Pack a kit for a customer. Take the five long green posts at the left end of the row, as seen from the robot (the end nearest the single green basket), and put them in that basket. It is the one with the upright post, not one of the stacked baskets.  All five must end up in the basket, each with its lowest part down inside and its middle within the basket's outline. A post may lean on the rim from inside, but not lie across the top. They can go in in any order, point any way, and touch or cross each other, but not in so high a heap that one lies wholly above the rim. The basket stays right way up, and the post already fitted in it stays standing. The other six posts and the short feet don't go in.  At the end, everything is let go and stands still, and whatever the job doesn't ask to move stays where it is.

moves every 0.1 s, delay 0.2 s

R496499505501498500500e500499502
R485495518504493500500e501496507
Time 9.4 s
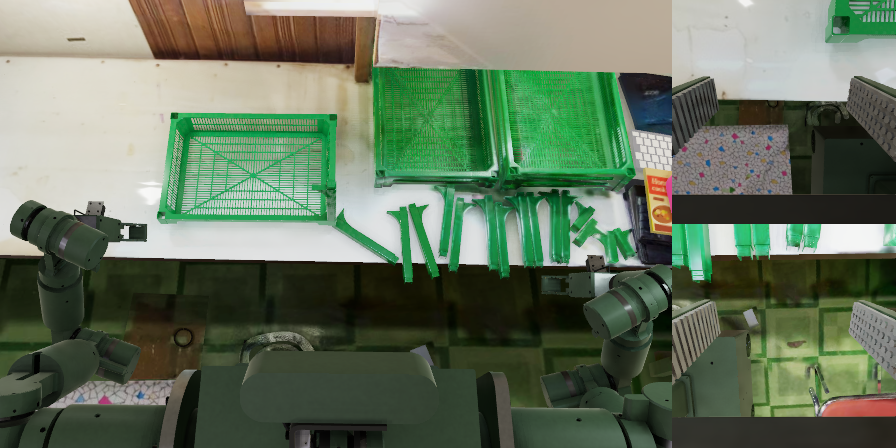C568 R612776329502596528600499497088e618762282 L394774353500595530600499501087e387757295

R469490534507487499500e503492514
R453486544509481499500e504488521
R438484547509477500500e505485525
R426486543509474500500e505481528
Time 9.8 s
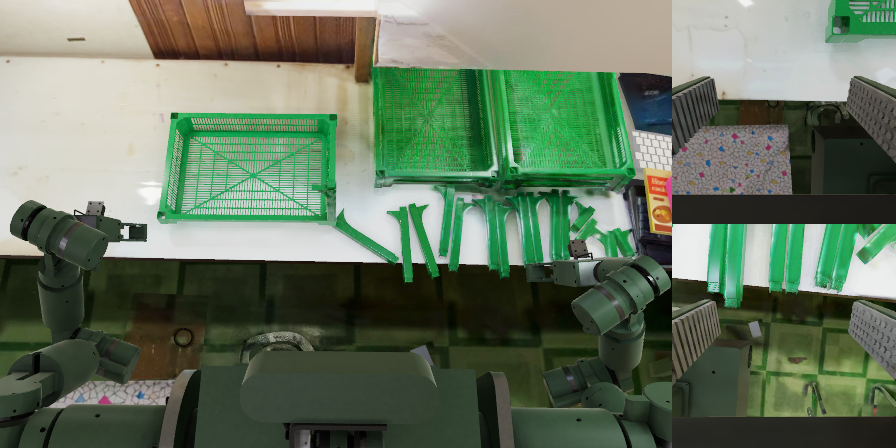C568 R605774337499594534600498508087e618761284 L394774353500595530600499501087e387757295

R416490536509472500500e505479528
R415497524506473500500e505477528
R416505513503474500500e505474529
R424512503501477500500e504474527
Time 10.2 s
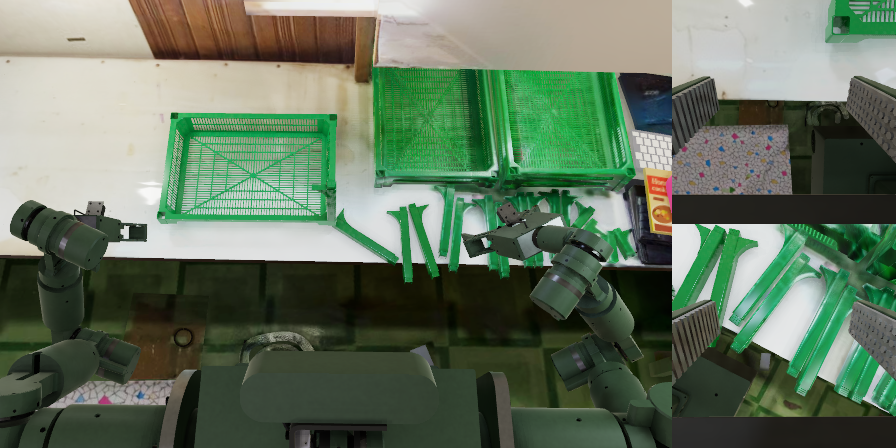C568 R572768356482588543589496545087e620753296 L394774353500595530600499501087e387757295

R434518497500480500500e504475523
R447522493498484500500e504476520
R460522492497488500500e503478517
R472519495497491501500e503483513
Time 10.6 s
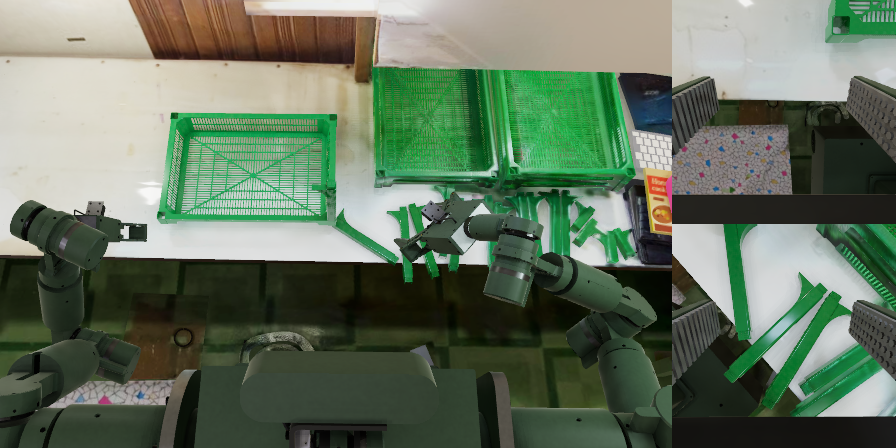C568 R535774358465587535565496576087e622741308 L394774353500595530600499501087e387757295

R483516497498494500500e502487508
R492510498e501492505
R498503499e501497502
hold
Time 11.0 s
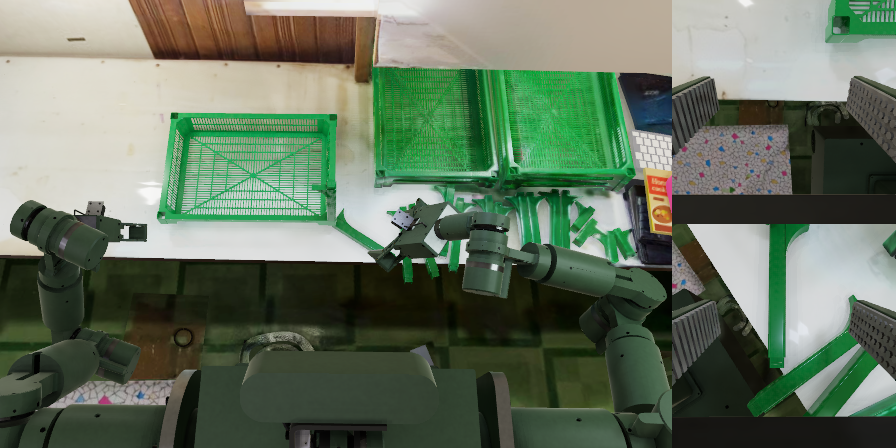C568 R523781355461588527556499583087e623734313 L394774353500595530600499501087e387757295

hold
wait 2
R497506501500500502460
R494511502501500503460
R497508501501500501460
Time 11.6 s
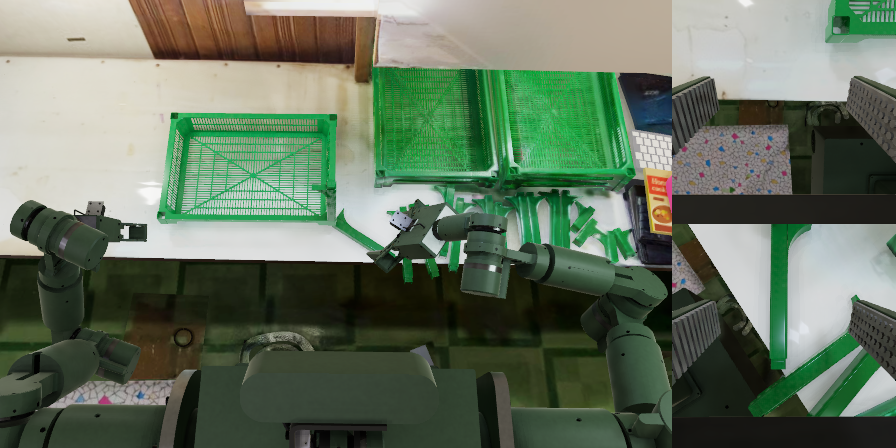C568 R523782355461588527556499583087e623733314 L394774353500595530600499501087e387757295

R498507500501500501477
R496509501501500502500
R496509500500500502500e507498499
R496508501501500502500e507496500
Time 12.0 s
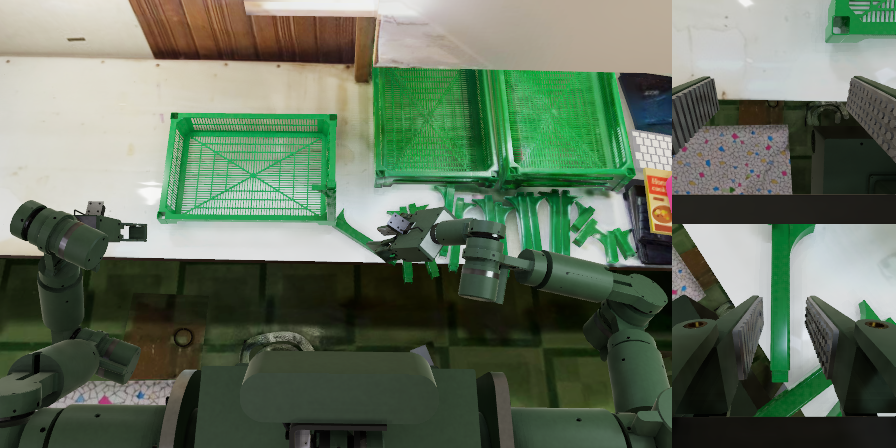C568 R521785356458586529556500583032e625736311 L394774353500595530600499501087e387757295

R498507502
R498507500501500501500
R497506500
R498506501500500502500
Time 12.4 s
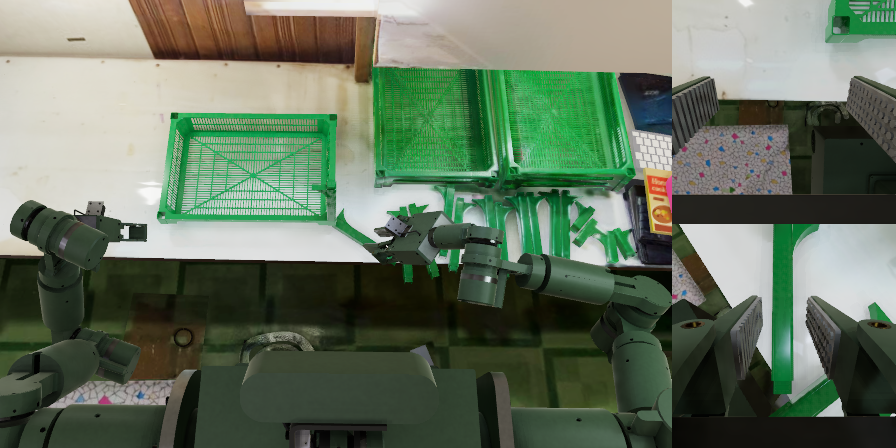C568 R519789357456585530556500583033e626736310 L394774353500595530600499501087e387757295

R498505501e507496501
R499505501501500501500e505493503
R499504502
R499504501
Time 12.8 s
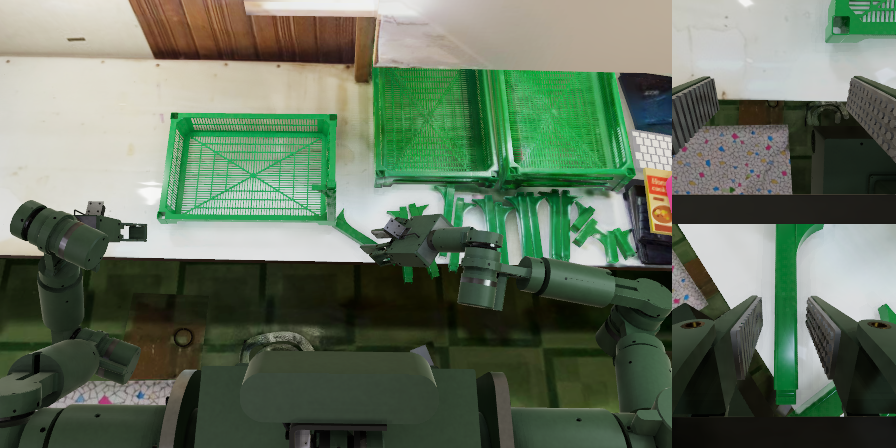C568 R518791357454583530556501583033e628737310 L394774353500595530600499501087e387757295

R499503500
R499502500501500501500
R499502500
R499503500e503495503
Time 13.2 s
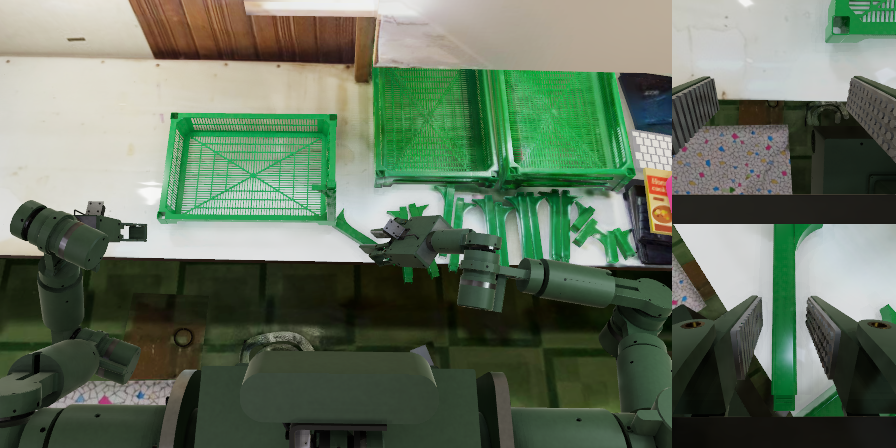C568 R517792357453583531556500583033e629736310 L394774353500595530600499501087e387757295

R499503501e503494504
R500502501
R499502500500500501500
R499503501
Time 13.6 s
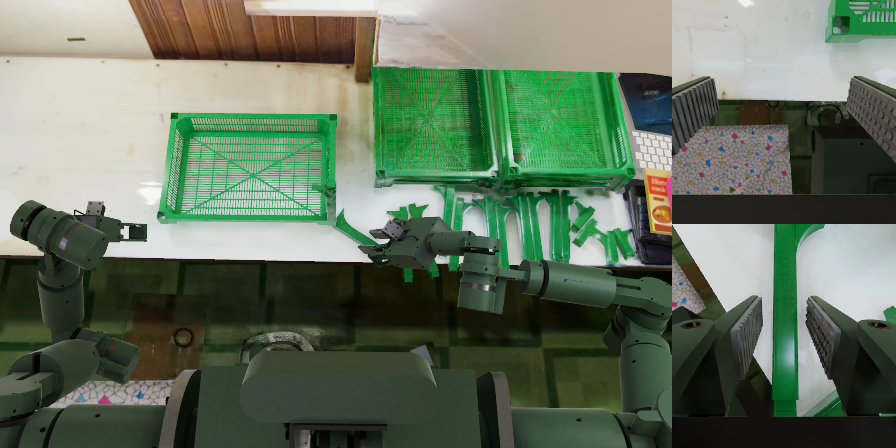C568 R517793357453582532556500583033e629735310 L394774353500595530600499501087e387757295

R500503501
R499502500
R499502500501500501500
R499502500
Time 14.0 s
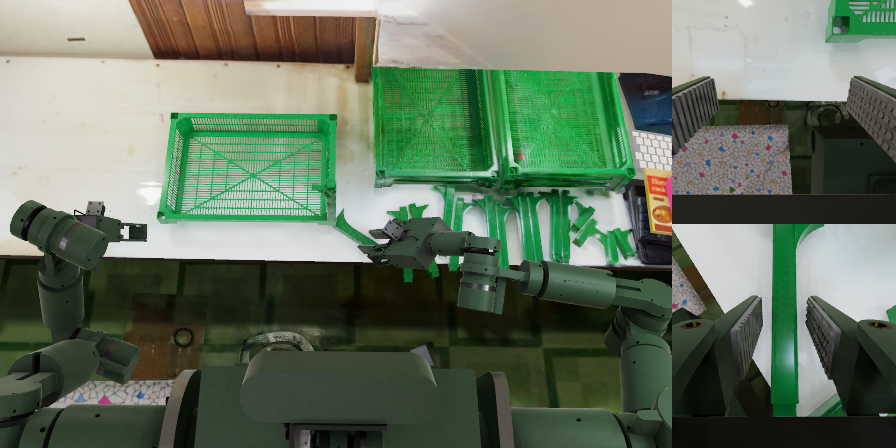C568 R517794358452582532556501583033e630736309 L394774353500595530600499501087e387757295

R499503500e503495502
R499503501e503494503
hold
hold
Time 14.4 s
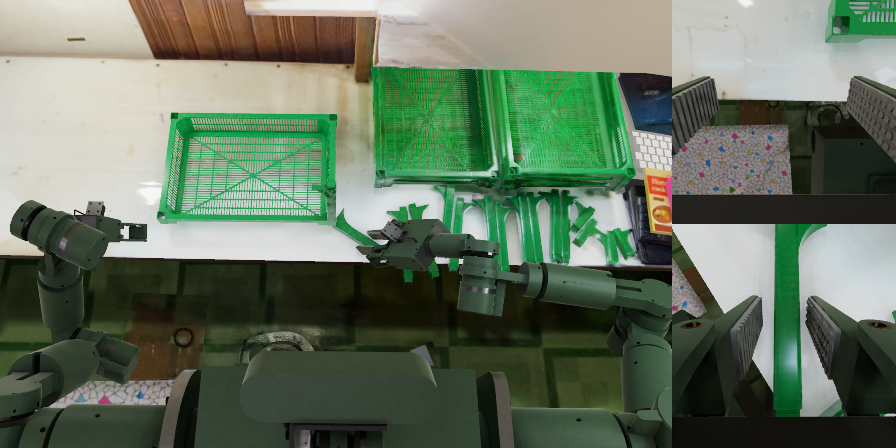C568 R516795358451581532556501583033e630736309 L394774353500595530600499501087e387757295

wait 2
R500500500500500500495
R500500500500500500495
R500500500500500500495
R500500500500500500491
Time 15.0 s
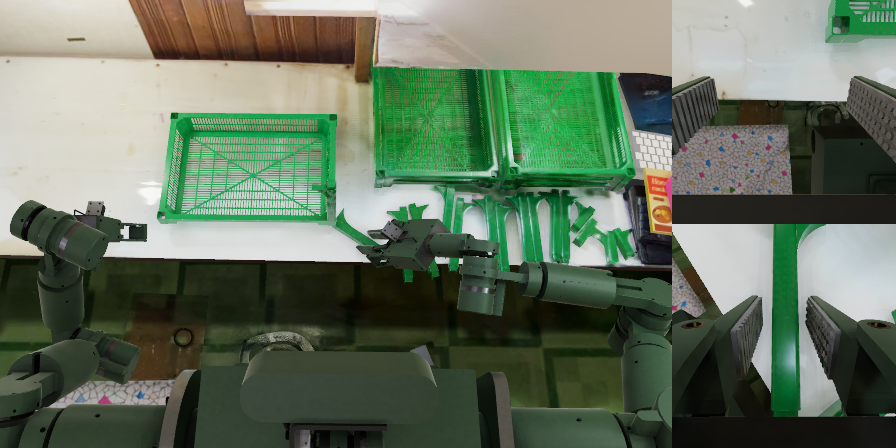C568 R516795358451581532556501583031e630735309 L394774353500595530600499501087e387757295

R500500500500500500491
R500500500500500500491
R500500500500500500492
R500500500500500500495
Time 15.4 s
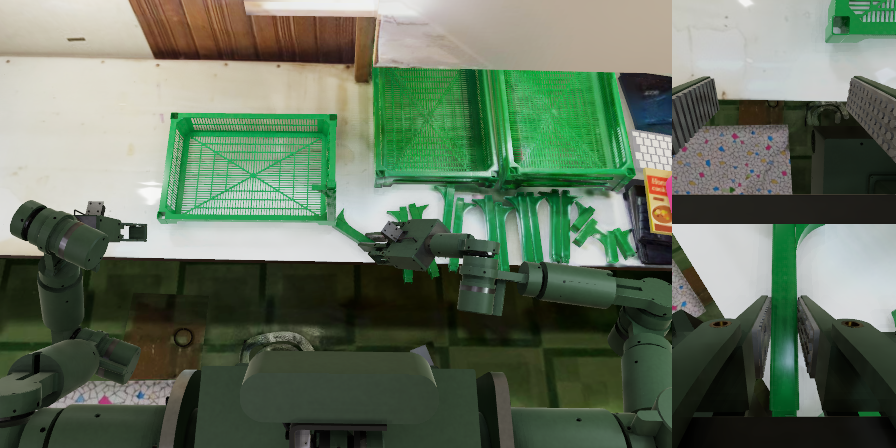C568 R516795358451581532556501583018e630735309 L394774353500595530600499501087e387757295

R500500500500500500495
R503499498500506500505
R506498496500512500500
R506498494500513501500
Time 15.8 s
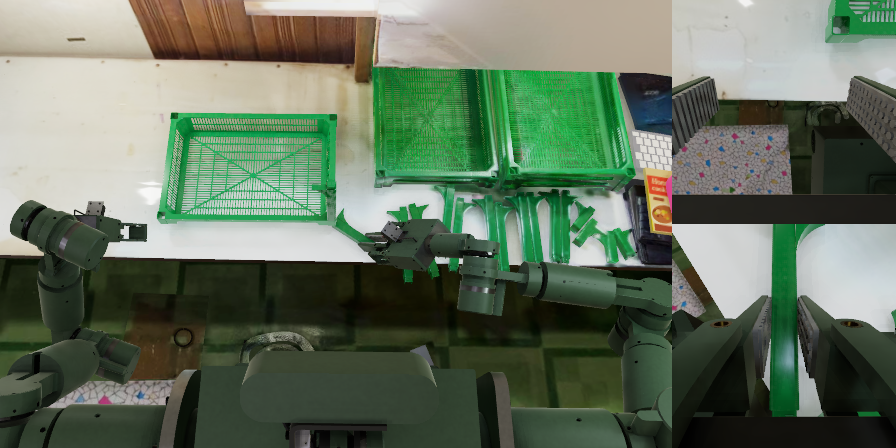C568 R516795358452581533558501581018e630736309 L394774353500595530600499501087e387757295

R505498494500513501500
R503493496500507500500
R500487498
R500490501500500499500
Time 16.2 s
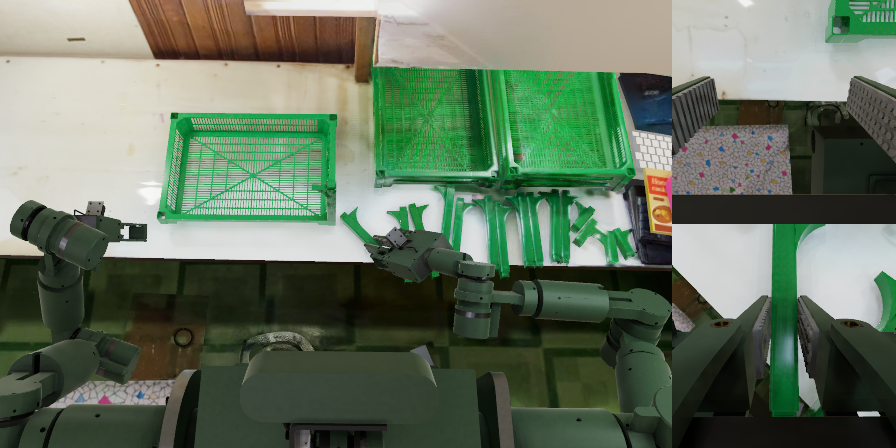C568 R519794356459581542572501569018e627740307 L394774353500595530600499501087e387757295

R500490500500502498500
R501487500499503498500
R500491500
R501492500500503498500e490502502
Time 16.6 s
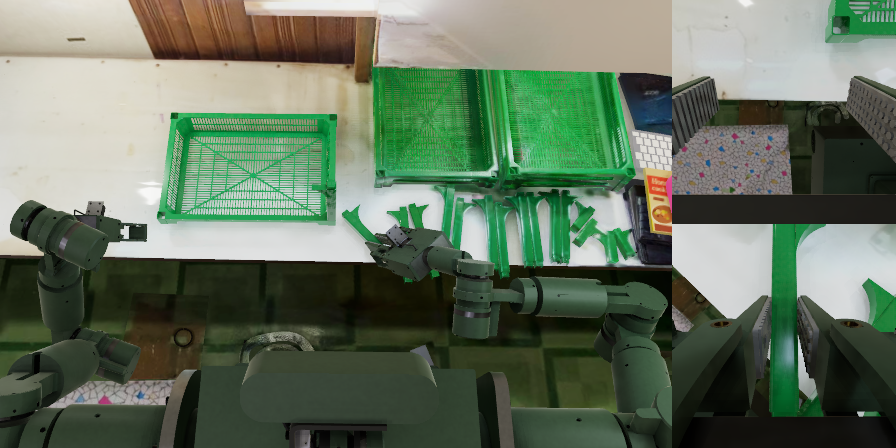C568 R520789356462582542574500568018e625739309 L394774353500595530600499501087e387757295

R503490500499505497500e483502504
R500493499
R499497500
hold
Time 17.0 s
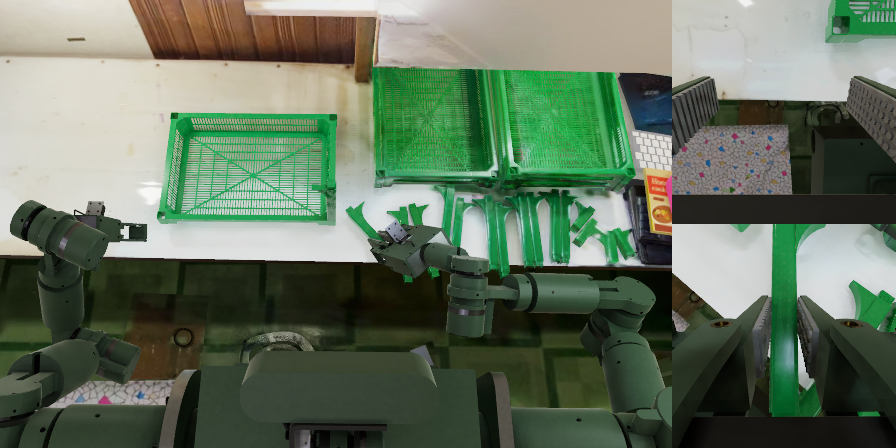C568 R521786356466584543577498564018e621738311 L394774353500595530600499501087e387757295

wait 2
R497494507501501500500e495499502
R490477527505504502500e485498506
R483455549509508505500e473496509
R479438562510512508500e461494511
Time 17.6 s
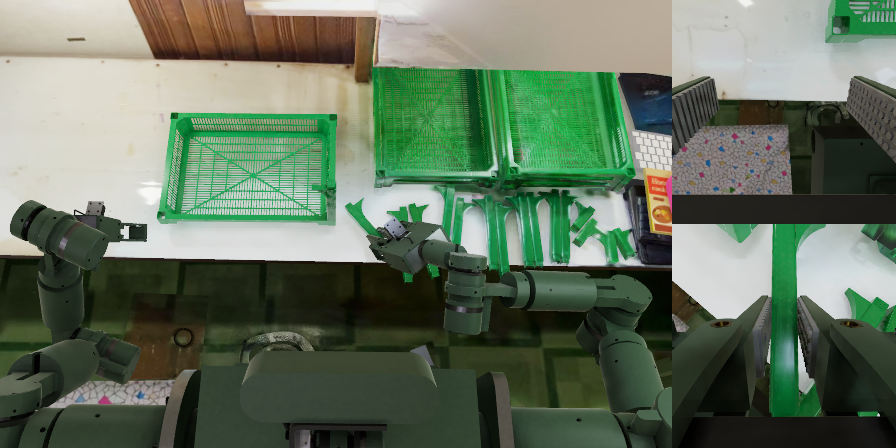C568 R520783360467583545578498562018e617738312 L394774353500595530600499501087e387757295

R479429565509514510500e452491510
R481427560506515510500e444488509
R484437548502515509500e441485505
R484451534498514509500e440483500
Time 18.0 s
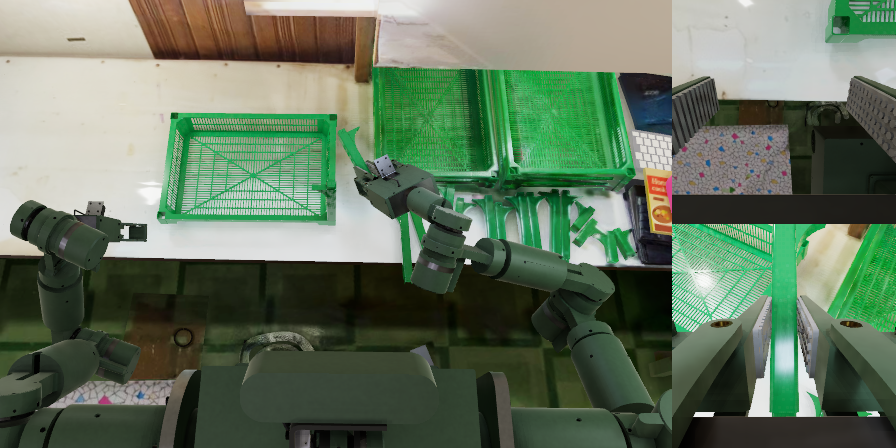C568 R512756387468571562589500545018e600735316 L394774353500595530600499501087e387757295

R484469518494511507500e444483495
R482484505492509504500e448483492
R480495495492506502500e457485490
R483501492493503501500e469489491
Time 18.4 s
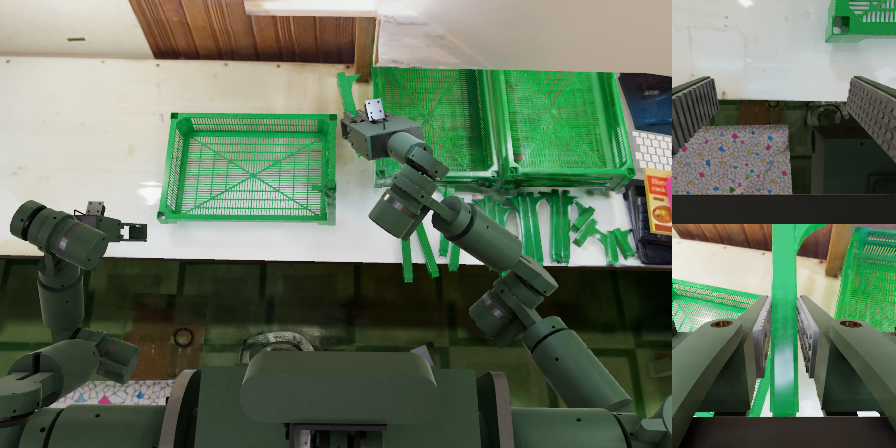C568 R507738400474571565596512526018e576728316 L394774353500595530600499501087e387757295

R489503493495501500500e482493494
R496501497e493498498
hold
hold
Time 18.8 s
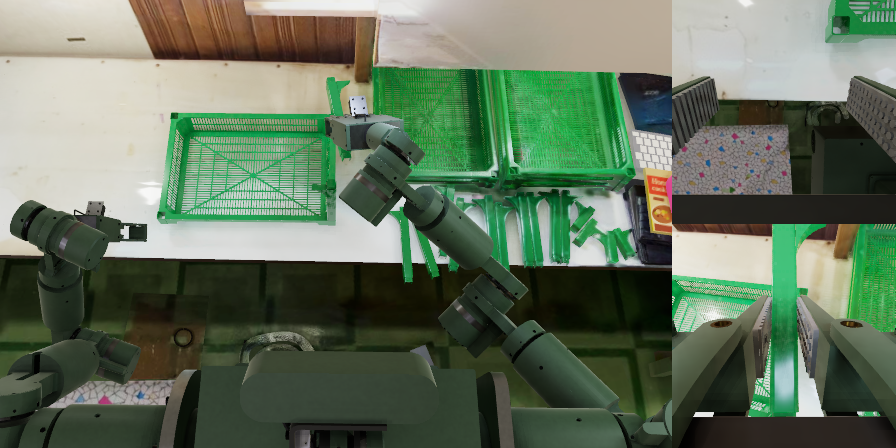C568 R501738397476577560597515520018e564723313 L394774353500595530600499501087e387757295

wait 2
R496501499e500500500
R485503499501500501500e499499499
R471507499502501503500e497499498
R461513497503502503500e495497497
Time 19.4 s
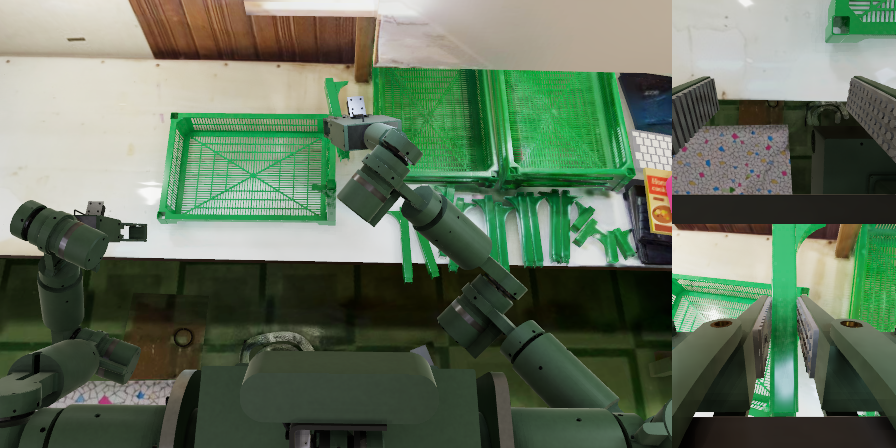C568 R500738397476577559597515520018e564723313 L394774353500595530600499501087e387757295

R454519495503502504500e494496497
R450525494503502505500e493496496
R451531493502503506500e491495495
R454535493501503506500e490495495
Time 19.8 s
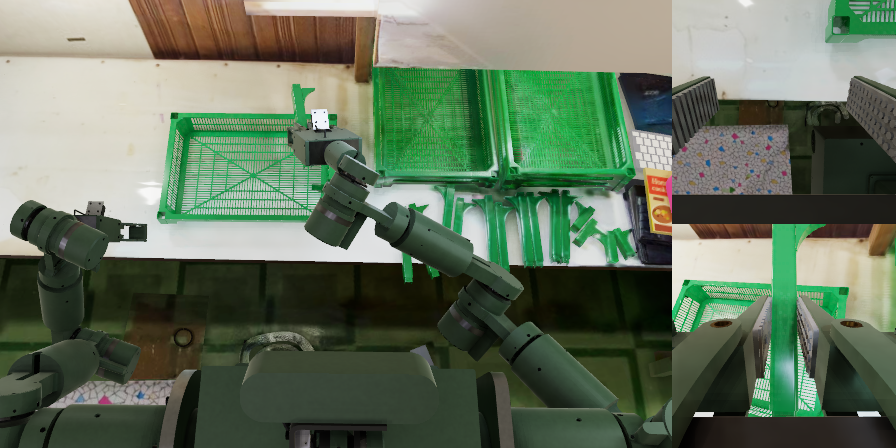C568 R481744396472572564596521518018e561722311 L394774353500595530600499501087e387757295

R459536493501504507500e490495495
R467535495501504507500e491497495
R474533498500504507500e492498494
R480528500500504507500e492498495
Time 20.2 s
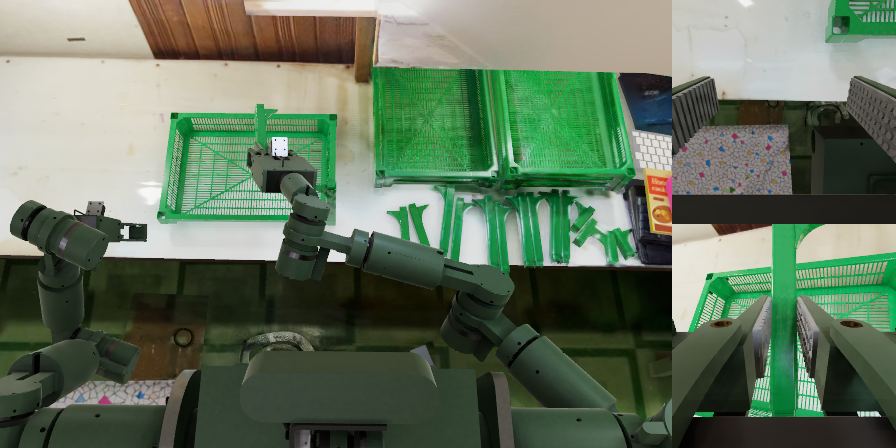C568 R463757393468568566594530514018e558720310 L394774353500595530600499501087e387757295

R486522500500503506500e494499496
R491517501500503504500e496499497
R495509501500502502500e497499498
R498502501e500501499
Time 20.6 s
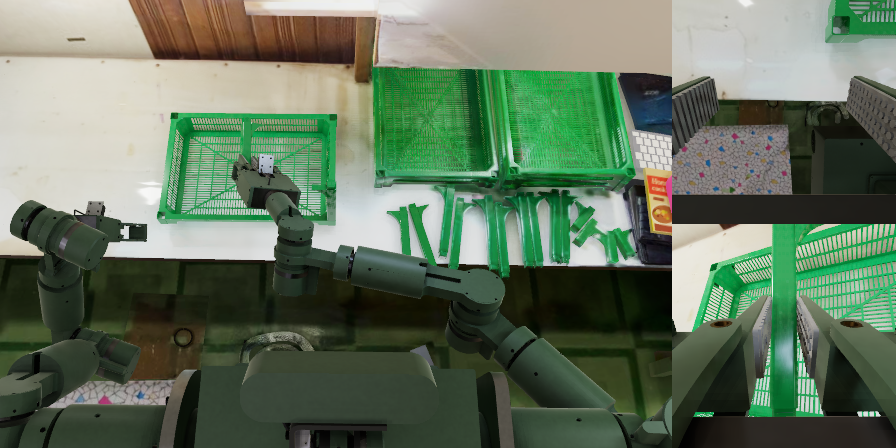C568 R453769393465564568591540509018e555719307 L394774353500595530600499501087e387757295

hold
hold
hold
hold
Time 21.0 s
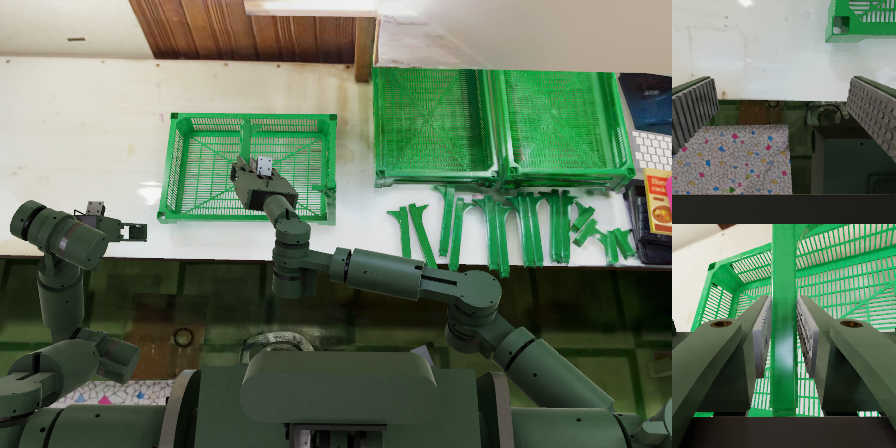C568 R452772393465563569591542508018e554719307 L394774353500595530600499501087e387757295

R503505499500500501500
R505510499501499503500
R506513500501499503500
R507514501
R504508500e503511496
R502507500501500501500e503512494
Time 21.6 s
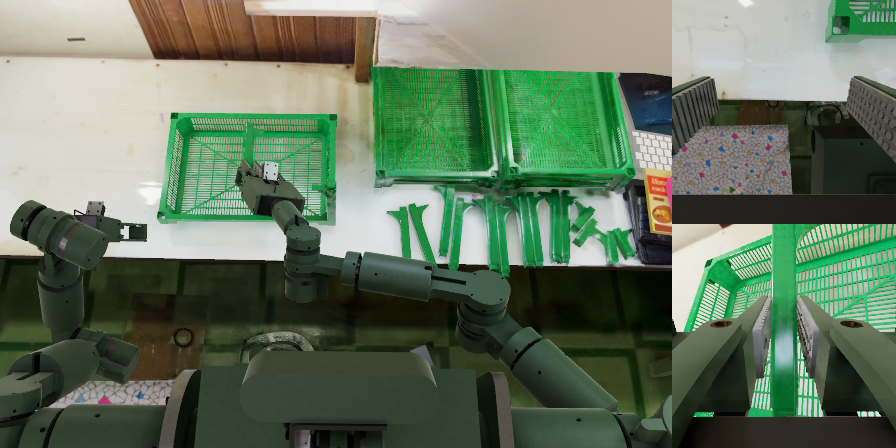C568 R454776393462561569589544510018e558723308 L394774353500595530600499501087e387757295

R502510499
R503509500500500501500
R502508500
R502508500500500501500
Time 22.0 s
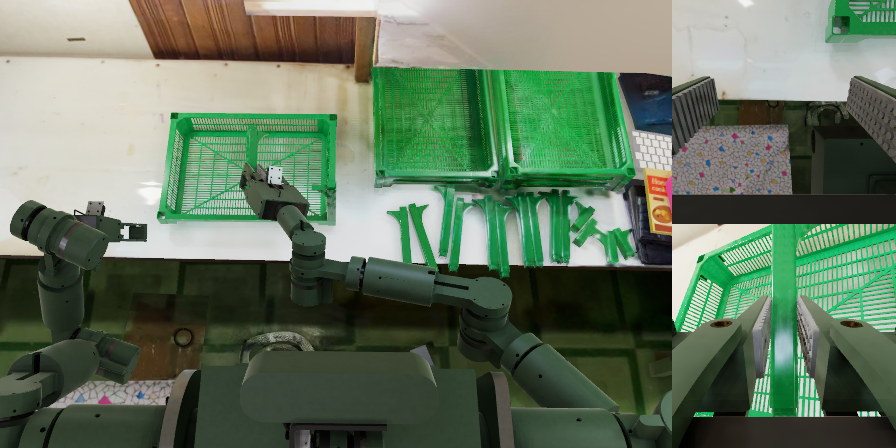C568 R455779393461560570589545510018e560727307 L394774353500595530600499501087e387757295

R502508500
R502506500
R501506500
R501506500500501501500
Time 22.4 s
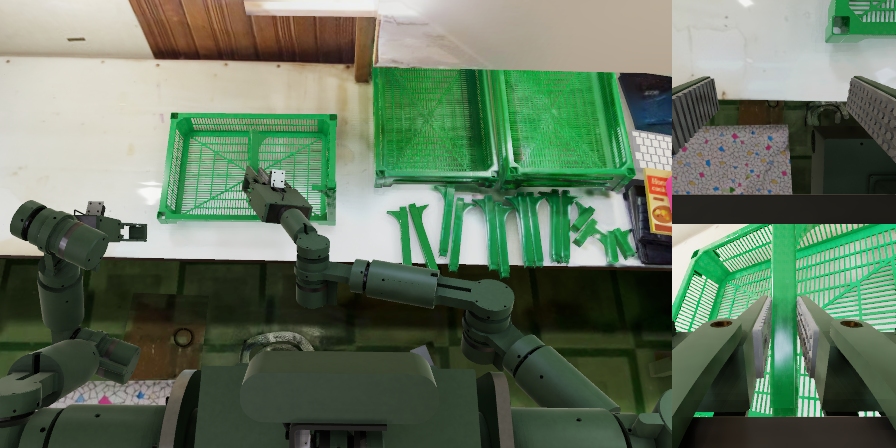C568 R455782393460560570588546511018e561729306 L394774353500595530600499501087e387757295

R501505500
R501505500
R501505500
R501505500
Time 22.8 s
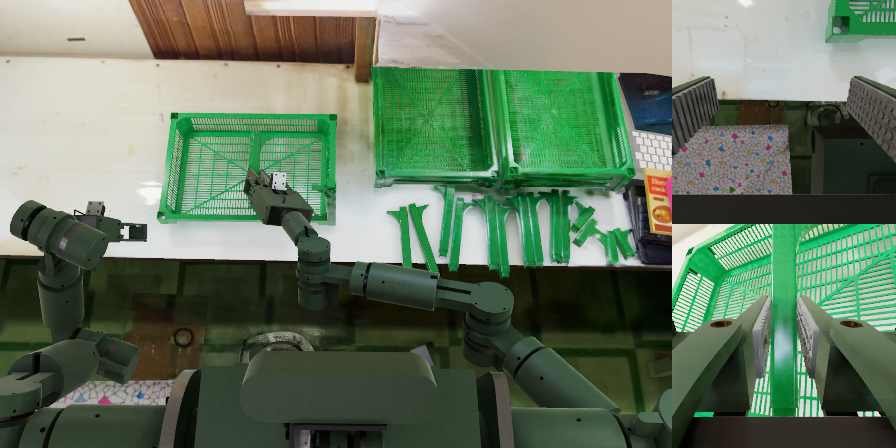C568 R456784393460559570588547510018e561730306 L394774353500595530600499501087e387757295

R500503500
R500502500
R500503500
R500503500
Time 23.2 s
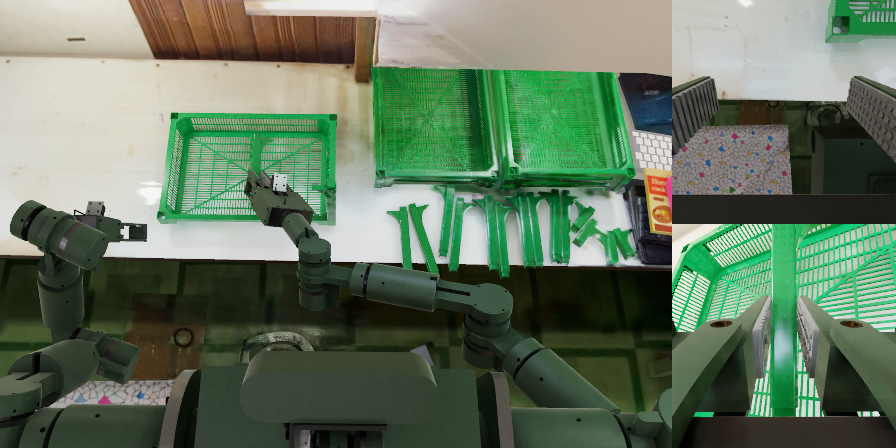C568 R456786393460559570588547510018e561731305 L394774353500595530600499501087e387757295

R500503500
R500502500
R501502500
R500503500
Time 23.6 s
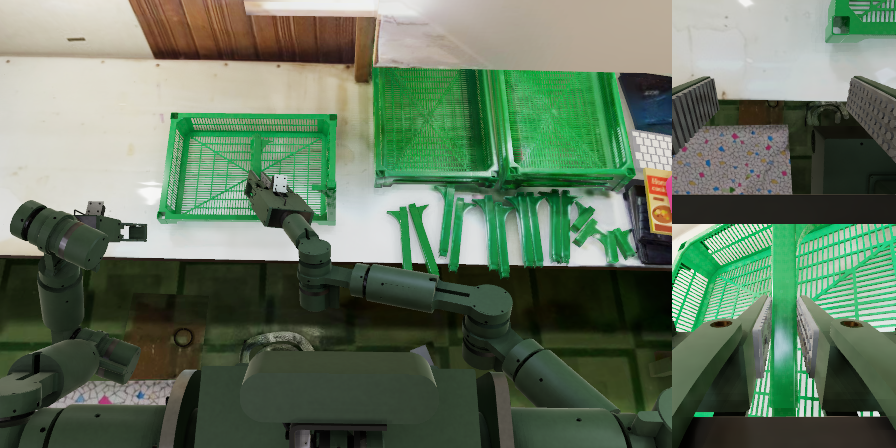C568 R456787393460559570588547510018e561731305 L394774353500595530600499501087e387757295

R500503500
R500502499
R500502500
R501503500
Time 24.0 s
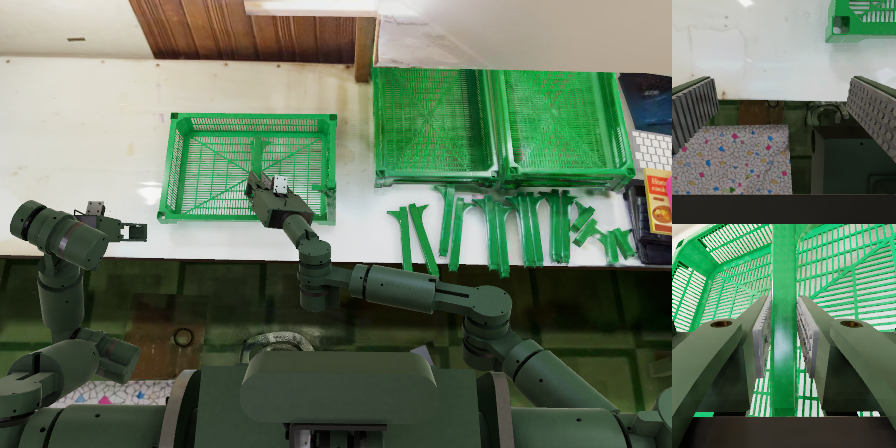C568 R456788393460559570588547510018e561731304 L394774353500595530600499501087e387757295

R501503500500500501500
R500502500
hold
hold
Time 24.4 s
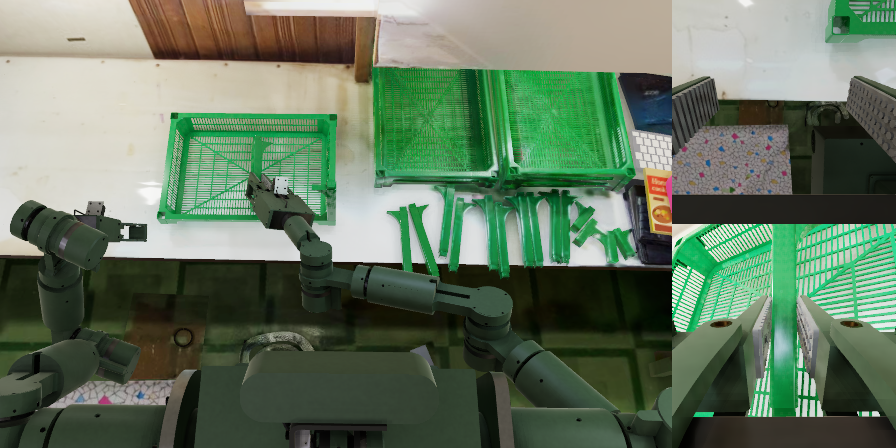C568 R456789393460559570588547510018e561732304 L394774353500595530600499501087e387757295

hold
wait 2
R500500500500500500516
R500500500500500500516
R500500500500500500514
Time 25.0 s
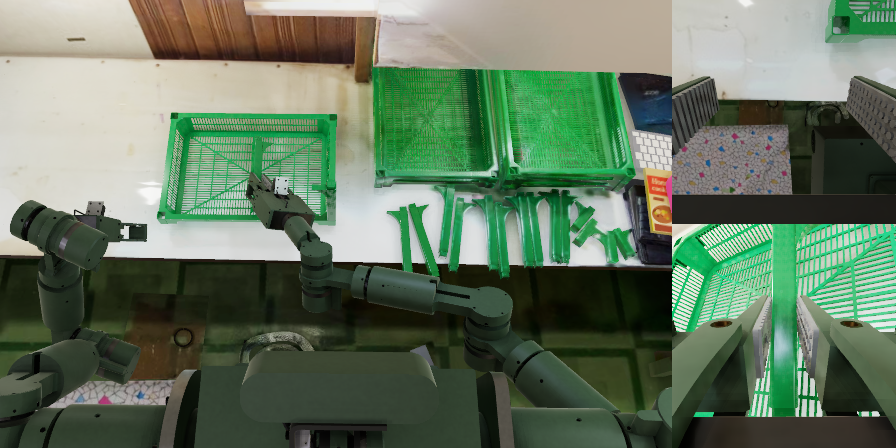C568 R456789393460559570588547510018e561732304 L394774353500595530600499501087e387757295

hold
hold
hold
hold
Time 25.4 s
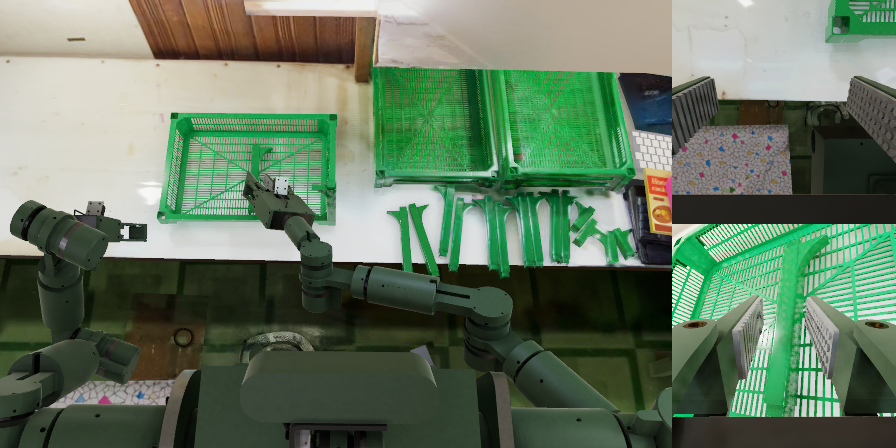C568 R456789393460559570588547510032e562732304 L394774353500595530600499501087e387757295

R500494500
R500488500
R500490501
R500491501
R501487501
R500490501
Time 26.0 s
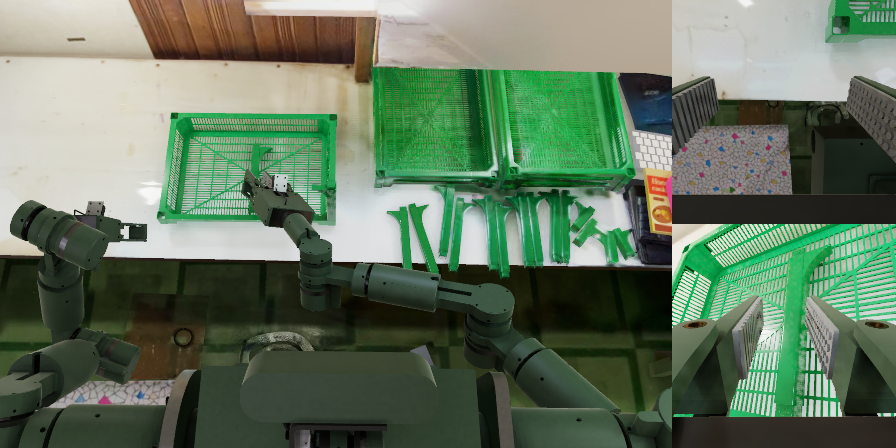C568 R456786393460559570587548510032e562731305 L394774353500595530600499501087e387757295

R500496500
hold
hold
hold
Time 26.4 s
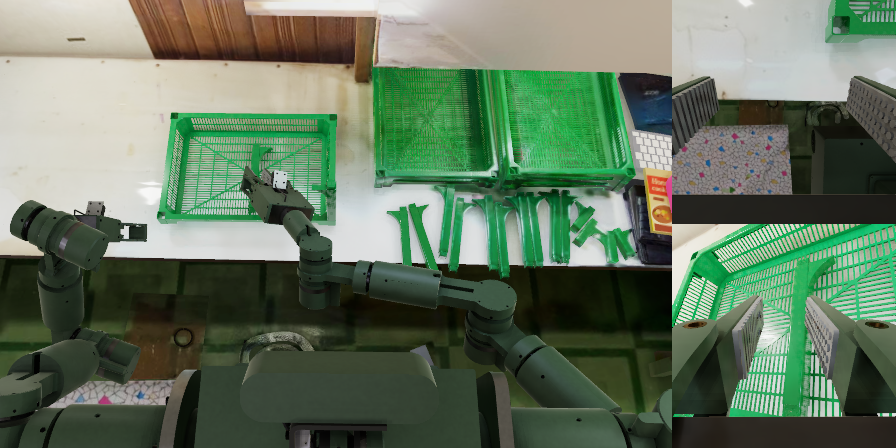C568 R456782393460559570587548510032e563730306 L394774353500595530600499501087e387757295

R501500498e500500500
R503498489498500498500e502501501
R506496477496500497500e504501502
R509493467494499496500e508502504
R513491460492498495500e509503504
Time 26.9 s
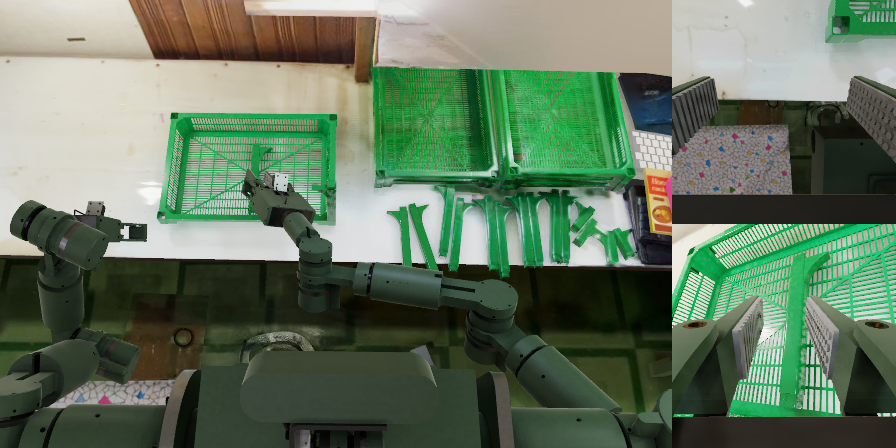C568 R457782389461561569589546509032e564730307 L394774353500595530600499501087e387757295

R517486454492496494500e511503504
R524483450492495493500e512504505
R528480452493494492500e512504504
R531478454494492492500e512503504
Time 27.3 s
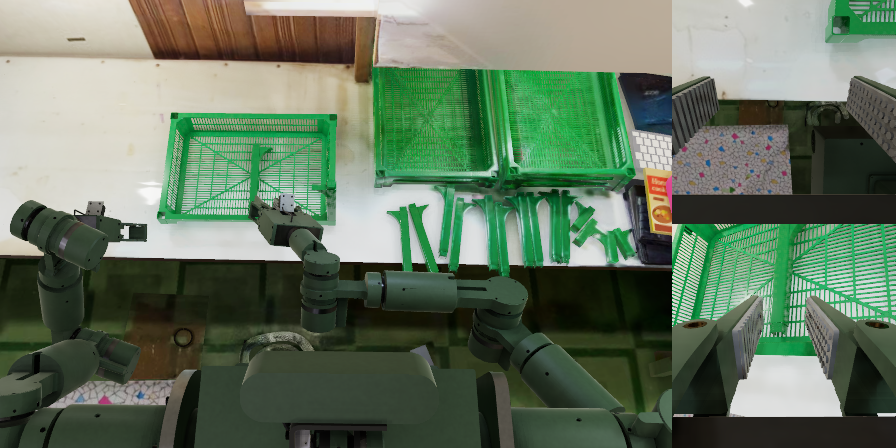C568 R463778373465571561592539507032e567731308 L394774353500595530600499501087e387757295

R532479459496492493500e512504504
R530482468498493494500e510503503
R525485476498494496500e508502502
R515491487499497498500e505501501
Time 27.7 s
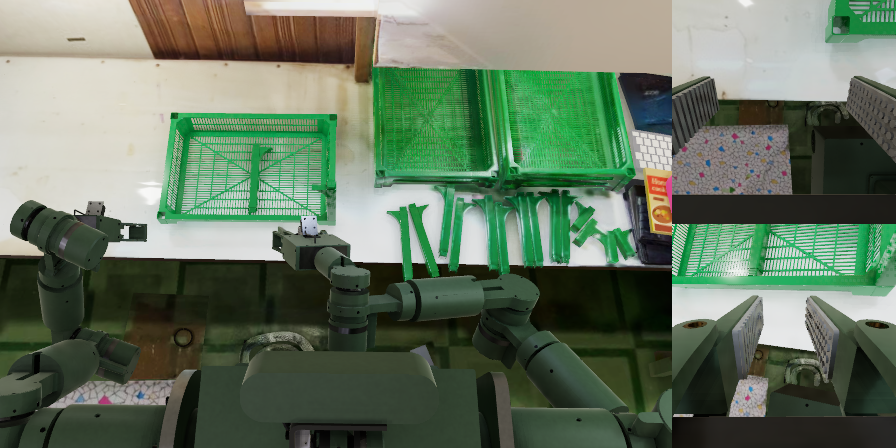C568 R479768352469581550595528515032e572733310 L394774353500595530600499501087e387757295

R505497496e501500500
hold
hold
hold
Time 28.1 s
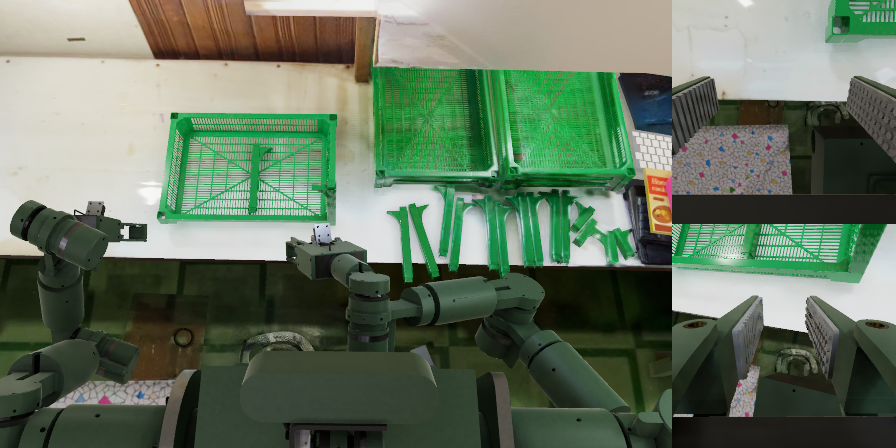C568 R484765347469582548595525519032e575734311 L394774353500595530600499501087e387757295

hold
R511506502500501498500e506502502
R540520506498504494500e524506505
R574535508496507490500e545511508
R596542505496508487500e559512507
R602540499495508486500e562510503
R587531494495507488500e552506499
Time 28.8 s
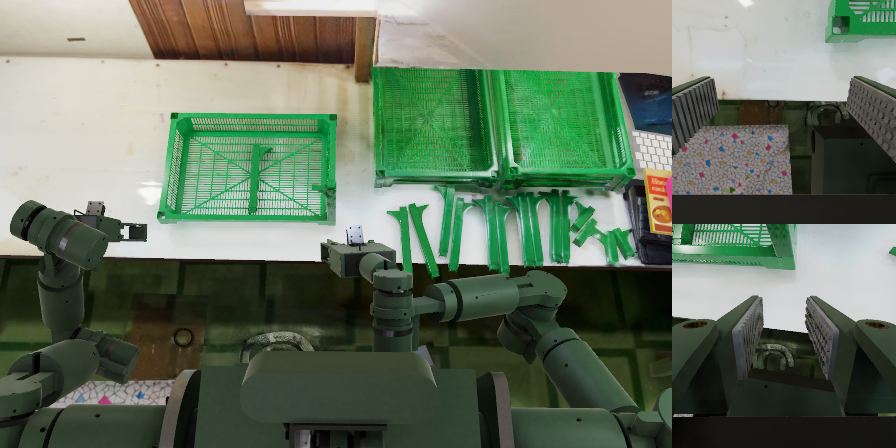C568 R507776349482587546598514511032e587736313 L394774353500595530600499501087e387757295

R555518494497505492500e533503498
R520506498499502497500e512501499
R503501500
hold
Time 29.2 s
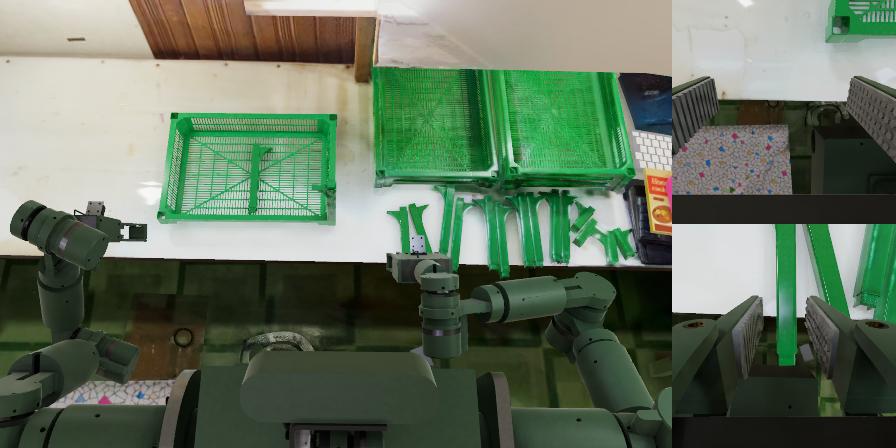C568 R537787347499591542600500502032e606739313 L394774353500595530600499501087e387757295

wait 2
R500503501
R499506501501500500500
R500507501
R500506501501500500500
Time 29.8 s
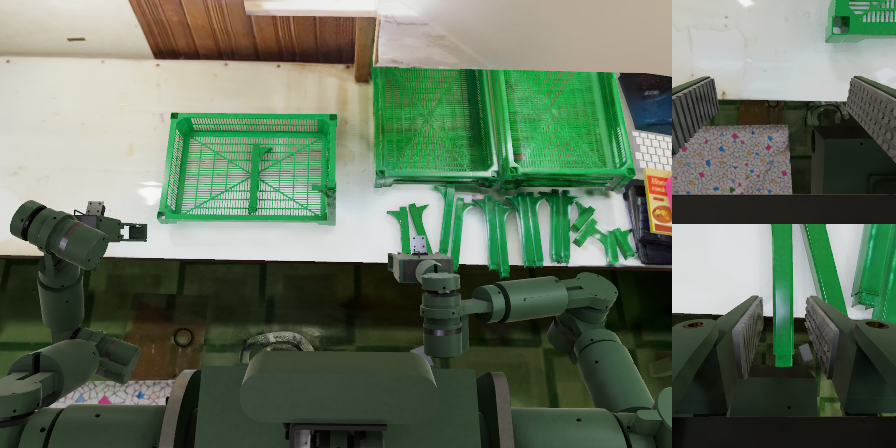C568 R537788347499591542600500502032e606739313 L394774353500595530600499501087e387757295

R500505501
R500505501
R500505501501500500500e502506494
R500505501e502507494
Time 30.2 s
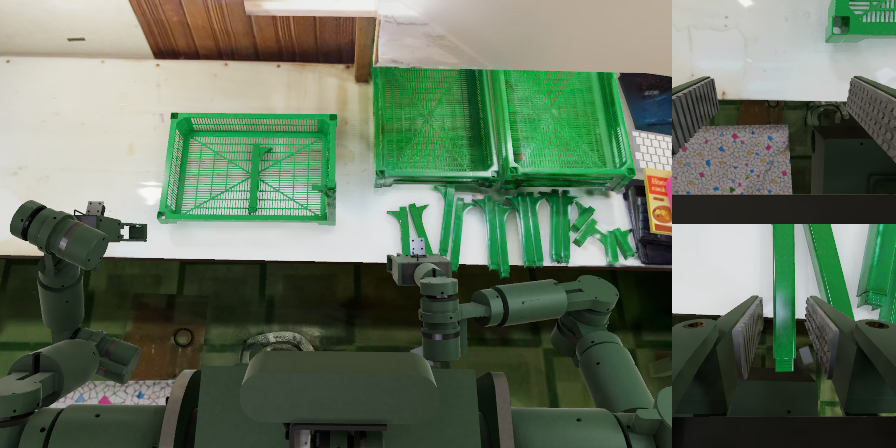C568 R537790348499590544600500503032e607740312 L394774353500595530600499501087e387757295

R500504500
R500503501
R500503501
R500503500501499500500
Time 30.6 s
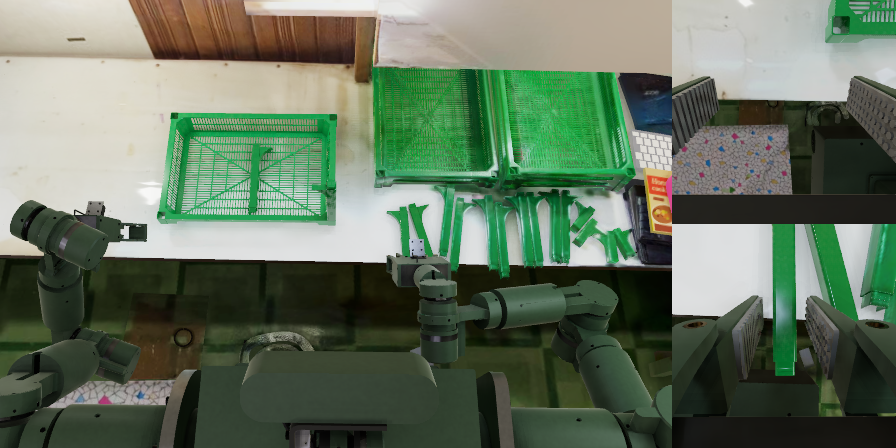C568 R537792348499590544600500503032e607742310 L394774353500595530600499501087e387757295

R500502500
R500502501
R500502501
R501503500
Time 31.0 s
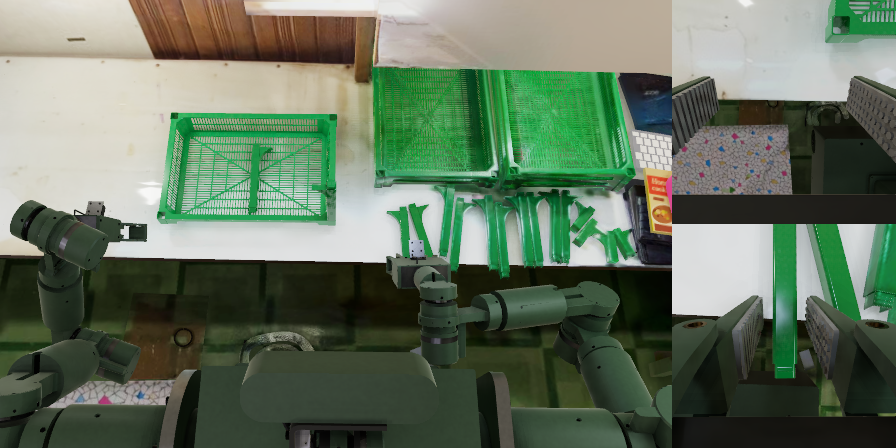C568 R537793348499589545600500503032e608742310 L394774353500595530600499501087e387757295

R500503500
R500502501
R500502501
R500502501
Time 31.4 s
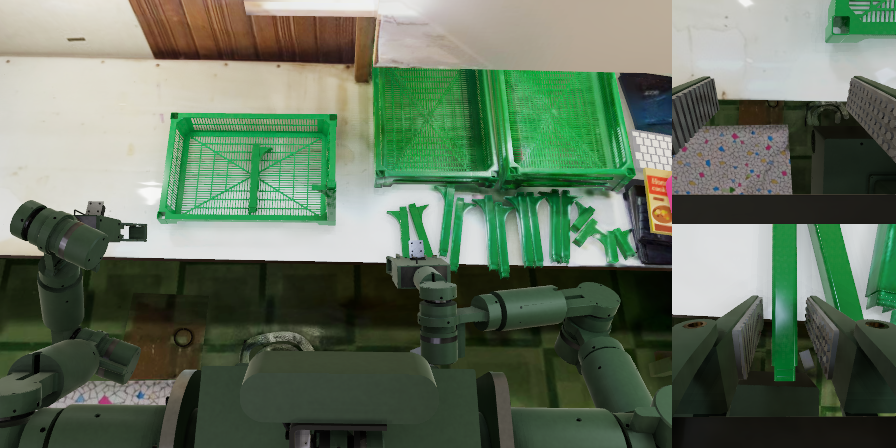C568 R537794348499589545600500503032e608742310 L394774353500595530600499501087e387757295

R500502500
R500503500
R500502500501500500500
hold
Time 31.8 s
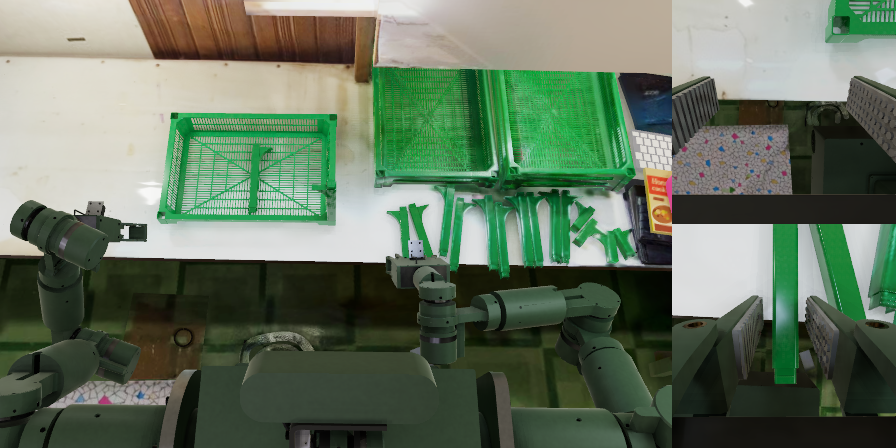C568 R537795349499589545600500503032e609742310 L394774353500595530600499501087e387757295

hold
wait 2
R500500500500500500495
R500500500500500500495
R500500500500500500495
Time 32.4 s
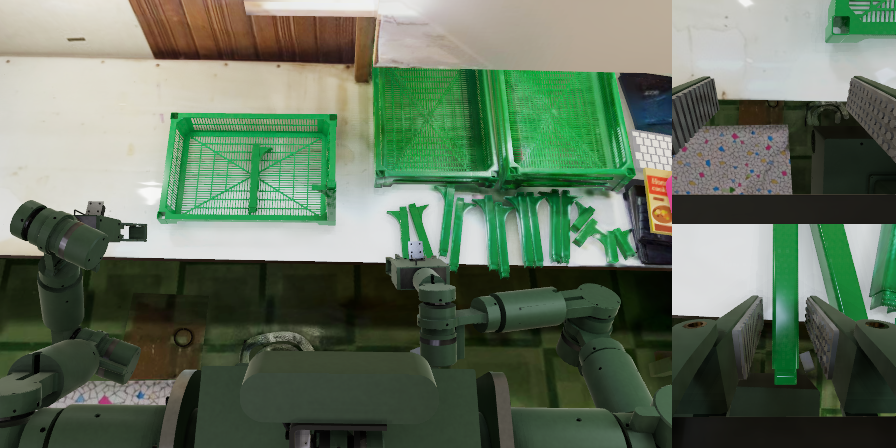C568 R537795349499589546600500504032e609743309 L394774353500595530600499501087e387757295

R500500501500500500491
R500500501500500500491
R501500500500500500491
R500500500500500500492
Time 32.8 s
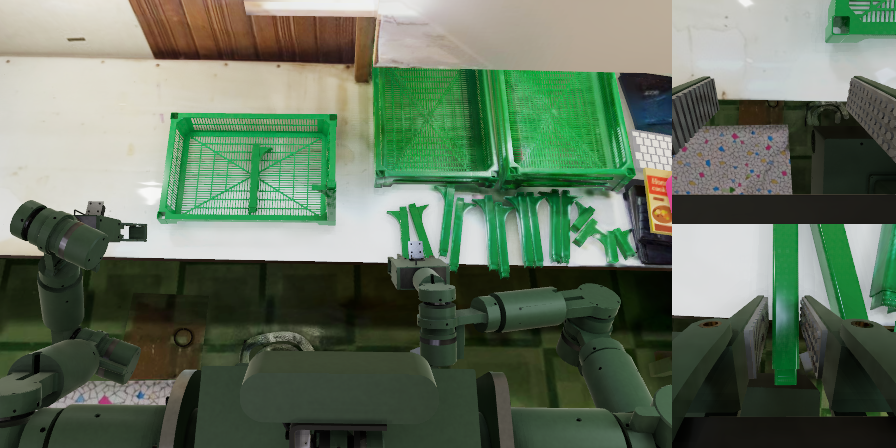C568 R537795349499589546600500504021e609743309 L394774353500595530600499501087e387757295

R500500500500500500495
R500500500500500500495
R500494500500499500505
R500488500
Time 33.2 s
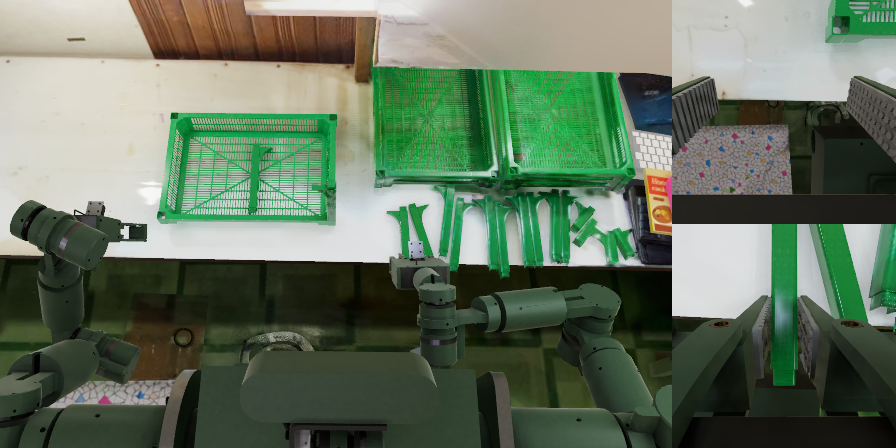C568 R537795349499589546600500503018e609743309 L394774353500595530600499501087e387757295

R500491500
R499491500499498500500
R500488500498497500500
R500487501498496500500
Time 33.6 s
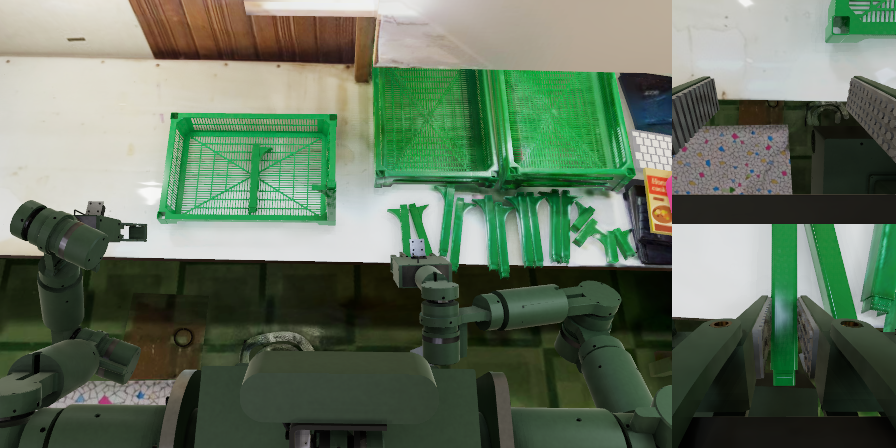C568 R537792349498589546600500504018e609742310 L394774353500595530600499501087e387757295

R499488501498495499500
R500493501499497499500
hold
hold
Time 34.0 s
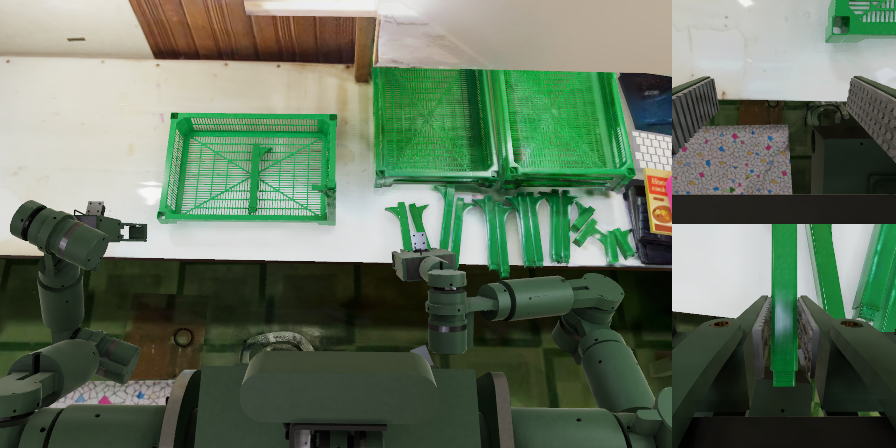C568 R537787349496590543599499510018e609739313 L394774353500595530600499501087e387757295

hold
L502500501500502500500e500499501
L506500504499506501500e501498503
L513500507499512501500e502496507
L519499510498517501500e503494510
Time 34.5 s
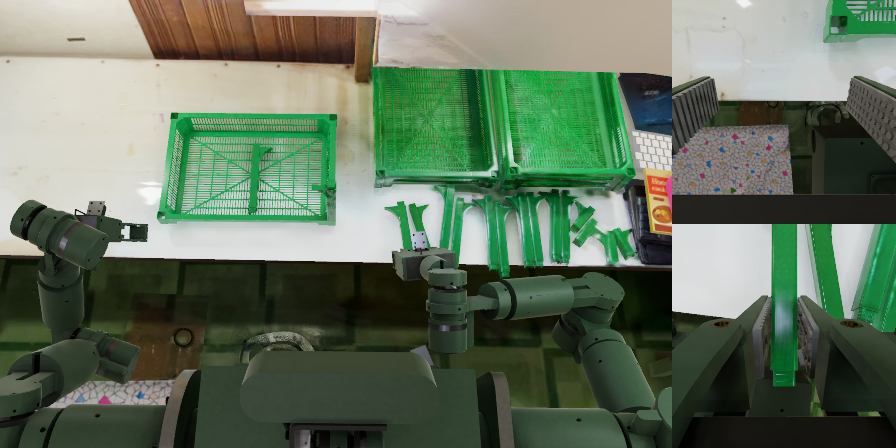C568 R537787349496590543599499511018e609739313 L395774353501595530600500498087e387757296

L524498511497522502500e503491514
L529497513498527501500e504489515
L532497512498530501500e504488516
L536496511498533501500e505486518
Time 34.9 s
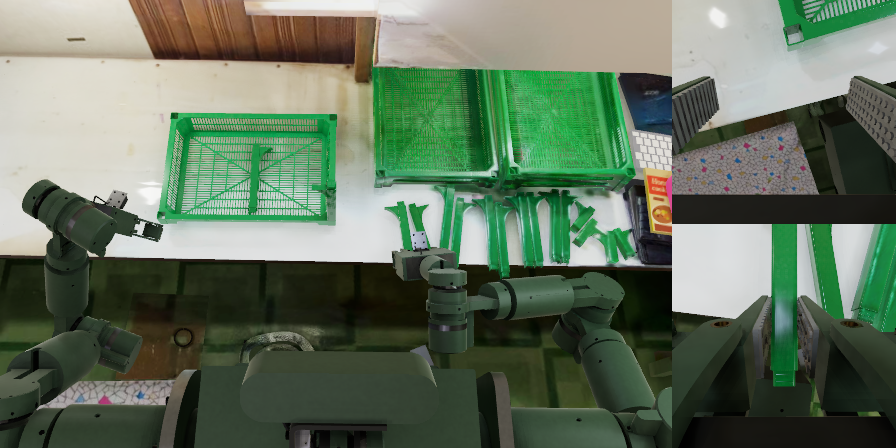C568 R537787349496590543599499511018e609739313 L404773357507596526595501468087e389754301

L539494510498535500500e506484520
L539493507498535499500e506482520
L540491505498536498500e505481520
L540490502499537497500e506480520
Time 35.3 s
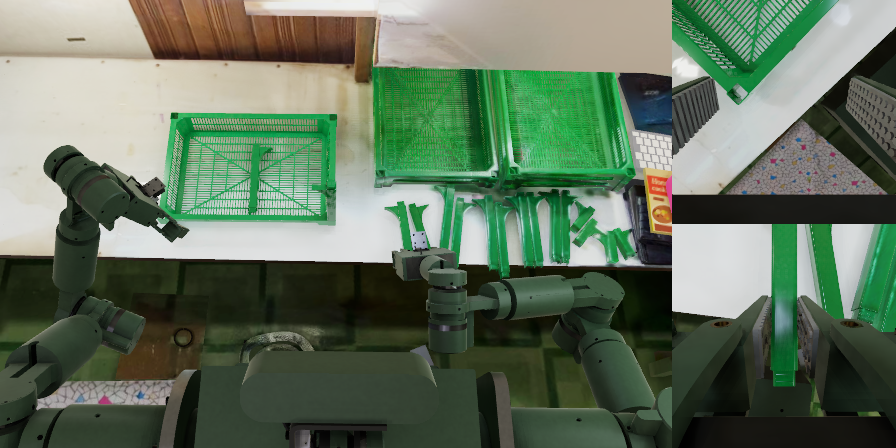C568 R537787349496590543599499511018e609739313 L418772361516597517571500430087e391748307

L537488499499535496500e506480518
L536487496499534494500e506479517
L533486495500532493500e505480515
L531485494500530494500e505480515
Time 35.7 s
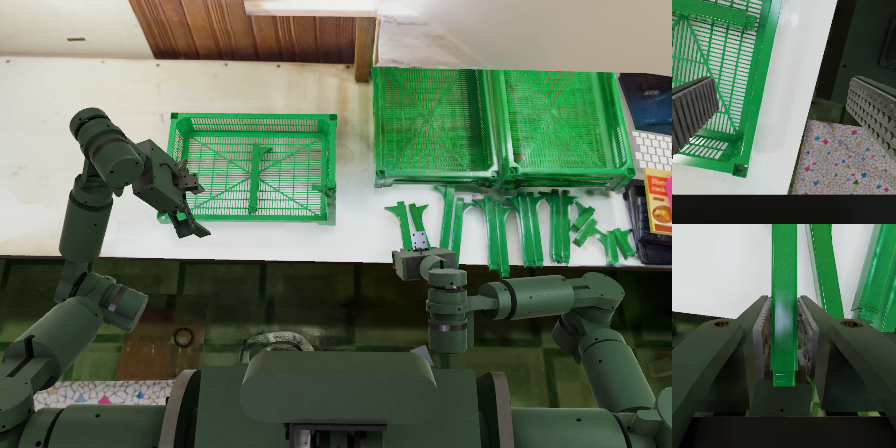C568 R537787349496590543599499511018e609739313 L437767361528596500515496401087e393739316

L527485493500526494500e505481513
L524485492500523493500e504483510
L520487493501519493500e503486508
L516489495501515495500e503488507
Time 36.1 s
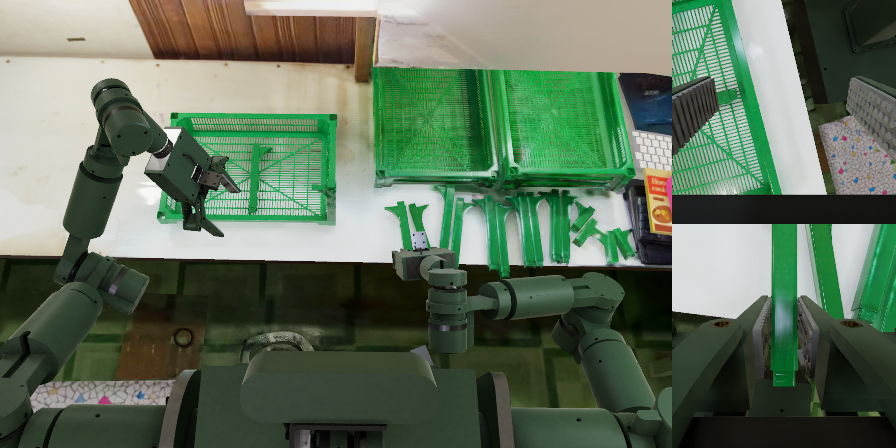C568 R537787349496590543599499511018e609739313 L450761358535593486471496404087e395731322

L511491496500511496500e503490505
L506495497500506497500e501495503
L502498499e500498501
hold
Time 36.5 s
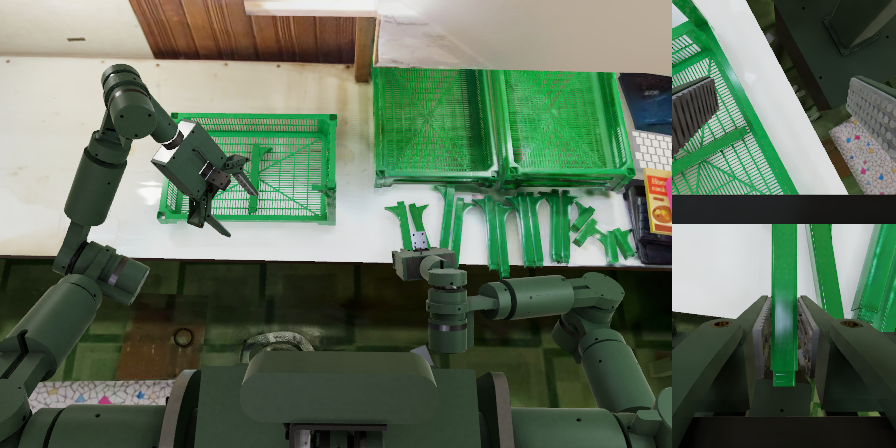C568 R537787349496590543599499511018e609739313 L456757356538590479453500412087e397726325

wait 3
R497499498499497500500e500500500
R489496494499491500500e497500500
R480492489500483499500e493501500
R474489483500477498500e490501500
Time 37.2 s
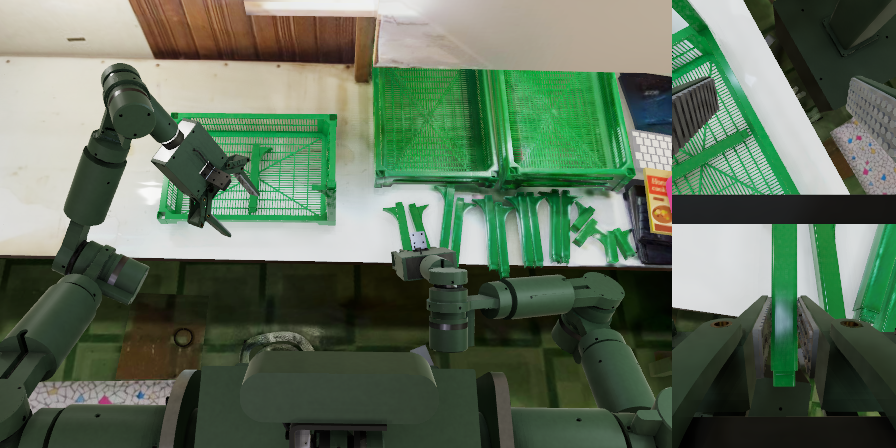C568 R536786348494591542599499515018e608739313 L457757356539590479451500413087e396726325

R471487480500474498500e488500501
R471486480500473498500e488500501
R474486481501475499500e489500500
R480489485502481499500e491500500
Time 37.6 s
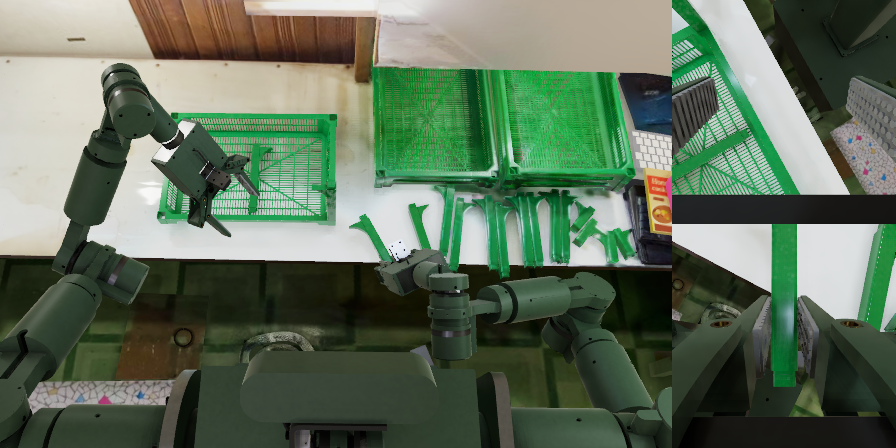C568 R527782342485591538589496544018e605739313 L457757356539590479451500413087e396726325

R488494491501489499500e494500500
R495497496500496500500e498500500
hold
hold
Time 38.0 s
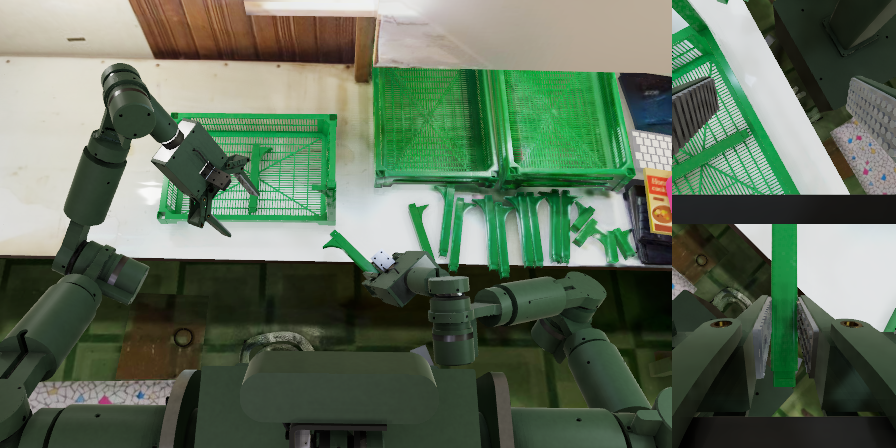C568 R518778336476591534573494568018e601739313 L457757356539590479451500413087e396726325

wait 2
R496499502e498499501
R485497507500498501500e491496503
R471494513500495501500e482493504
R460491516500493501500e473489506
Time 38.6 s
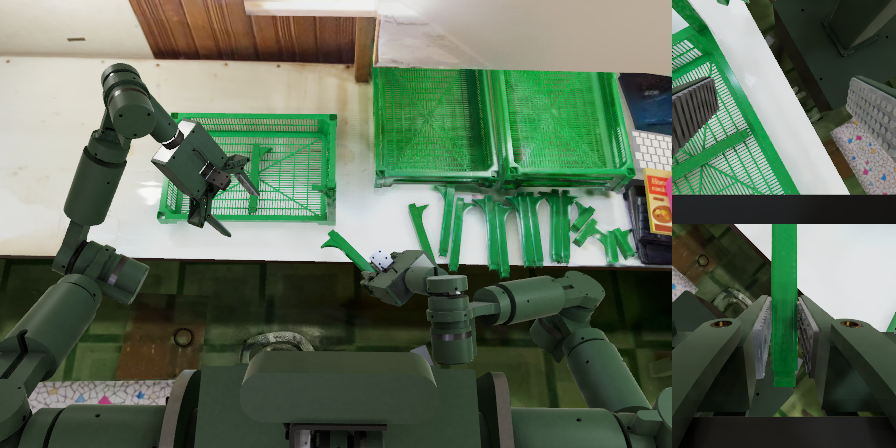C568 R516777336475591534572494569018e599738314 L457757356539590479451500413087e396726325

R451488517499491502500e467485506
R446486517499491502500e464483505
R445485515500491502500e462481503
R448485512500490502500e464481500
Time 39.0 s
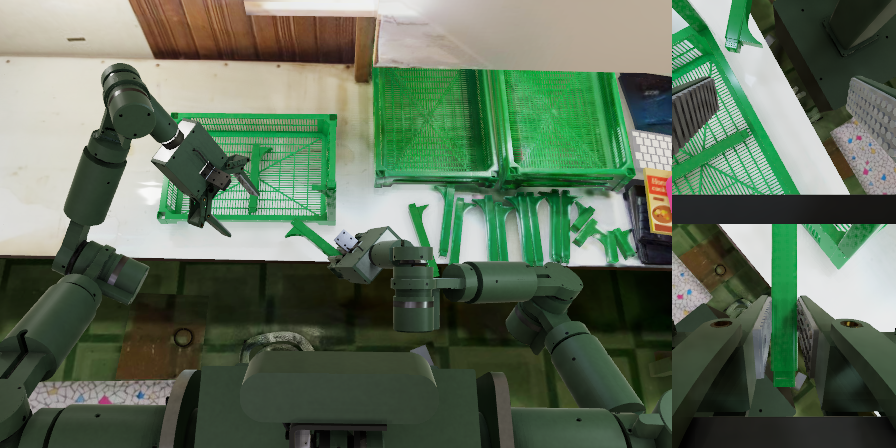C568 R498773343469590530564496577018e588733316 L457757356539590479451500413087e396726325

R453486508499491502500e468483498
R460489504499493502500e473485497
R469492502500494502500e480488497
R483495501500496501500e489494498
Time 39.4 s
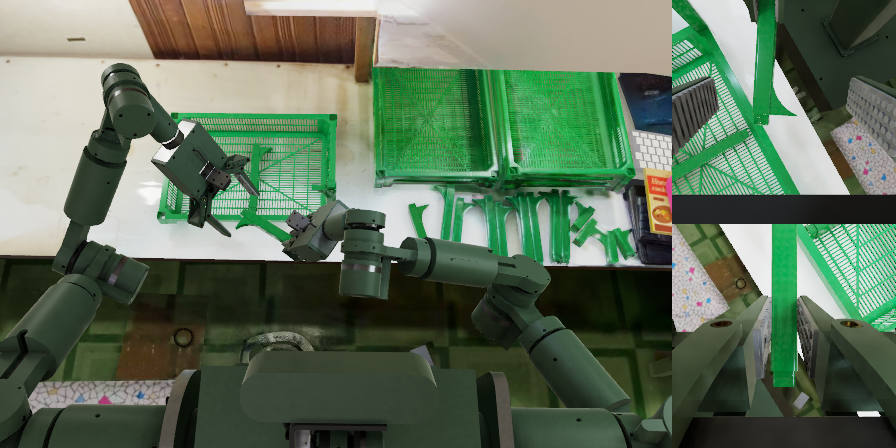C568 R476767348463590524553499585018e574725316 L457757356539590479451500413087e396726325

R494498500e496498499
hold
hold
hold
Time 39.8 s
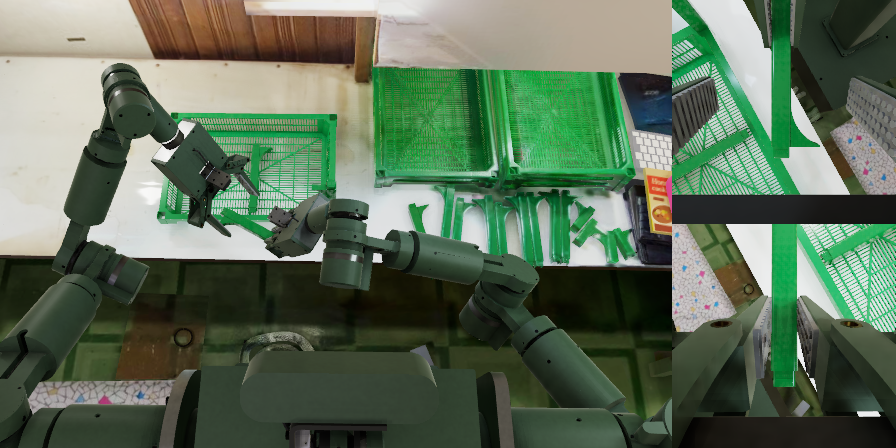C568 R470765349460589522549500587018e569722315 L457757356539590479451500413087e396726325

hold
L501504500500500501460
L502508500500500501460
L502508499500500500460
L502507499500500500475
L501506500499500500495
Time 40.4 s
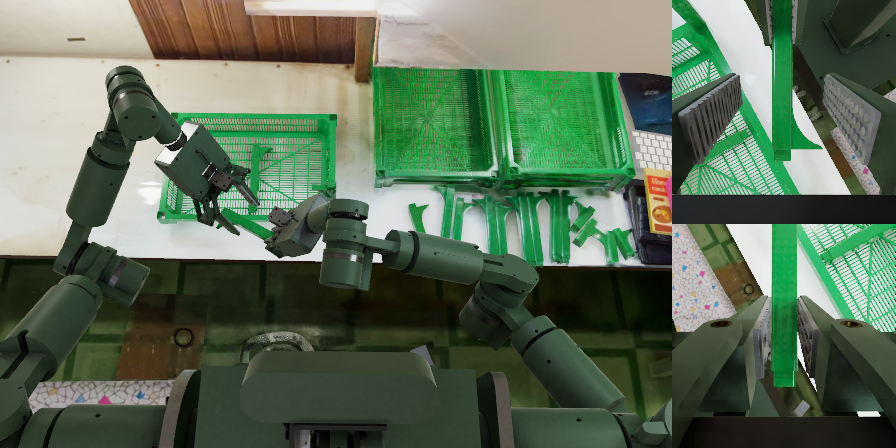C568 R470765349460589522549500587018e569722315 L457759356538590479451500413050e397727324

L501506500
L501505499
L501505499
L501504500
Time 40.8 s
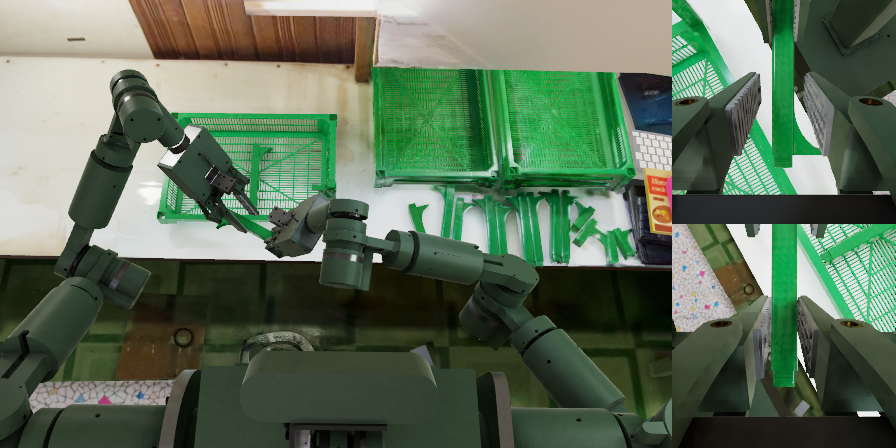C568 R470765349460589522549500587018e569722315 L458761356538590478451499413032e397728324

L501504500
L501503499
L500503499
L500503500
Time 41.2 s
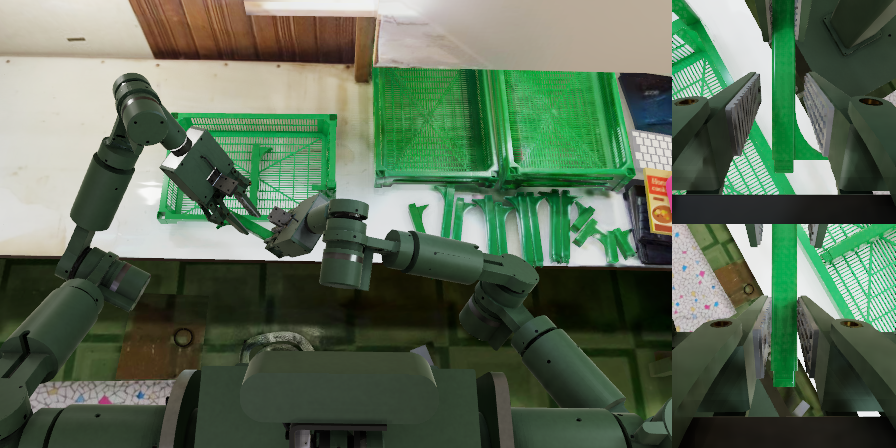C568 R470765349460589522549500587018e569722315 L458763356538590478451500413032e397729323

L501503500
L501503499
L500502499
L500502500
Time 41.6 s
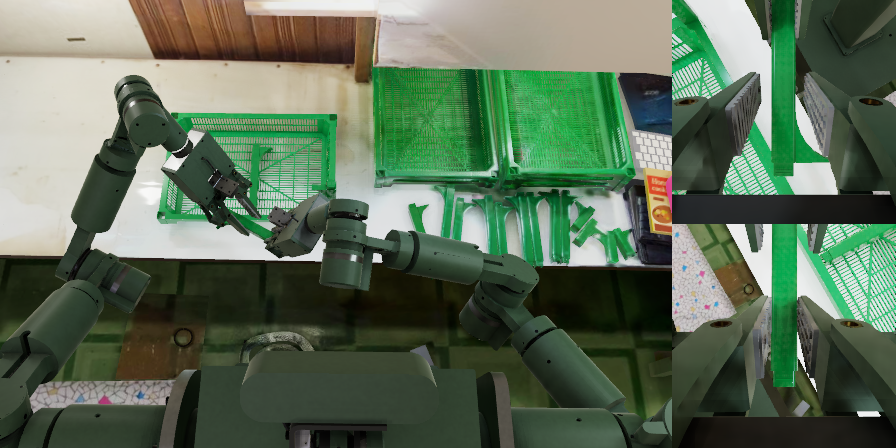C568 R470765349460589522549500587018e569722315 L459764356538590478451499413032e397730323

L501503500
L501503499
L500502499
L500502500
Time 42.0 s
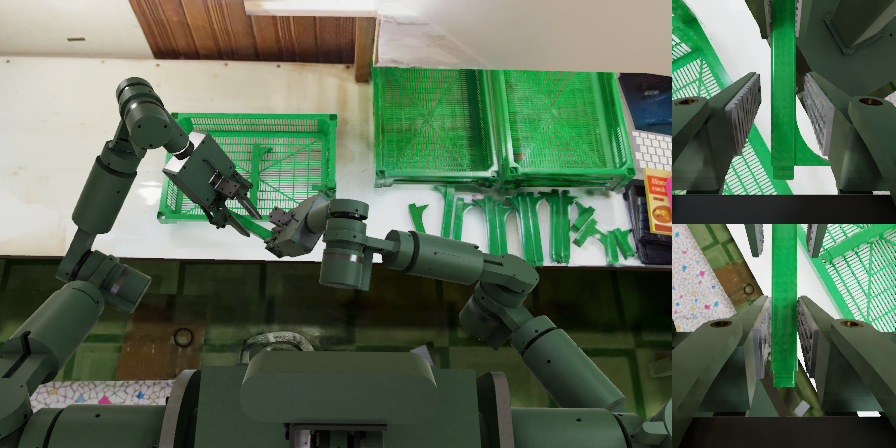C568 R470765349460589522549500587018e569722315 L459765355538590478451499413032e397731322

L500503500
L501503500
L501502500
hold
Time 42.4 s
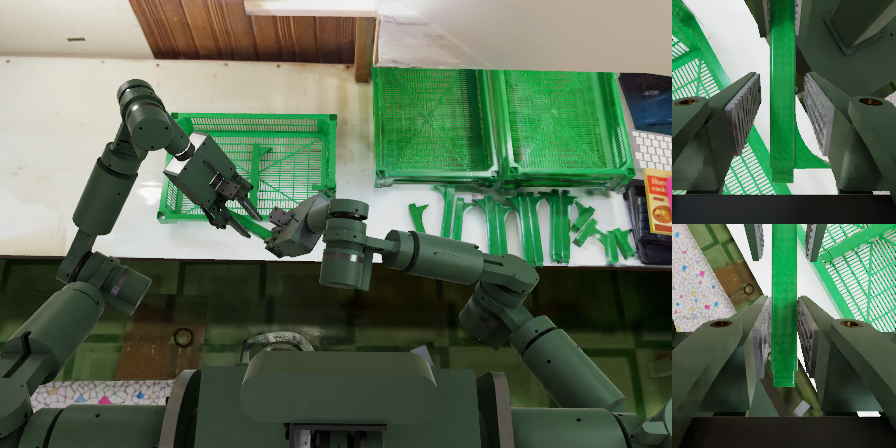C568 R470765349460589522549500587018e569722315 L459766355538590478451499413032e397731322

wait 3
L500500500500500500495
L500500500500500500495
L500500500500500500495
L500500500500500500491
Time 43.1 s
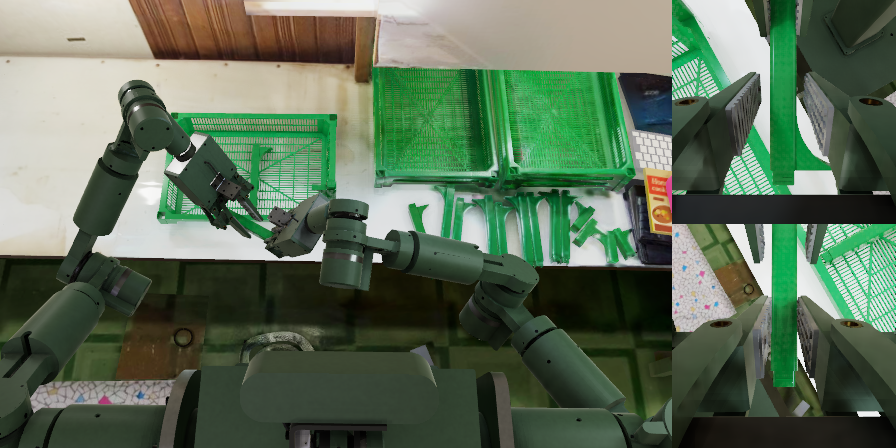C568 R470765349460589522549500587018e569722315 L459766355538590478451499413032e397731322

L500500500500500500491
L500500500500500500491
L500500500500500500491
L500500500500500500495
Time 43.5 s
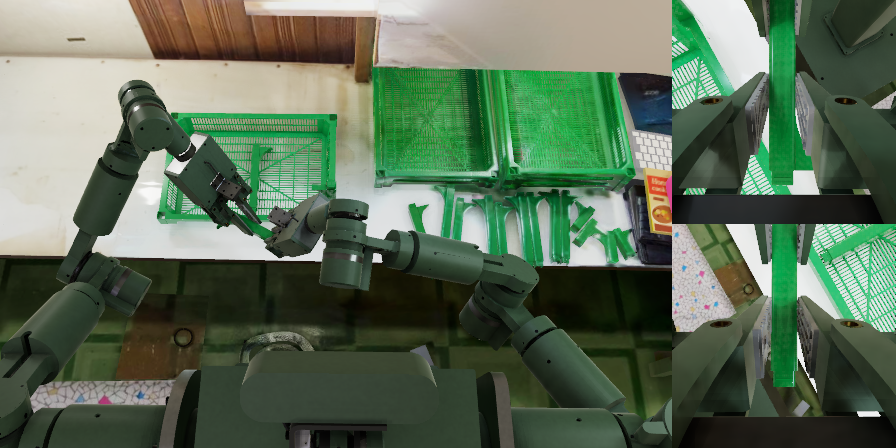C568 R470766349460589522549500587018e569722315 L459766355538590478451499413018e397731322

L500500500500500500491
L500500500500500500495
L500500500500500500495
L500500500500500500495
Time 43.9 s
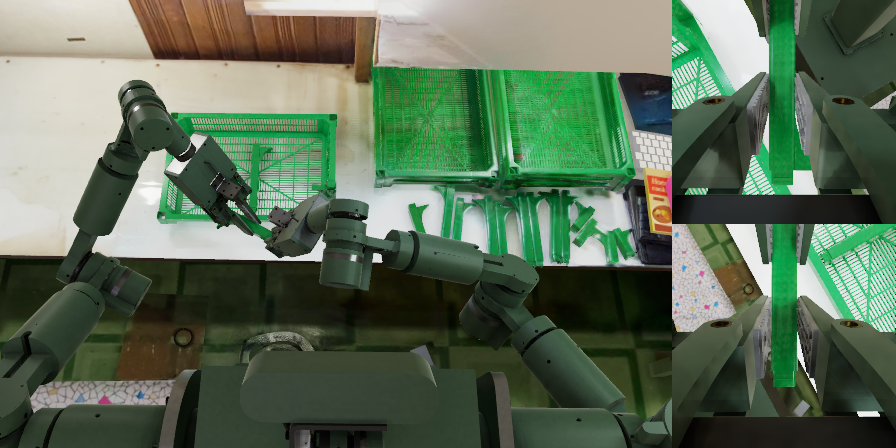C568 R470766349461589522549500587018e569722315 L459766355538590478451499413017e397731322

L500500500500500500505
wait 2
R500500500500500500516
R500500500500500500516
R500500500500500500514
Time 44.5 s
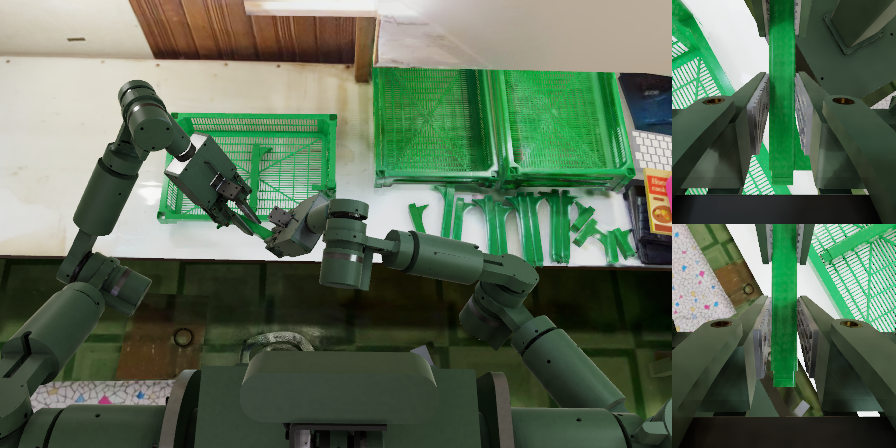C568 R470766349461589522549500587018e569722315 L459766355538590478451499413017e397731322

hold
hold
hold
hold
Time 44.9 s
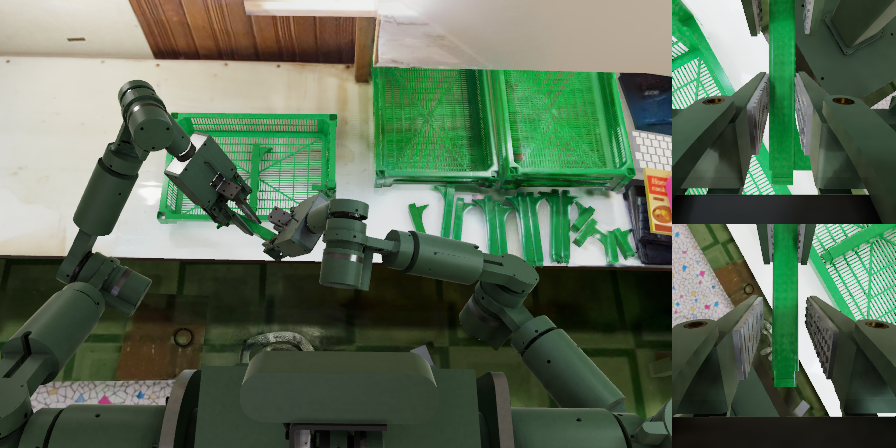C568 R470766349460589522549500587032e569722315 L459766355538590478451499413017e397731322

R503495499
R506490497
R507489497
R506489497
R506488497
R507488497
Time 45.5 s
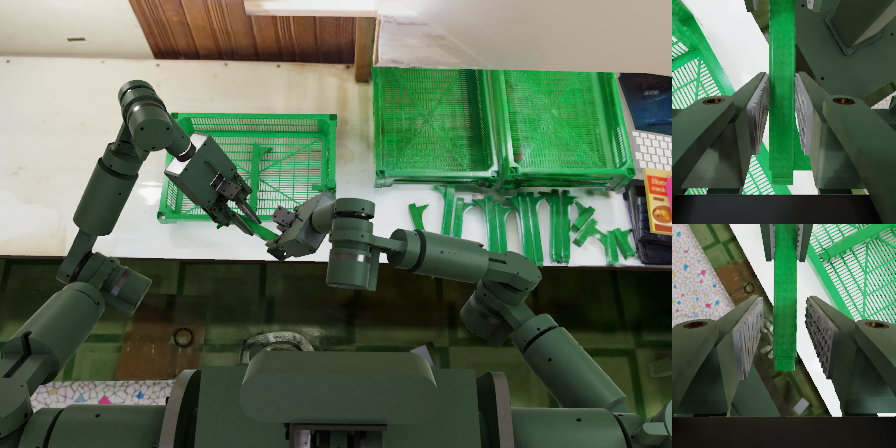C568 R472762347460589522548500588032e569722316 L459766355538590478451499413018e397731322

R504493498
hold
hold
hold
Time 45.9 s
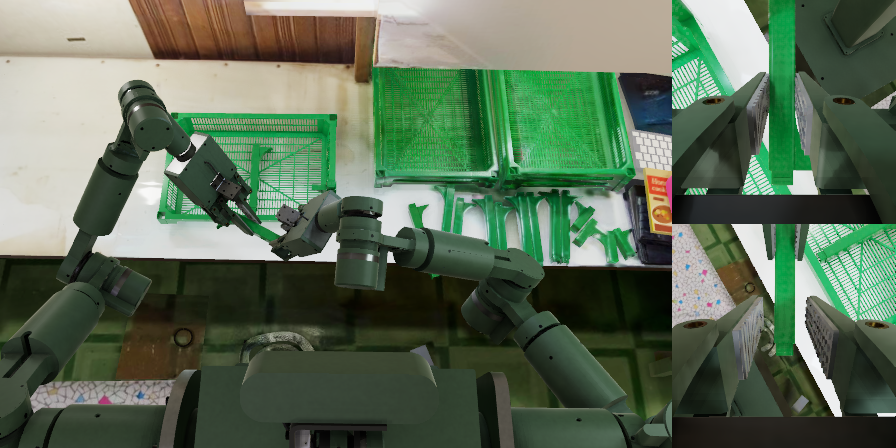C568 R474758346460589522548500588032e570721317 L459766355538590478451499413018e397731322

L499501501500498500500e499501499
L498503506500494501500e497502499
L496507512500488502500e494502498
L493510517499483503500e491504497
L489512522499479504500e489504496
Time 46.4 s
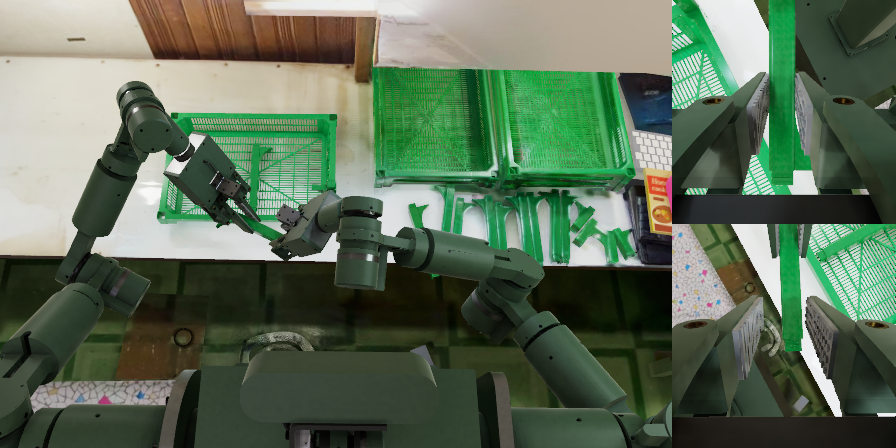C568 R474758346460589522549500587032e570721317 L459767357539590481458499409018e395732322

L486513526499475504500e487505495
L484514529499472503500e485507494
L481514531500470502500e484507493
L478514532500469502500e483507492
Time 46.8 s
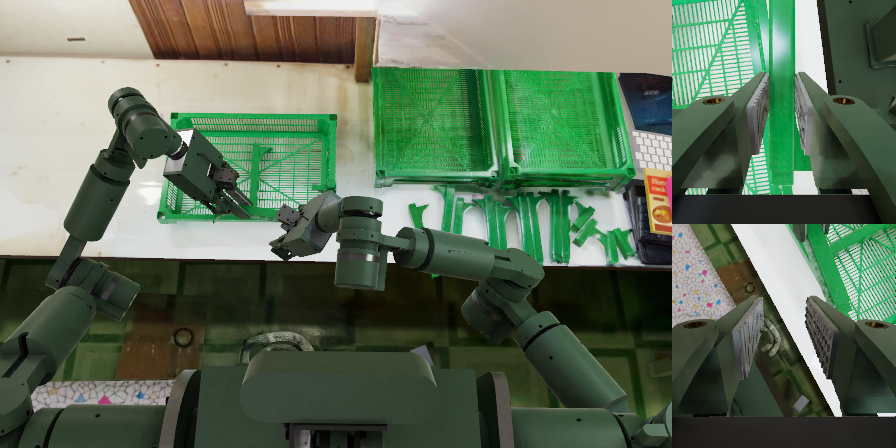C568 R474758346460589522549500587032e570721317 L454772368539592493492496400018e391734320

L477513532501470501500e484506493
L476511531501471501500e484506492
L475510529501472500500e485504493
L476507527502474499500e485505492
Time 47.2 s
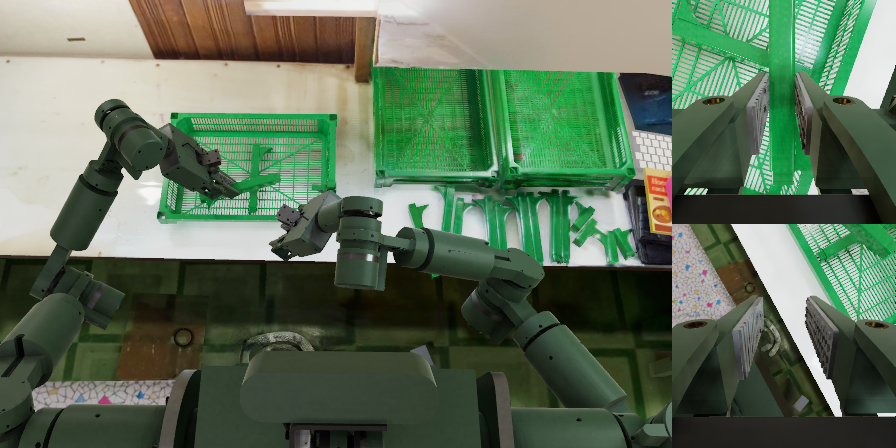C568 R474758346460589522549500587032e570721317 L446777380536593510533497406018e384736317

L477506523502477498500e486504493
L480504519502481498500e488503493
L483503516502485499500e491502495
L488501511502489499500e493501496
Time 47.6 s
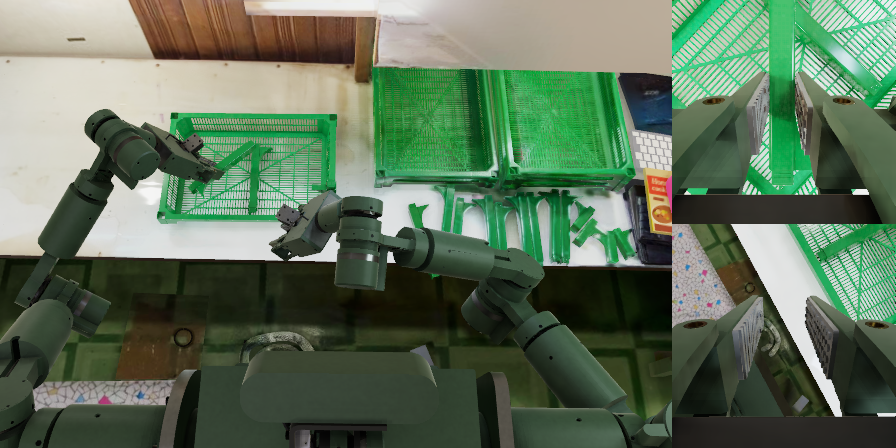C568 R474758346460589522549500587032e570721317 L436780393531592526568498427018e378738314

L493501506501494499500e496501497
L497501502e499500499
hold
hold
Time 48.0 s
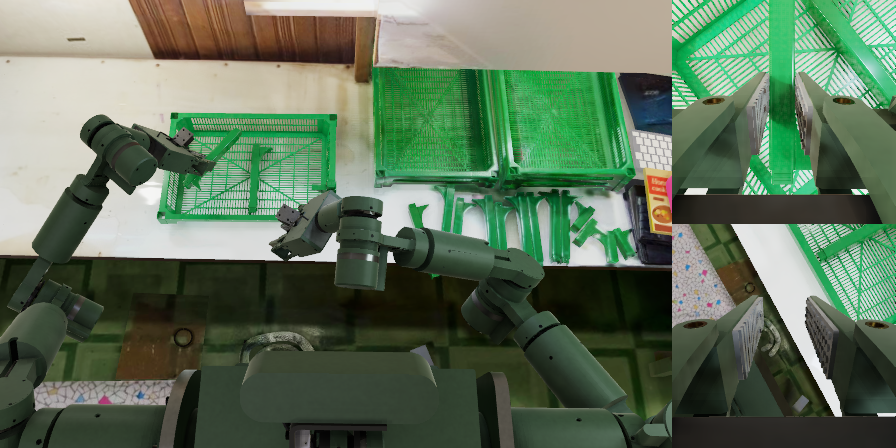C568 R474758346460589522549500587032e571721317 L430781398527590533579498439018e375739312

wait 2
R506505503501503501500e507507500
R521516509501510502500e520519499
R537528511500516503500e533530497
R544534506499518504500e541535493
R541532499499516503500e538532490
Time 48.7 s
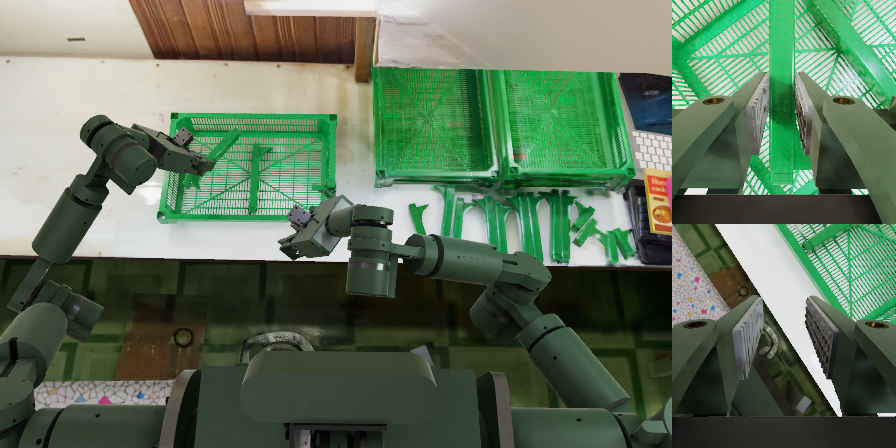C568 R480762349461588527558500582032e576726316 L430781398527590533580498439018e375739312

R527521496499510502500e524520492
R511509497499503501500e511508496
R502503499
hold
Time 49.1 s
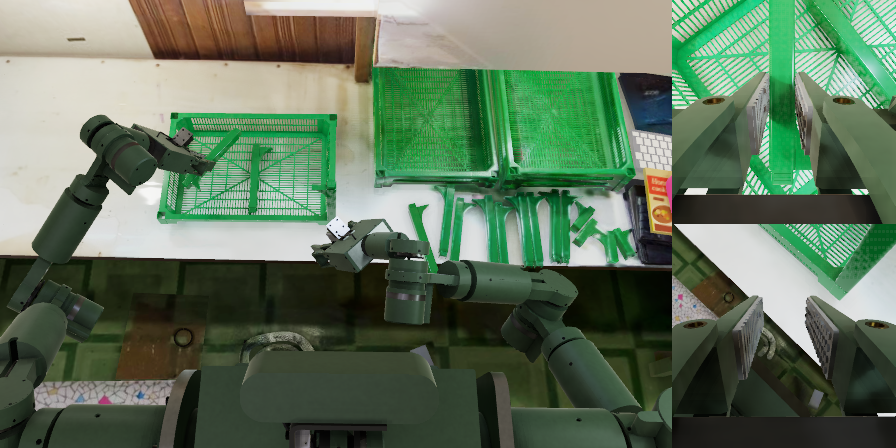C568 R494773349463587533572504569032e589737313 L430781398527590533580498439018e375739312

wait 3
R508502504501502500500e505501500
R528508512502509499500e521503501
R551516519503516499500e539504501
R570521521505519499500e555504498
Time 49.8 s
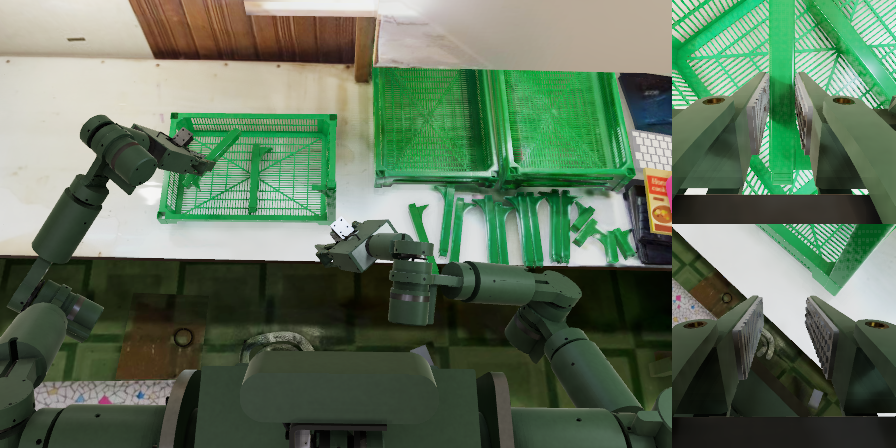C568 R497774350464586536575504566032e593738313 L430781398527590533580498439018e375739312

R579522515504521499500e561503494
R582521508503521499500e562500490
R572517500502518500500e556497487
R558512495502514501500e546496486
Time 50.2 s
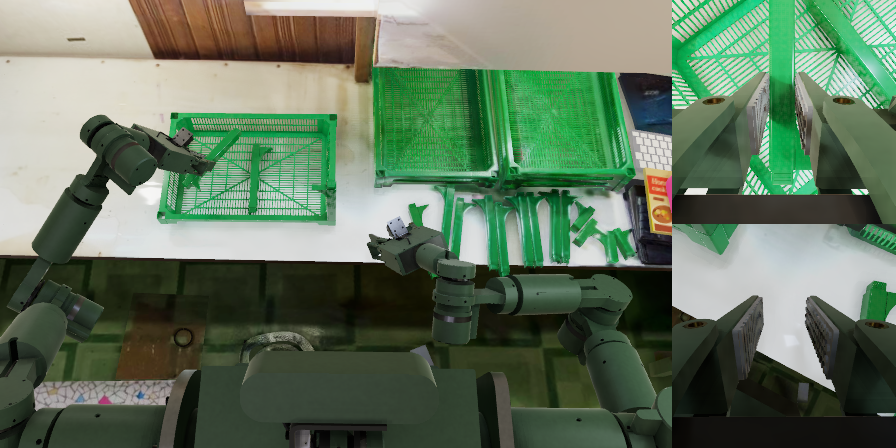C568 R527782357478584549591500542032e614739312 L430781398527590533580498439018e375739312

R534507496501508501500e528497490
R514503498e511499496
R503500499
hold
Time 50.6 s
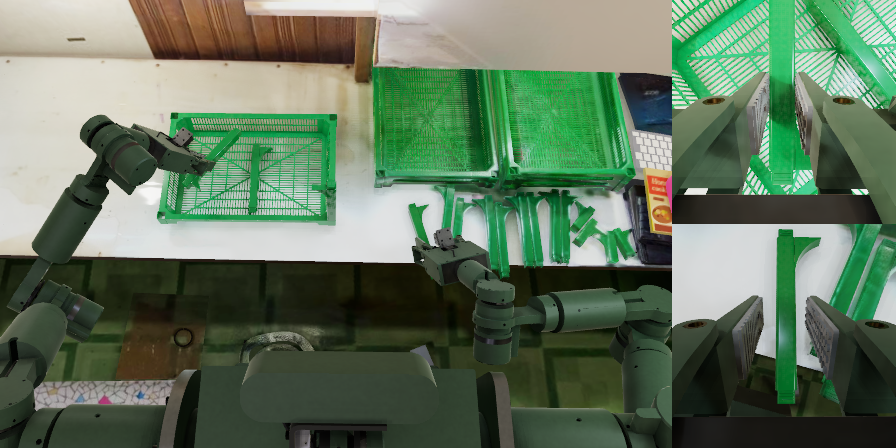C568 R547787356486583554597500525032e631738307 L430781398527590533580498439018e375739312

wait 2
R500504501 L500505500500498500500
R499508502 L501510500501497500500
R499506501501500500500 L501508500
R500505501 L500507500500498500500
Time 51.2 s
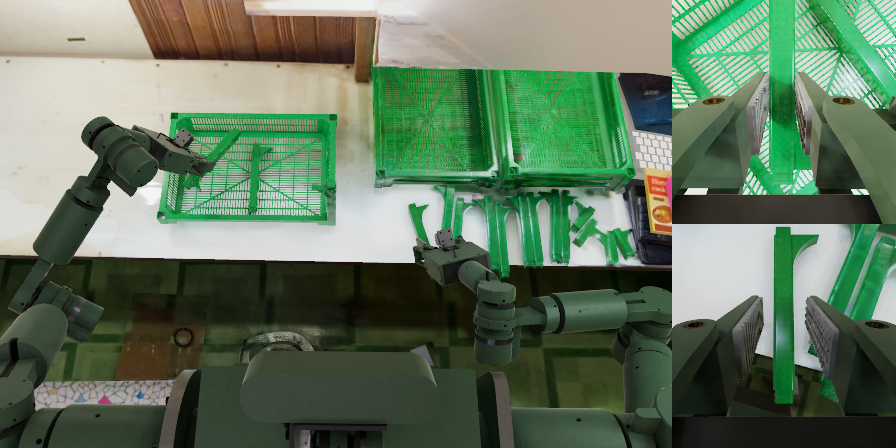C568 R548788356486583554597500525032e631738307 L430783398527590534581498441018e375740311

R500506501 L500508500
R500506501 L501509499500498500500
R500504501 L500506500
R500504501501500500500 L500505500
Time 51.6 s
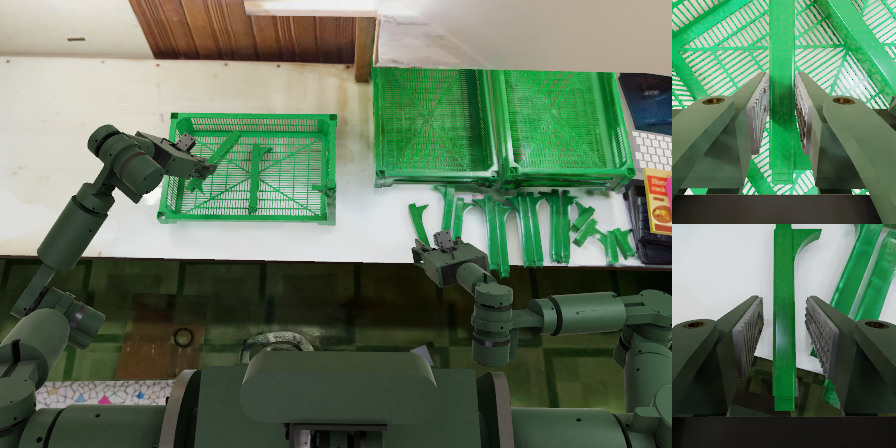C568 R547790357486582555597500525032e632739306 L430785398526590535582499443018e375742310

R500504501 L500506500501500501500
R500504500 L500506500
R500504500 L500506499
R500503500 L500505500500499500500
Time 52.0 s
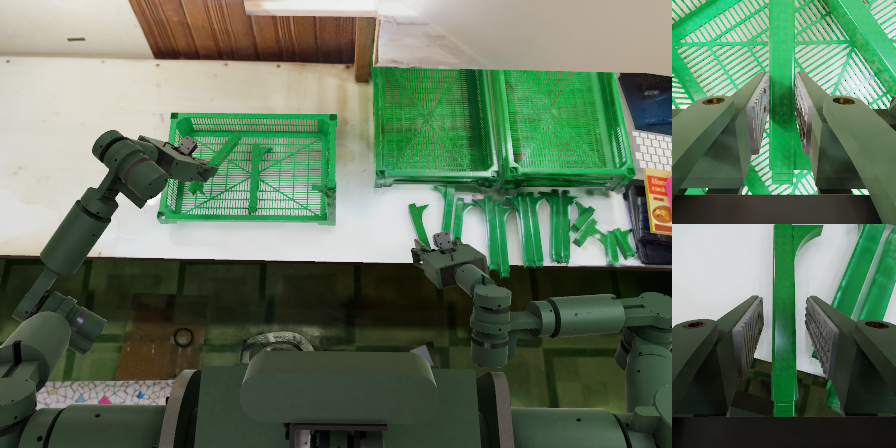C568 R547792357486582556597500525032e632740305 L430788398525590536583500444018e376743309

R500503501 L500504500
L501502500
R500501500501500500500 L500502500
R500501500 L500503500
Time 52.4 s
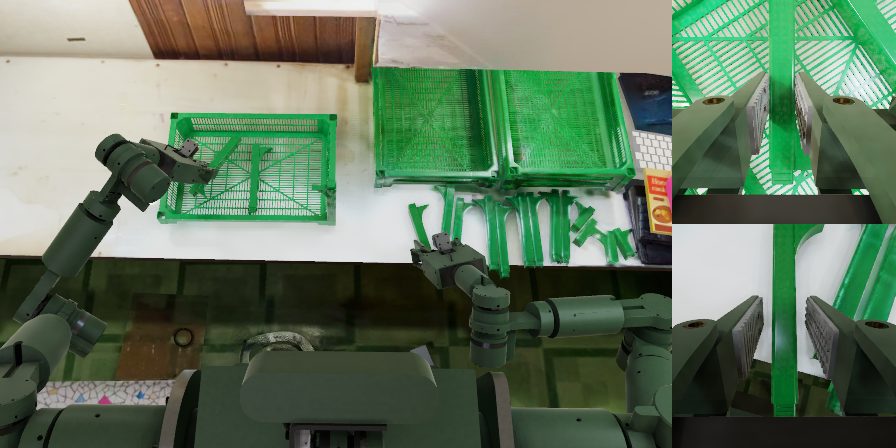C568 R547793357486582556597500525032e632740304 L430790398524590536583500445018e376744308

R500502500 L500504500
R500502500 L500503500
R500502500 L500502500
L500502500
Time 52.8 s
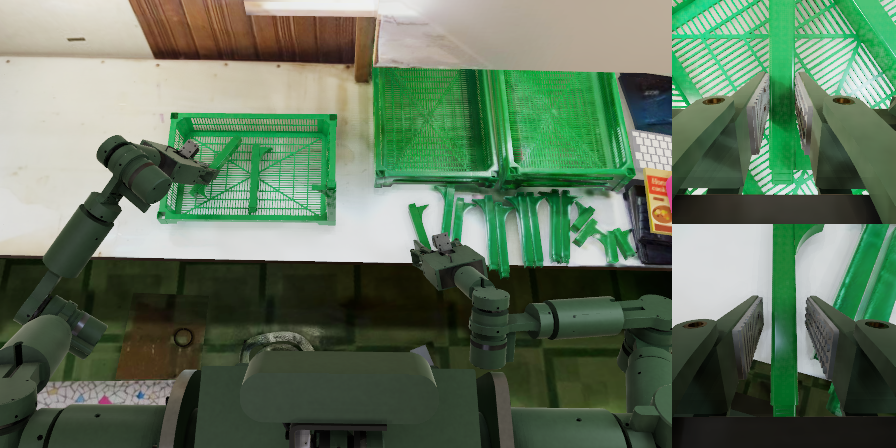C568 R547794357486581557597499525032e633740304 L431791398524590536584500445018e376745307

R500501501 L500503500
R500502501 L500503500
L500502500
R500501500 L500502500
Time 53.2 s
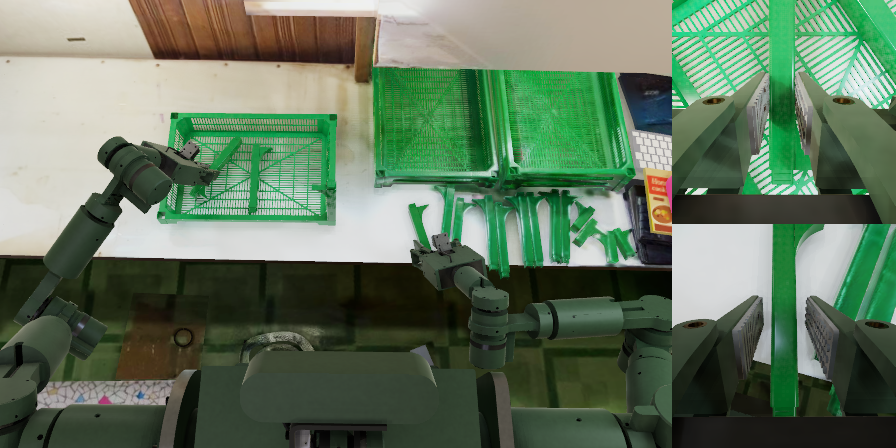C568 R547794358486581557597499525032e633740304 L431793398524590536584500445018e376745307

R499501500 L500503500
R499502500 L500503500
L500502500
R500501500501500501500 L500502500
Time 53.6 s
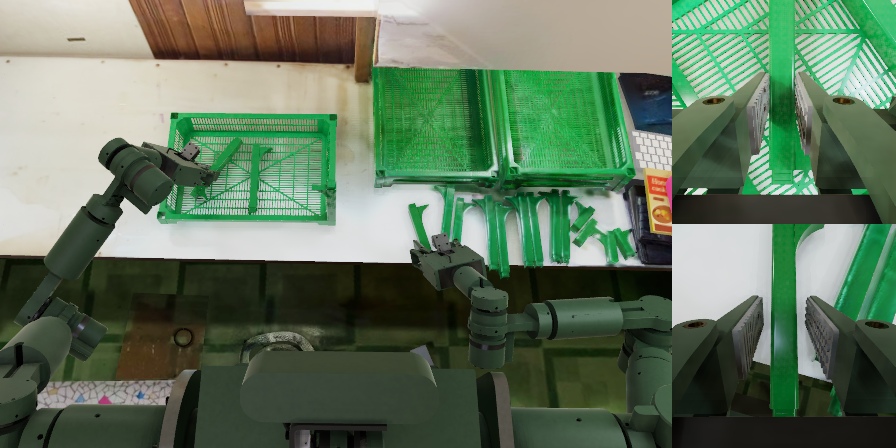C568 R547795358486581557597499525032e633741304 L431794398524590536584500445018e376745307

hold
hold
hold
hold
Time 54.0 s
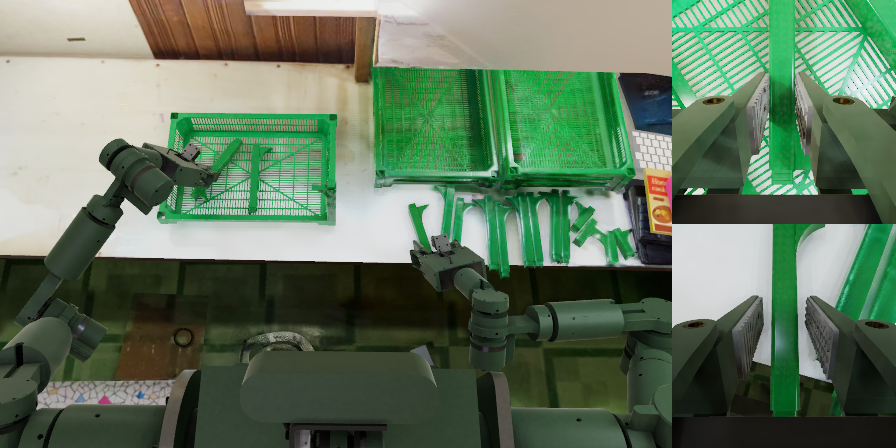C568 R547795358485581557597500525032e633741303 L431794398524590536584500445018e376746306

R500500500500500500495 L500500500500499500515
R500500500500500500495 L500500500500499500515
R500500500500500500495 L501500500500500500513
R500500500500500500491 L500500500500500500505
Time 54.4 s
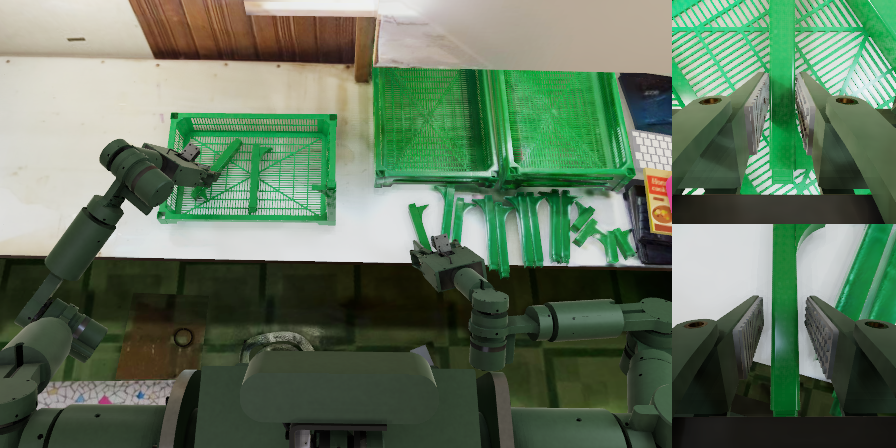C568 R547795358485581557597500525031e633741303 L430794398524590537584500445019e376746306

R500500500500500500491
R500500500500500500491
R500500500500500500492
R500500500500500500495
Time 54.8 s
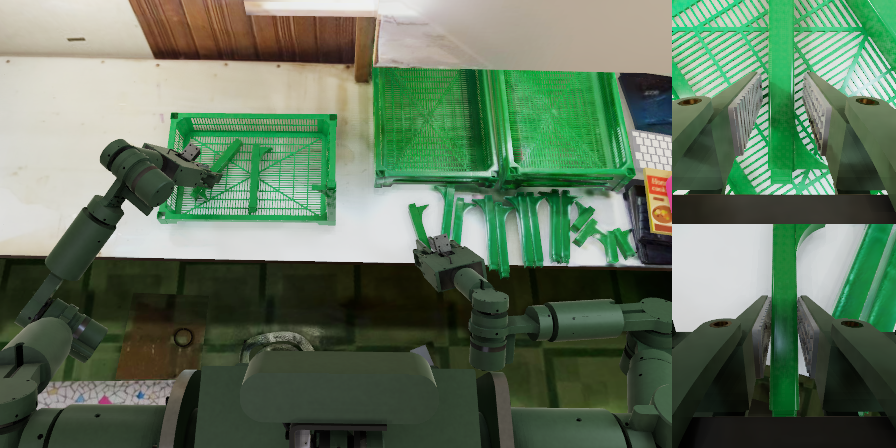C568 R547795358485581557597500525018e633741303 L431794398524590537584500446030e376746306

R500500500500500500495
R500494500500500500505 L500498499
R500489500 L500495498
R500490500 L499496499
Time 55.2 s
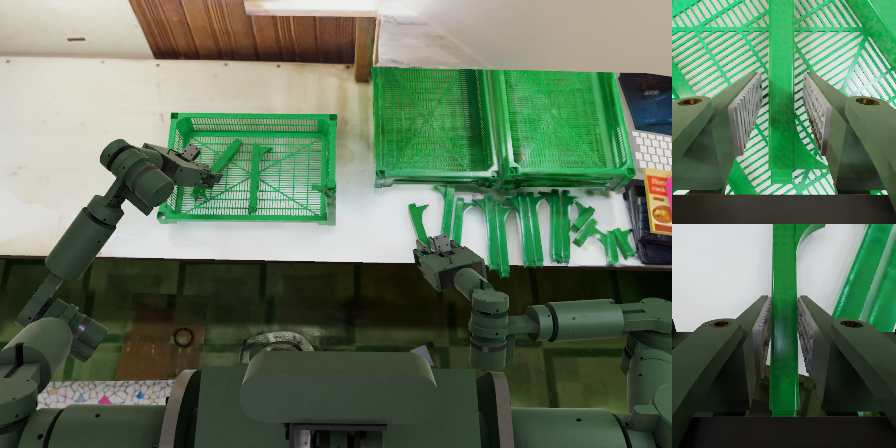C568 R547795358485581557597500525018e633741303 L431794398524590537584500445030e376746306

R500491500500501499500 L499496500
R499490500 L500496499
R498490500500501500500 L500496499
R499494500 L499497500
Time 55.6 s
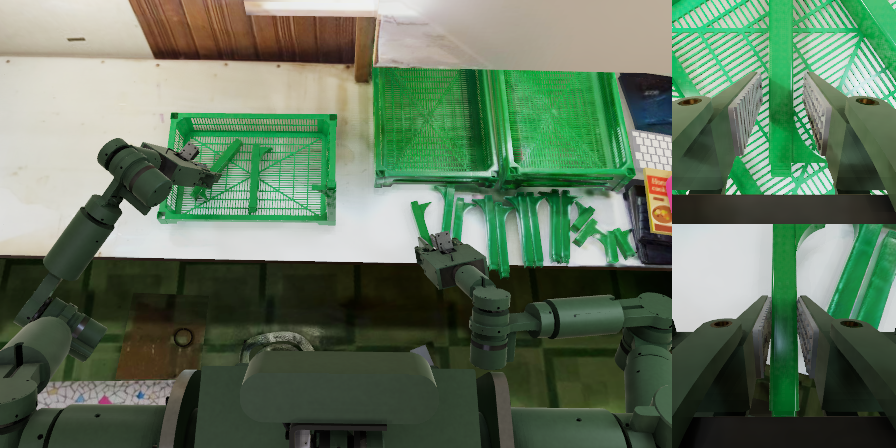C568 R547791357486581557597499524018e632740305 L430792397524590537584500445030e376745307

R499494500500501500500 L499497500
R500493500500502499500 L500497499
R500493500 L500497499
R499494500500502500500 L499497500
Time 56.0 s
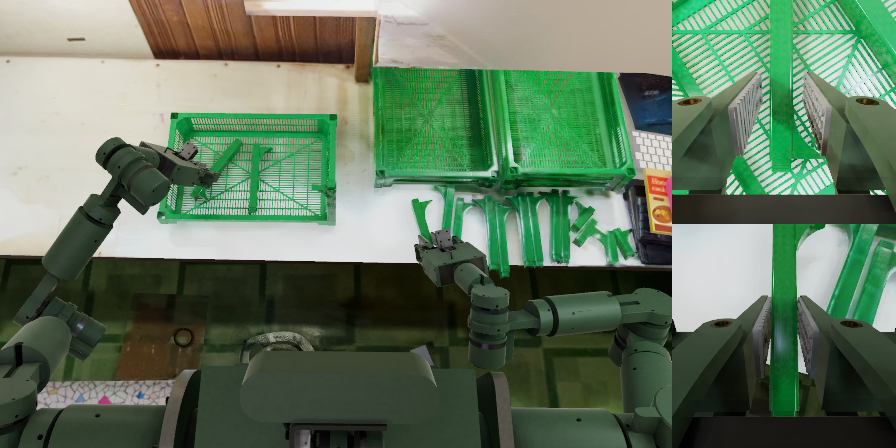C568 R547788357488581557597499522018e630739307 L430791397524590537584500445030e376745307

R499496500 L499498500
R499493499500502499500 L500496499
R500488499501504499500 L499494499
R499487498501506499500 L499493499
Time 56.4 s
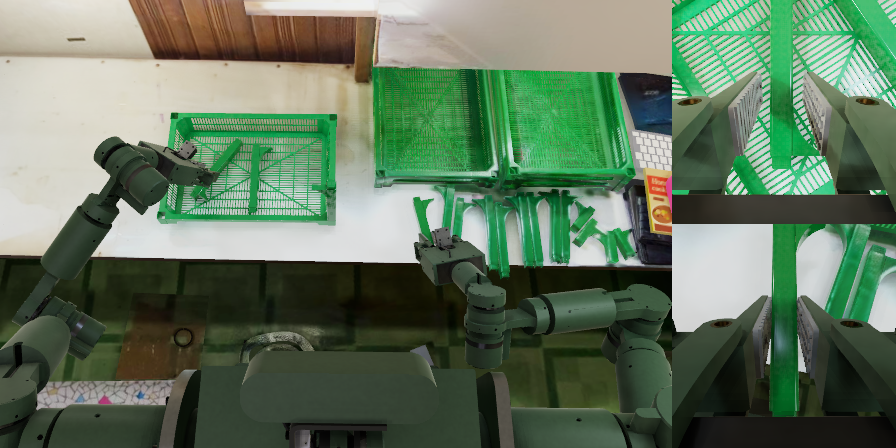C568 R547786357490581558598498520018e627739308 L430790397524590537584500445030e375745307

R499488498500506498500 L499493499
R498493499500503499500 L499496499
R498498500e494505498
Re497505497
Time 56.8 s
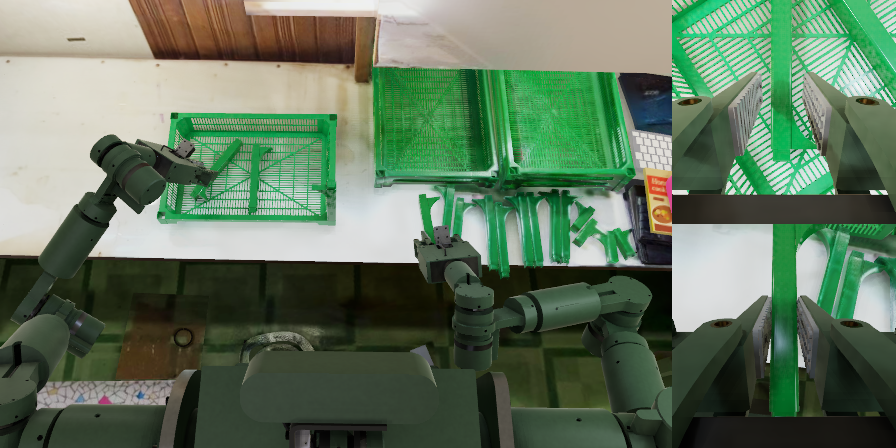C568 R548781356497581559599495512018e619738311 L429787396524590537584500445030e375744307

hold
hold
L500497498e500501499
L498490491e501502498
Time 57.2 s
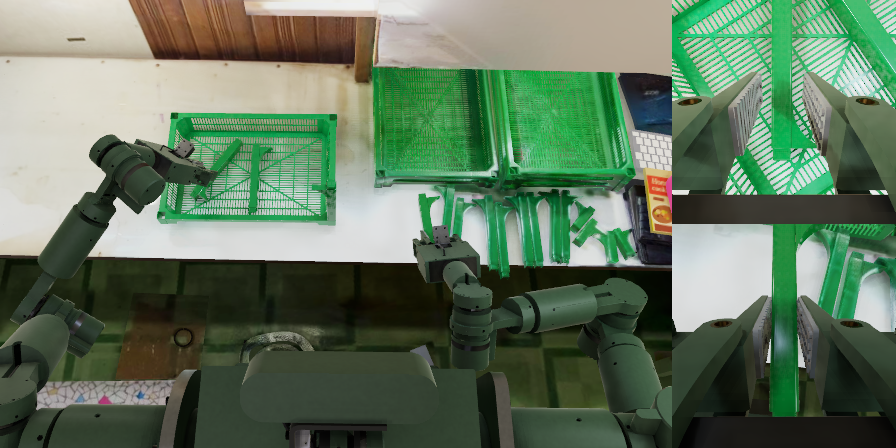C568 R547780356497581559599496511018e618739311 L429787396524590537584500445030e375744307

L495482483499499499500e502503497
L491476475498498499500e503504497
L486472469498498500500e504504497
L482470464498498501500e505505496
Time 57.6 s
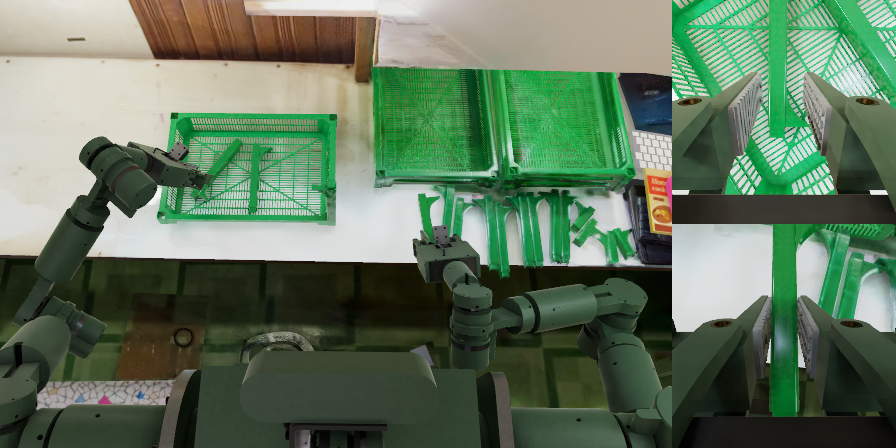C568 R547780356497581559599496511018e618739311 L427782390524590536585499447030e375745306

L478472462498497501500e506505496
L475475462499497501500e505506495
L475480464499497501500e504505495
L478486469499496501500e504504496
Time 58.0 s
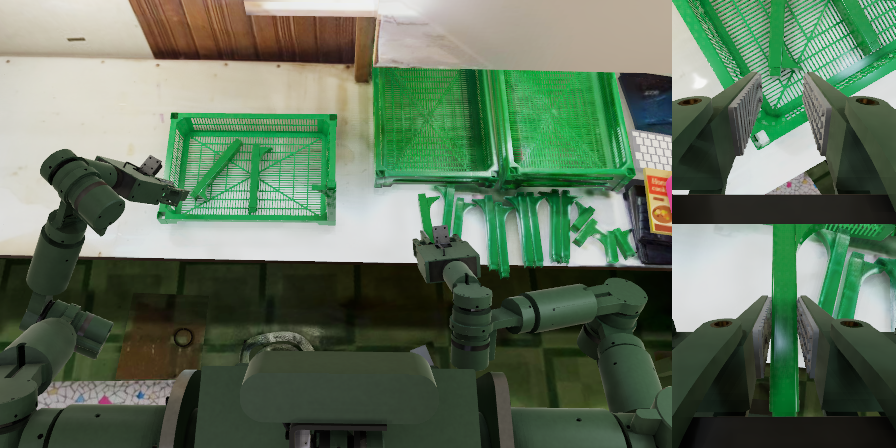C568 R547780356497581559599496511018e618739311 L419771376521592533586498450030e377747305

L482489475500497501500e503503497
L489494486e502502498
L497498496e501501500
hold
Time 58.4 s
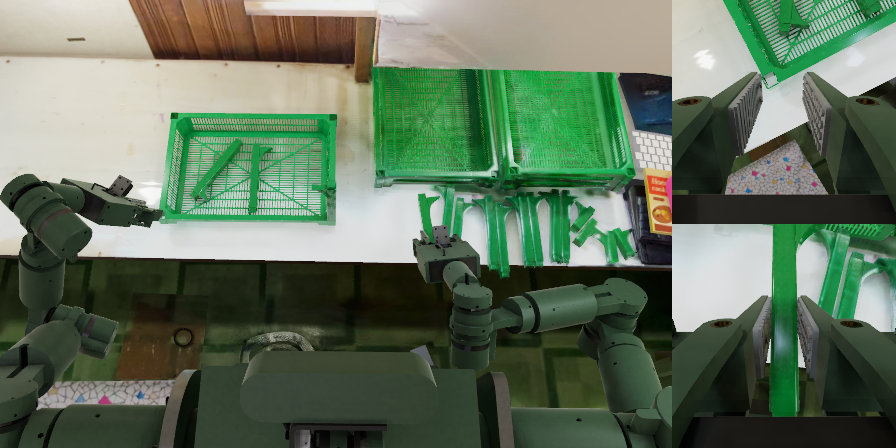C568 R547780356497581559599495511018e618739311 L409764362518593533589499454030e379749303

hold
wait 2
R495495504501500501500e495500501
R480481513504500503500e483499504
R462464524507500506500e468498508
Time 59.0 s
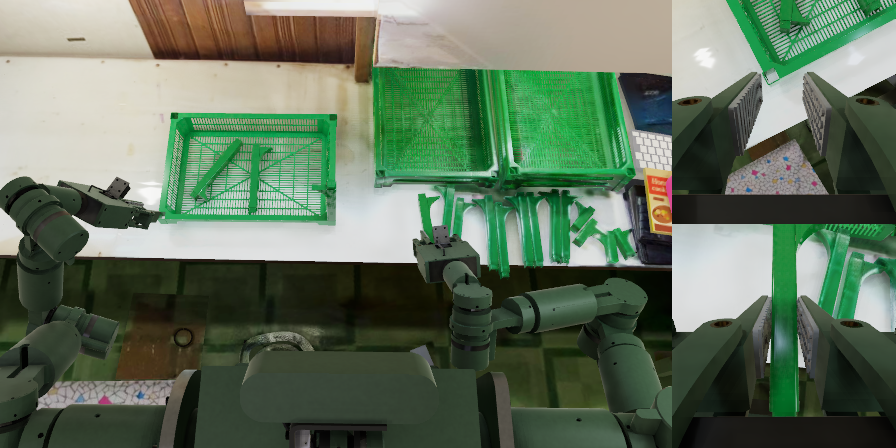C568 R547780356497581559599495511018e618739311 L409763361518593533589499454030e379749303

R448448529509499509500e455496508
R441438528510500511500e445494506
R438433524509500511500e438490503
R439433516507500511500e436486499
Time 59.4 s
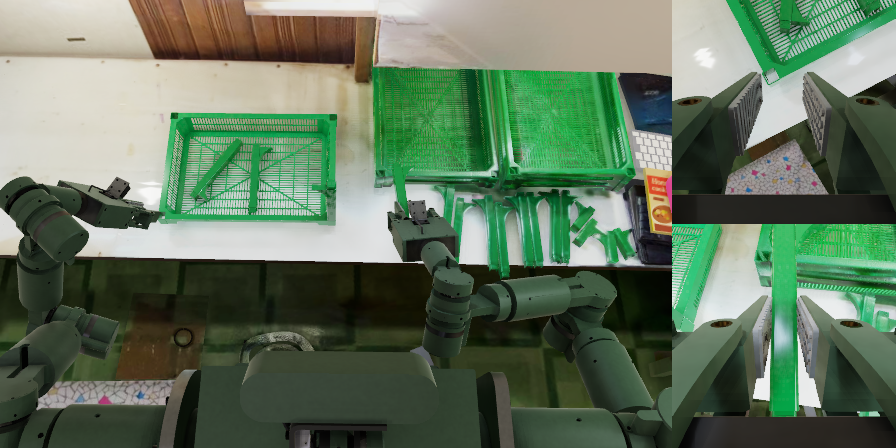C568 R530762367489573568599505511018e602738313 L409763361518593533589499454030e379749303

R443438508504500510500e438484494
R450447501502499508505e443484490
R460459495501498506500e455486488
R469471493500499504500e466489489
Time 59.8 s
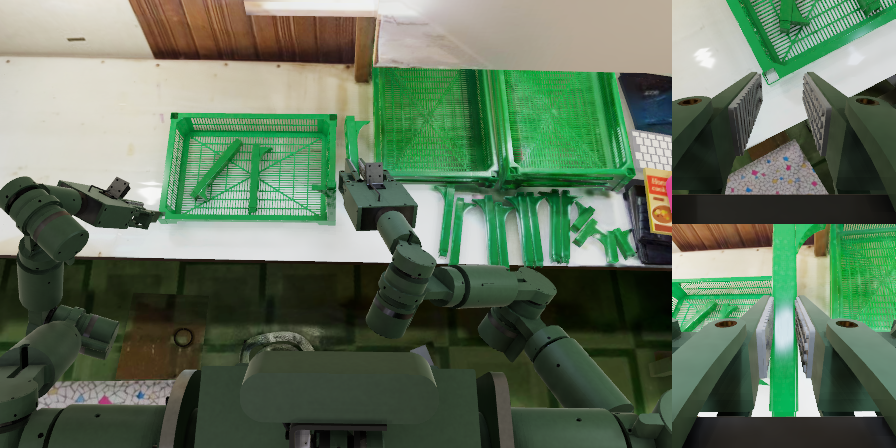C568 R505735374479564574598518512015e577733313 L409763361518593533589499454030e379749303

R482484495500499503500e480493492
R494494498e494499497
hold
hold
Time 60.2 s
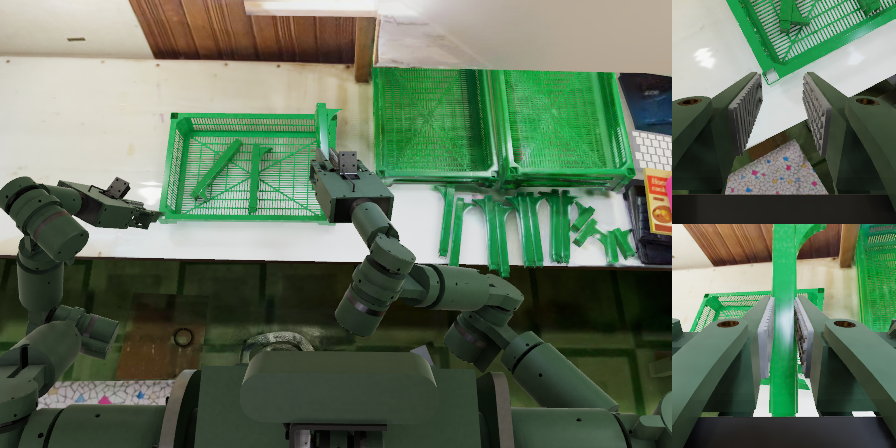C568 R495725372474562574596523514014e564728309 L409763361518593533589499454030e379749303

hold
hold
hold
hold
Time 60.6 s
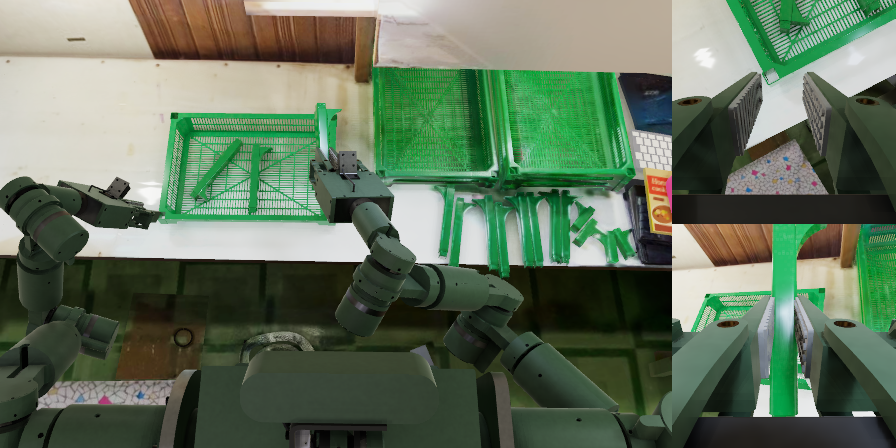C568 R494724372474562574596524514014e564729309 L409763361518593533589499454030e379749303

hold
R496502501e499499500
R486507503e498499499
R474515506500500501500e497499499
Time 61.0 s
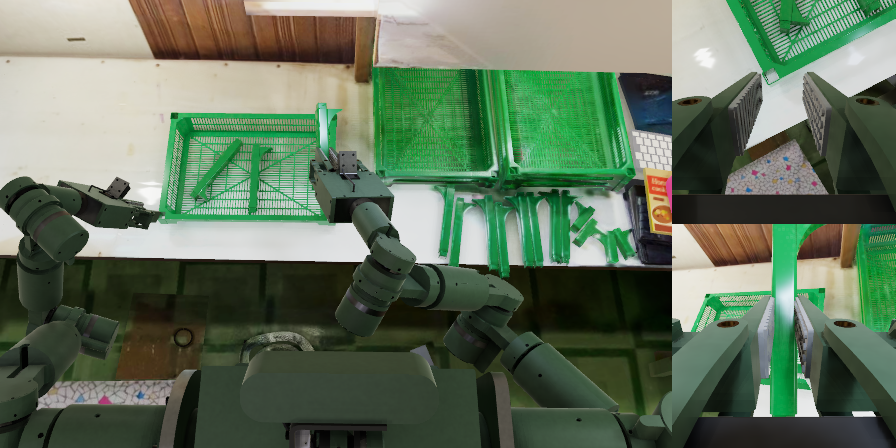C568 R494725372474562574596524514014e563728308 L409763361518593533589499454030e379749303

R465524509500501502500e497499498
R459533511500501503500e496500497
R457541512500500504500e497500497
R458547514499501504500e496499497
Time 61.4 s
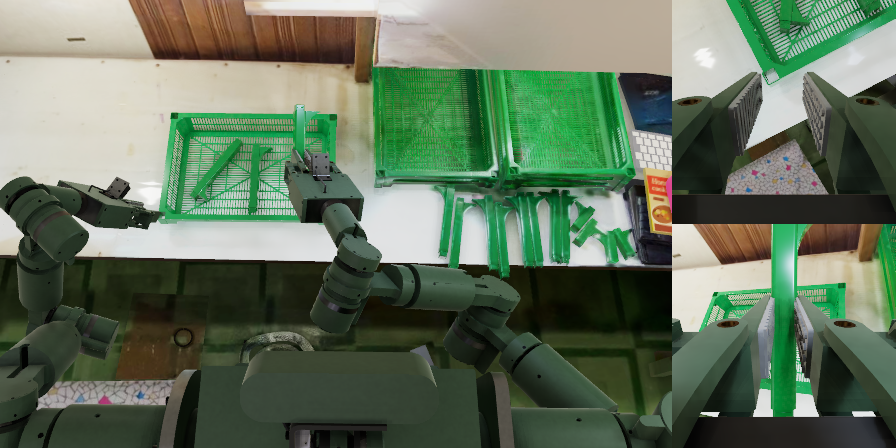C568 R481733375472561574595526514014e562728308 L409763361518593533589499454030e379749303

R463551516499502504500e494498496
R470551517499502505500e495499496
R477551519498502505500e495500496
R484546519498503505500e495499496
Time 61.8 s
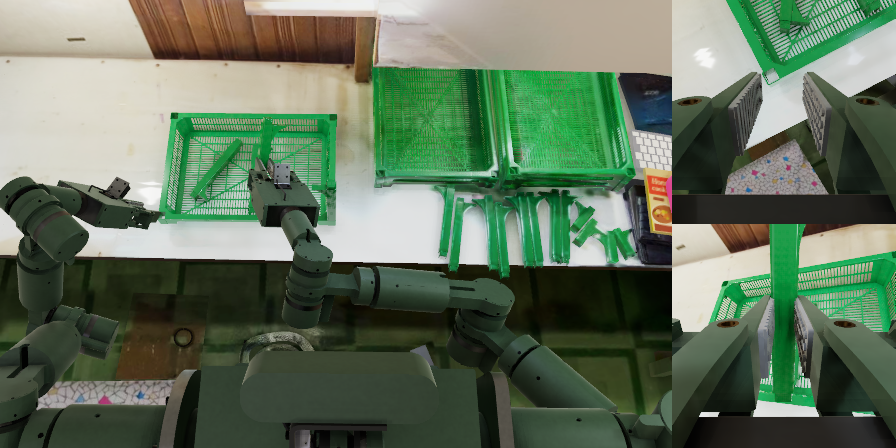C568 R463753382469560574593534512014e560727306 L409763361518593533589499454030e379749303

R489539518499503505500e495499497
R494530517500502504505e497500497
R498522513500501503500e498500498
R500512508e499500499
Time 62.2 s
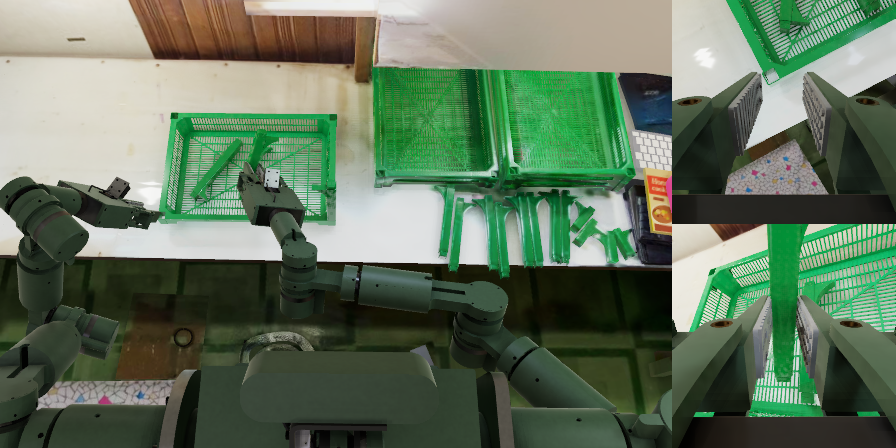C568 R456770389467559574591541508018e558727305 L409763361518593533589499454030e379749303

R501504503e498499499
hold
hold
hold
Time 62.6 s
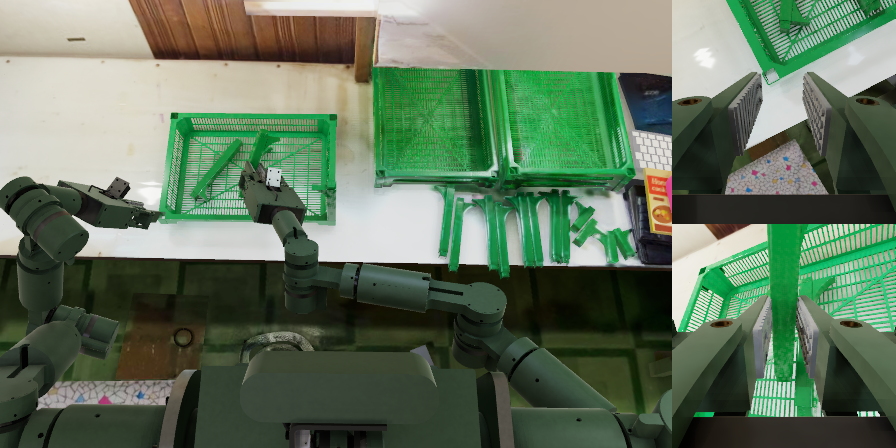C568 R456776392466558574590544507018e558727305 L409763361518593533589499454030e379749303

hold
R500503501499500501500
R501506501498499502500
R501507501499498502500
R501505501
R501505501
R500505500499499500500
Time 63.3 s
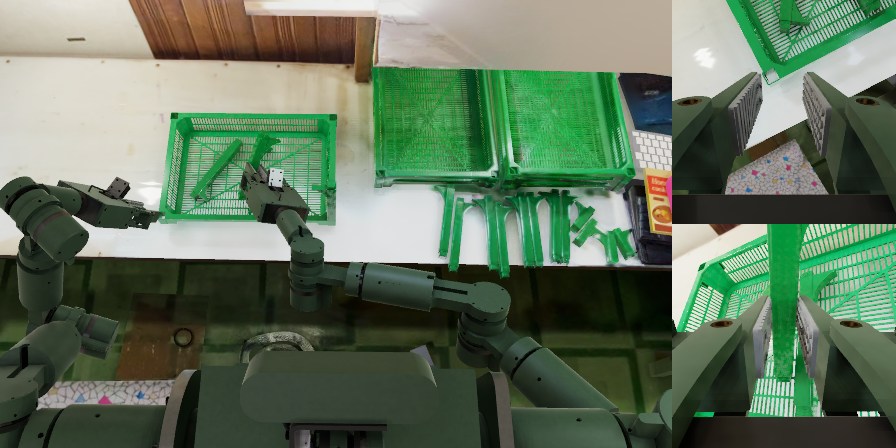C568 R456778393463558572588546508018e560729305 L409763361518593533589499454030e379749303

R501505500
R501505501
R501505500499499500500
R501505500
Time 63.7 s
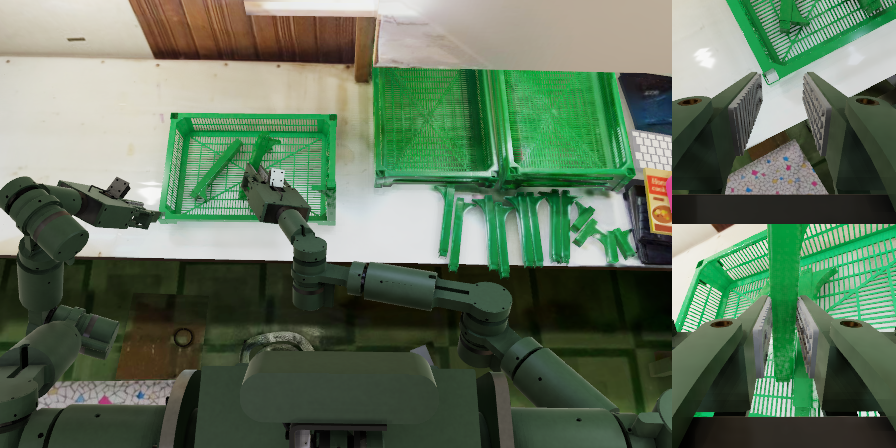C568 R456779393462559572588546509018e560729305 L409763361518593533589499454030e379749303

R501505500
R501505499
R501506499
R501506499
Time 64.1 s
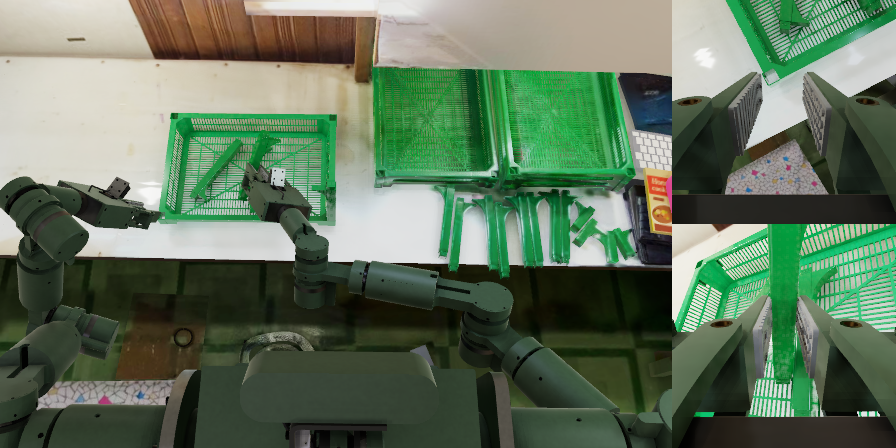C568 R456780394461558571588547509018e561730306 L409763361518593533589499454030e379749303

R501507499
R501508498
R501509498
R501510498
R501511498500499500500
R501512498
R501513498
R500513498
R501514498
R501514498
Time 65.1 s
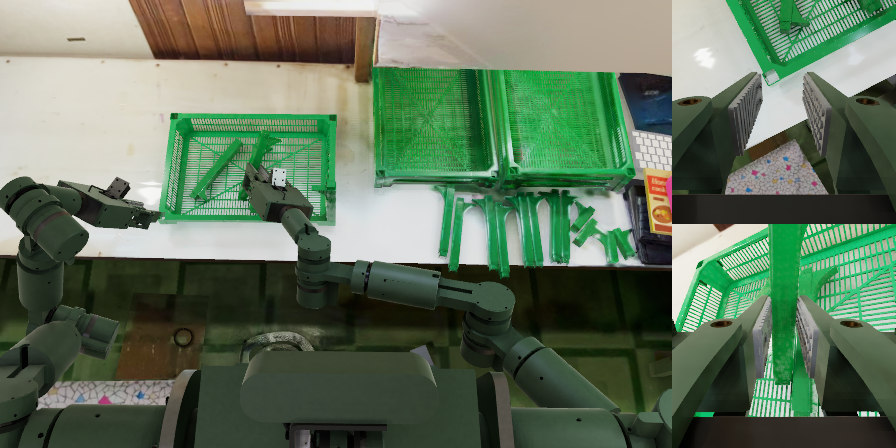C568 R456780394460558571587548510018e562730306 L409763361518593533589499454030e379749303

R500514497
R501514497
R501513497
R500513497
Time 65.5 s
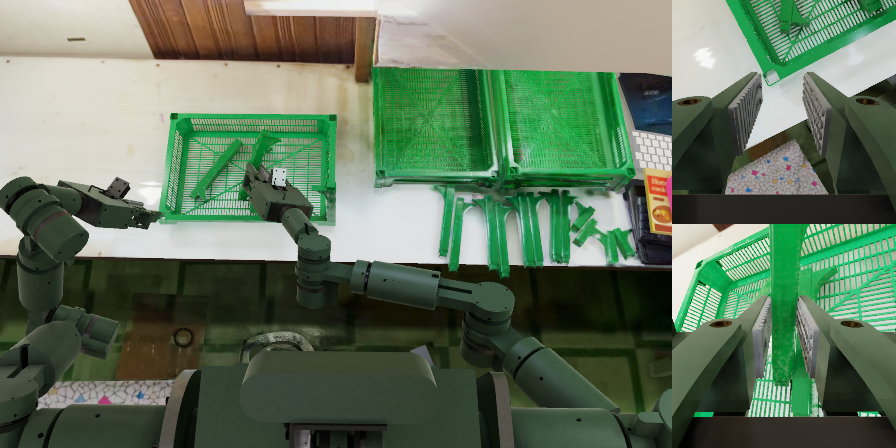C568 R456780394460558571587548510018e562730306 L409763361518593533589499454030e379749303

R500513497
R501513497
R501513497
R500513497
R500500500500500500500
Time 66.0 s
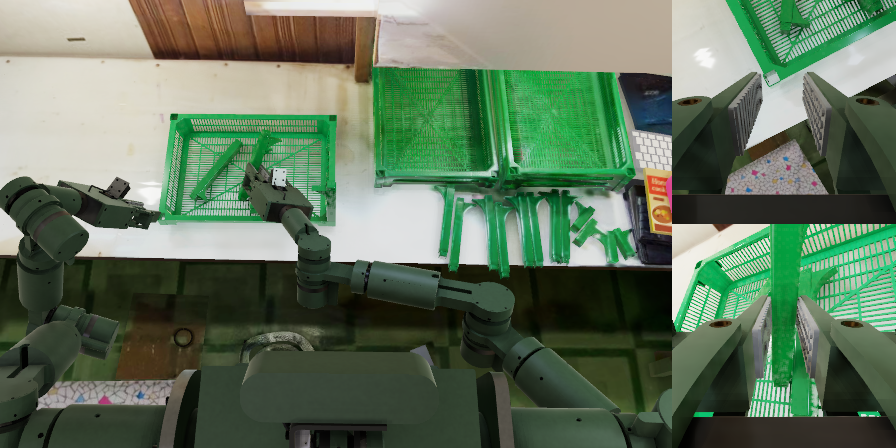C568 R456779394460558571587548510018e562730306 L409763361518593533589499454030e379749303

R500500500500500500500
R499500501
R500497500
hold
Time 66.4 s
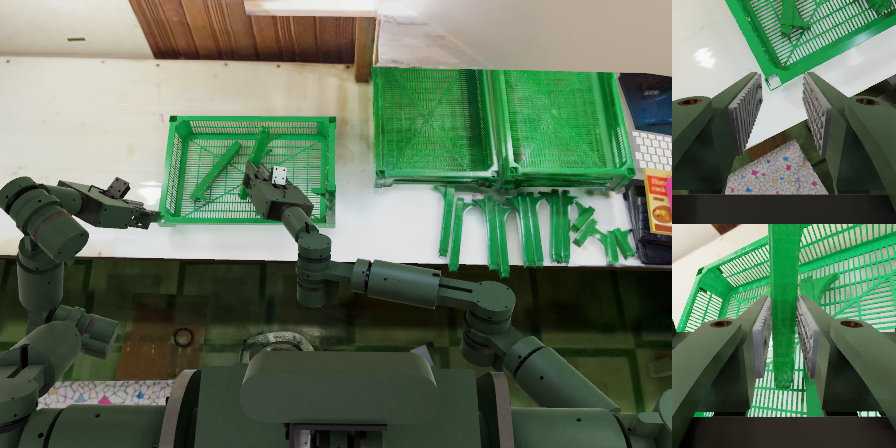C568 R456779394460557571587549510018e562730306 L409763361518593533589499454030e379749303

hold
hold
R500500500493510512500
R500500500486519524500
R499501499484522528500
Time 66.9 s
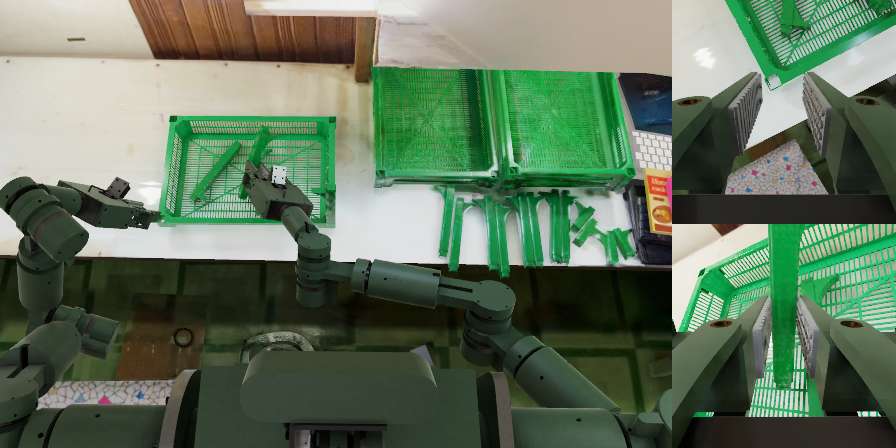C568 R456778395460557572585552505018e562730306 L409763361518593533589499454030e379749303

R500501499483524530500
R501504500489516519500
R502506501495508508500
R503505501497505505500
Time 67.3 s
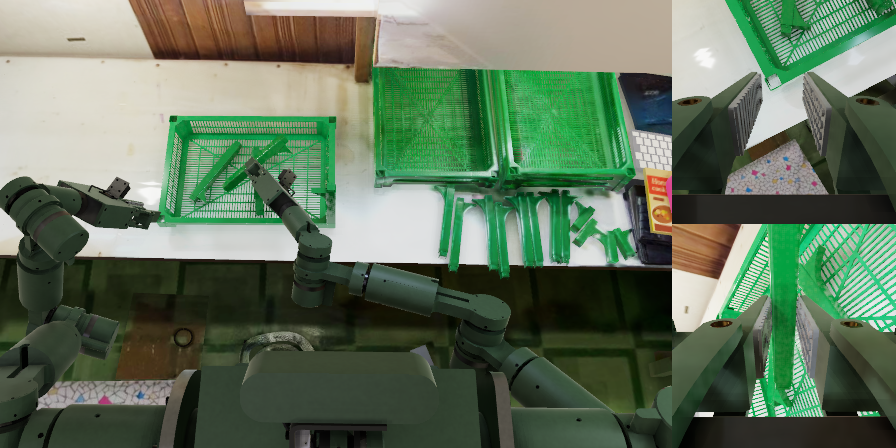C568 R456779395460557572553578467018e560734302 L409763361518593533589499454030e379749303

R502505501498504504500e503498504
R502504501498504504500e503497505
R503503502498504504500
R502504502498504504500
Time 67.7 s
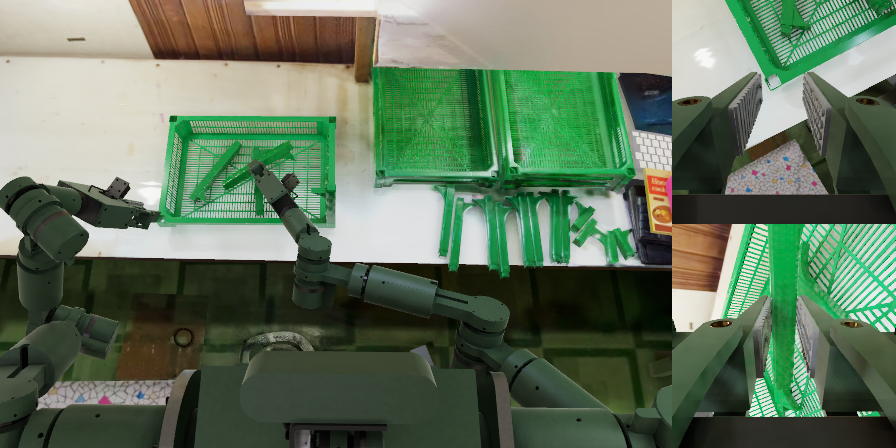C568 R457781395461558572543580459018e560734301 L409763361518593533589499454030e379749303

R502503501498503503500
R501503501498503503500
R501503501499503503500
R501502500499502502500e502497504
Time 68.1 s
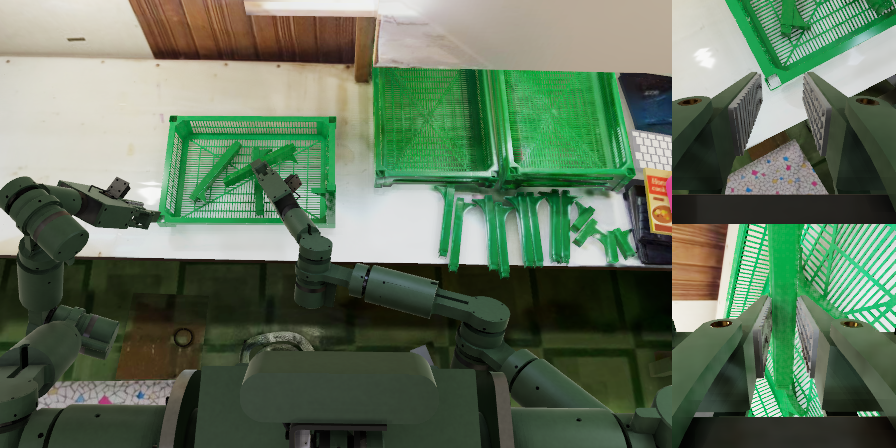C568 R458782396462558572538581455018e560734301 L409763361518593533589499454030e379749303

R501502500499502502500e502496506
R502501502499502502500
R501502501499502502500
R501502501499502502500
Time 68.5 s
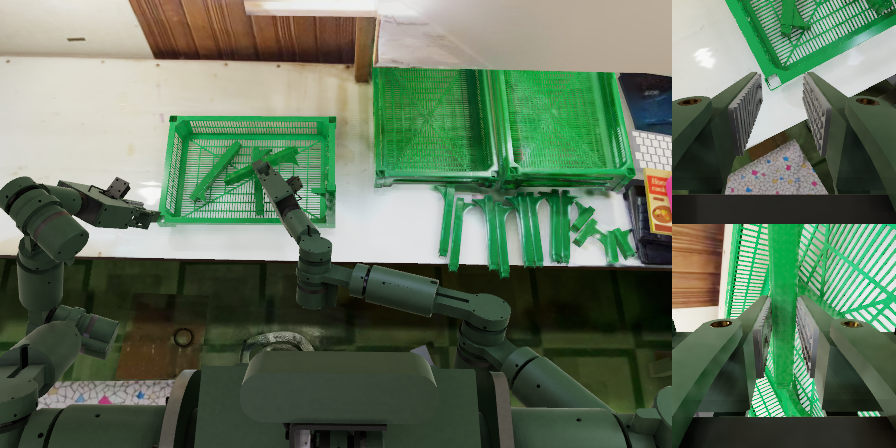C568 R458783396462557573532582452018e560734302 L409763361518593533589499454030e379749303

R501502500499502502500
R501502500499502502500
R501502500499502502500
R501502501499502502500
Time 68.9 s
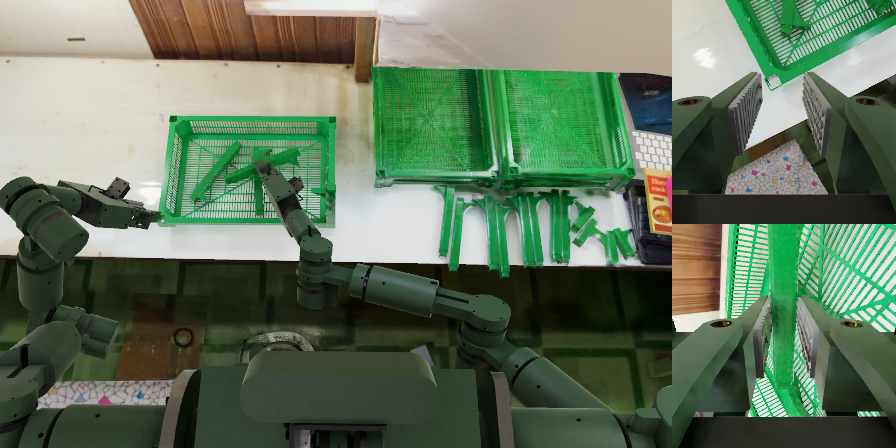C568 R459784396463557573528582450018e560734302 L409763361518593533589499454030e379749303

R501502501499502502500e501496504
R501502500499502502500e501496505
hold
hold
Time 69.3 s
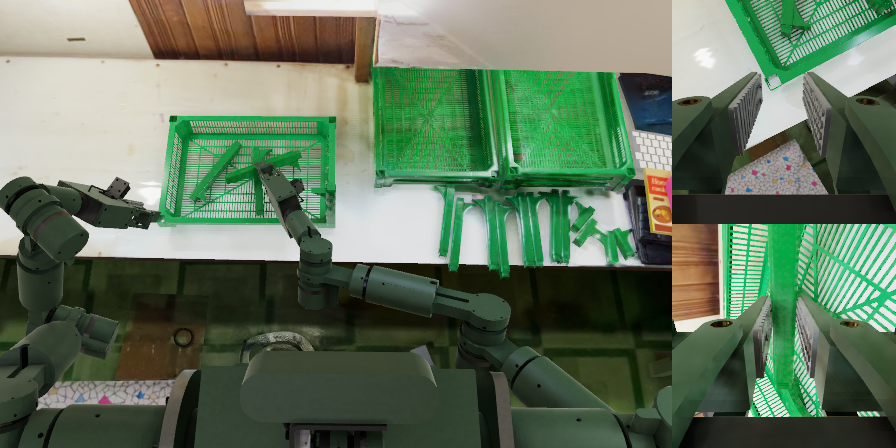C568 R459785397463557573524582448018e561734302 L409763361518593533589499454030e379749303

hold
hold
hold
R500500500499501501515
R500500500499501501515
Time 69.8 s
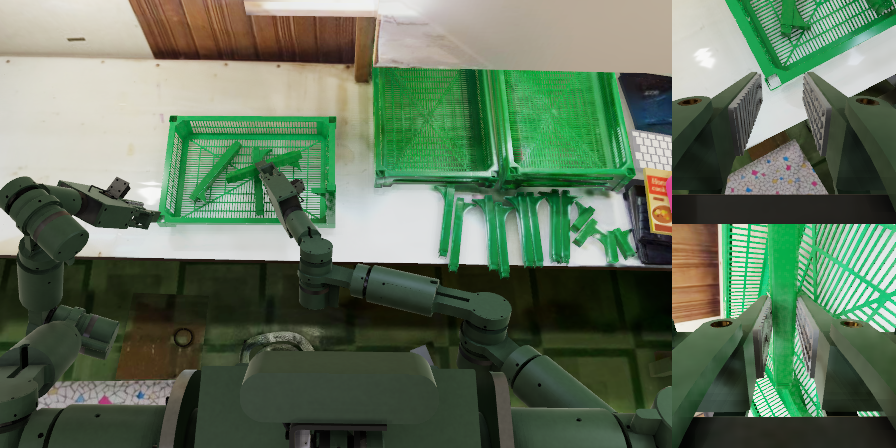C568 R459785397464557573524582448018e561733302 L409763361518593533589499454030e379749303

R499500500500500500513
hold
hold
hold
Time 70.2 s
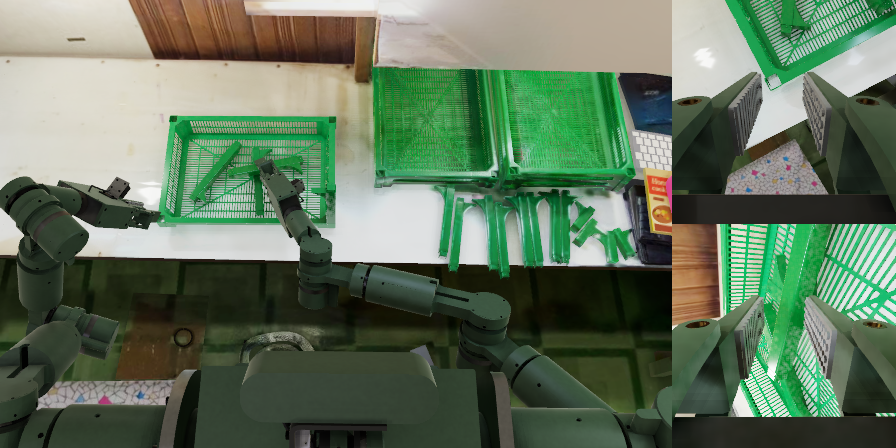C568 R459785397464558573523582447031e561733302 L409763361518593533589499454030e379749303

hold
R502496498
R503491495
R503490494
R503491494
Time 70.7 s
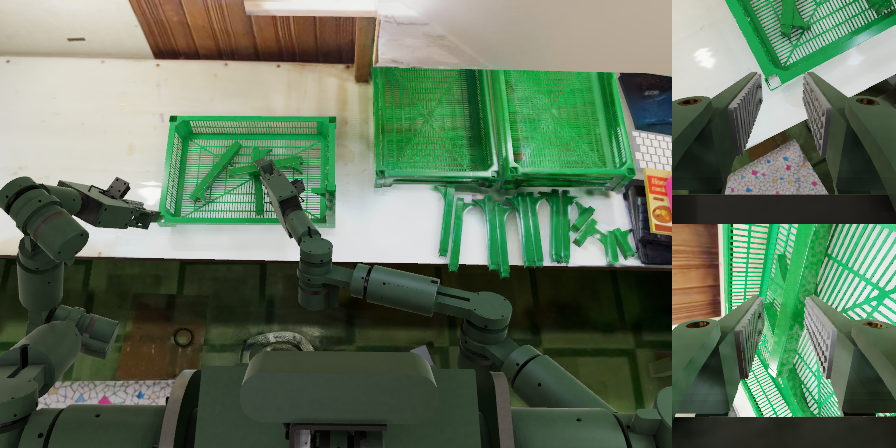C568 R460784396464558573523582447031e561733303 L409763361518593533589499454030e379749303

R503491495499501500500
R503490495
R501494496
hold
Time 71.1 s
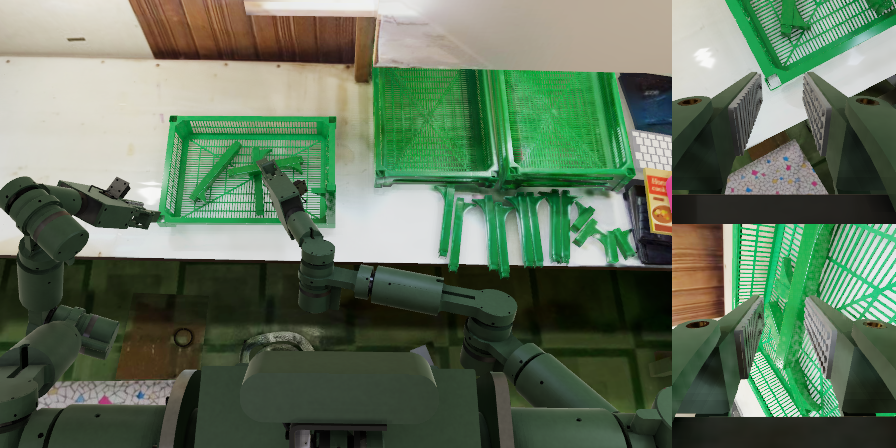C568 R461780393464558573522581446031e563734304 L409763361518593533589499454030e379749303

hold
hold
R499499494499499500500e502501501
R494497476495496498500e501499502
R488495452490492495500e499496503
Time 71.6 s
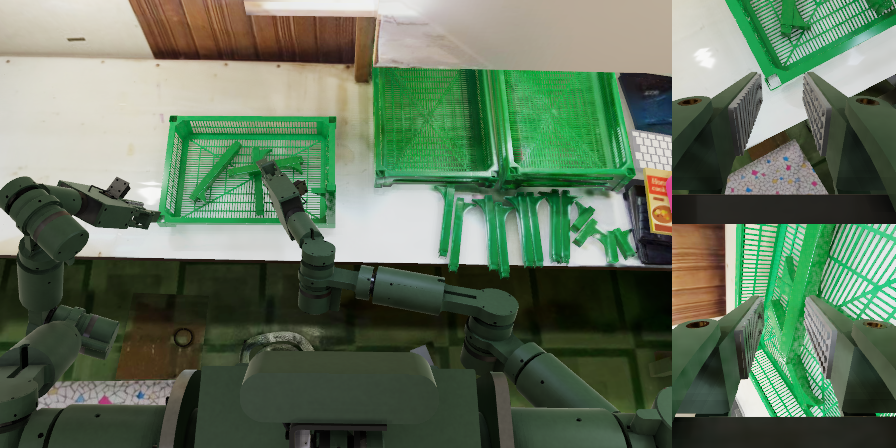C568 R461779392464558573522581446031e564734304 L409763361518593533589499454030e379749303

R484491430488486494500e498495503
R485488414487481492500e499495504
R492487409488478490500e497493504
R499485413491476490500e498494503
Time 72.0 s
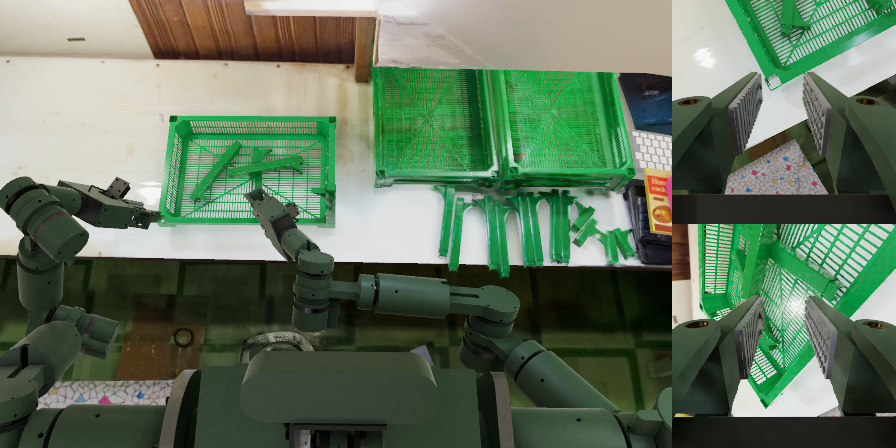C568 R457777368459572556539569439031e564733305 L409763361518593533589499454030e379749303

R504487430494479492500e499495503
R504491458497487495500e499497502
R502496485499495498500e500499500
R500499498
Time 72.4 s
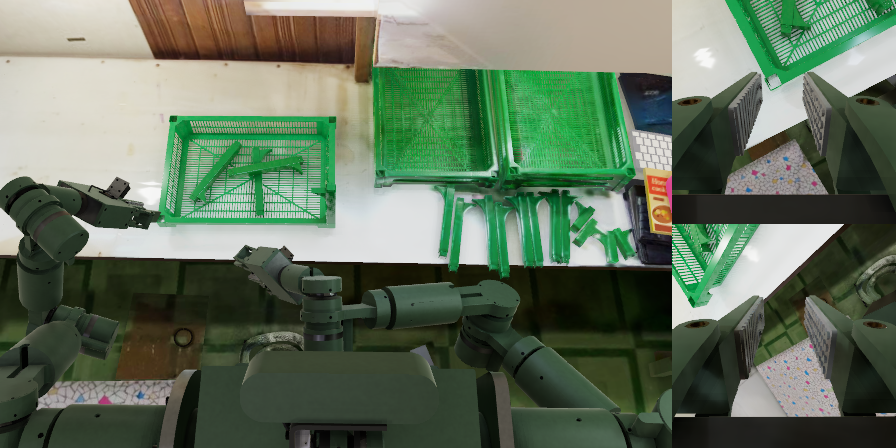C568 R457772334456584533565555448031e563730307 L409763361518593533589499454030e379749303

hold
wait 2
R507503504501499499500e505502502
R527510516503497495500e517507506
R554518529505496490500e531511510
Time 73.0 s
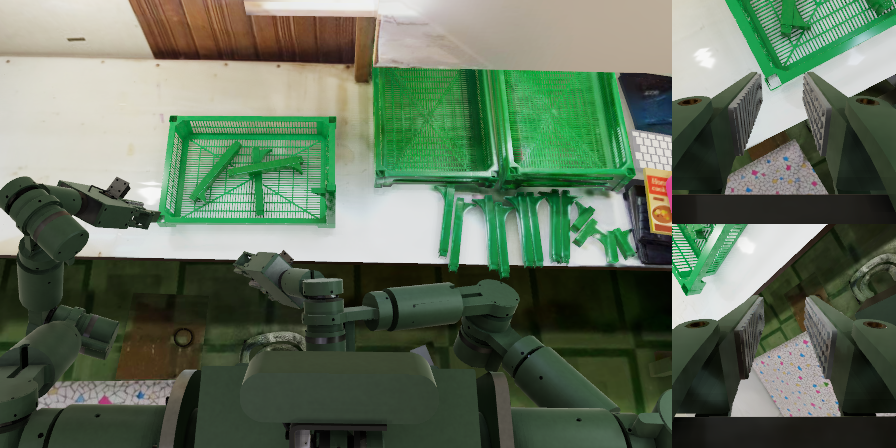C568 R457771332456584531567554449031e563730307 L409763361518593533589499454030e379749303

R579523537507494486500e546515513
R597525539507492482500e556516512
R613525538507492479500e565515508
R621521531506491478500e570513503
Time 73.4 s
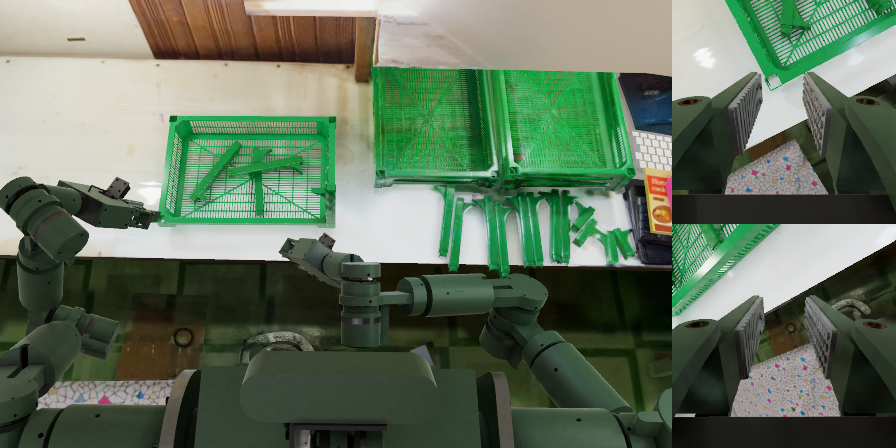C568 R485779345469588536581544461031e579735311 L409763361518593533589499454030e379749303

R618515521505491478500e568509497
R613510513504492479500e564506493
R595505505502493482500e554502490
R574501500500494486500e542500491
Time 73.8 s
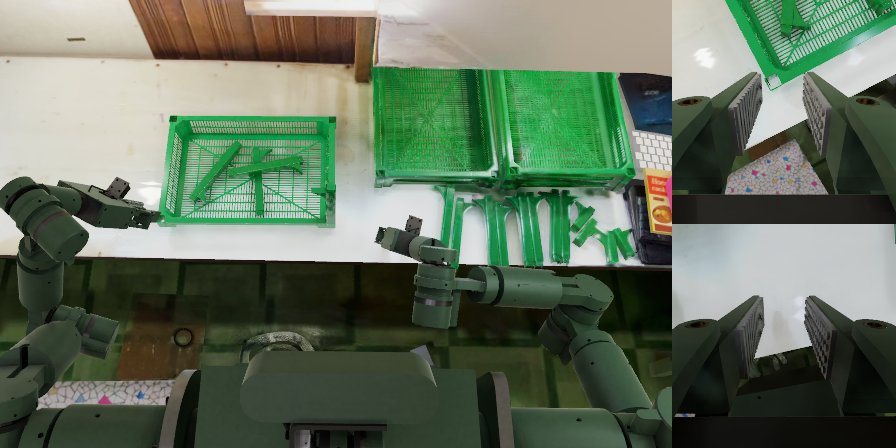C568 R536787356494591541596517477031e607740312 L409763361518593533589499454030e379749303

R542500499500497492500e523499494
R516500500e509500497
hold
hold
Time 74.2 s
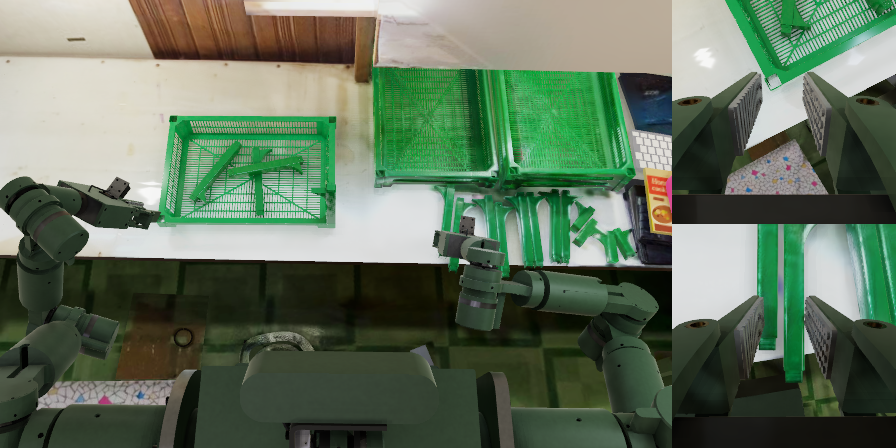C568 R562788357507590542599500484031e622740309 L409763361518593533589499454031e379749303

hold
hold
R498503501500500500529
R497506502500500500529
R498506501501500500521
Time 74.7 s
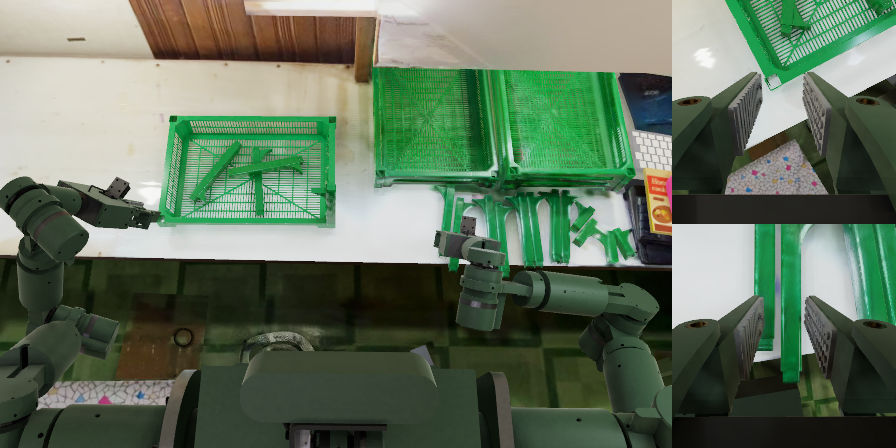C568 R562788357507590542599500484035e622740309 L409763361518593533589499454031e379749303

R498506501501500500505
R499504501
R500503501
R500504501
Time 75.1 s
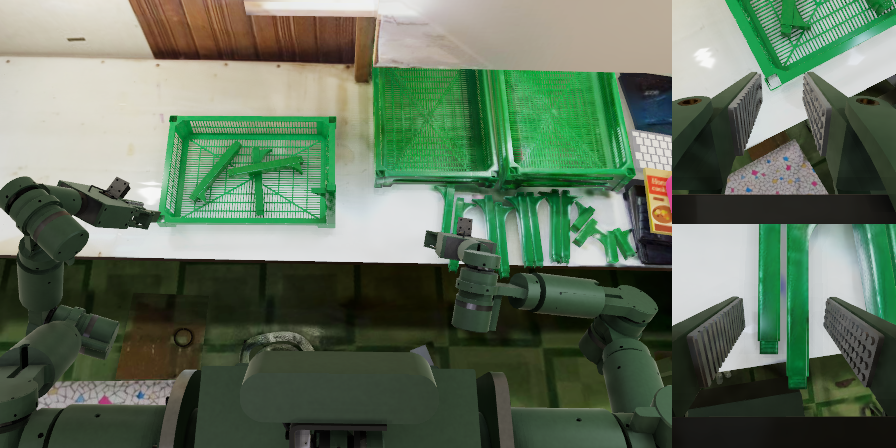C568 R561790358507590543599500484059e622741308 L409763361518593533589499454031e379749303

R500505501
R500505501
R500504500501500500500
R500503500
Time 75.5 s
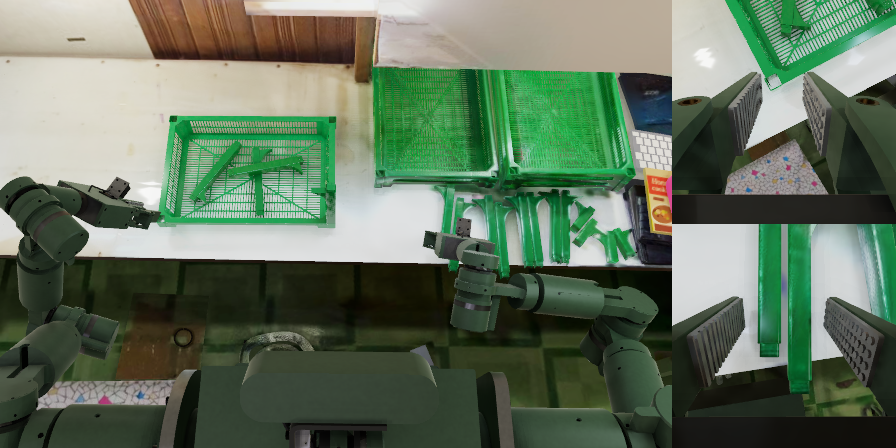C568 R561792358507590543599500484059e623741307 L409763361518593533589499454031e379749303

R500502500
R500502501
R500503501
R500503500
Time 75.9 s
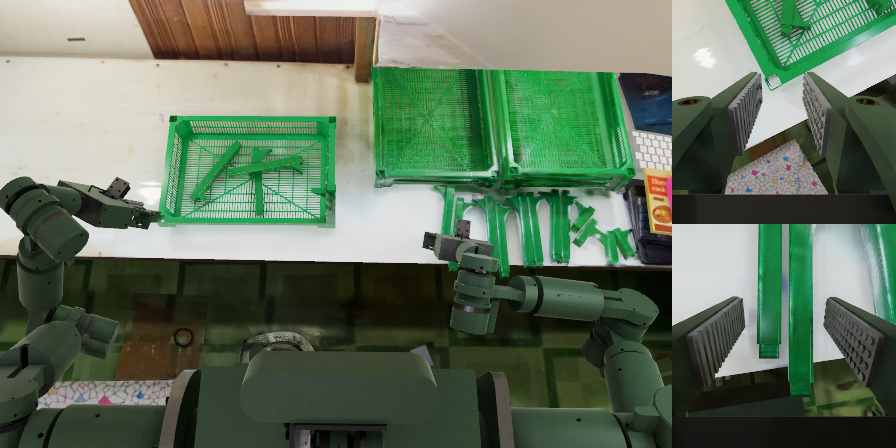C568 R561793358507590544599500484059e623742307 L409763361518593533589499454031e379749303

R500502500
R501502501
R501503501
R500503500501500499500
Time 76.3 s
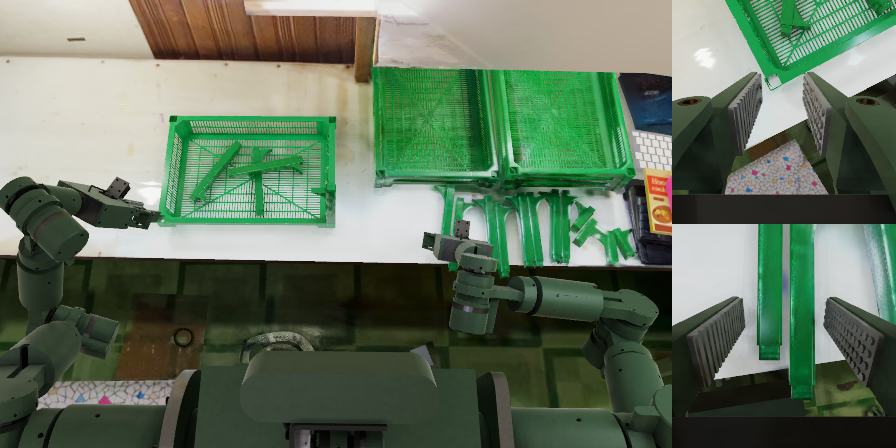C568 R561794359507590544599500484059e623742307 L409763361518593533589499454031e379749303

R500502500
R500502500
R500502501
R500502501
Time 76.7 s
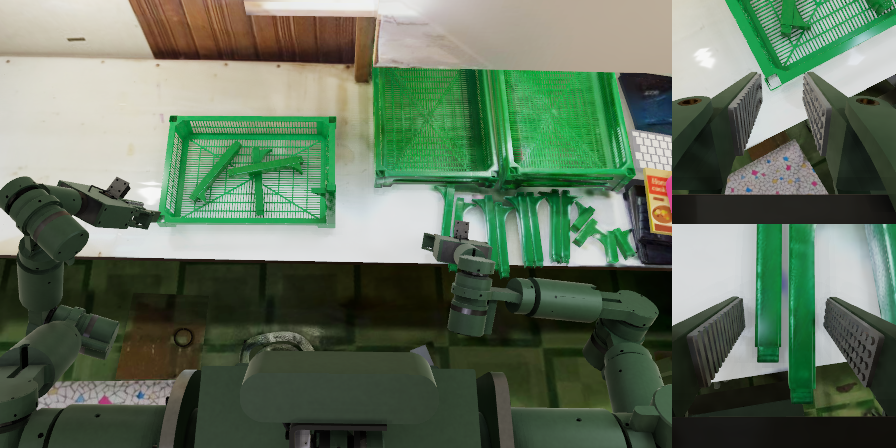C568 R561795359508589545599500484059e623742306 L409763361518593533589499454031e379749303

R500502500
hold
hold
hold
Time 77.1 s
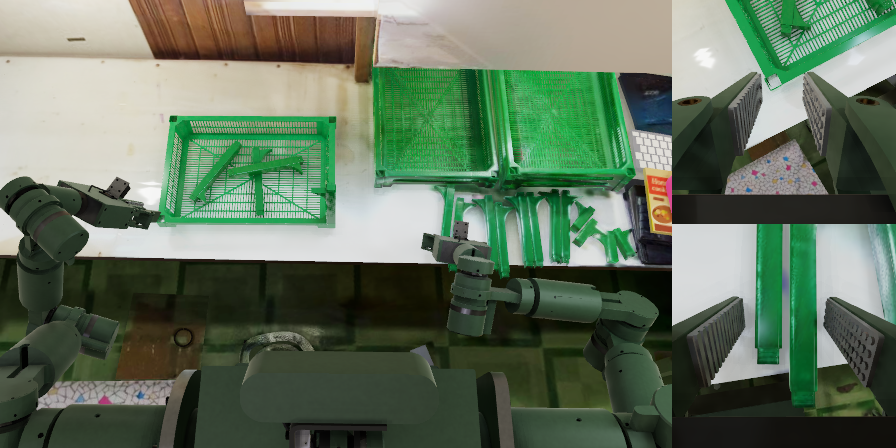C568 R561796359508589545599500484059e623743306 L409763361518593533589499454031e379749303

hold
R500500500500500500495
R500500500500500500495
R500500500500500500495
R500500500500500500491
R500500500500500500491
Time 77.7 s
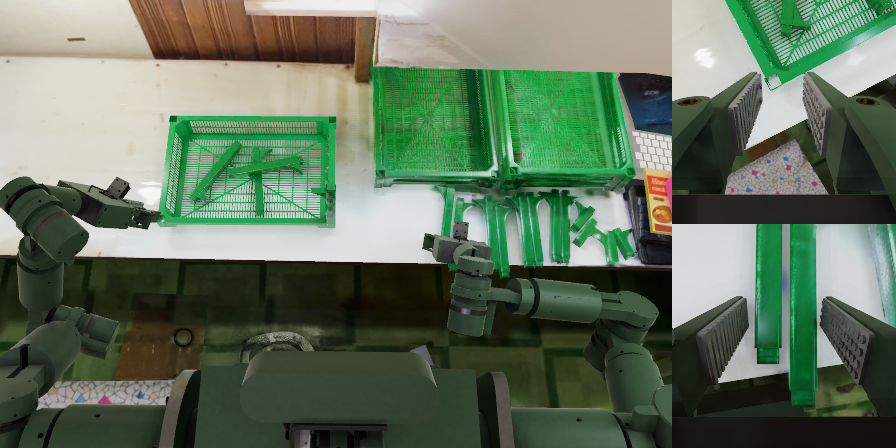C568 R561796359508589545599500484053e623743306 L409763361518593533589499454031e379749303

R500500500500500500491
R500500500500500500491
R500500500500500500491
R500500500500500500491
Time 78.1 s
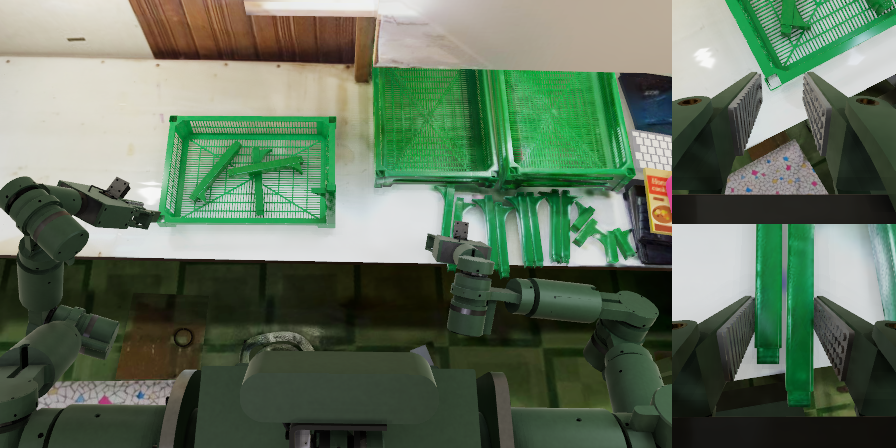C568 R561796359508589545599500484042e623743306 L409763361518593533589499454031e379749303

R500500500500500500491
R500500500500500500495
R500500500500500500495
R499498494500500500495
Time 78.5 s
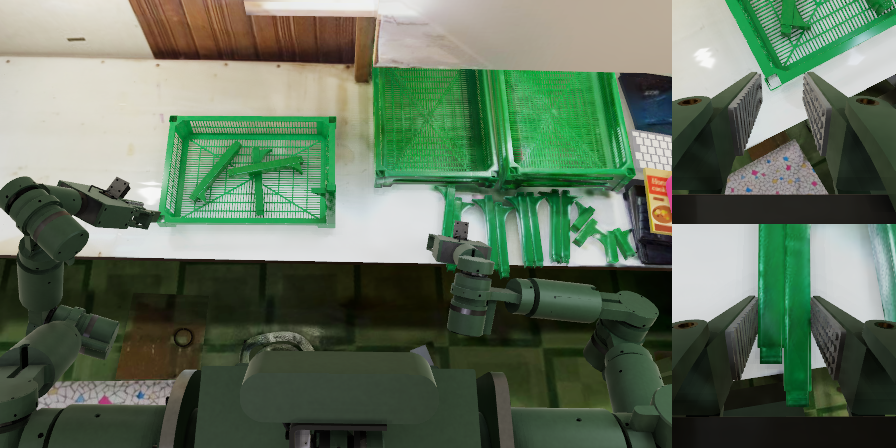C568 R561796359508589545599500484036e623743306 L409763361518593533589499454031e379749303

R499497489500500500505
R498498491
R498498492
R498498490
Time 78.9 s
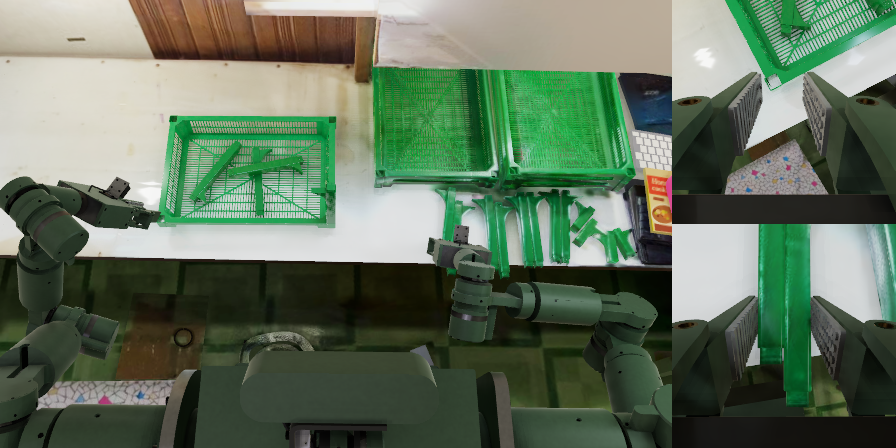C568 R561795356508589545599499484036e623743306 L409763361518593533589499454031e379749303

R498498490
R499498494
R499493498
R500488499500499501500
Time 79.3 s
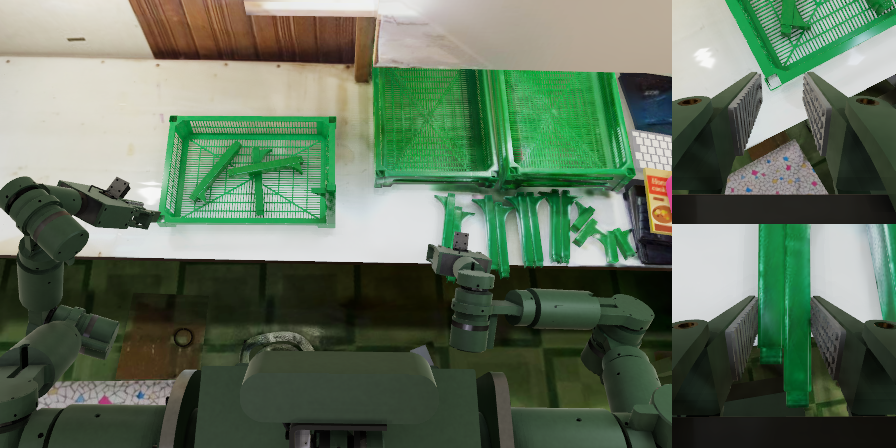C568 R560794353508589545599499484036e622744305 L409763361518593533589499454031e379749303

R500491500
R500491499499497500500
R500488498499495499500
R501487497499493500500
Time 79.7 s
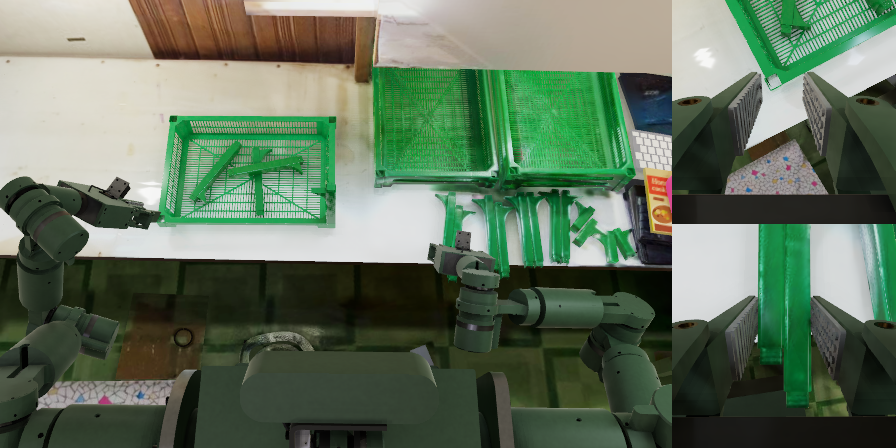C568 R560791352506589544599500485036e622743306 L409763361518593533589499454031e379749303

R501489495498492500500
R501494498499496499500
R500498500
hold
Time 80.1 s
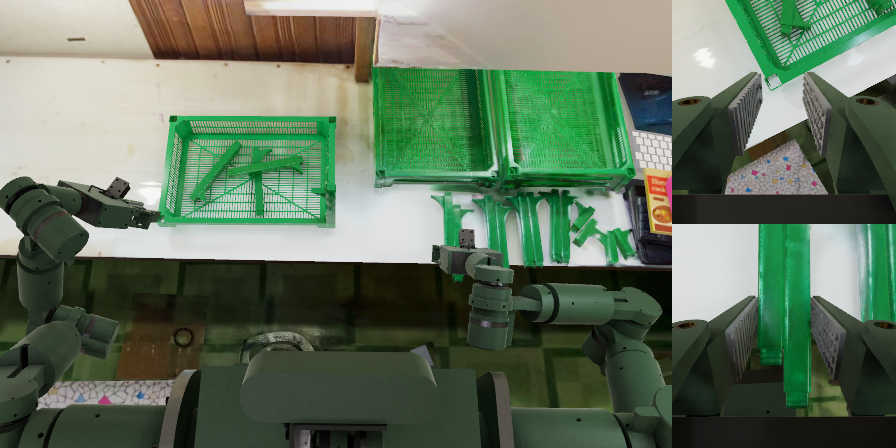C568 R560786350503590543600499495036e624741307 L409763361518593533589499454031e379749303

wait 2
L501501500500501501500e501499501
L505501501499505501500e502498503
L510501502498510502500e504496506
L515502503498514502500e506494508
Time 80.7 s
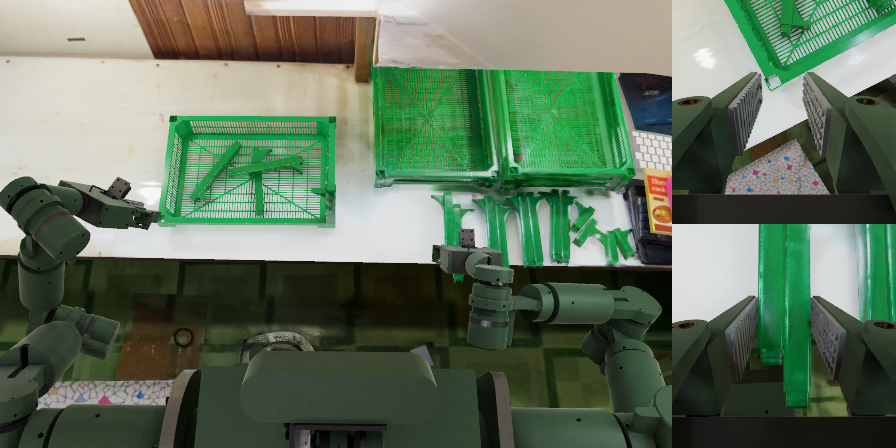C568 R560786350503590543600499495036e624741308 L409764361518593533588500452031e379749304

L520502503498519502500e507493510
L523502502498523502500e508491512
L526501502498526502500e509489514
L528500501498528502500e510487515
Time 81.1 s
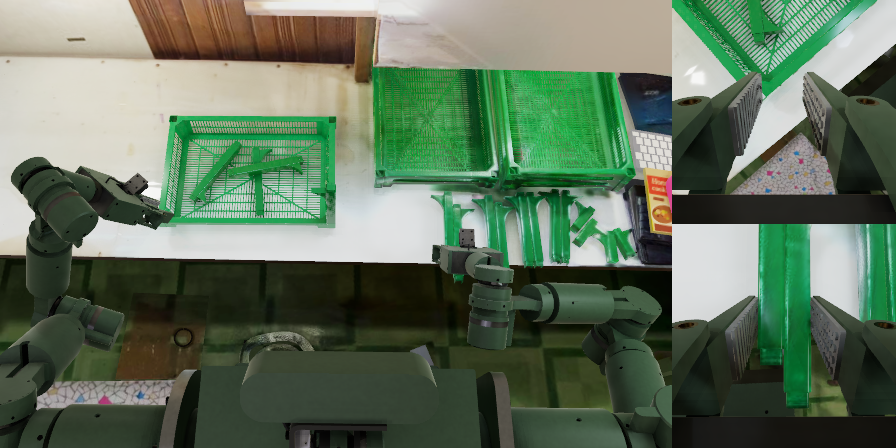C568 R560786350503590543600499495036e624741308 L415765362521594526576501435031e381747307

L530499500497529501500e512486516
L531497498498530499500e512485516
L532495497498531498500e512484515
L530495495498531498500e512483515
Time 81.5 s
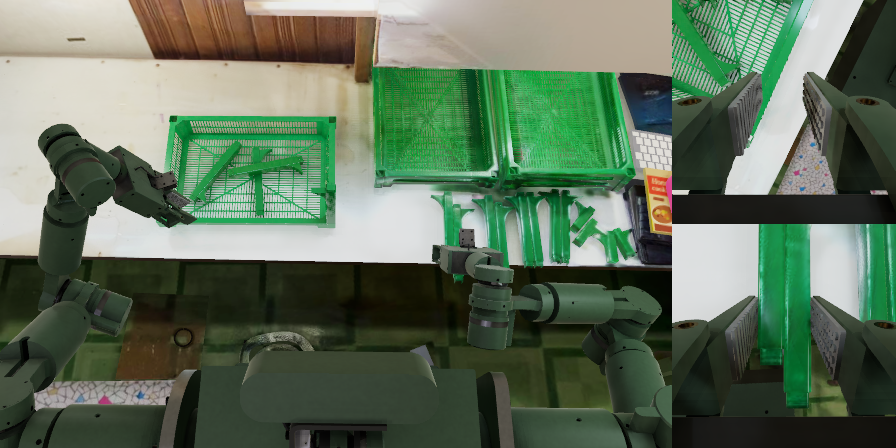C568 R560786350503590543600499495036e624741308 L429765362528595510536499407031e387741314

L529493494499530497500e512484514
L527492494500529496500e511484512
L525491493500527495500e510484511
L522491492499524495500e510485510
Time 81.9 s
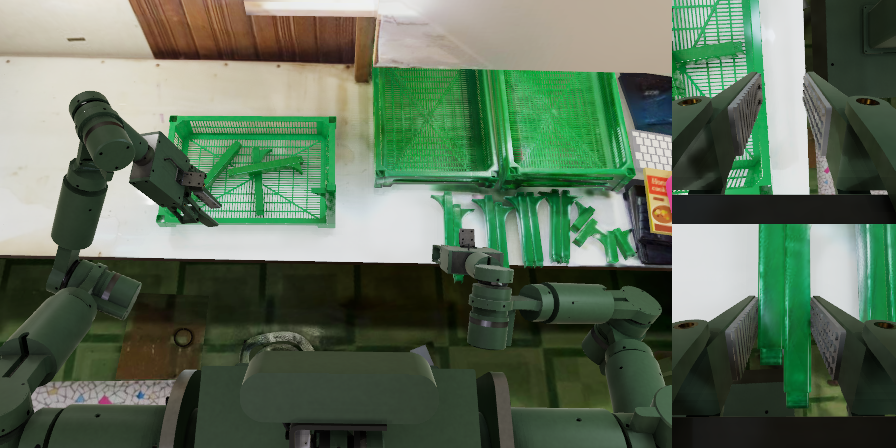C568 R560786350503590543600499495036e624741308 L442763359533594493489496401031e392734320

L520492492499522495500e510486509
L517492493500519495500e508488507
L514493495500515495500e506490505
L510495496500510497500e504493504
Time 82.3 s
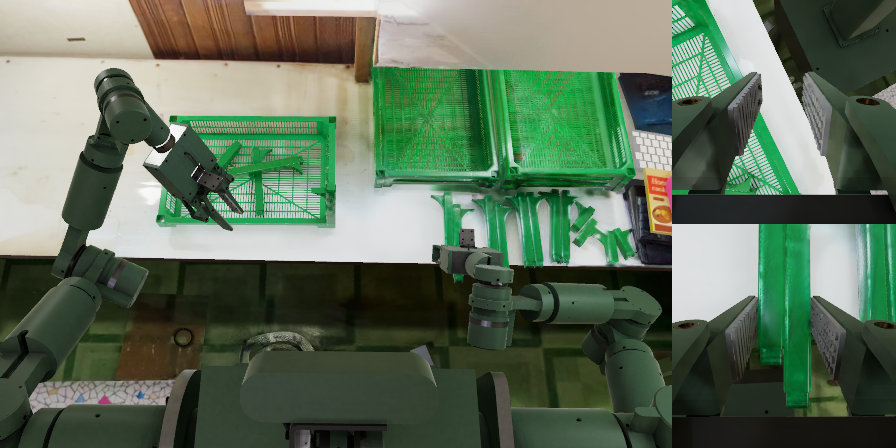C568 R560786350503590543600499495036e624741308 L452759356535591479454498411031e396728324

L505497497500505499500e503496502
L502499499e501498501
hold
hold
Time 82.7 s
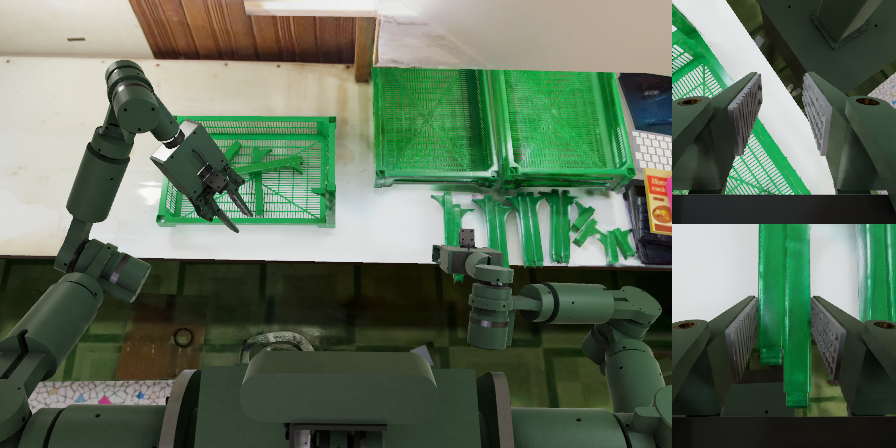C568 R560786350503590543600499495036e624741308 L455757354536590475443500418031e398725325

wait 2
R499499500499498500500e501500500
R493499499499494500500e500499501
R486498497498489499500e497498503
R479496495497483498500e494497505
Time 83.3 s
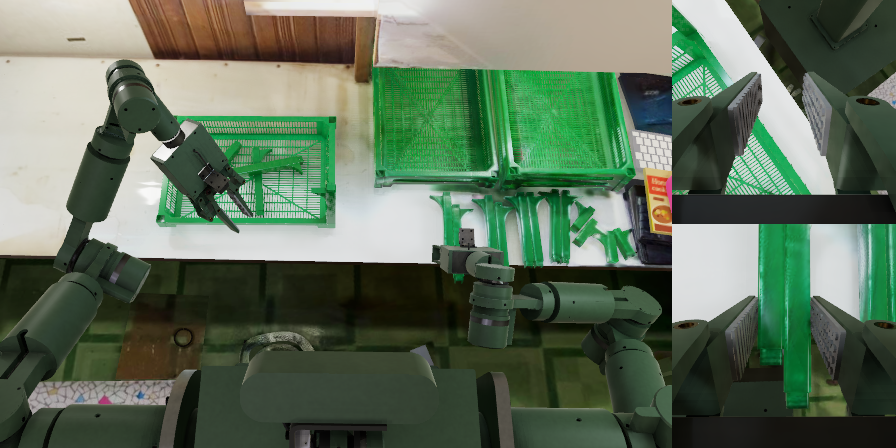C568 R560786350502591542600499498036e623741308 L455757354536590475443500418031e397725325

R473493494498479499500e493496506
R470492492498476499500e493495506
R468491490498473499500e492494507
R466489488499471499500e491494508
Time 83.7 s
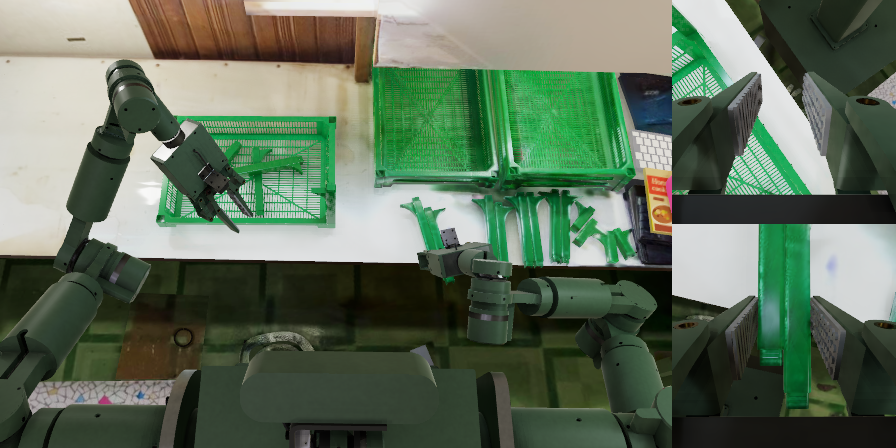C568 R550784347493592538596497527036e621739310 L455757354536590475443500418031e397725325

R466487486500470499500e490493508
R466486485500471500500e490493508
R468486485501472501500e490494507
R471486485501474501500e491494506
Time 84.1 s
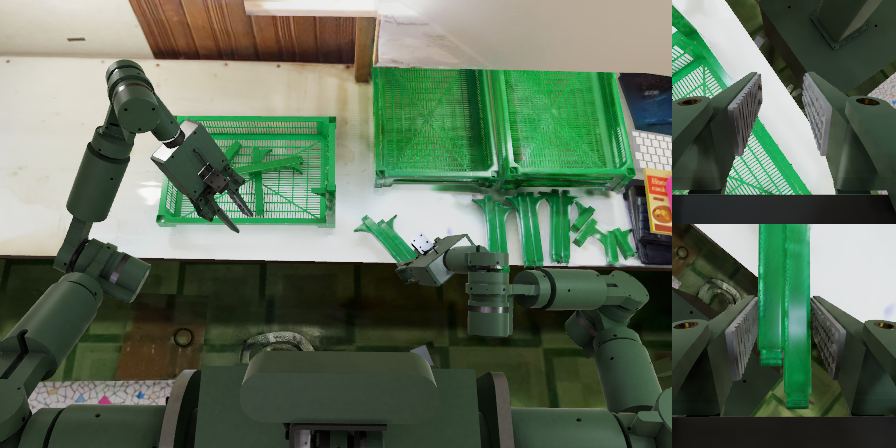C568 R535779342479593530575496566036e617737313 L455757354536590475443500418031e397725325

R475487486501478501500e492494506
R480489488502482502500e494496504
R485492491502486501500e496497502
R492495495501492500500e497498502
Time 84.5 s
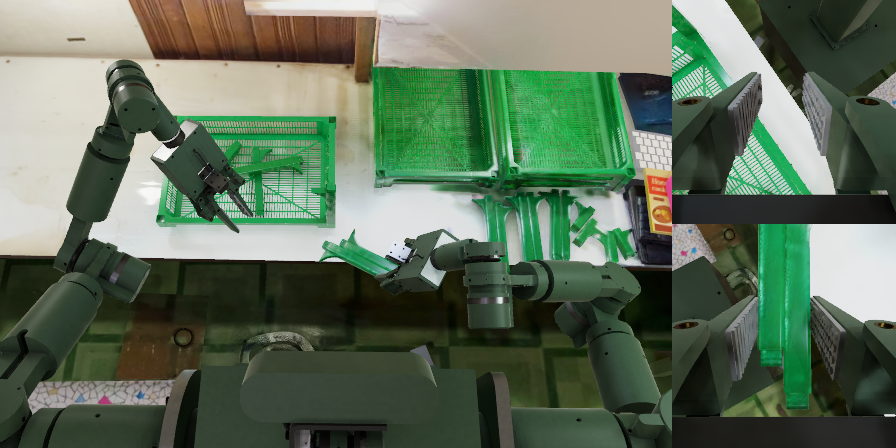C568 R523773335467592521545495589036e613734316 L455757354536590475443500418031e397725325

R497498498e500499500
hold
hold
hold
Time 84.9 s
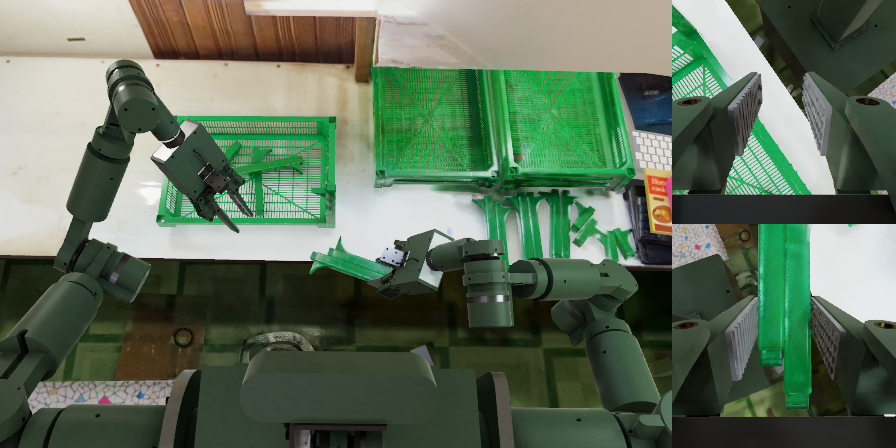C568 R520771333465592519536494593036e611733317 L455757354536590475443500418031e397725325

hold
R496499503500501501500e498500500
R484498509500503502500e488500502
R469496515499504503500e474498504
R456494518499505503500e462496504
R447493521499507503500e452494503
R442493519498507504500e449492500
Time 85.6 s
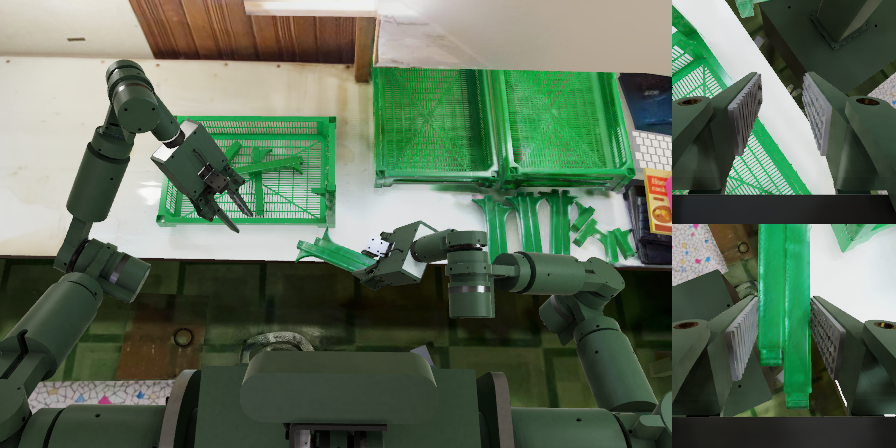C568 R513771337463591520539496592036e607733317 L455757354536590475443500418031e397725325

R439493516499507503500e446489496
R443494511499507502500e446487493
R447495506499506501500e450487489
R453496503500505500500e455487487
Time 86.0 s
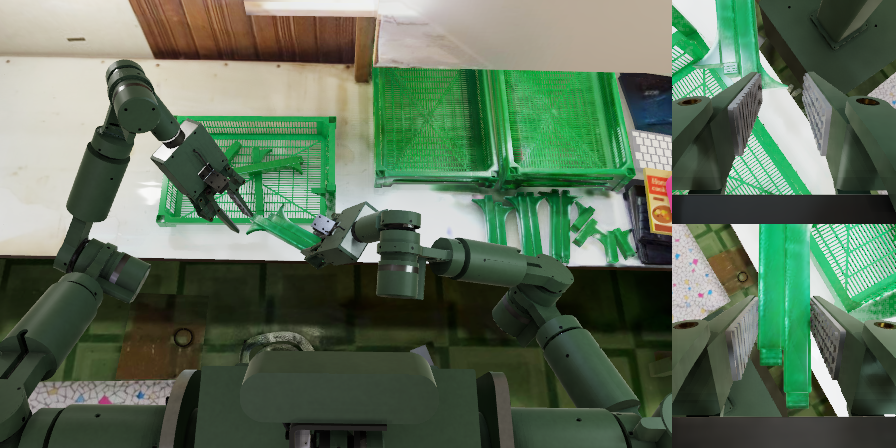C568 R485768347461589523551500586036e582729317 L455757354536590475443500418031e397725325

R461497500501504500500e462488487
R472498498501503500500e473491489
R485499498e484495493
R494500499e493498497
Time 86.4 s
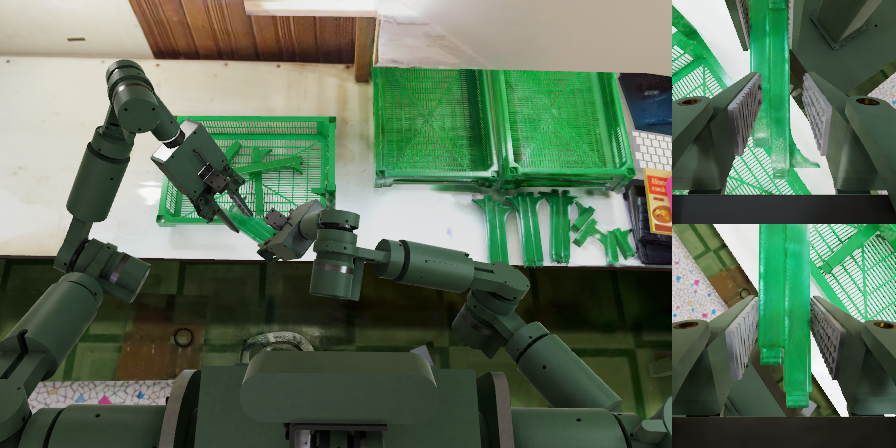C568 R468766349462589526557500583036e565724312 L455757354536590475443500418031e397725325

hold
hold
hold
hold
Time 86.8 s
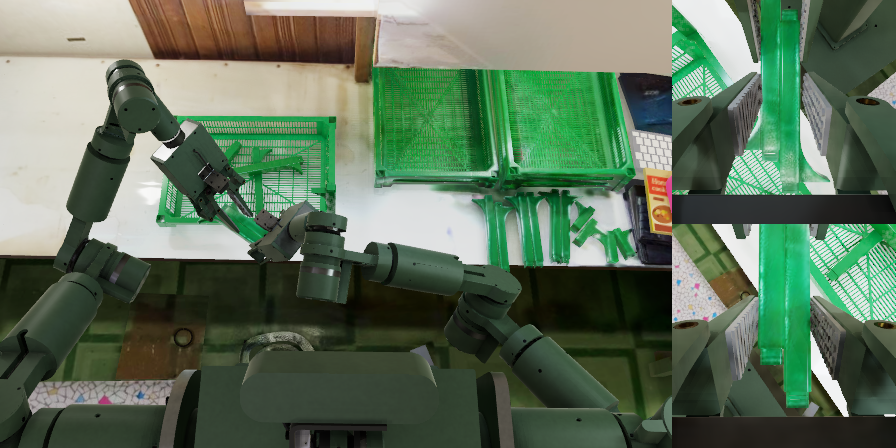C568 R464766348463589527558500582036e561723311 L455757354536590475443500418031e397725325

L501503500500500499522
L502507501500501499522
L502508500500501500516
L502507500
L502506500
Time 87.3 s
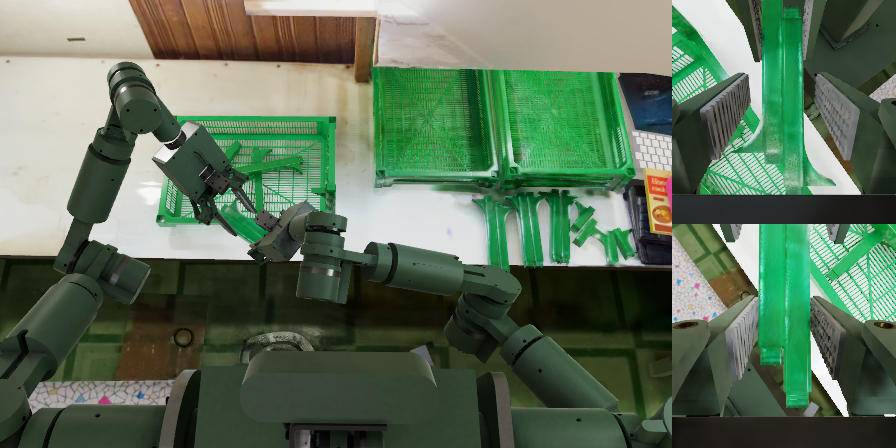C568 R464766348463589527558500582036e561723311 L456759354536590475442501419048e397726325

L502505499
L502505499
L501505500
L501505500
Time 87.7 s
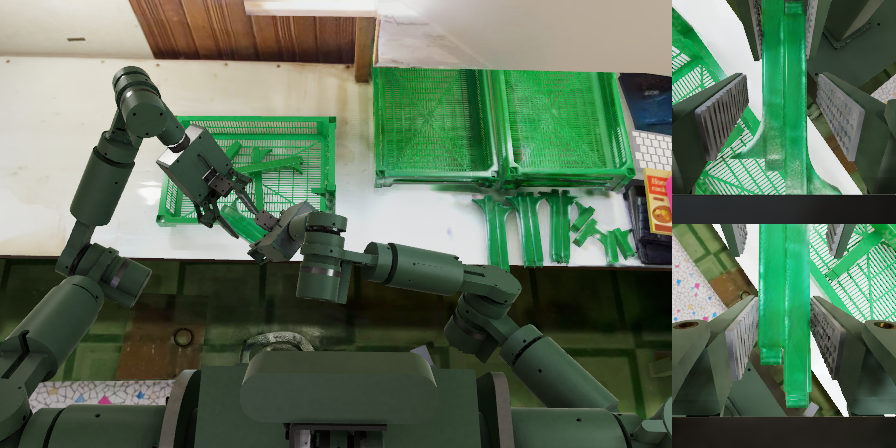C568 R464766348463589527558500582036e561723311 L457762354536590475442500419051e397727324

L501504499
L501503499
L500503500
L500503500
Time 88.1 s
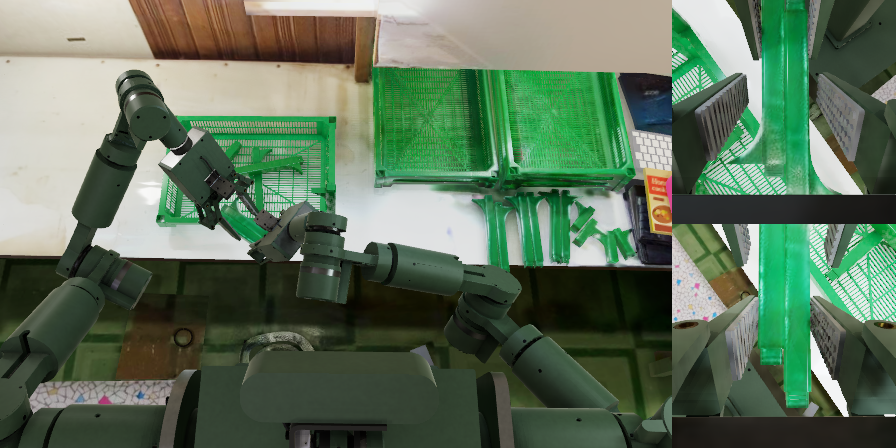C568 R464766348463589527558500582036e561723311 L457763354536590475442500419051e397728324

L501503499
L501502499
L500502500
L500502500
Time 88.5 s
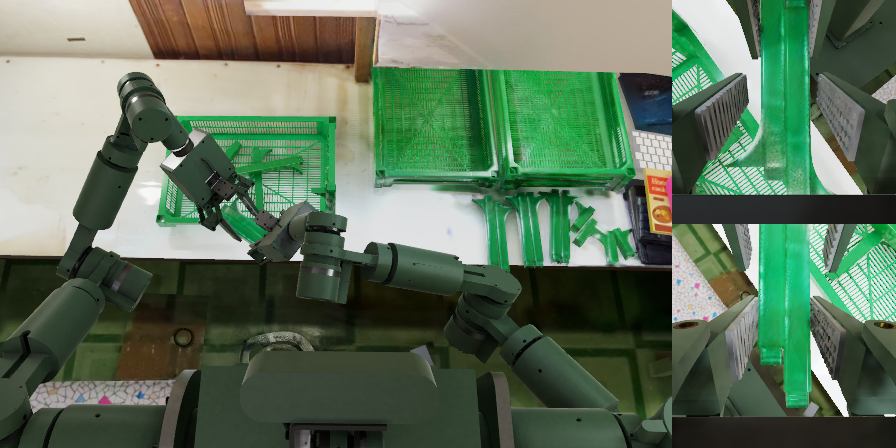C568 R464766348463589527558500582036e561723311 L457764354536590475442500419051e397729323

L501503499
L501503499
L500502499
L500502500
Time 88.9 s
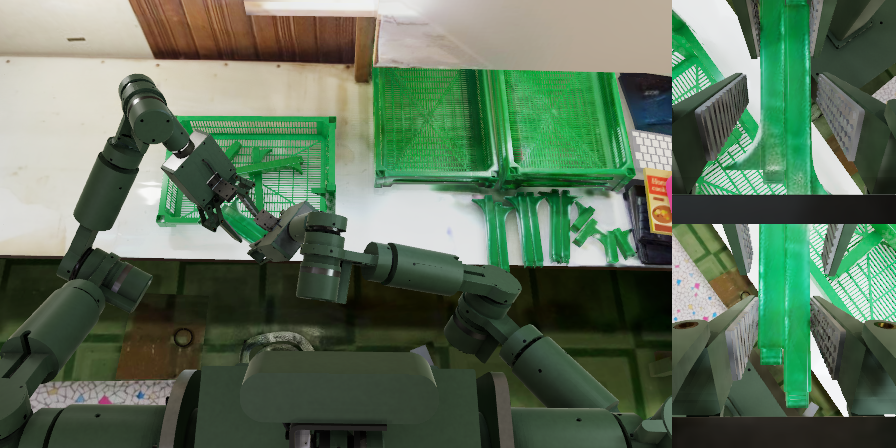C568 R464766348463589527558500582036e561723311 L458765354536590475442500419051e397729323

L501503500
L501503499
hold
hold
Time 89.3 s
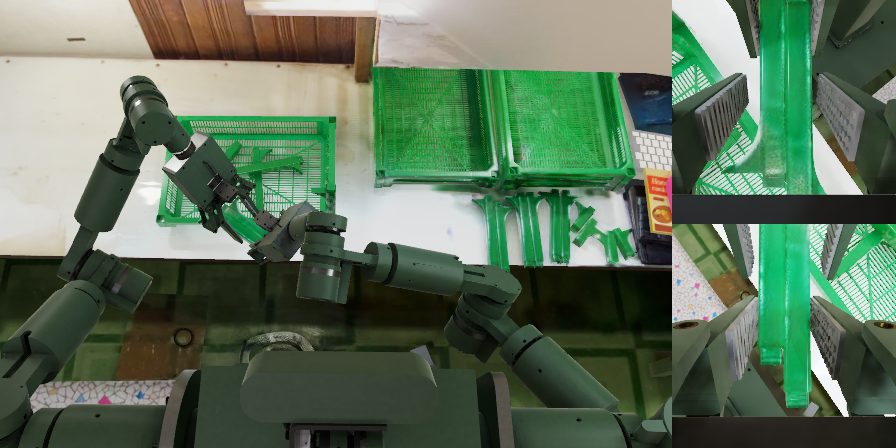C568 R464766348463589527558500582036e561723311 L458766354536590475442500419051e397730323

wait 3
L500500500500500500495
L500500500500500500495
L500500500500500500495
L500500500500500500491
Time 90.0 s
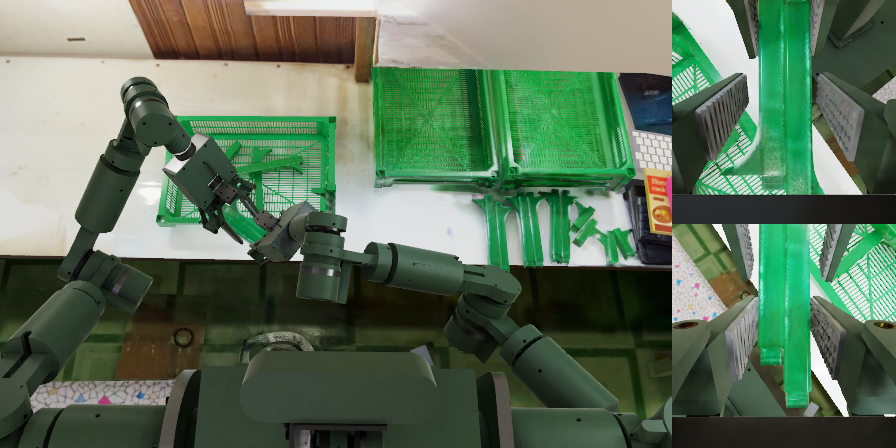C568 R464766348463589527558500582036e561723311 L458767354536590475442500419049e397730323

L500500500500500500491
L500500500500500500491
L500500500500500500491
L500500500500500500495
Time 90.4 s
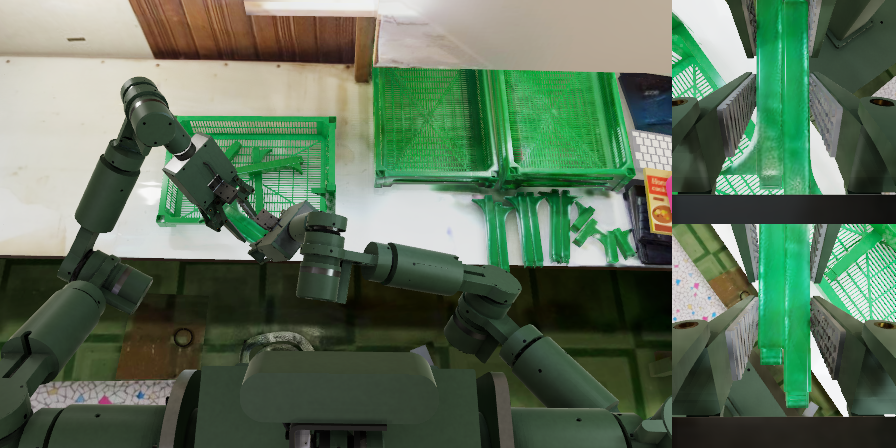C568 R464766348463589527558500582036e561723311 L458767354536590475442500419037e397730323

L500500500500500500491
L500500500500500500495
L500500500500500500495
L500500501500500500495
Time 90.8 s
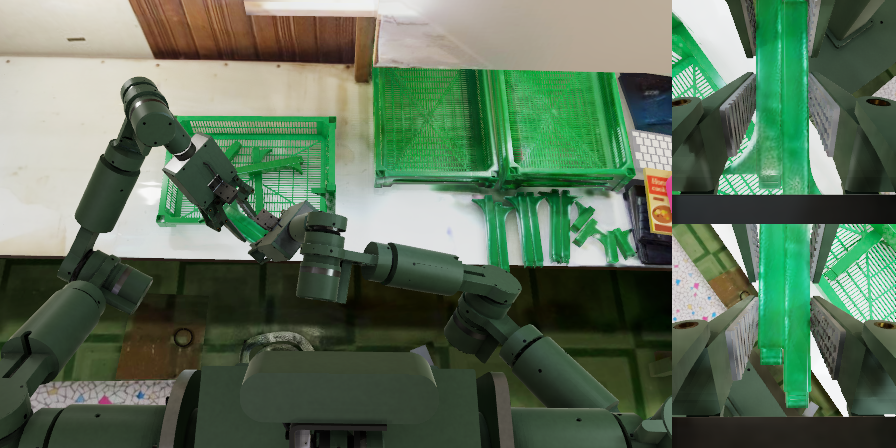C568 R464766348463589527558500582036e561723311 L458767354536590475442500419036e397730323

L500500501500500500505
hold
hold
R500500499500500500516
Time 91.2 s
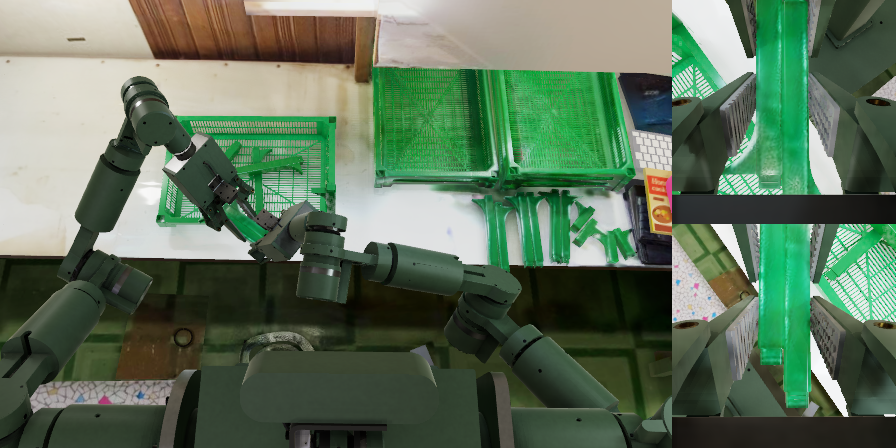C568 R464766348463589527558500582036e561723311 L458767354536590474442500419036e397730323

R500500499500500500516
R500500500500500500513
hold
hold
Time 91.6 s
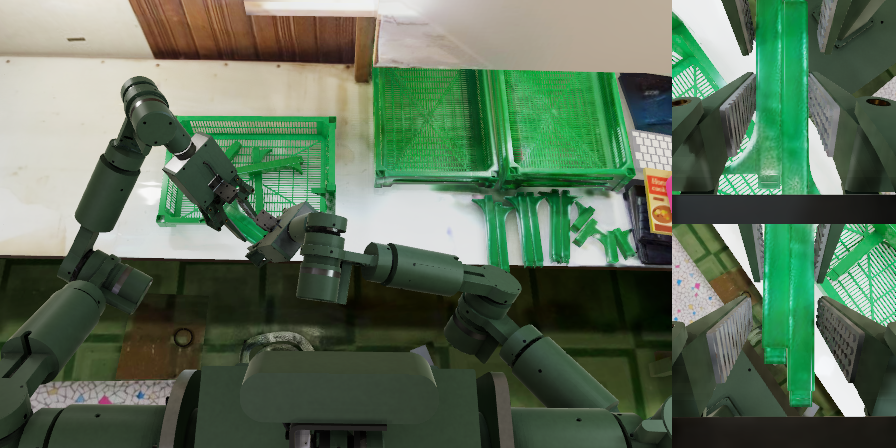C568 R464766348463589527558500582049e561723310 L458767354536590475442500419036e397730323

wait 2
R503495498
R505490496
R503493498
R504493498
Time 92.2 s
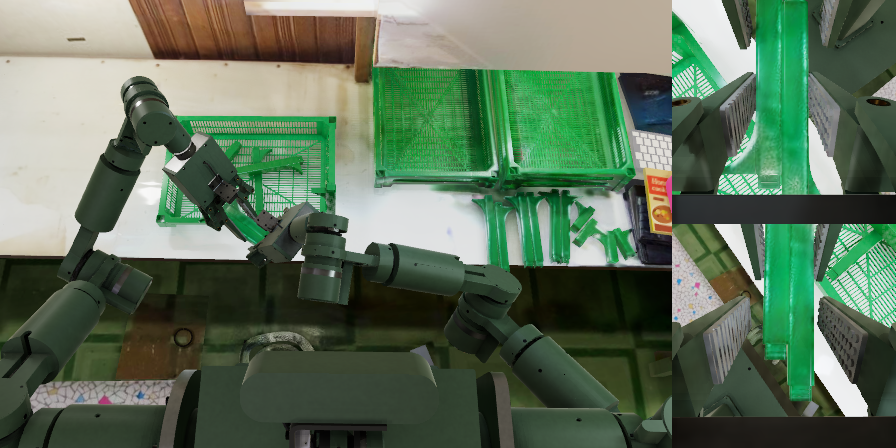C568 R465765347463589527557500582050e562723311 L458767354536590475442500419036e397730323

R506490496
R503493498
R503493498
R506490496
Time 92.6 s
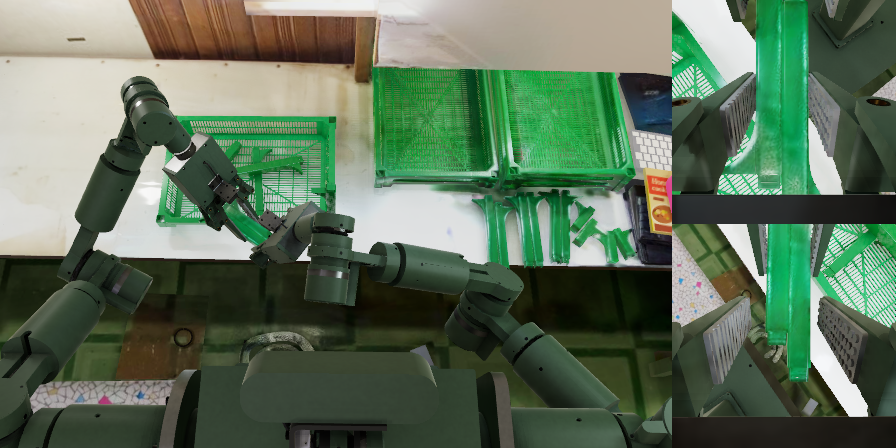C568 R467761346463589527557500582050e562722311 L458767354536590475442500419036e397730323

R503493498
hold
hold
hold
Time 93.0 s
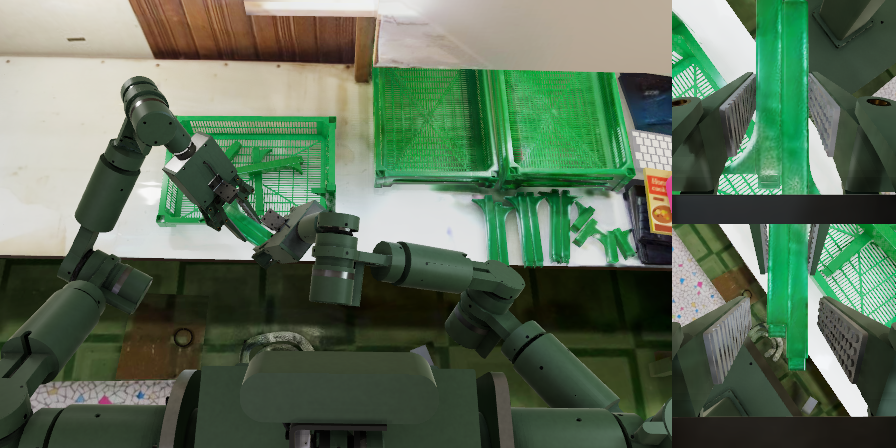C568 R468758345463589527557500582050e562721312 L458767354536590475442500419036e397730323

hold
L501502507500497499500e499500500
L504507526501488499500e496499501
L503514550503478499500e494497501
L496519571504471499500e491497501
L486522582506468499500e490496502
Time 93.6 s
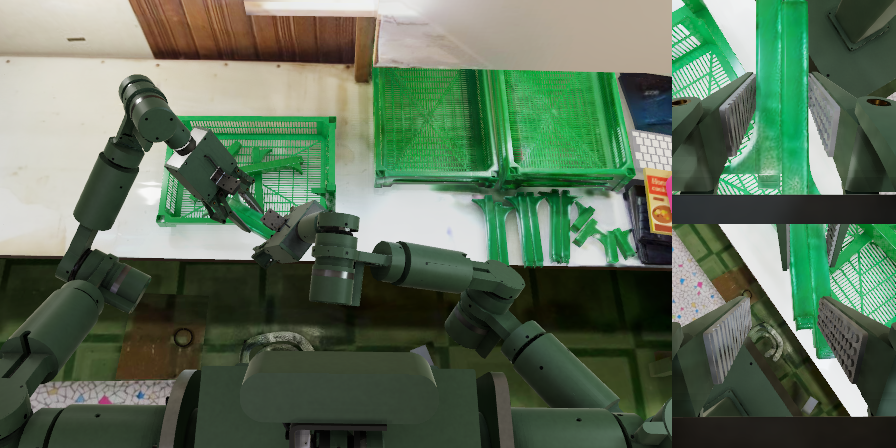C568 R468758345463589527558500582050e562721312 L459769363540590481454502411036e396730323

L475522585508468500500e489496501
L467518574507473501500e491496501
L467514560506478501500e493497501
L478508536504487500500e495499500
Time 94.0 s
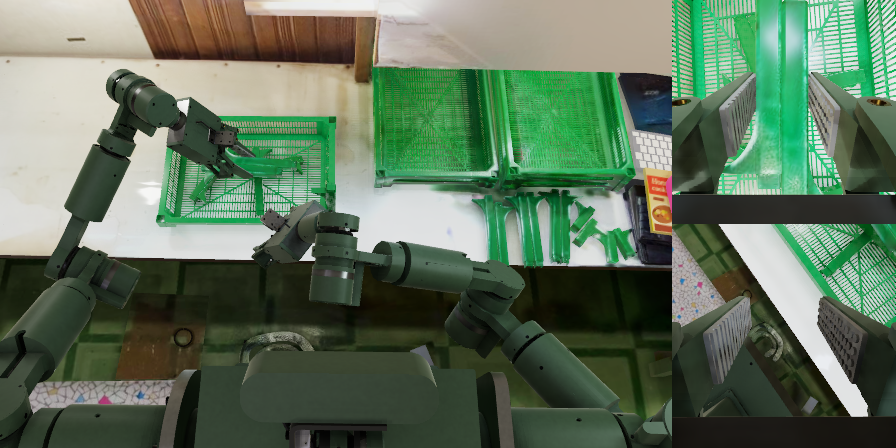C568 R468758345463589527558500582050e562721312 L452778398543589511499512401036e392728323

L492503511502496500500e498500500
L498500502
L500500500
hold
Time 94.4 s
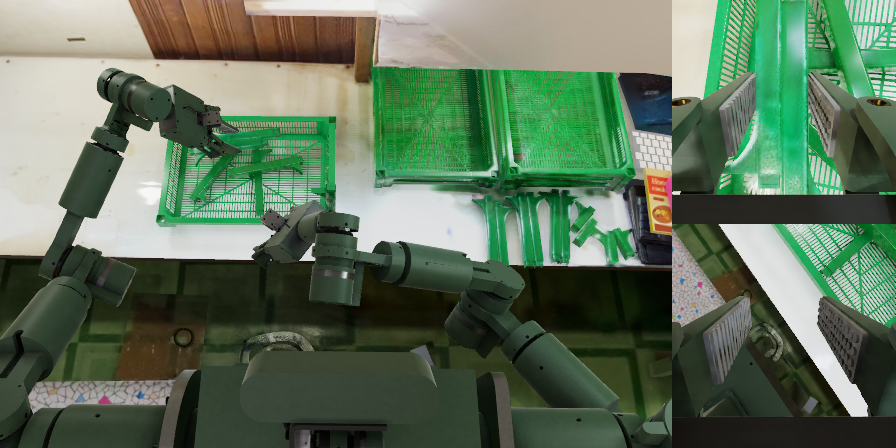C568 R468758345463589527558500582050e562721312 L445781411540589522515517403036e390728323

hold
L500503500
L500506500
L500506500
L500505500
L500505500
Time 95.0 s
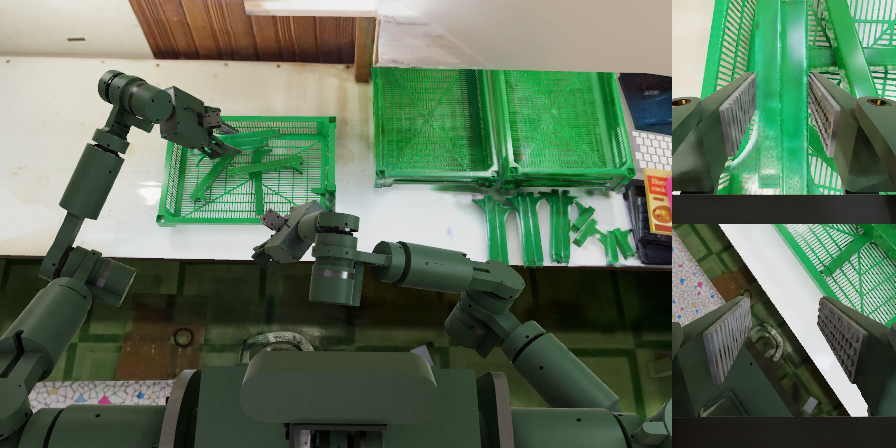C568 R468758345463589527558500582050e562721312 L445782411540589522515518403036e390728323

L500504500
L500504500
L500504500
L500503499
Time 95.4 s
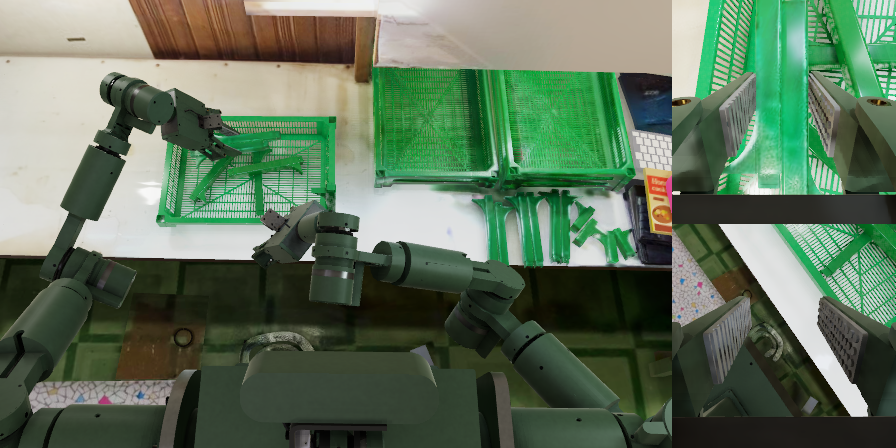C568 R468758345463589527558500582050e562721312 L445784411540589522515518403036e390729323

L500503499
L500503500
L500503500
L500503500
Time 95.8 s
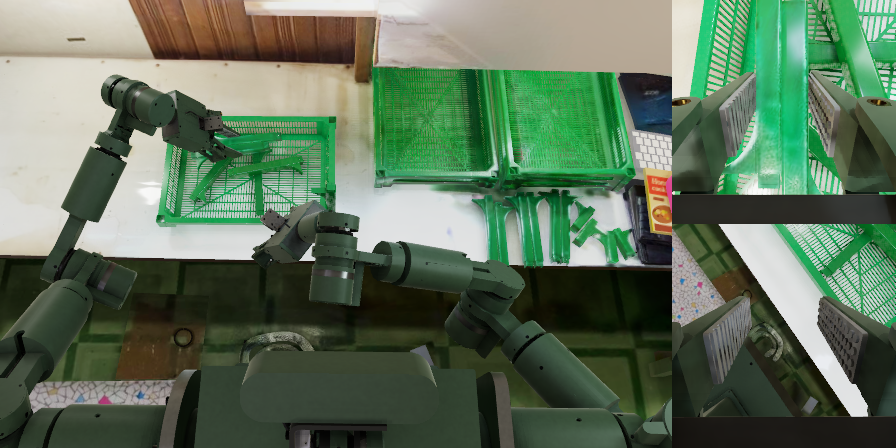C568 R468758345463589527558500582050e562721312 L445785411540589522515518403036e390730322

L500503500
L500502500
L500502500499500499500
L500503500
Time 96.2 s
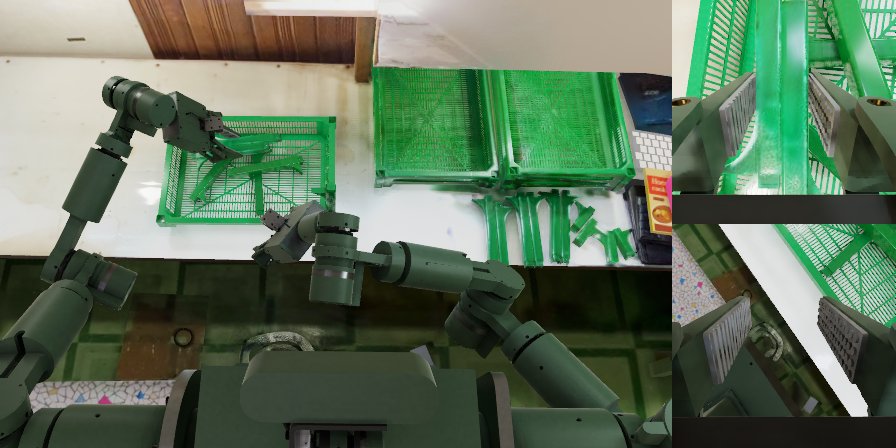C568 R468758345463589527558500582050e562721312 L445786411540589522515518403036e391730322

L500502500
L500502500
L500503500
hold
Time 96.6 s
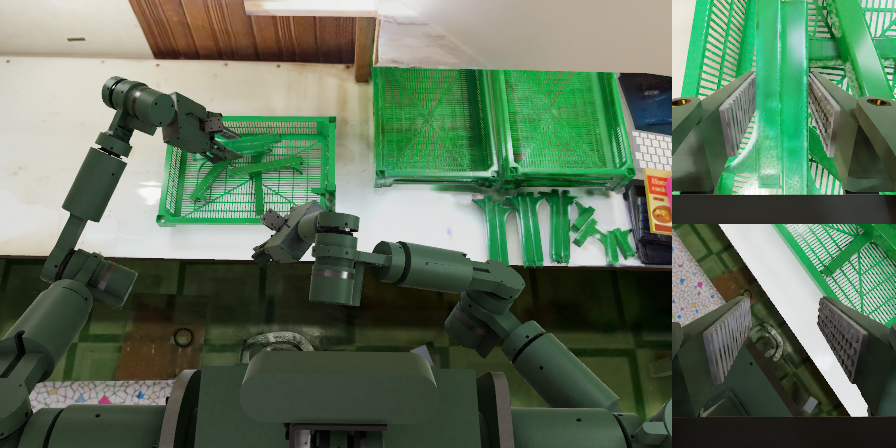C568 R468758345463589527558500582050e562721312 L445787411541589521515516403036e391730322

hold
hold
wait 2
L500500500500501500515
L500500500500500500515
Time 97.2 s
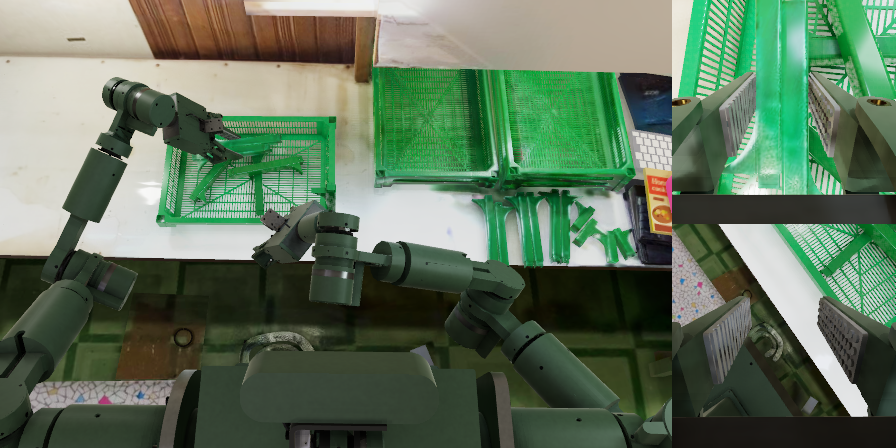C568 R468758345463589527558500582050e562721312 L445788411541589521515517403036e391730322

L500499500501500500512
hold
hold
hold
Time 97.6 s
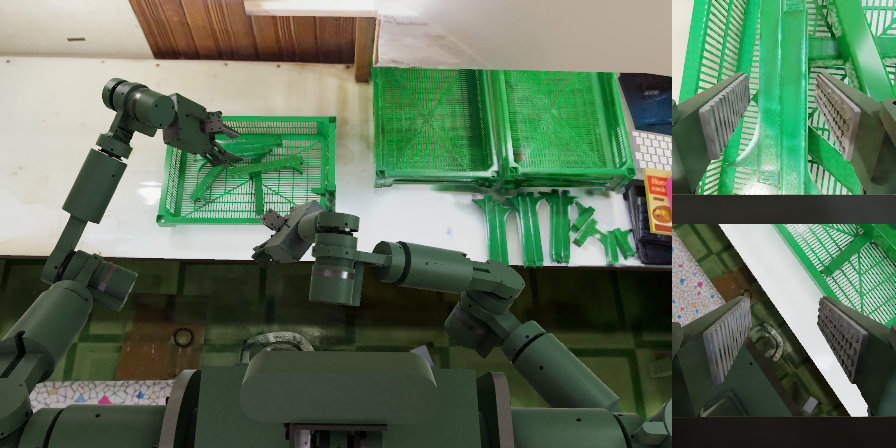C568 R468758345463589527558500582050e562721312 L445788411541588522515517403049e390730322

hold
L499495499
L498491498
L497489498
L497488498
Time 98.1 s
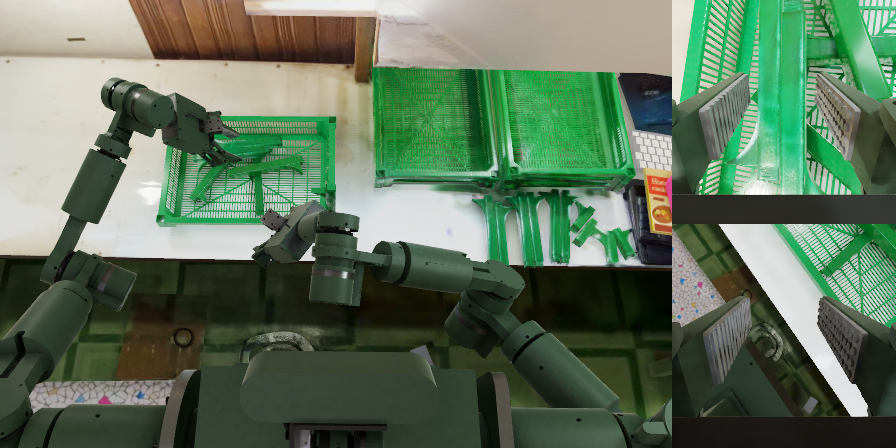C568 R468758345463589527558500582050e562721312 L444786410541588522514517403049e390730322

L498488499
L498489499
L498494499
hold
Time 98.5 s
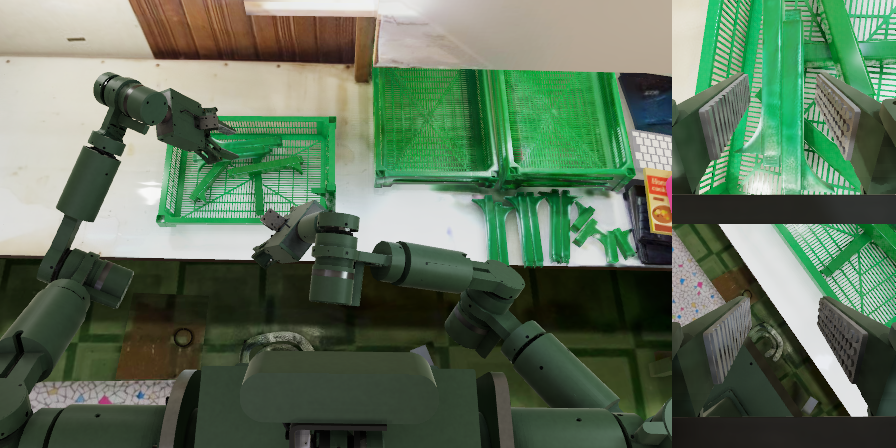C568 R468758345463589527558500582050e562721312 L443782409541588522514517403049e389729322

hold
hold
L500498498e500502499
L499494492499498499500e499505497
L496489483497496498500e498509494
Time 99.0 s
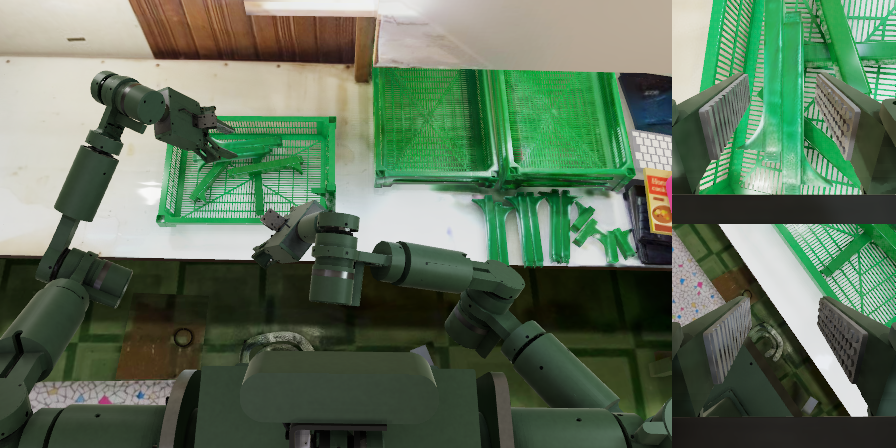C568 R468758345463589527558500582050e562721312 L443781409541588522514517403049e389729322

L492485476496494498500e498511492
L488483471495492498500e497513491
L482482466494491499500e497515489
L476482463495490499500e497516487
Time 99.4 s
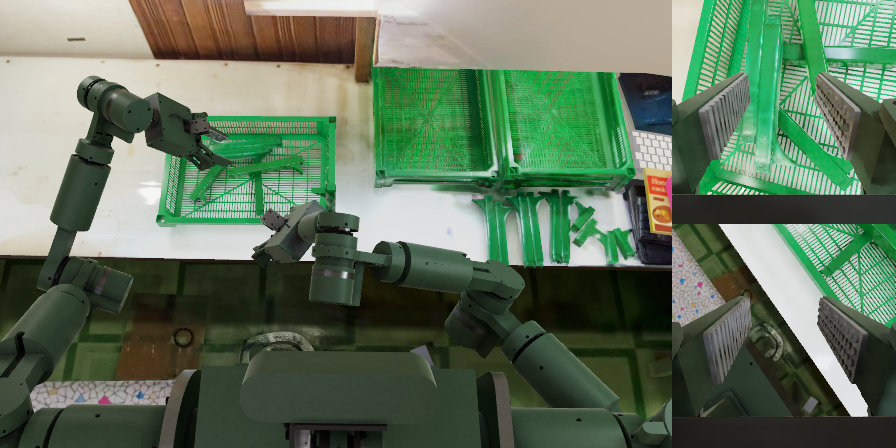C568 R468758345463589527558500582050e562721312 L441776402542588521521513403049e388733320

L470482459495488500500e496518485
L466486458495486501500e496516485
L464488458496486501500e496517484
L464492459497486501500e496515485
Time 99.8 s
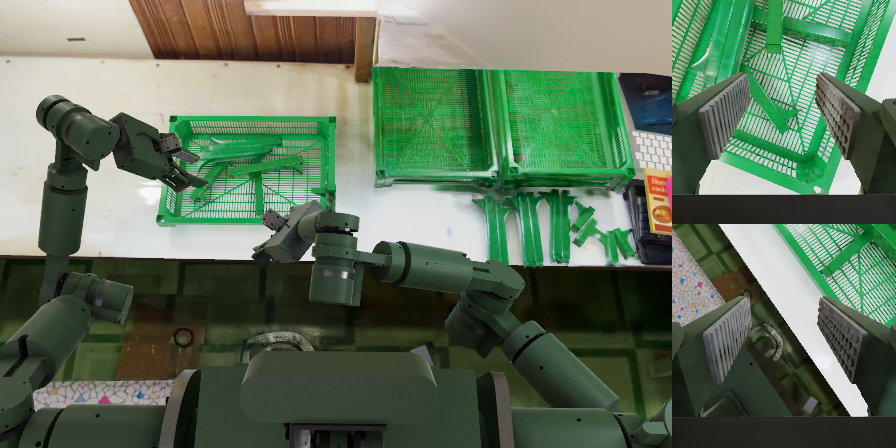C568 R468758345463589527558500582050e562721312 L428767383538590520539503408049e386740314

L467494462497486502500e497513486
L472497468498488502500e498510489
L479499477499492501500e498508491
L488500486499495501500e499504495
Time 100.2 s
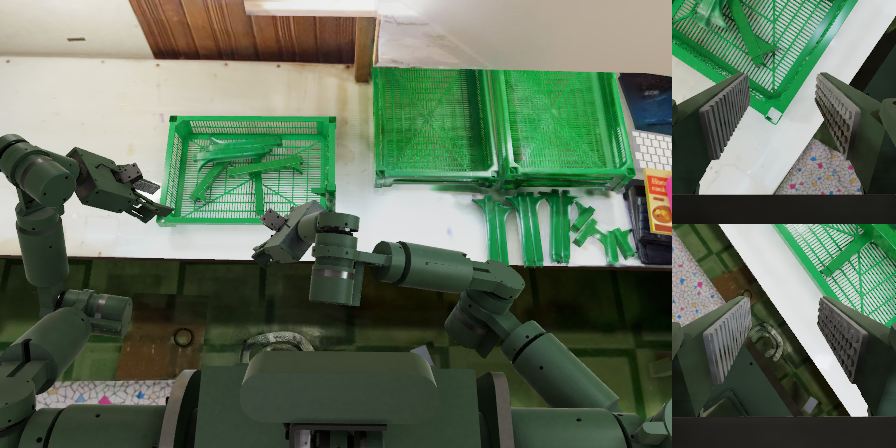C568 R468758345463589527558500582050e562721312 L415764367532592522556500417049e385746308

L496499495e500501499
hold
hold
hold
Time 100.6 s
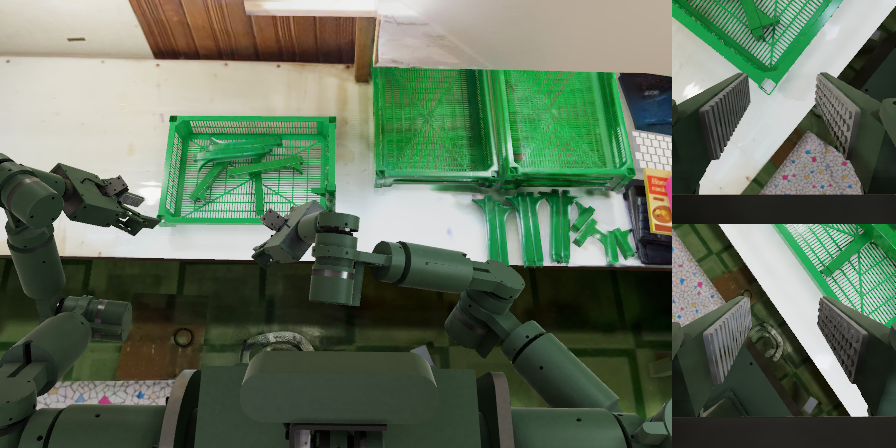C568 R468758345463589527558500582050e562721312 L409763361529593523562500422049e384748306

hold
hold
hold
hold
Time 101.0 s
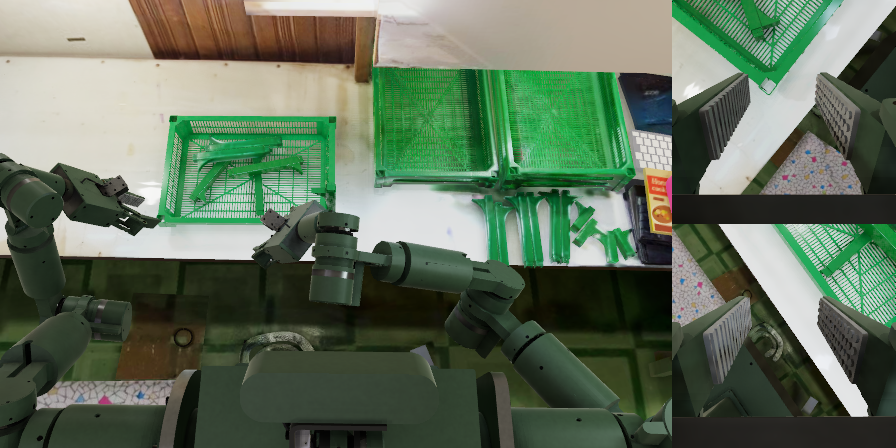C568 R468758345463589527558500582050e562721312 L409763361529593523562500422049e384748306

hold
hold
hold
hold
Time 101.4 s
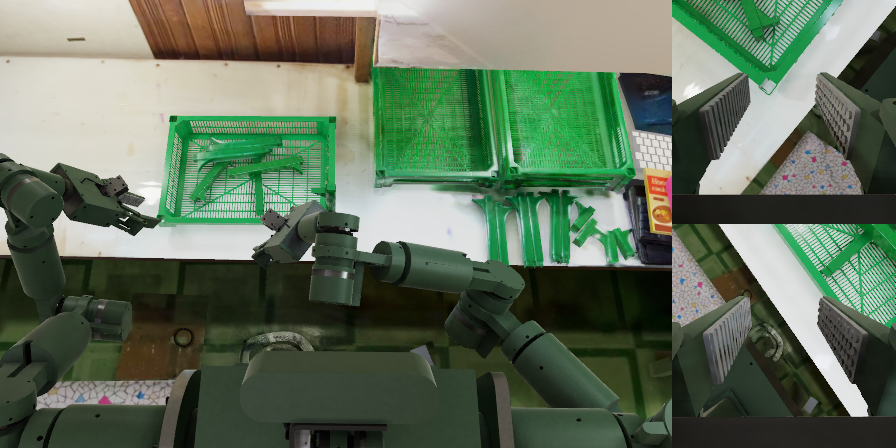C568 R468758345463589527558500582050e562721312 L409763361529593523563500422049e385748306

hold
hold
hold
hold
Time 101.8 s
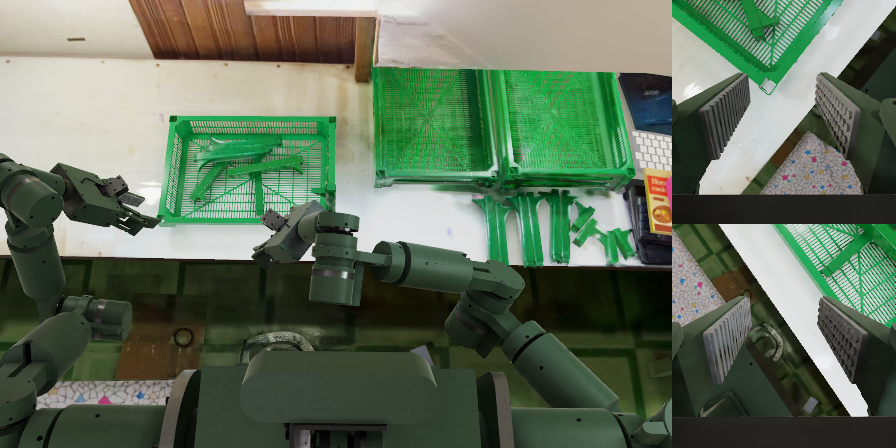C568 R468758345463589527558500582050e562721312 L409763361529593523563500422049e385748306

done
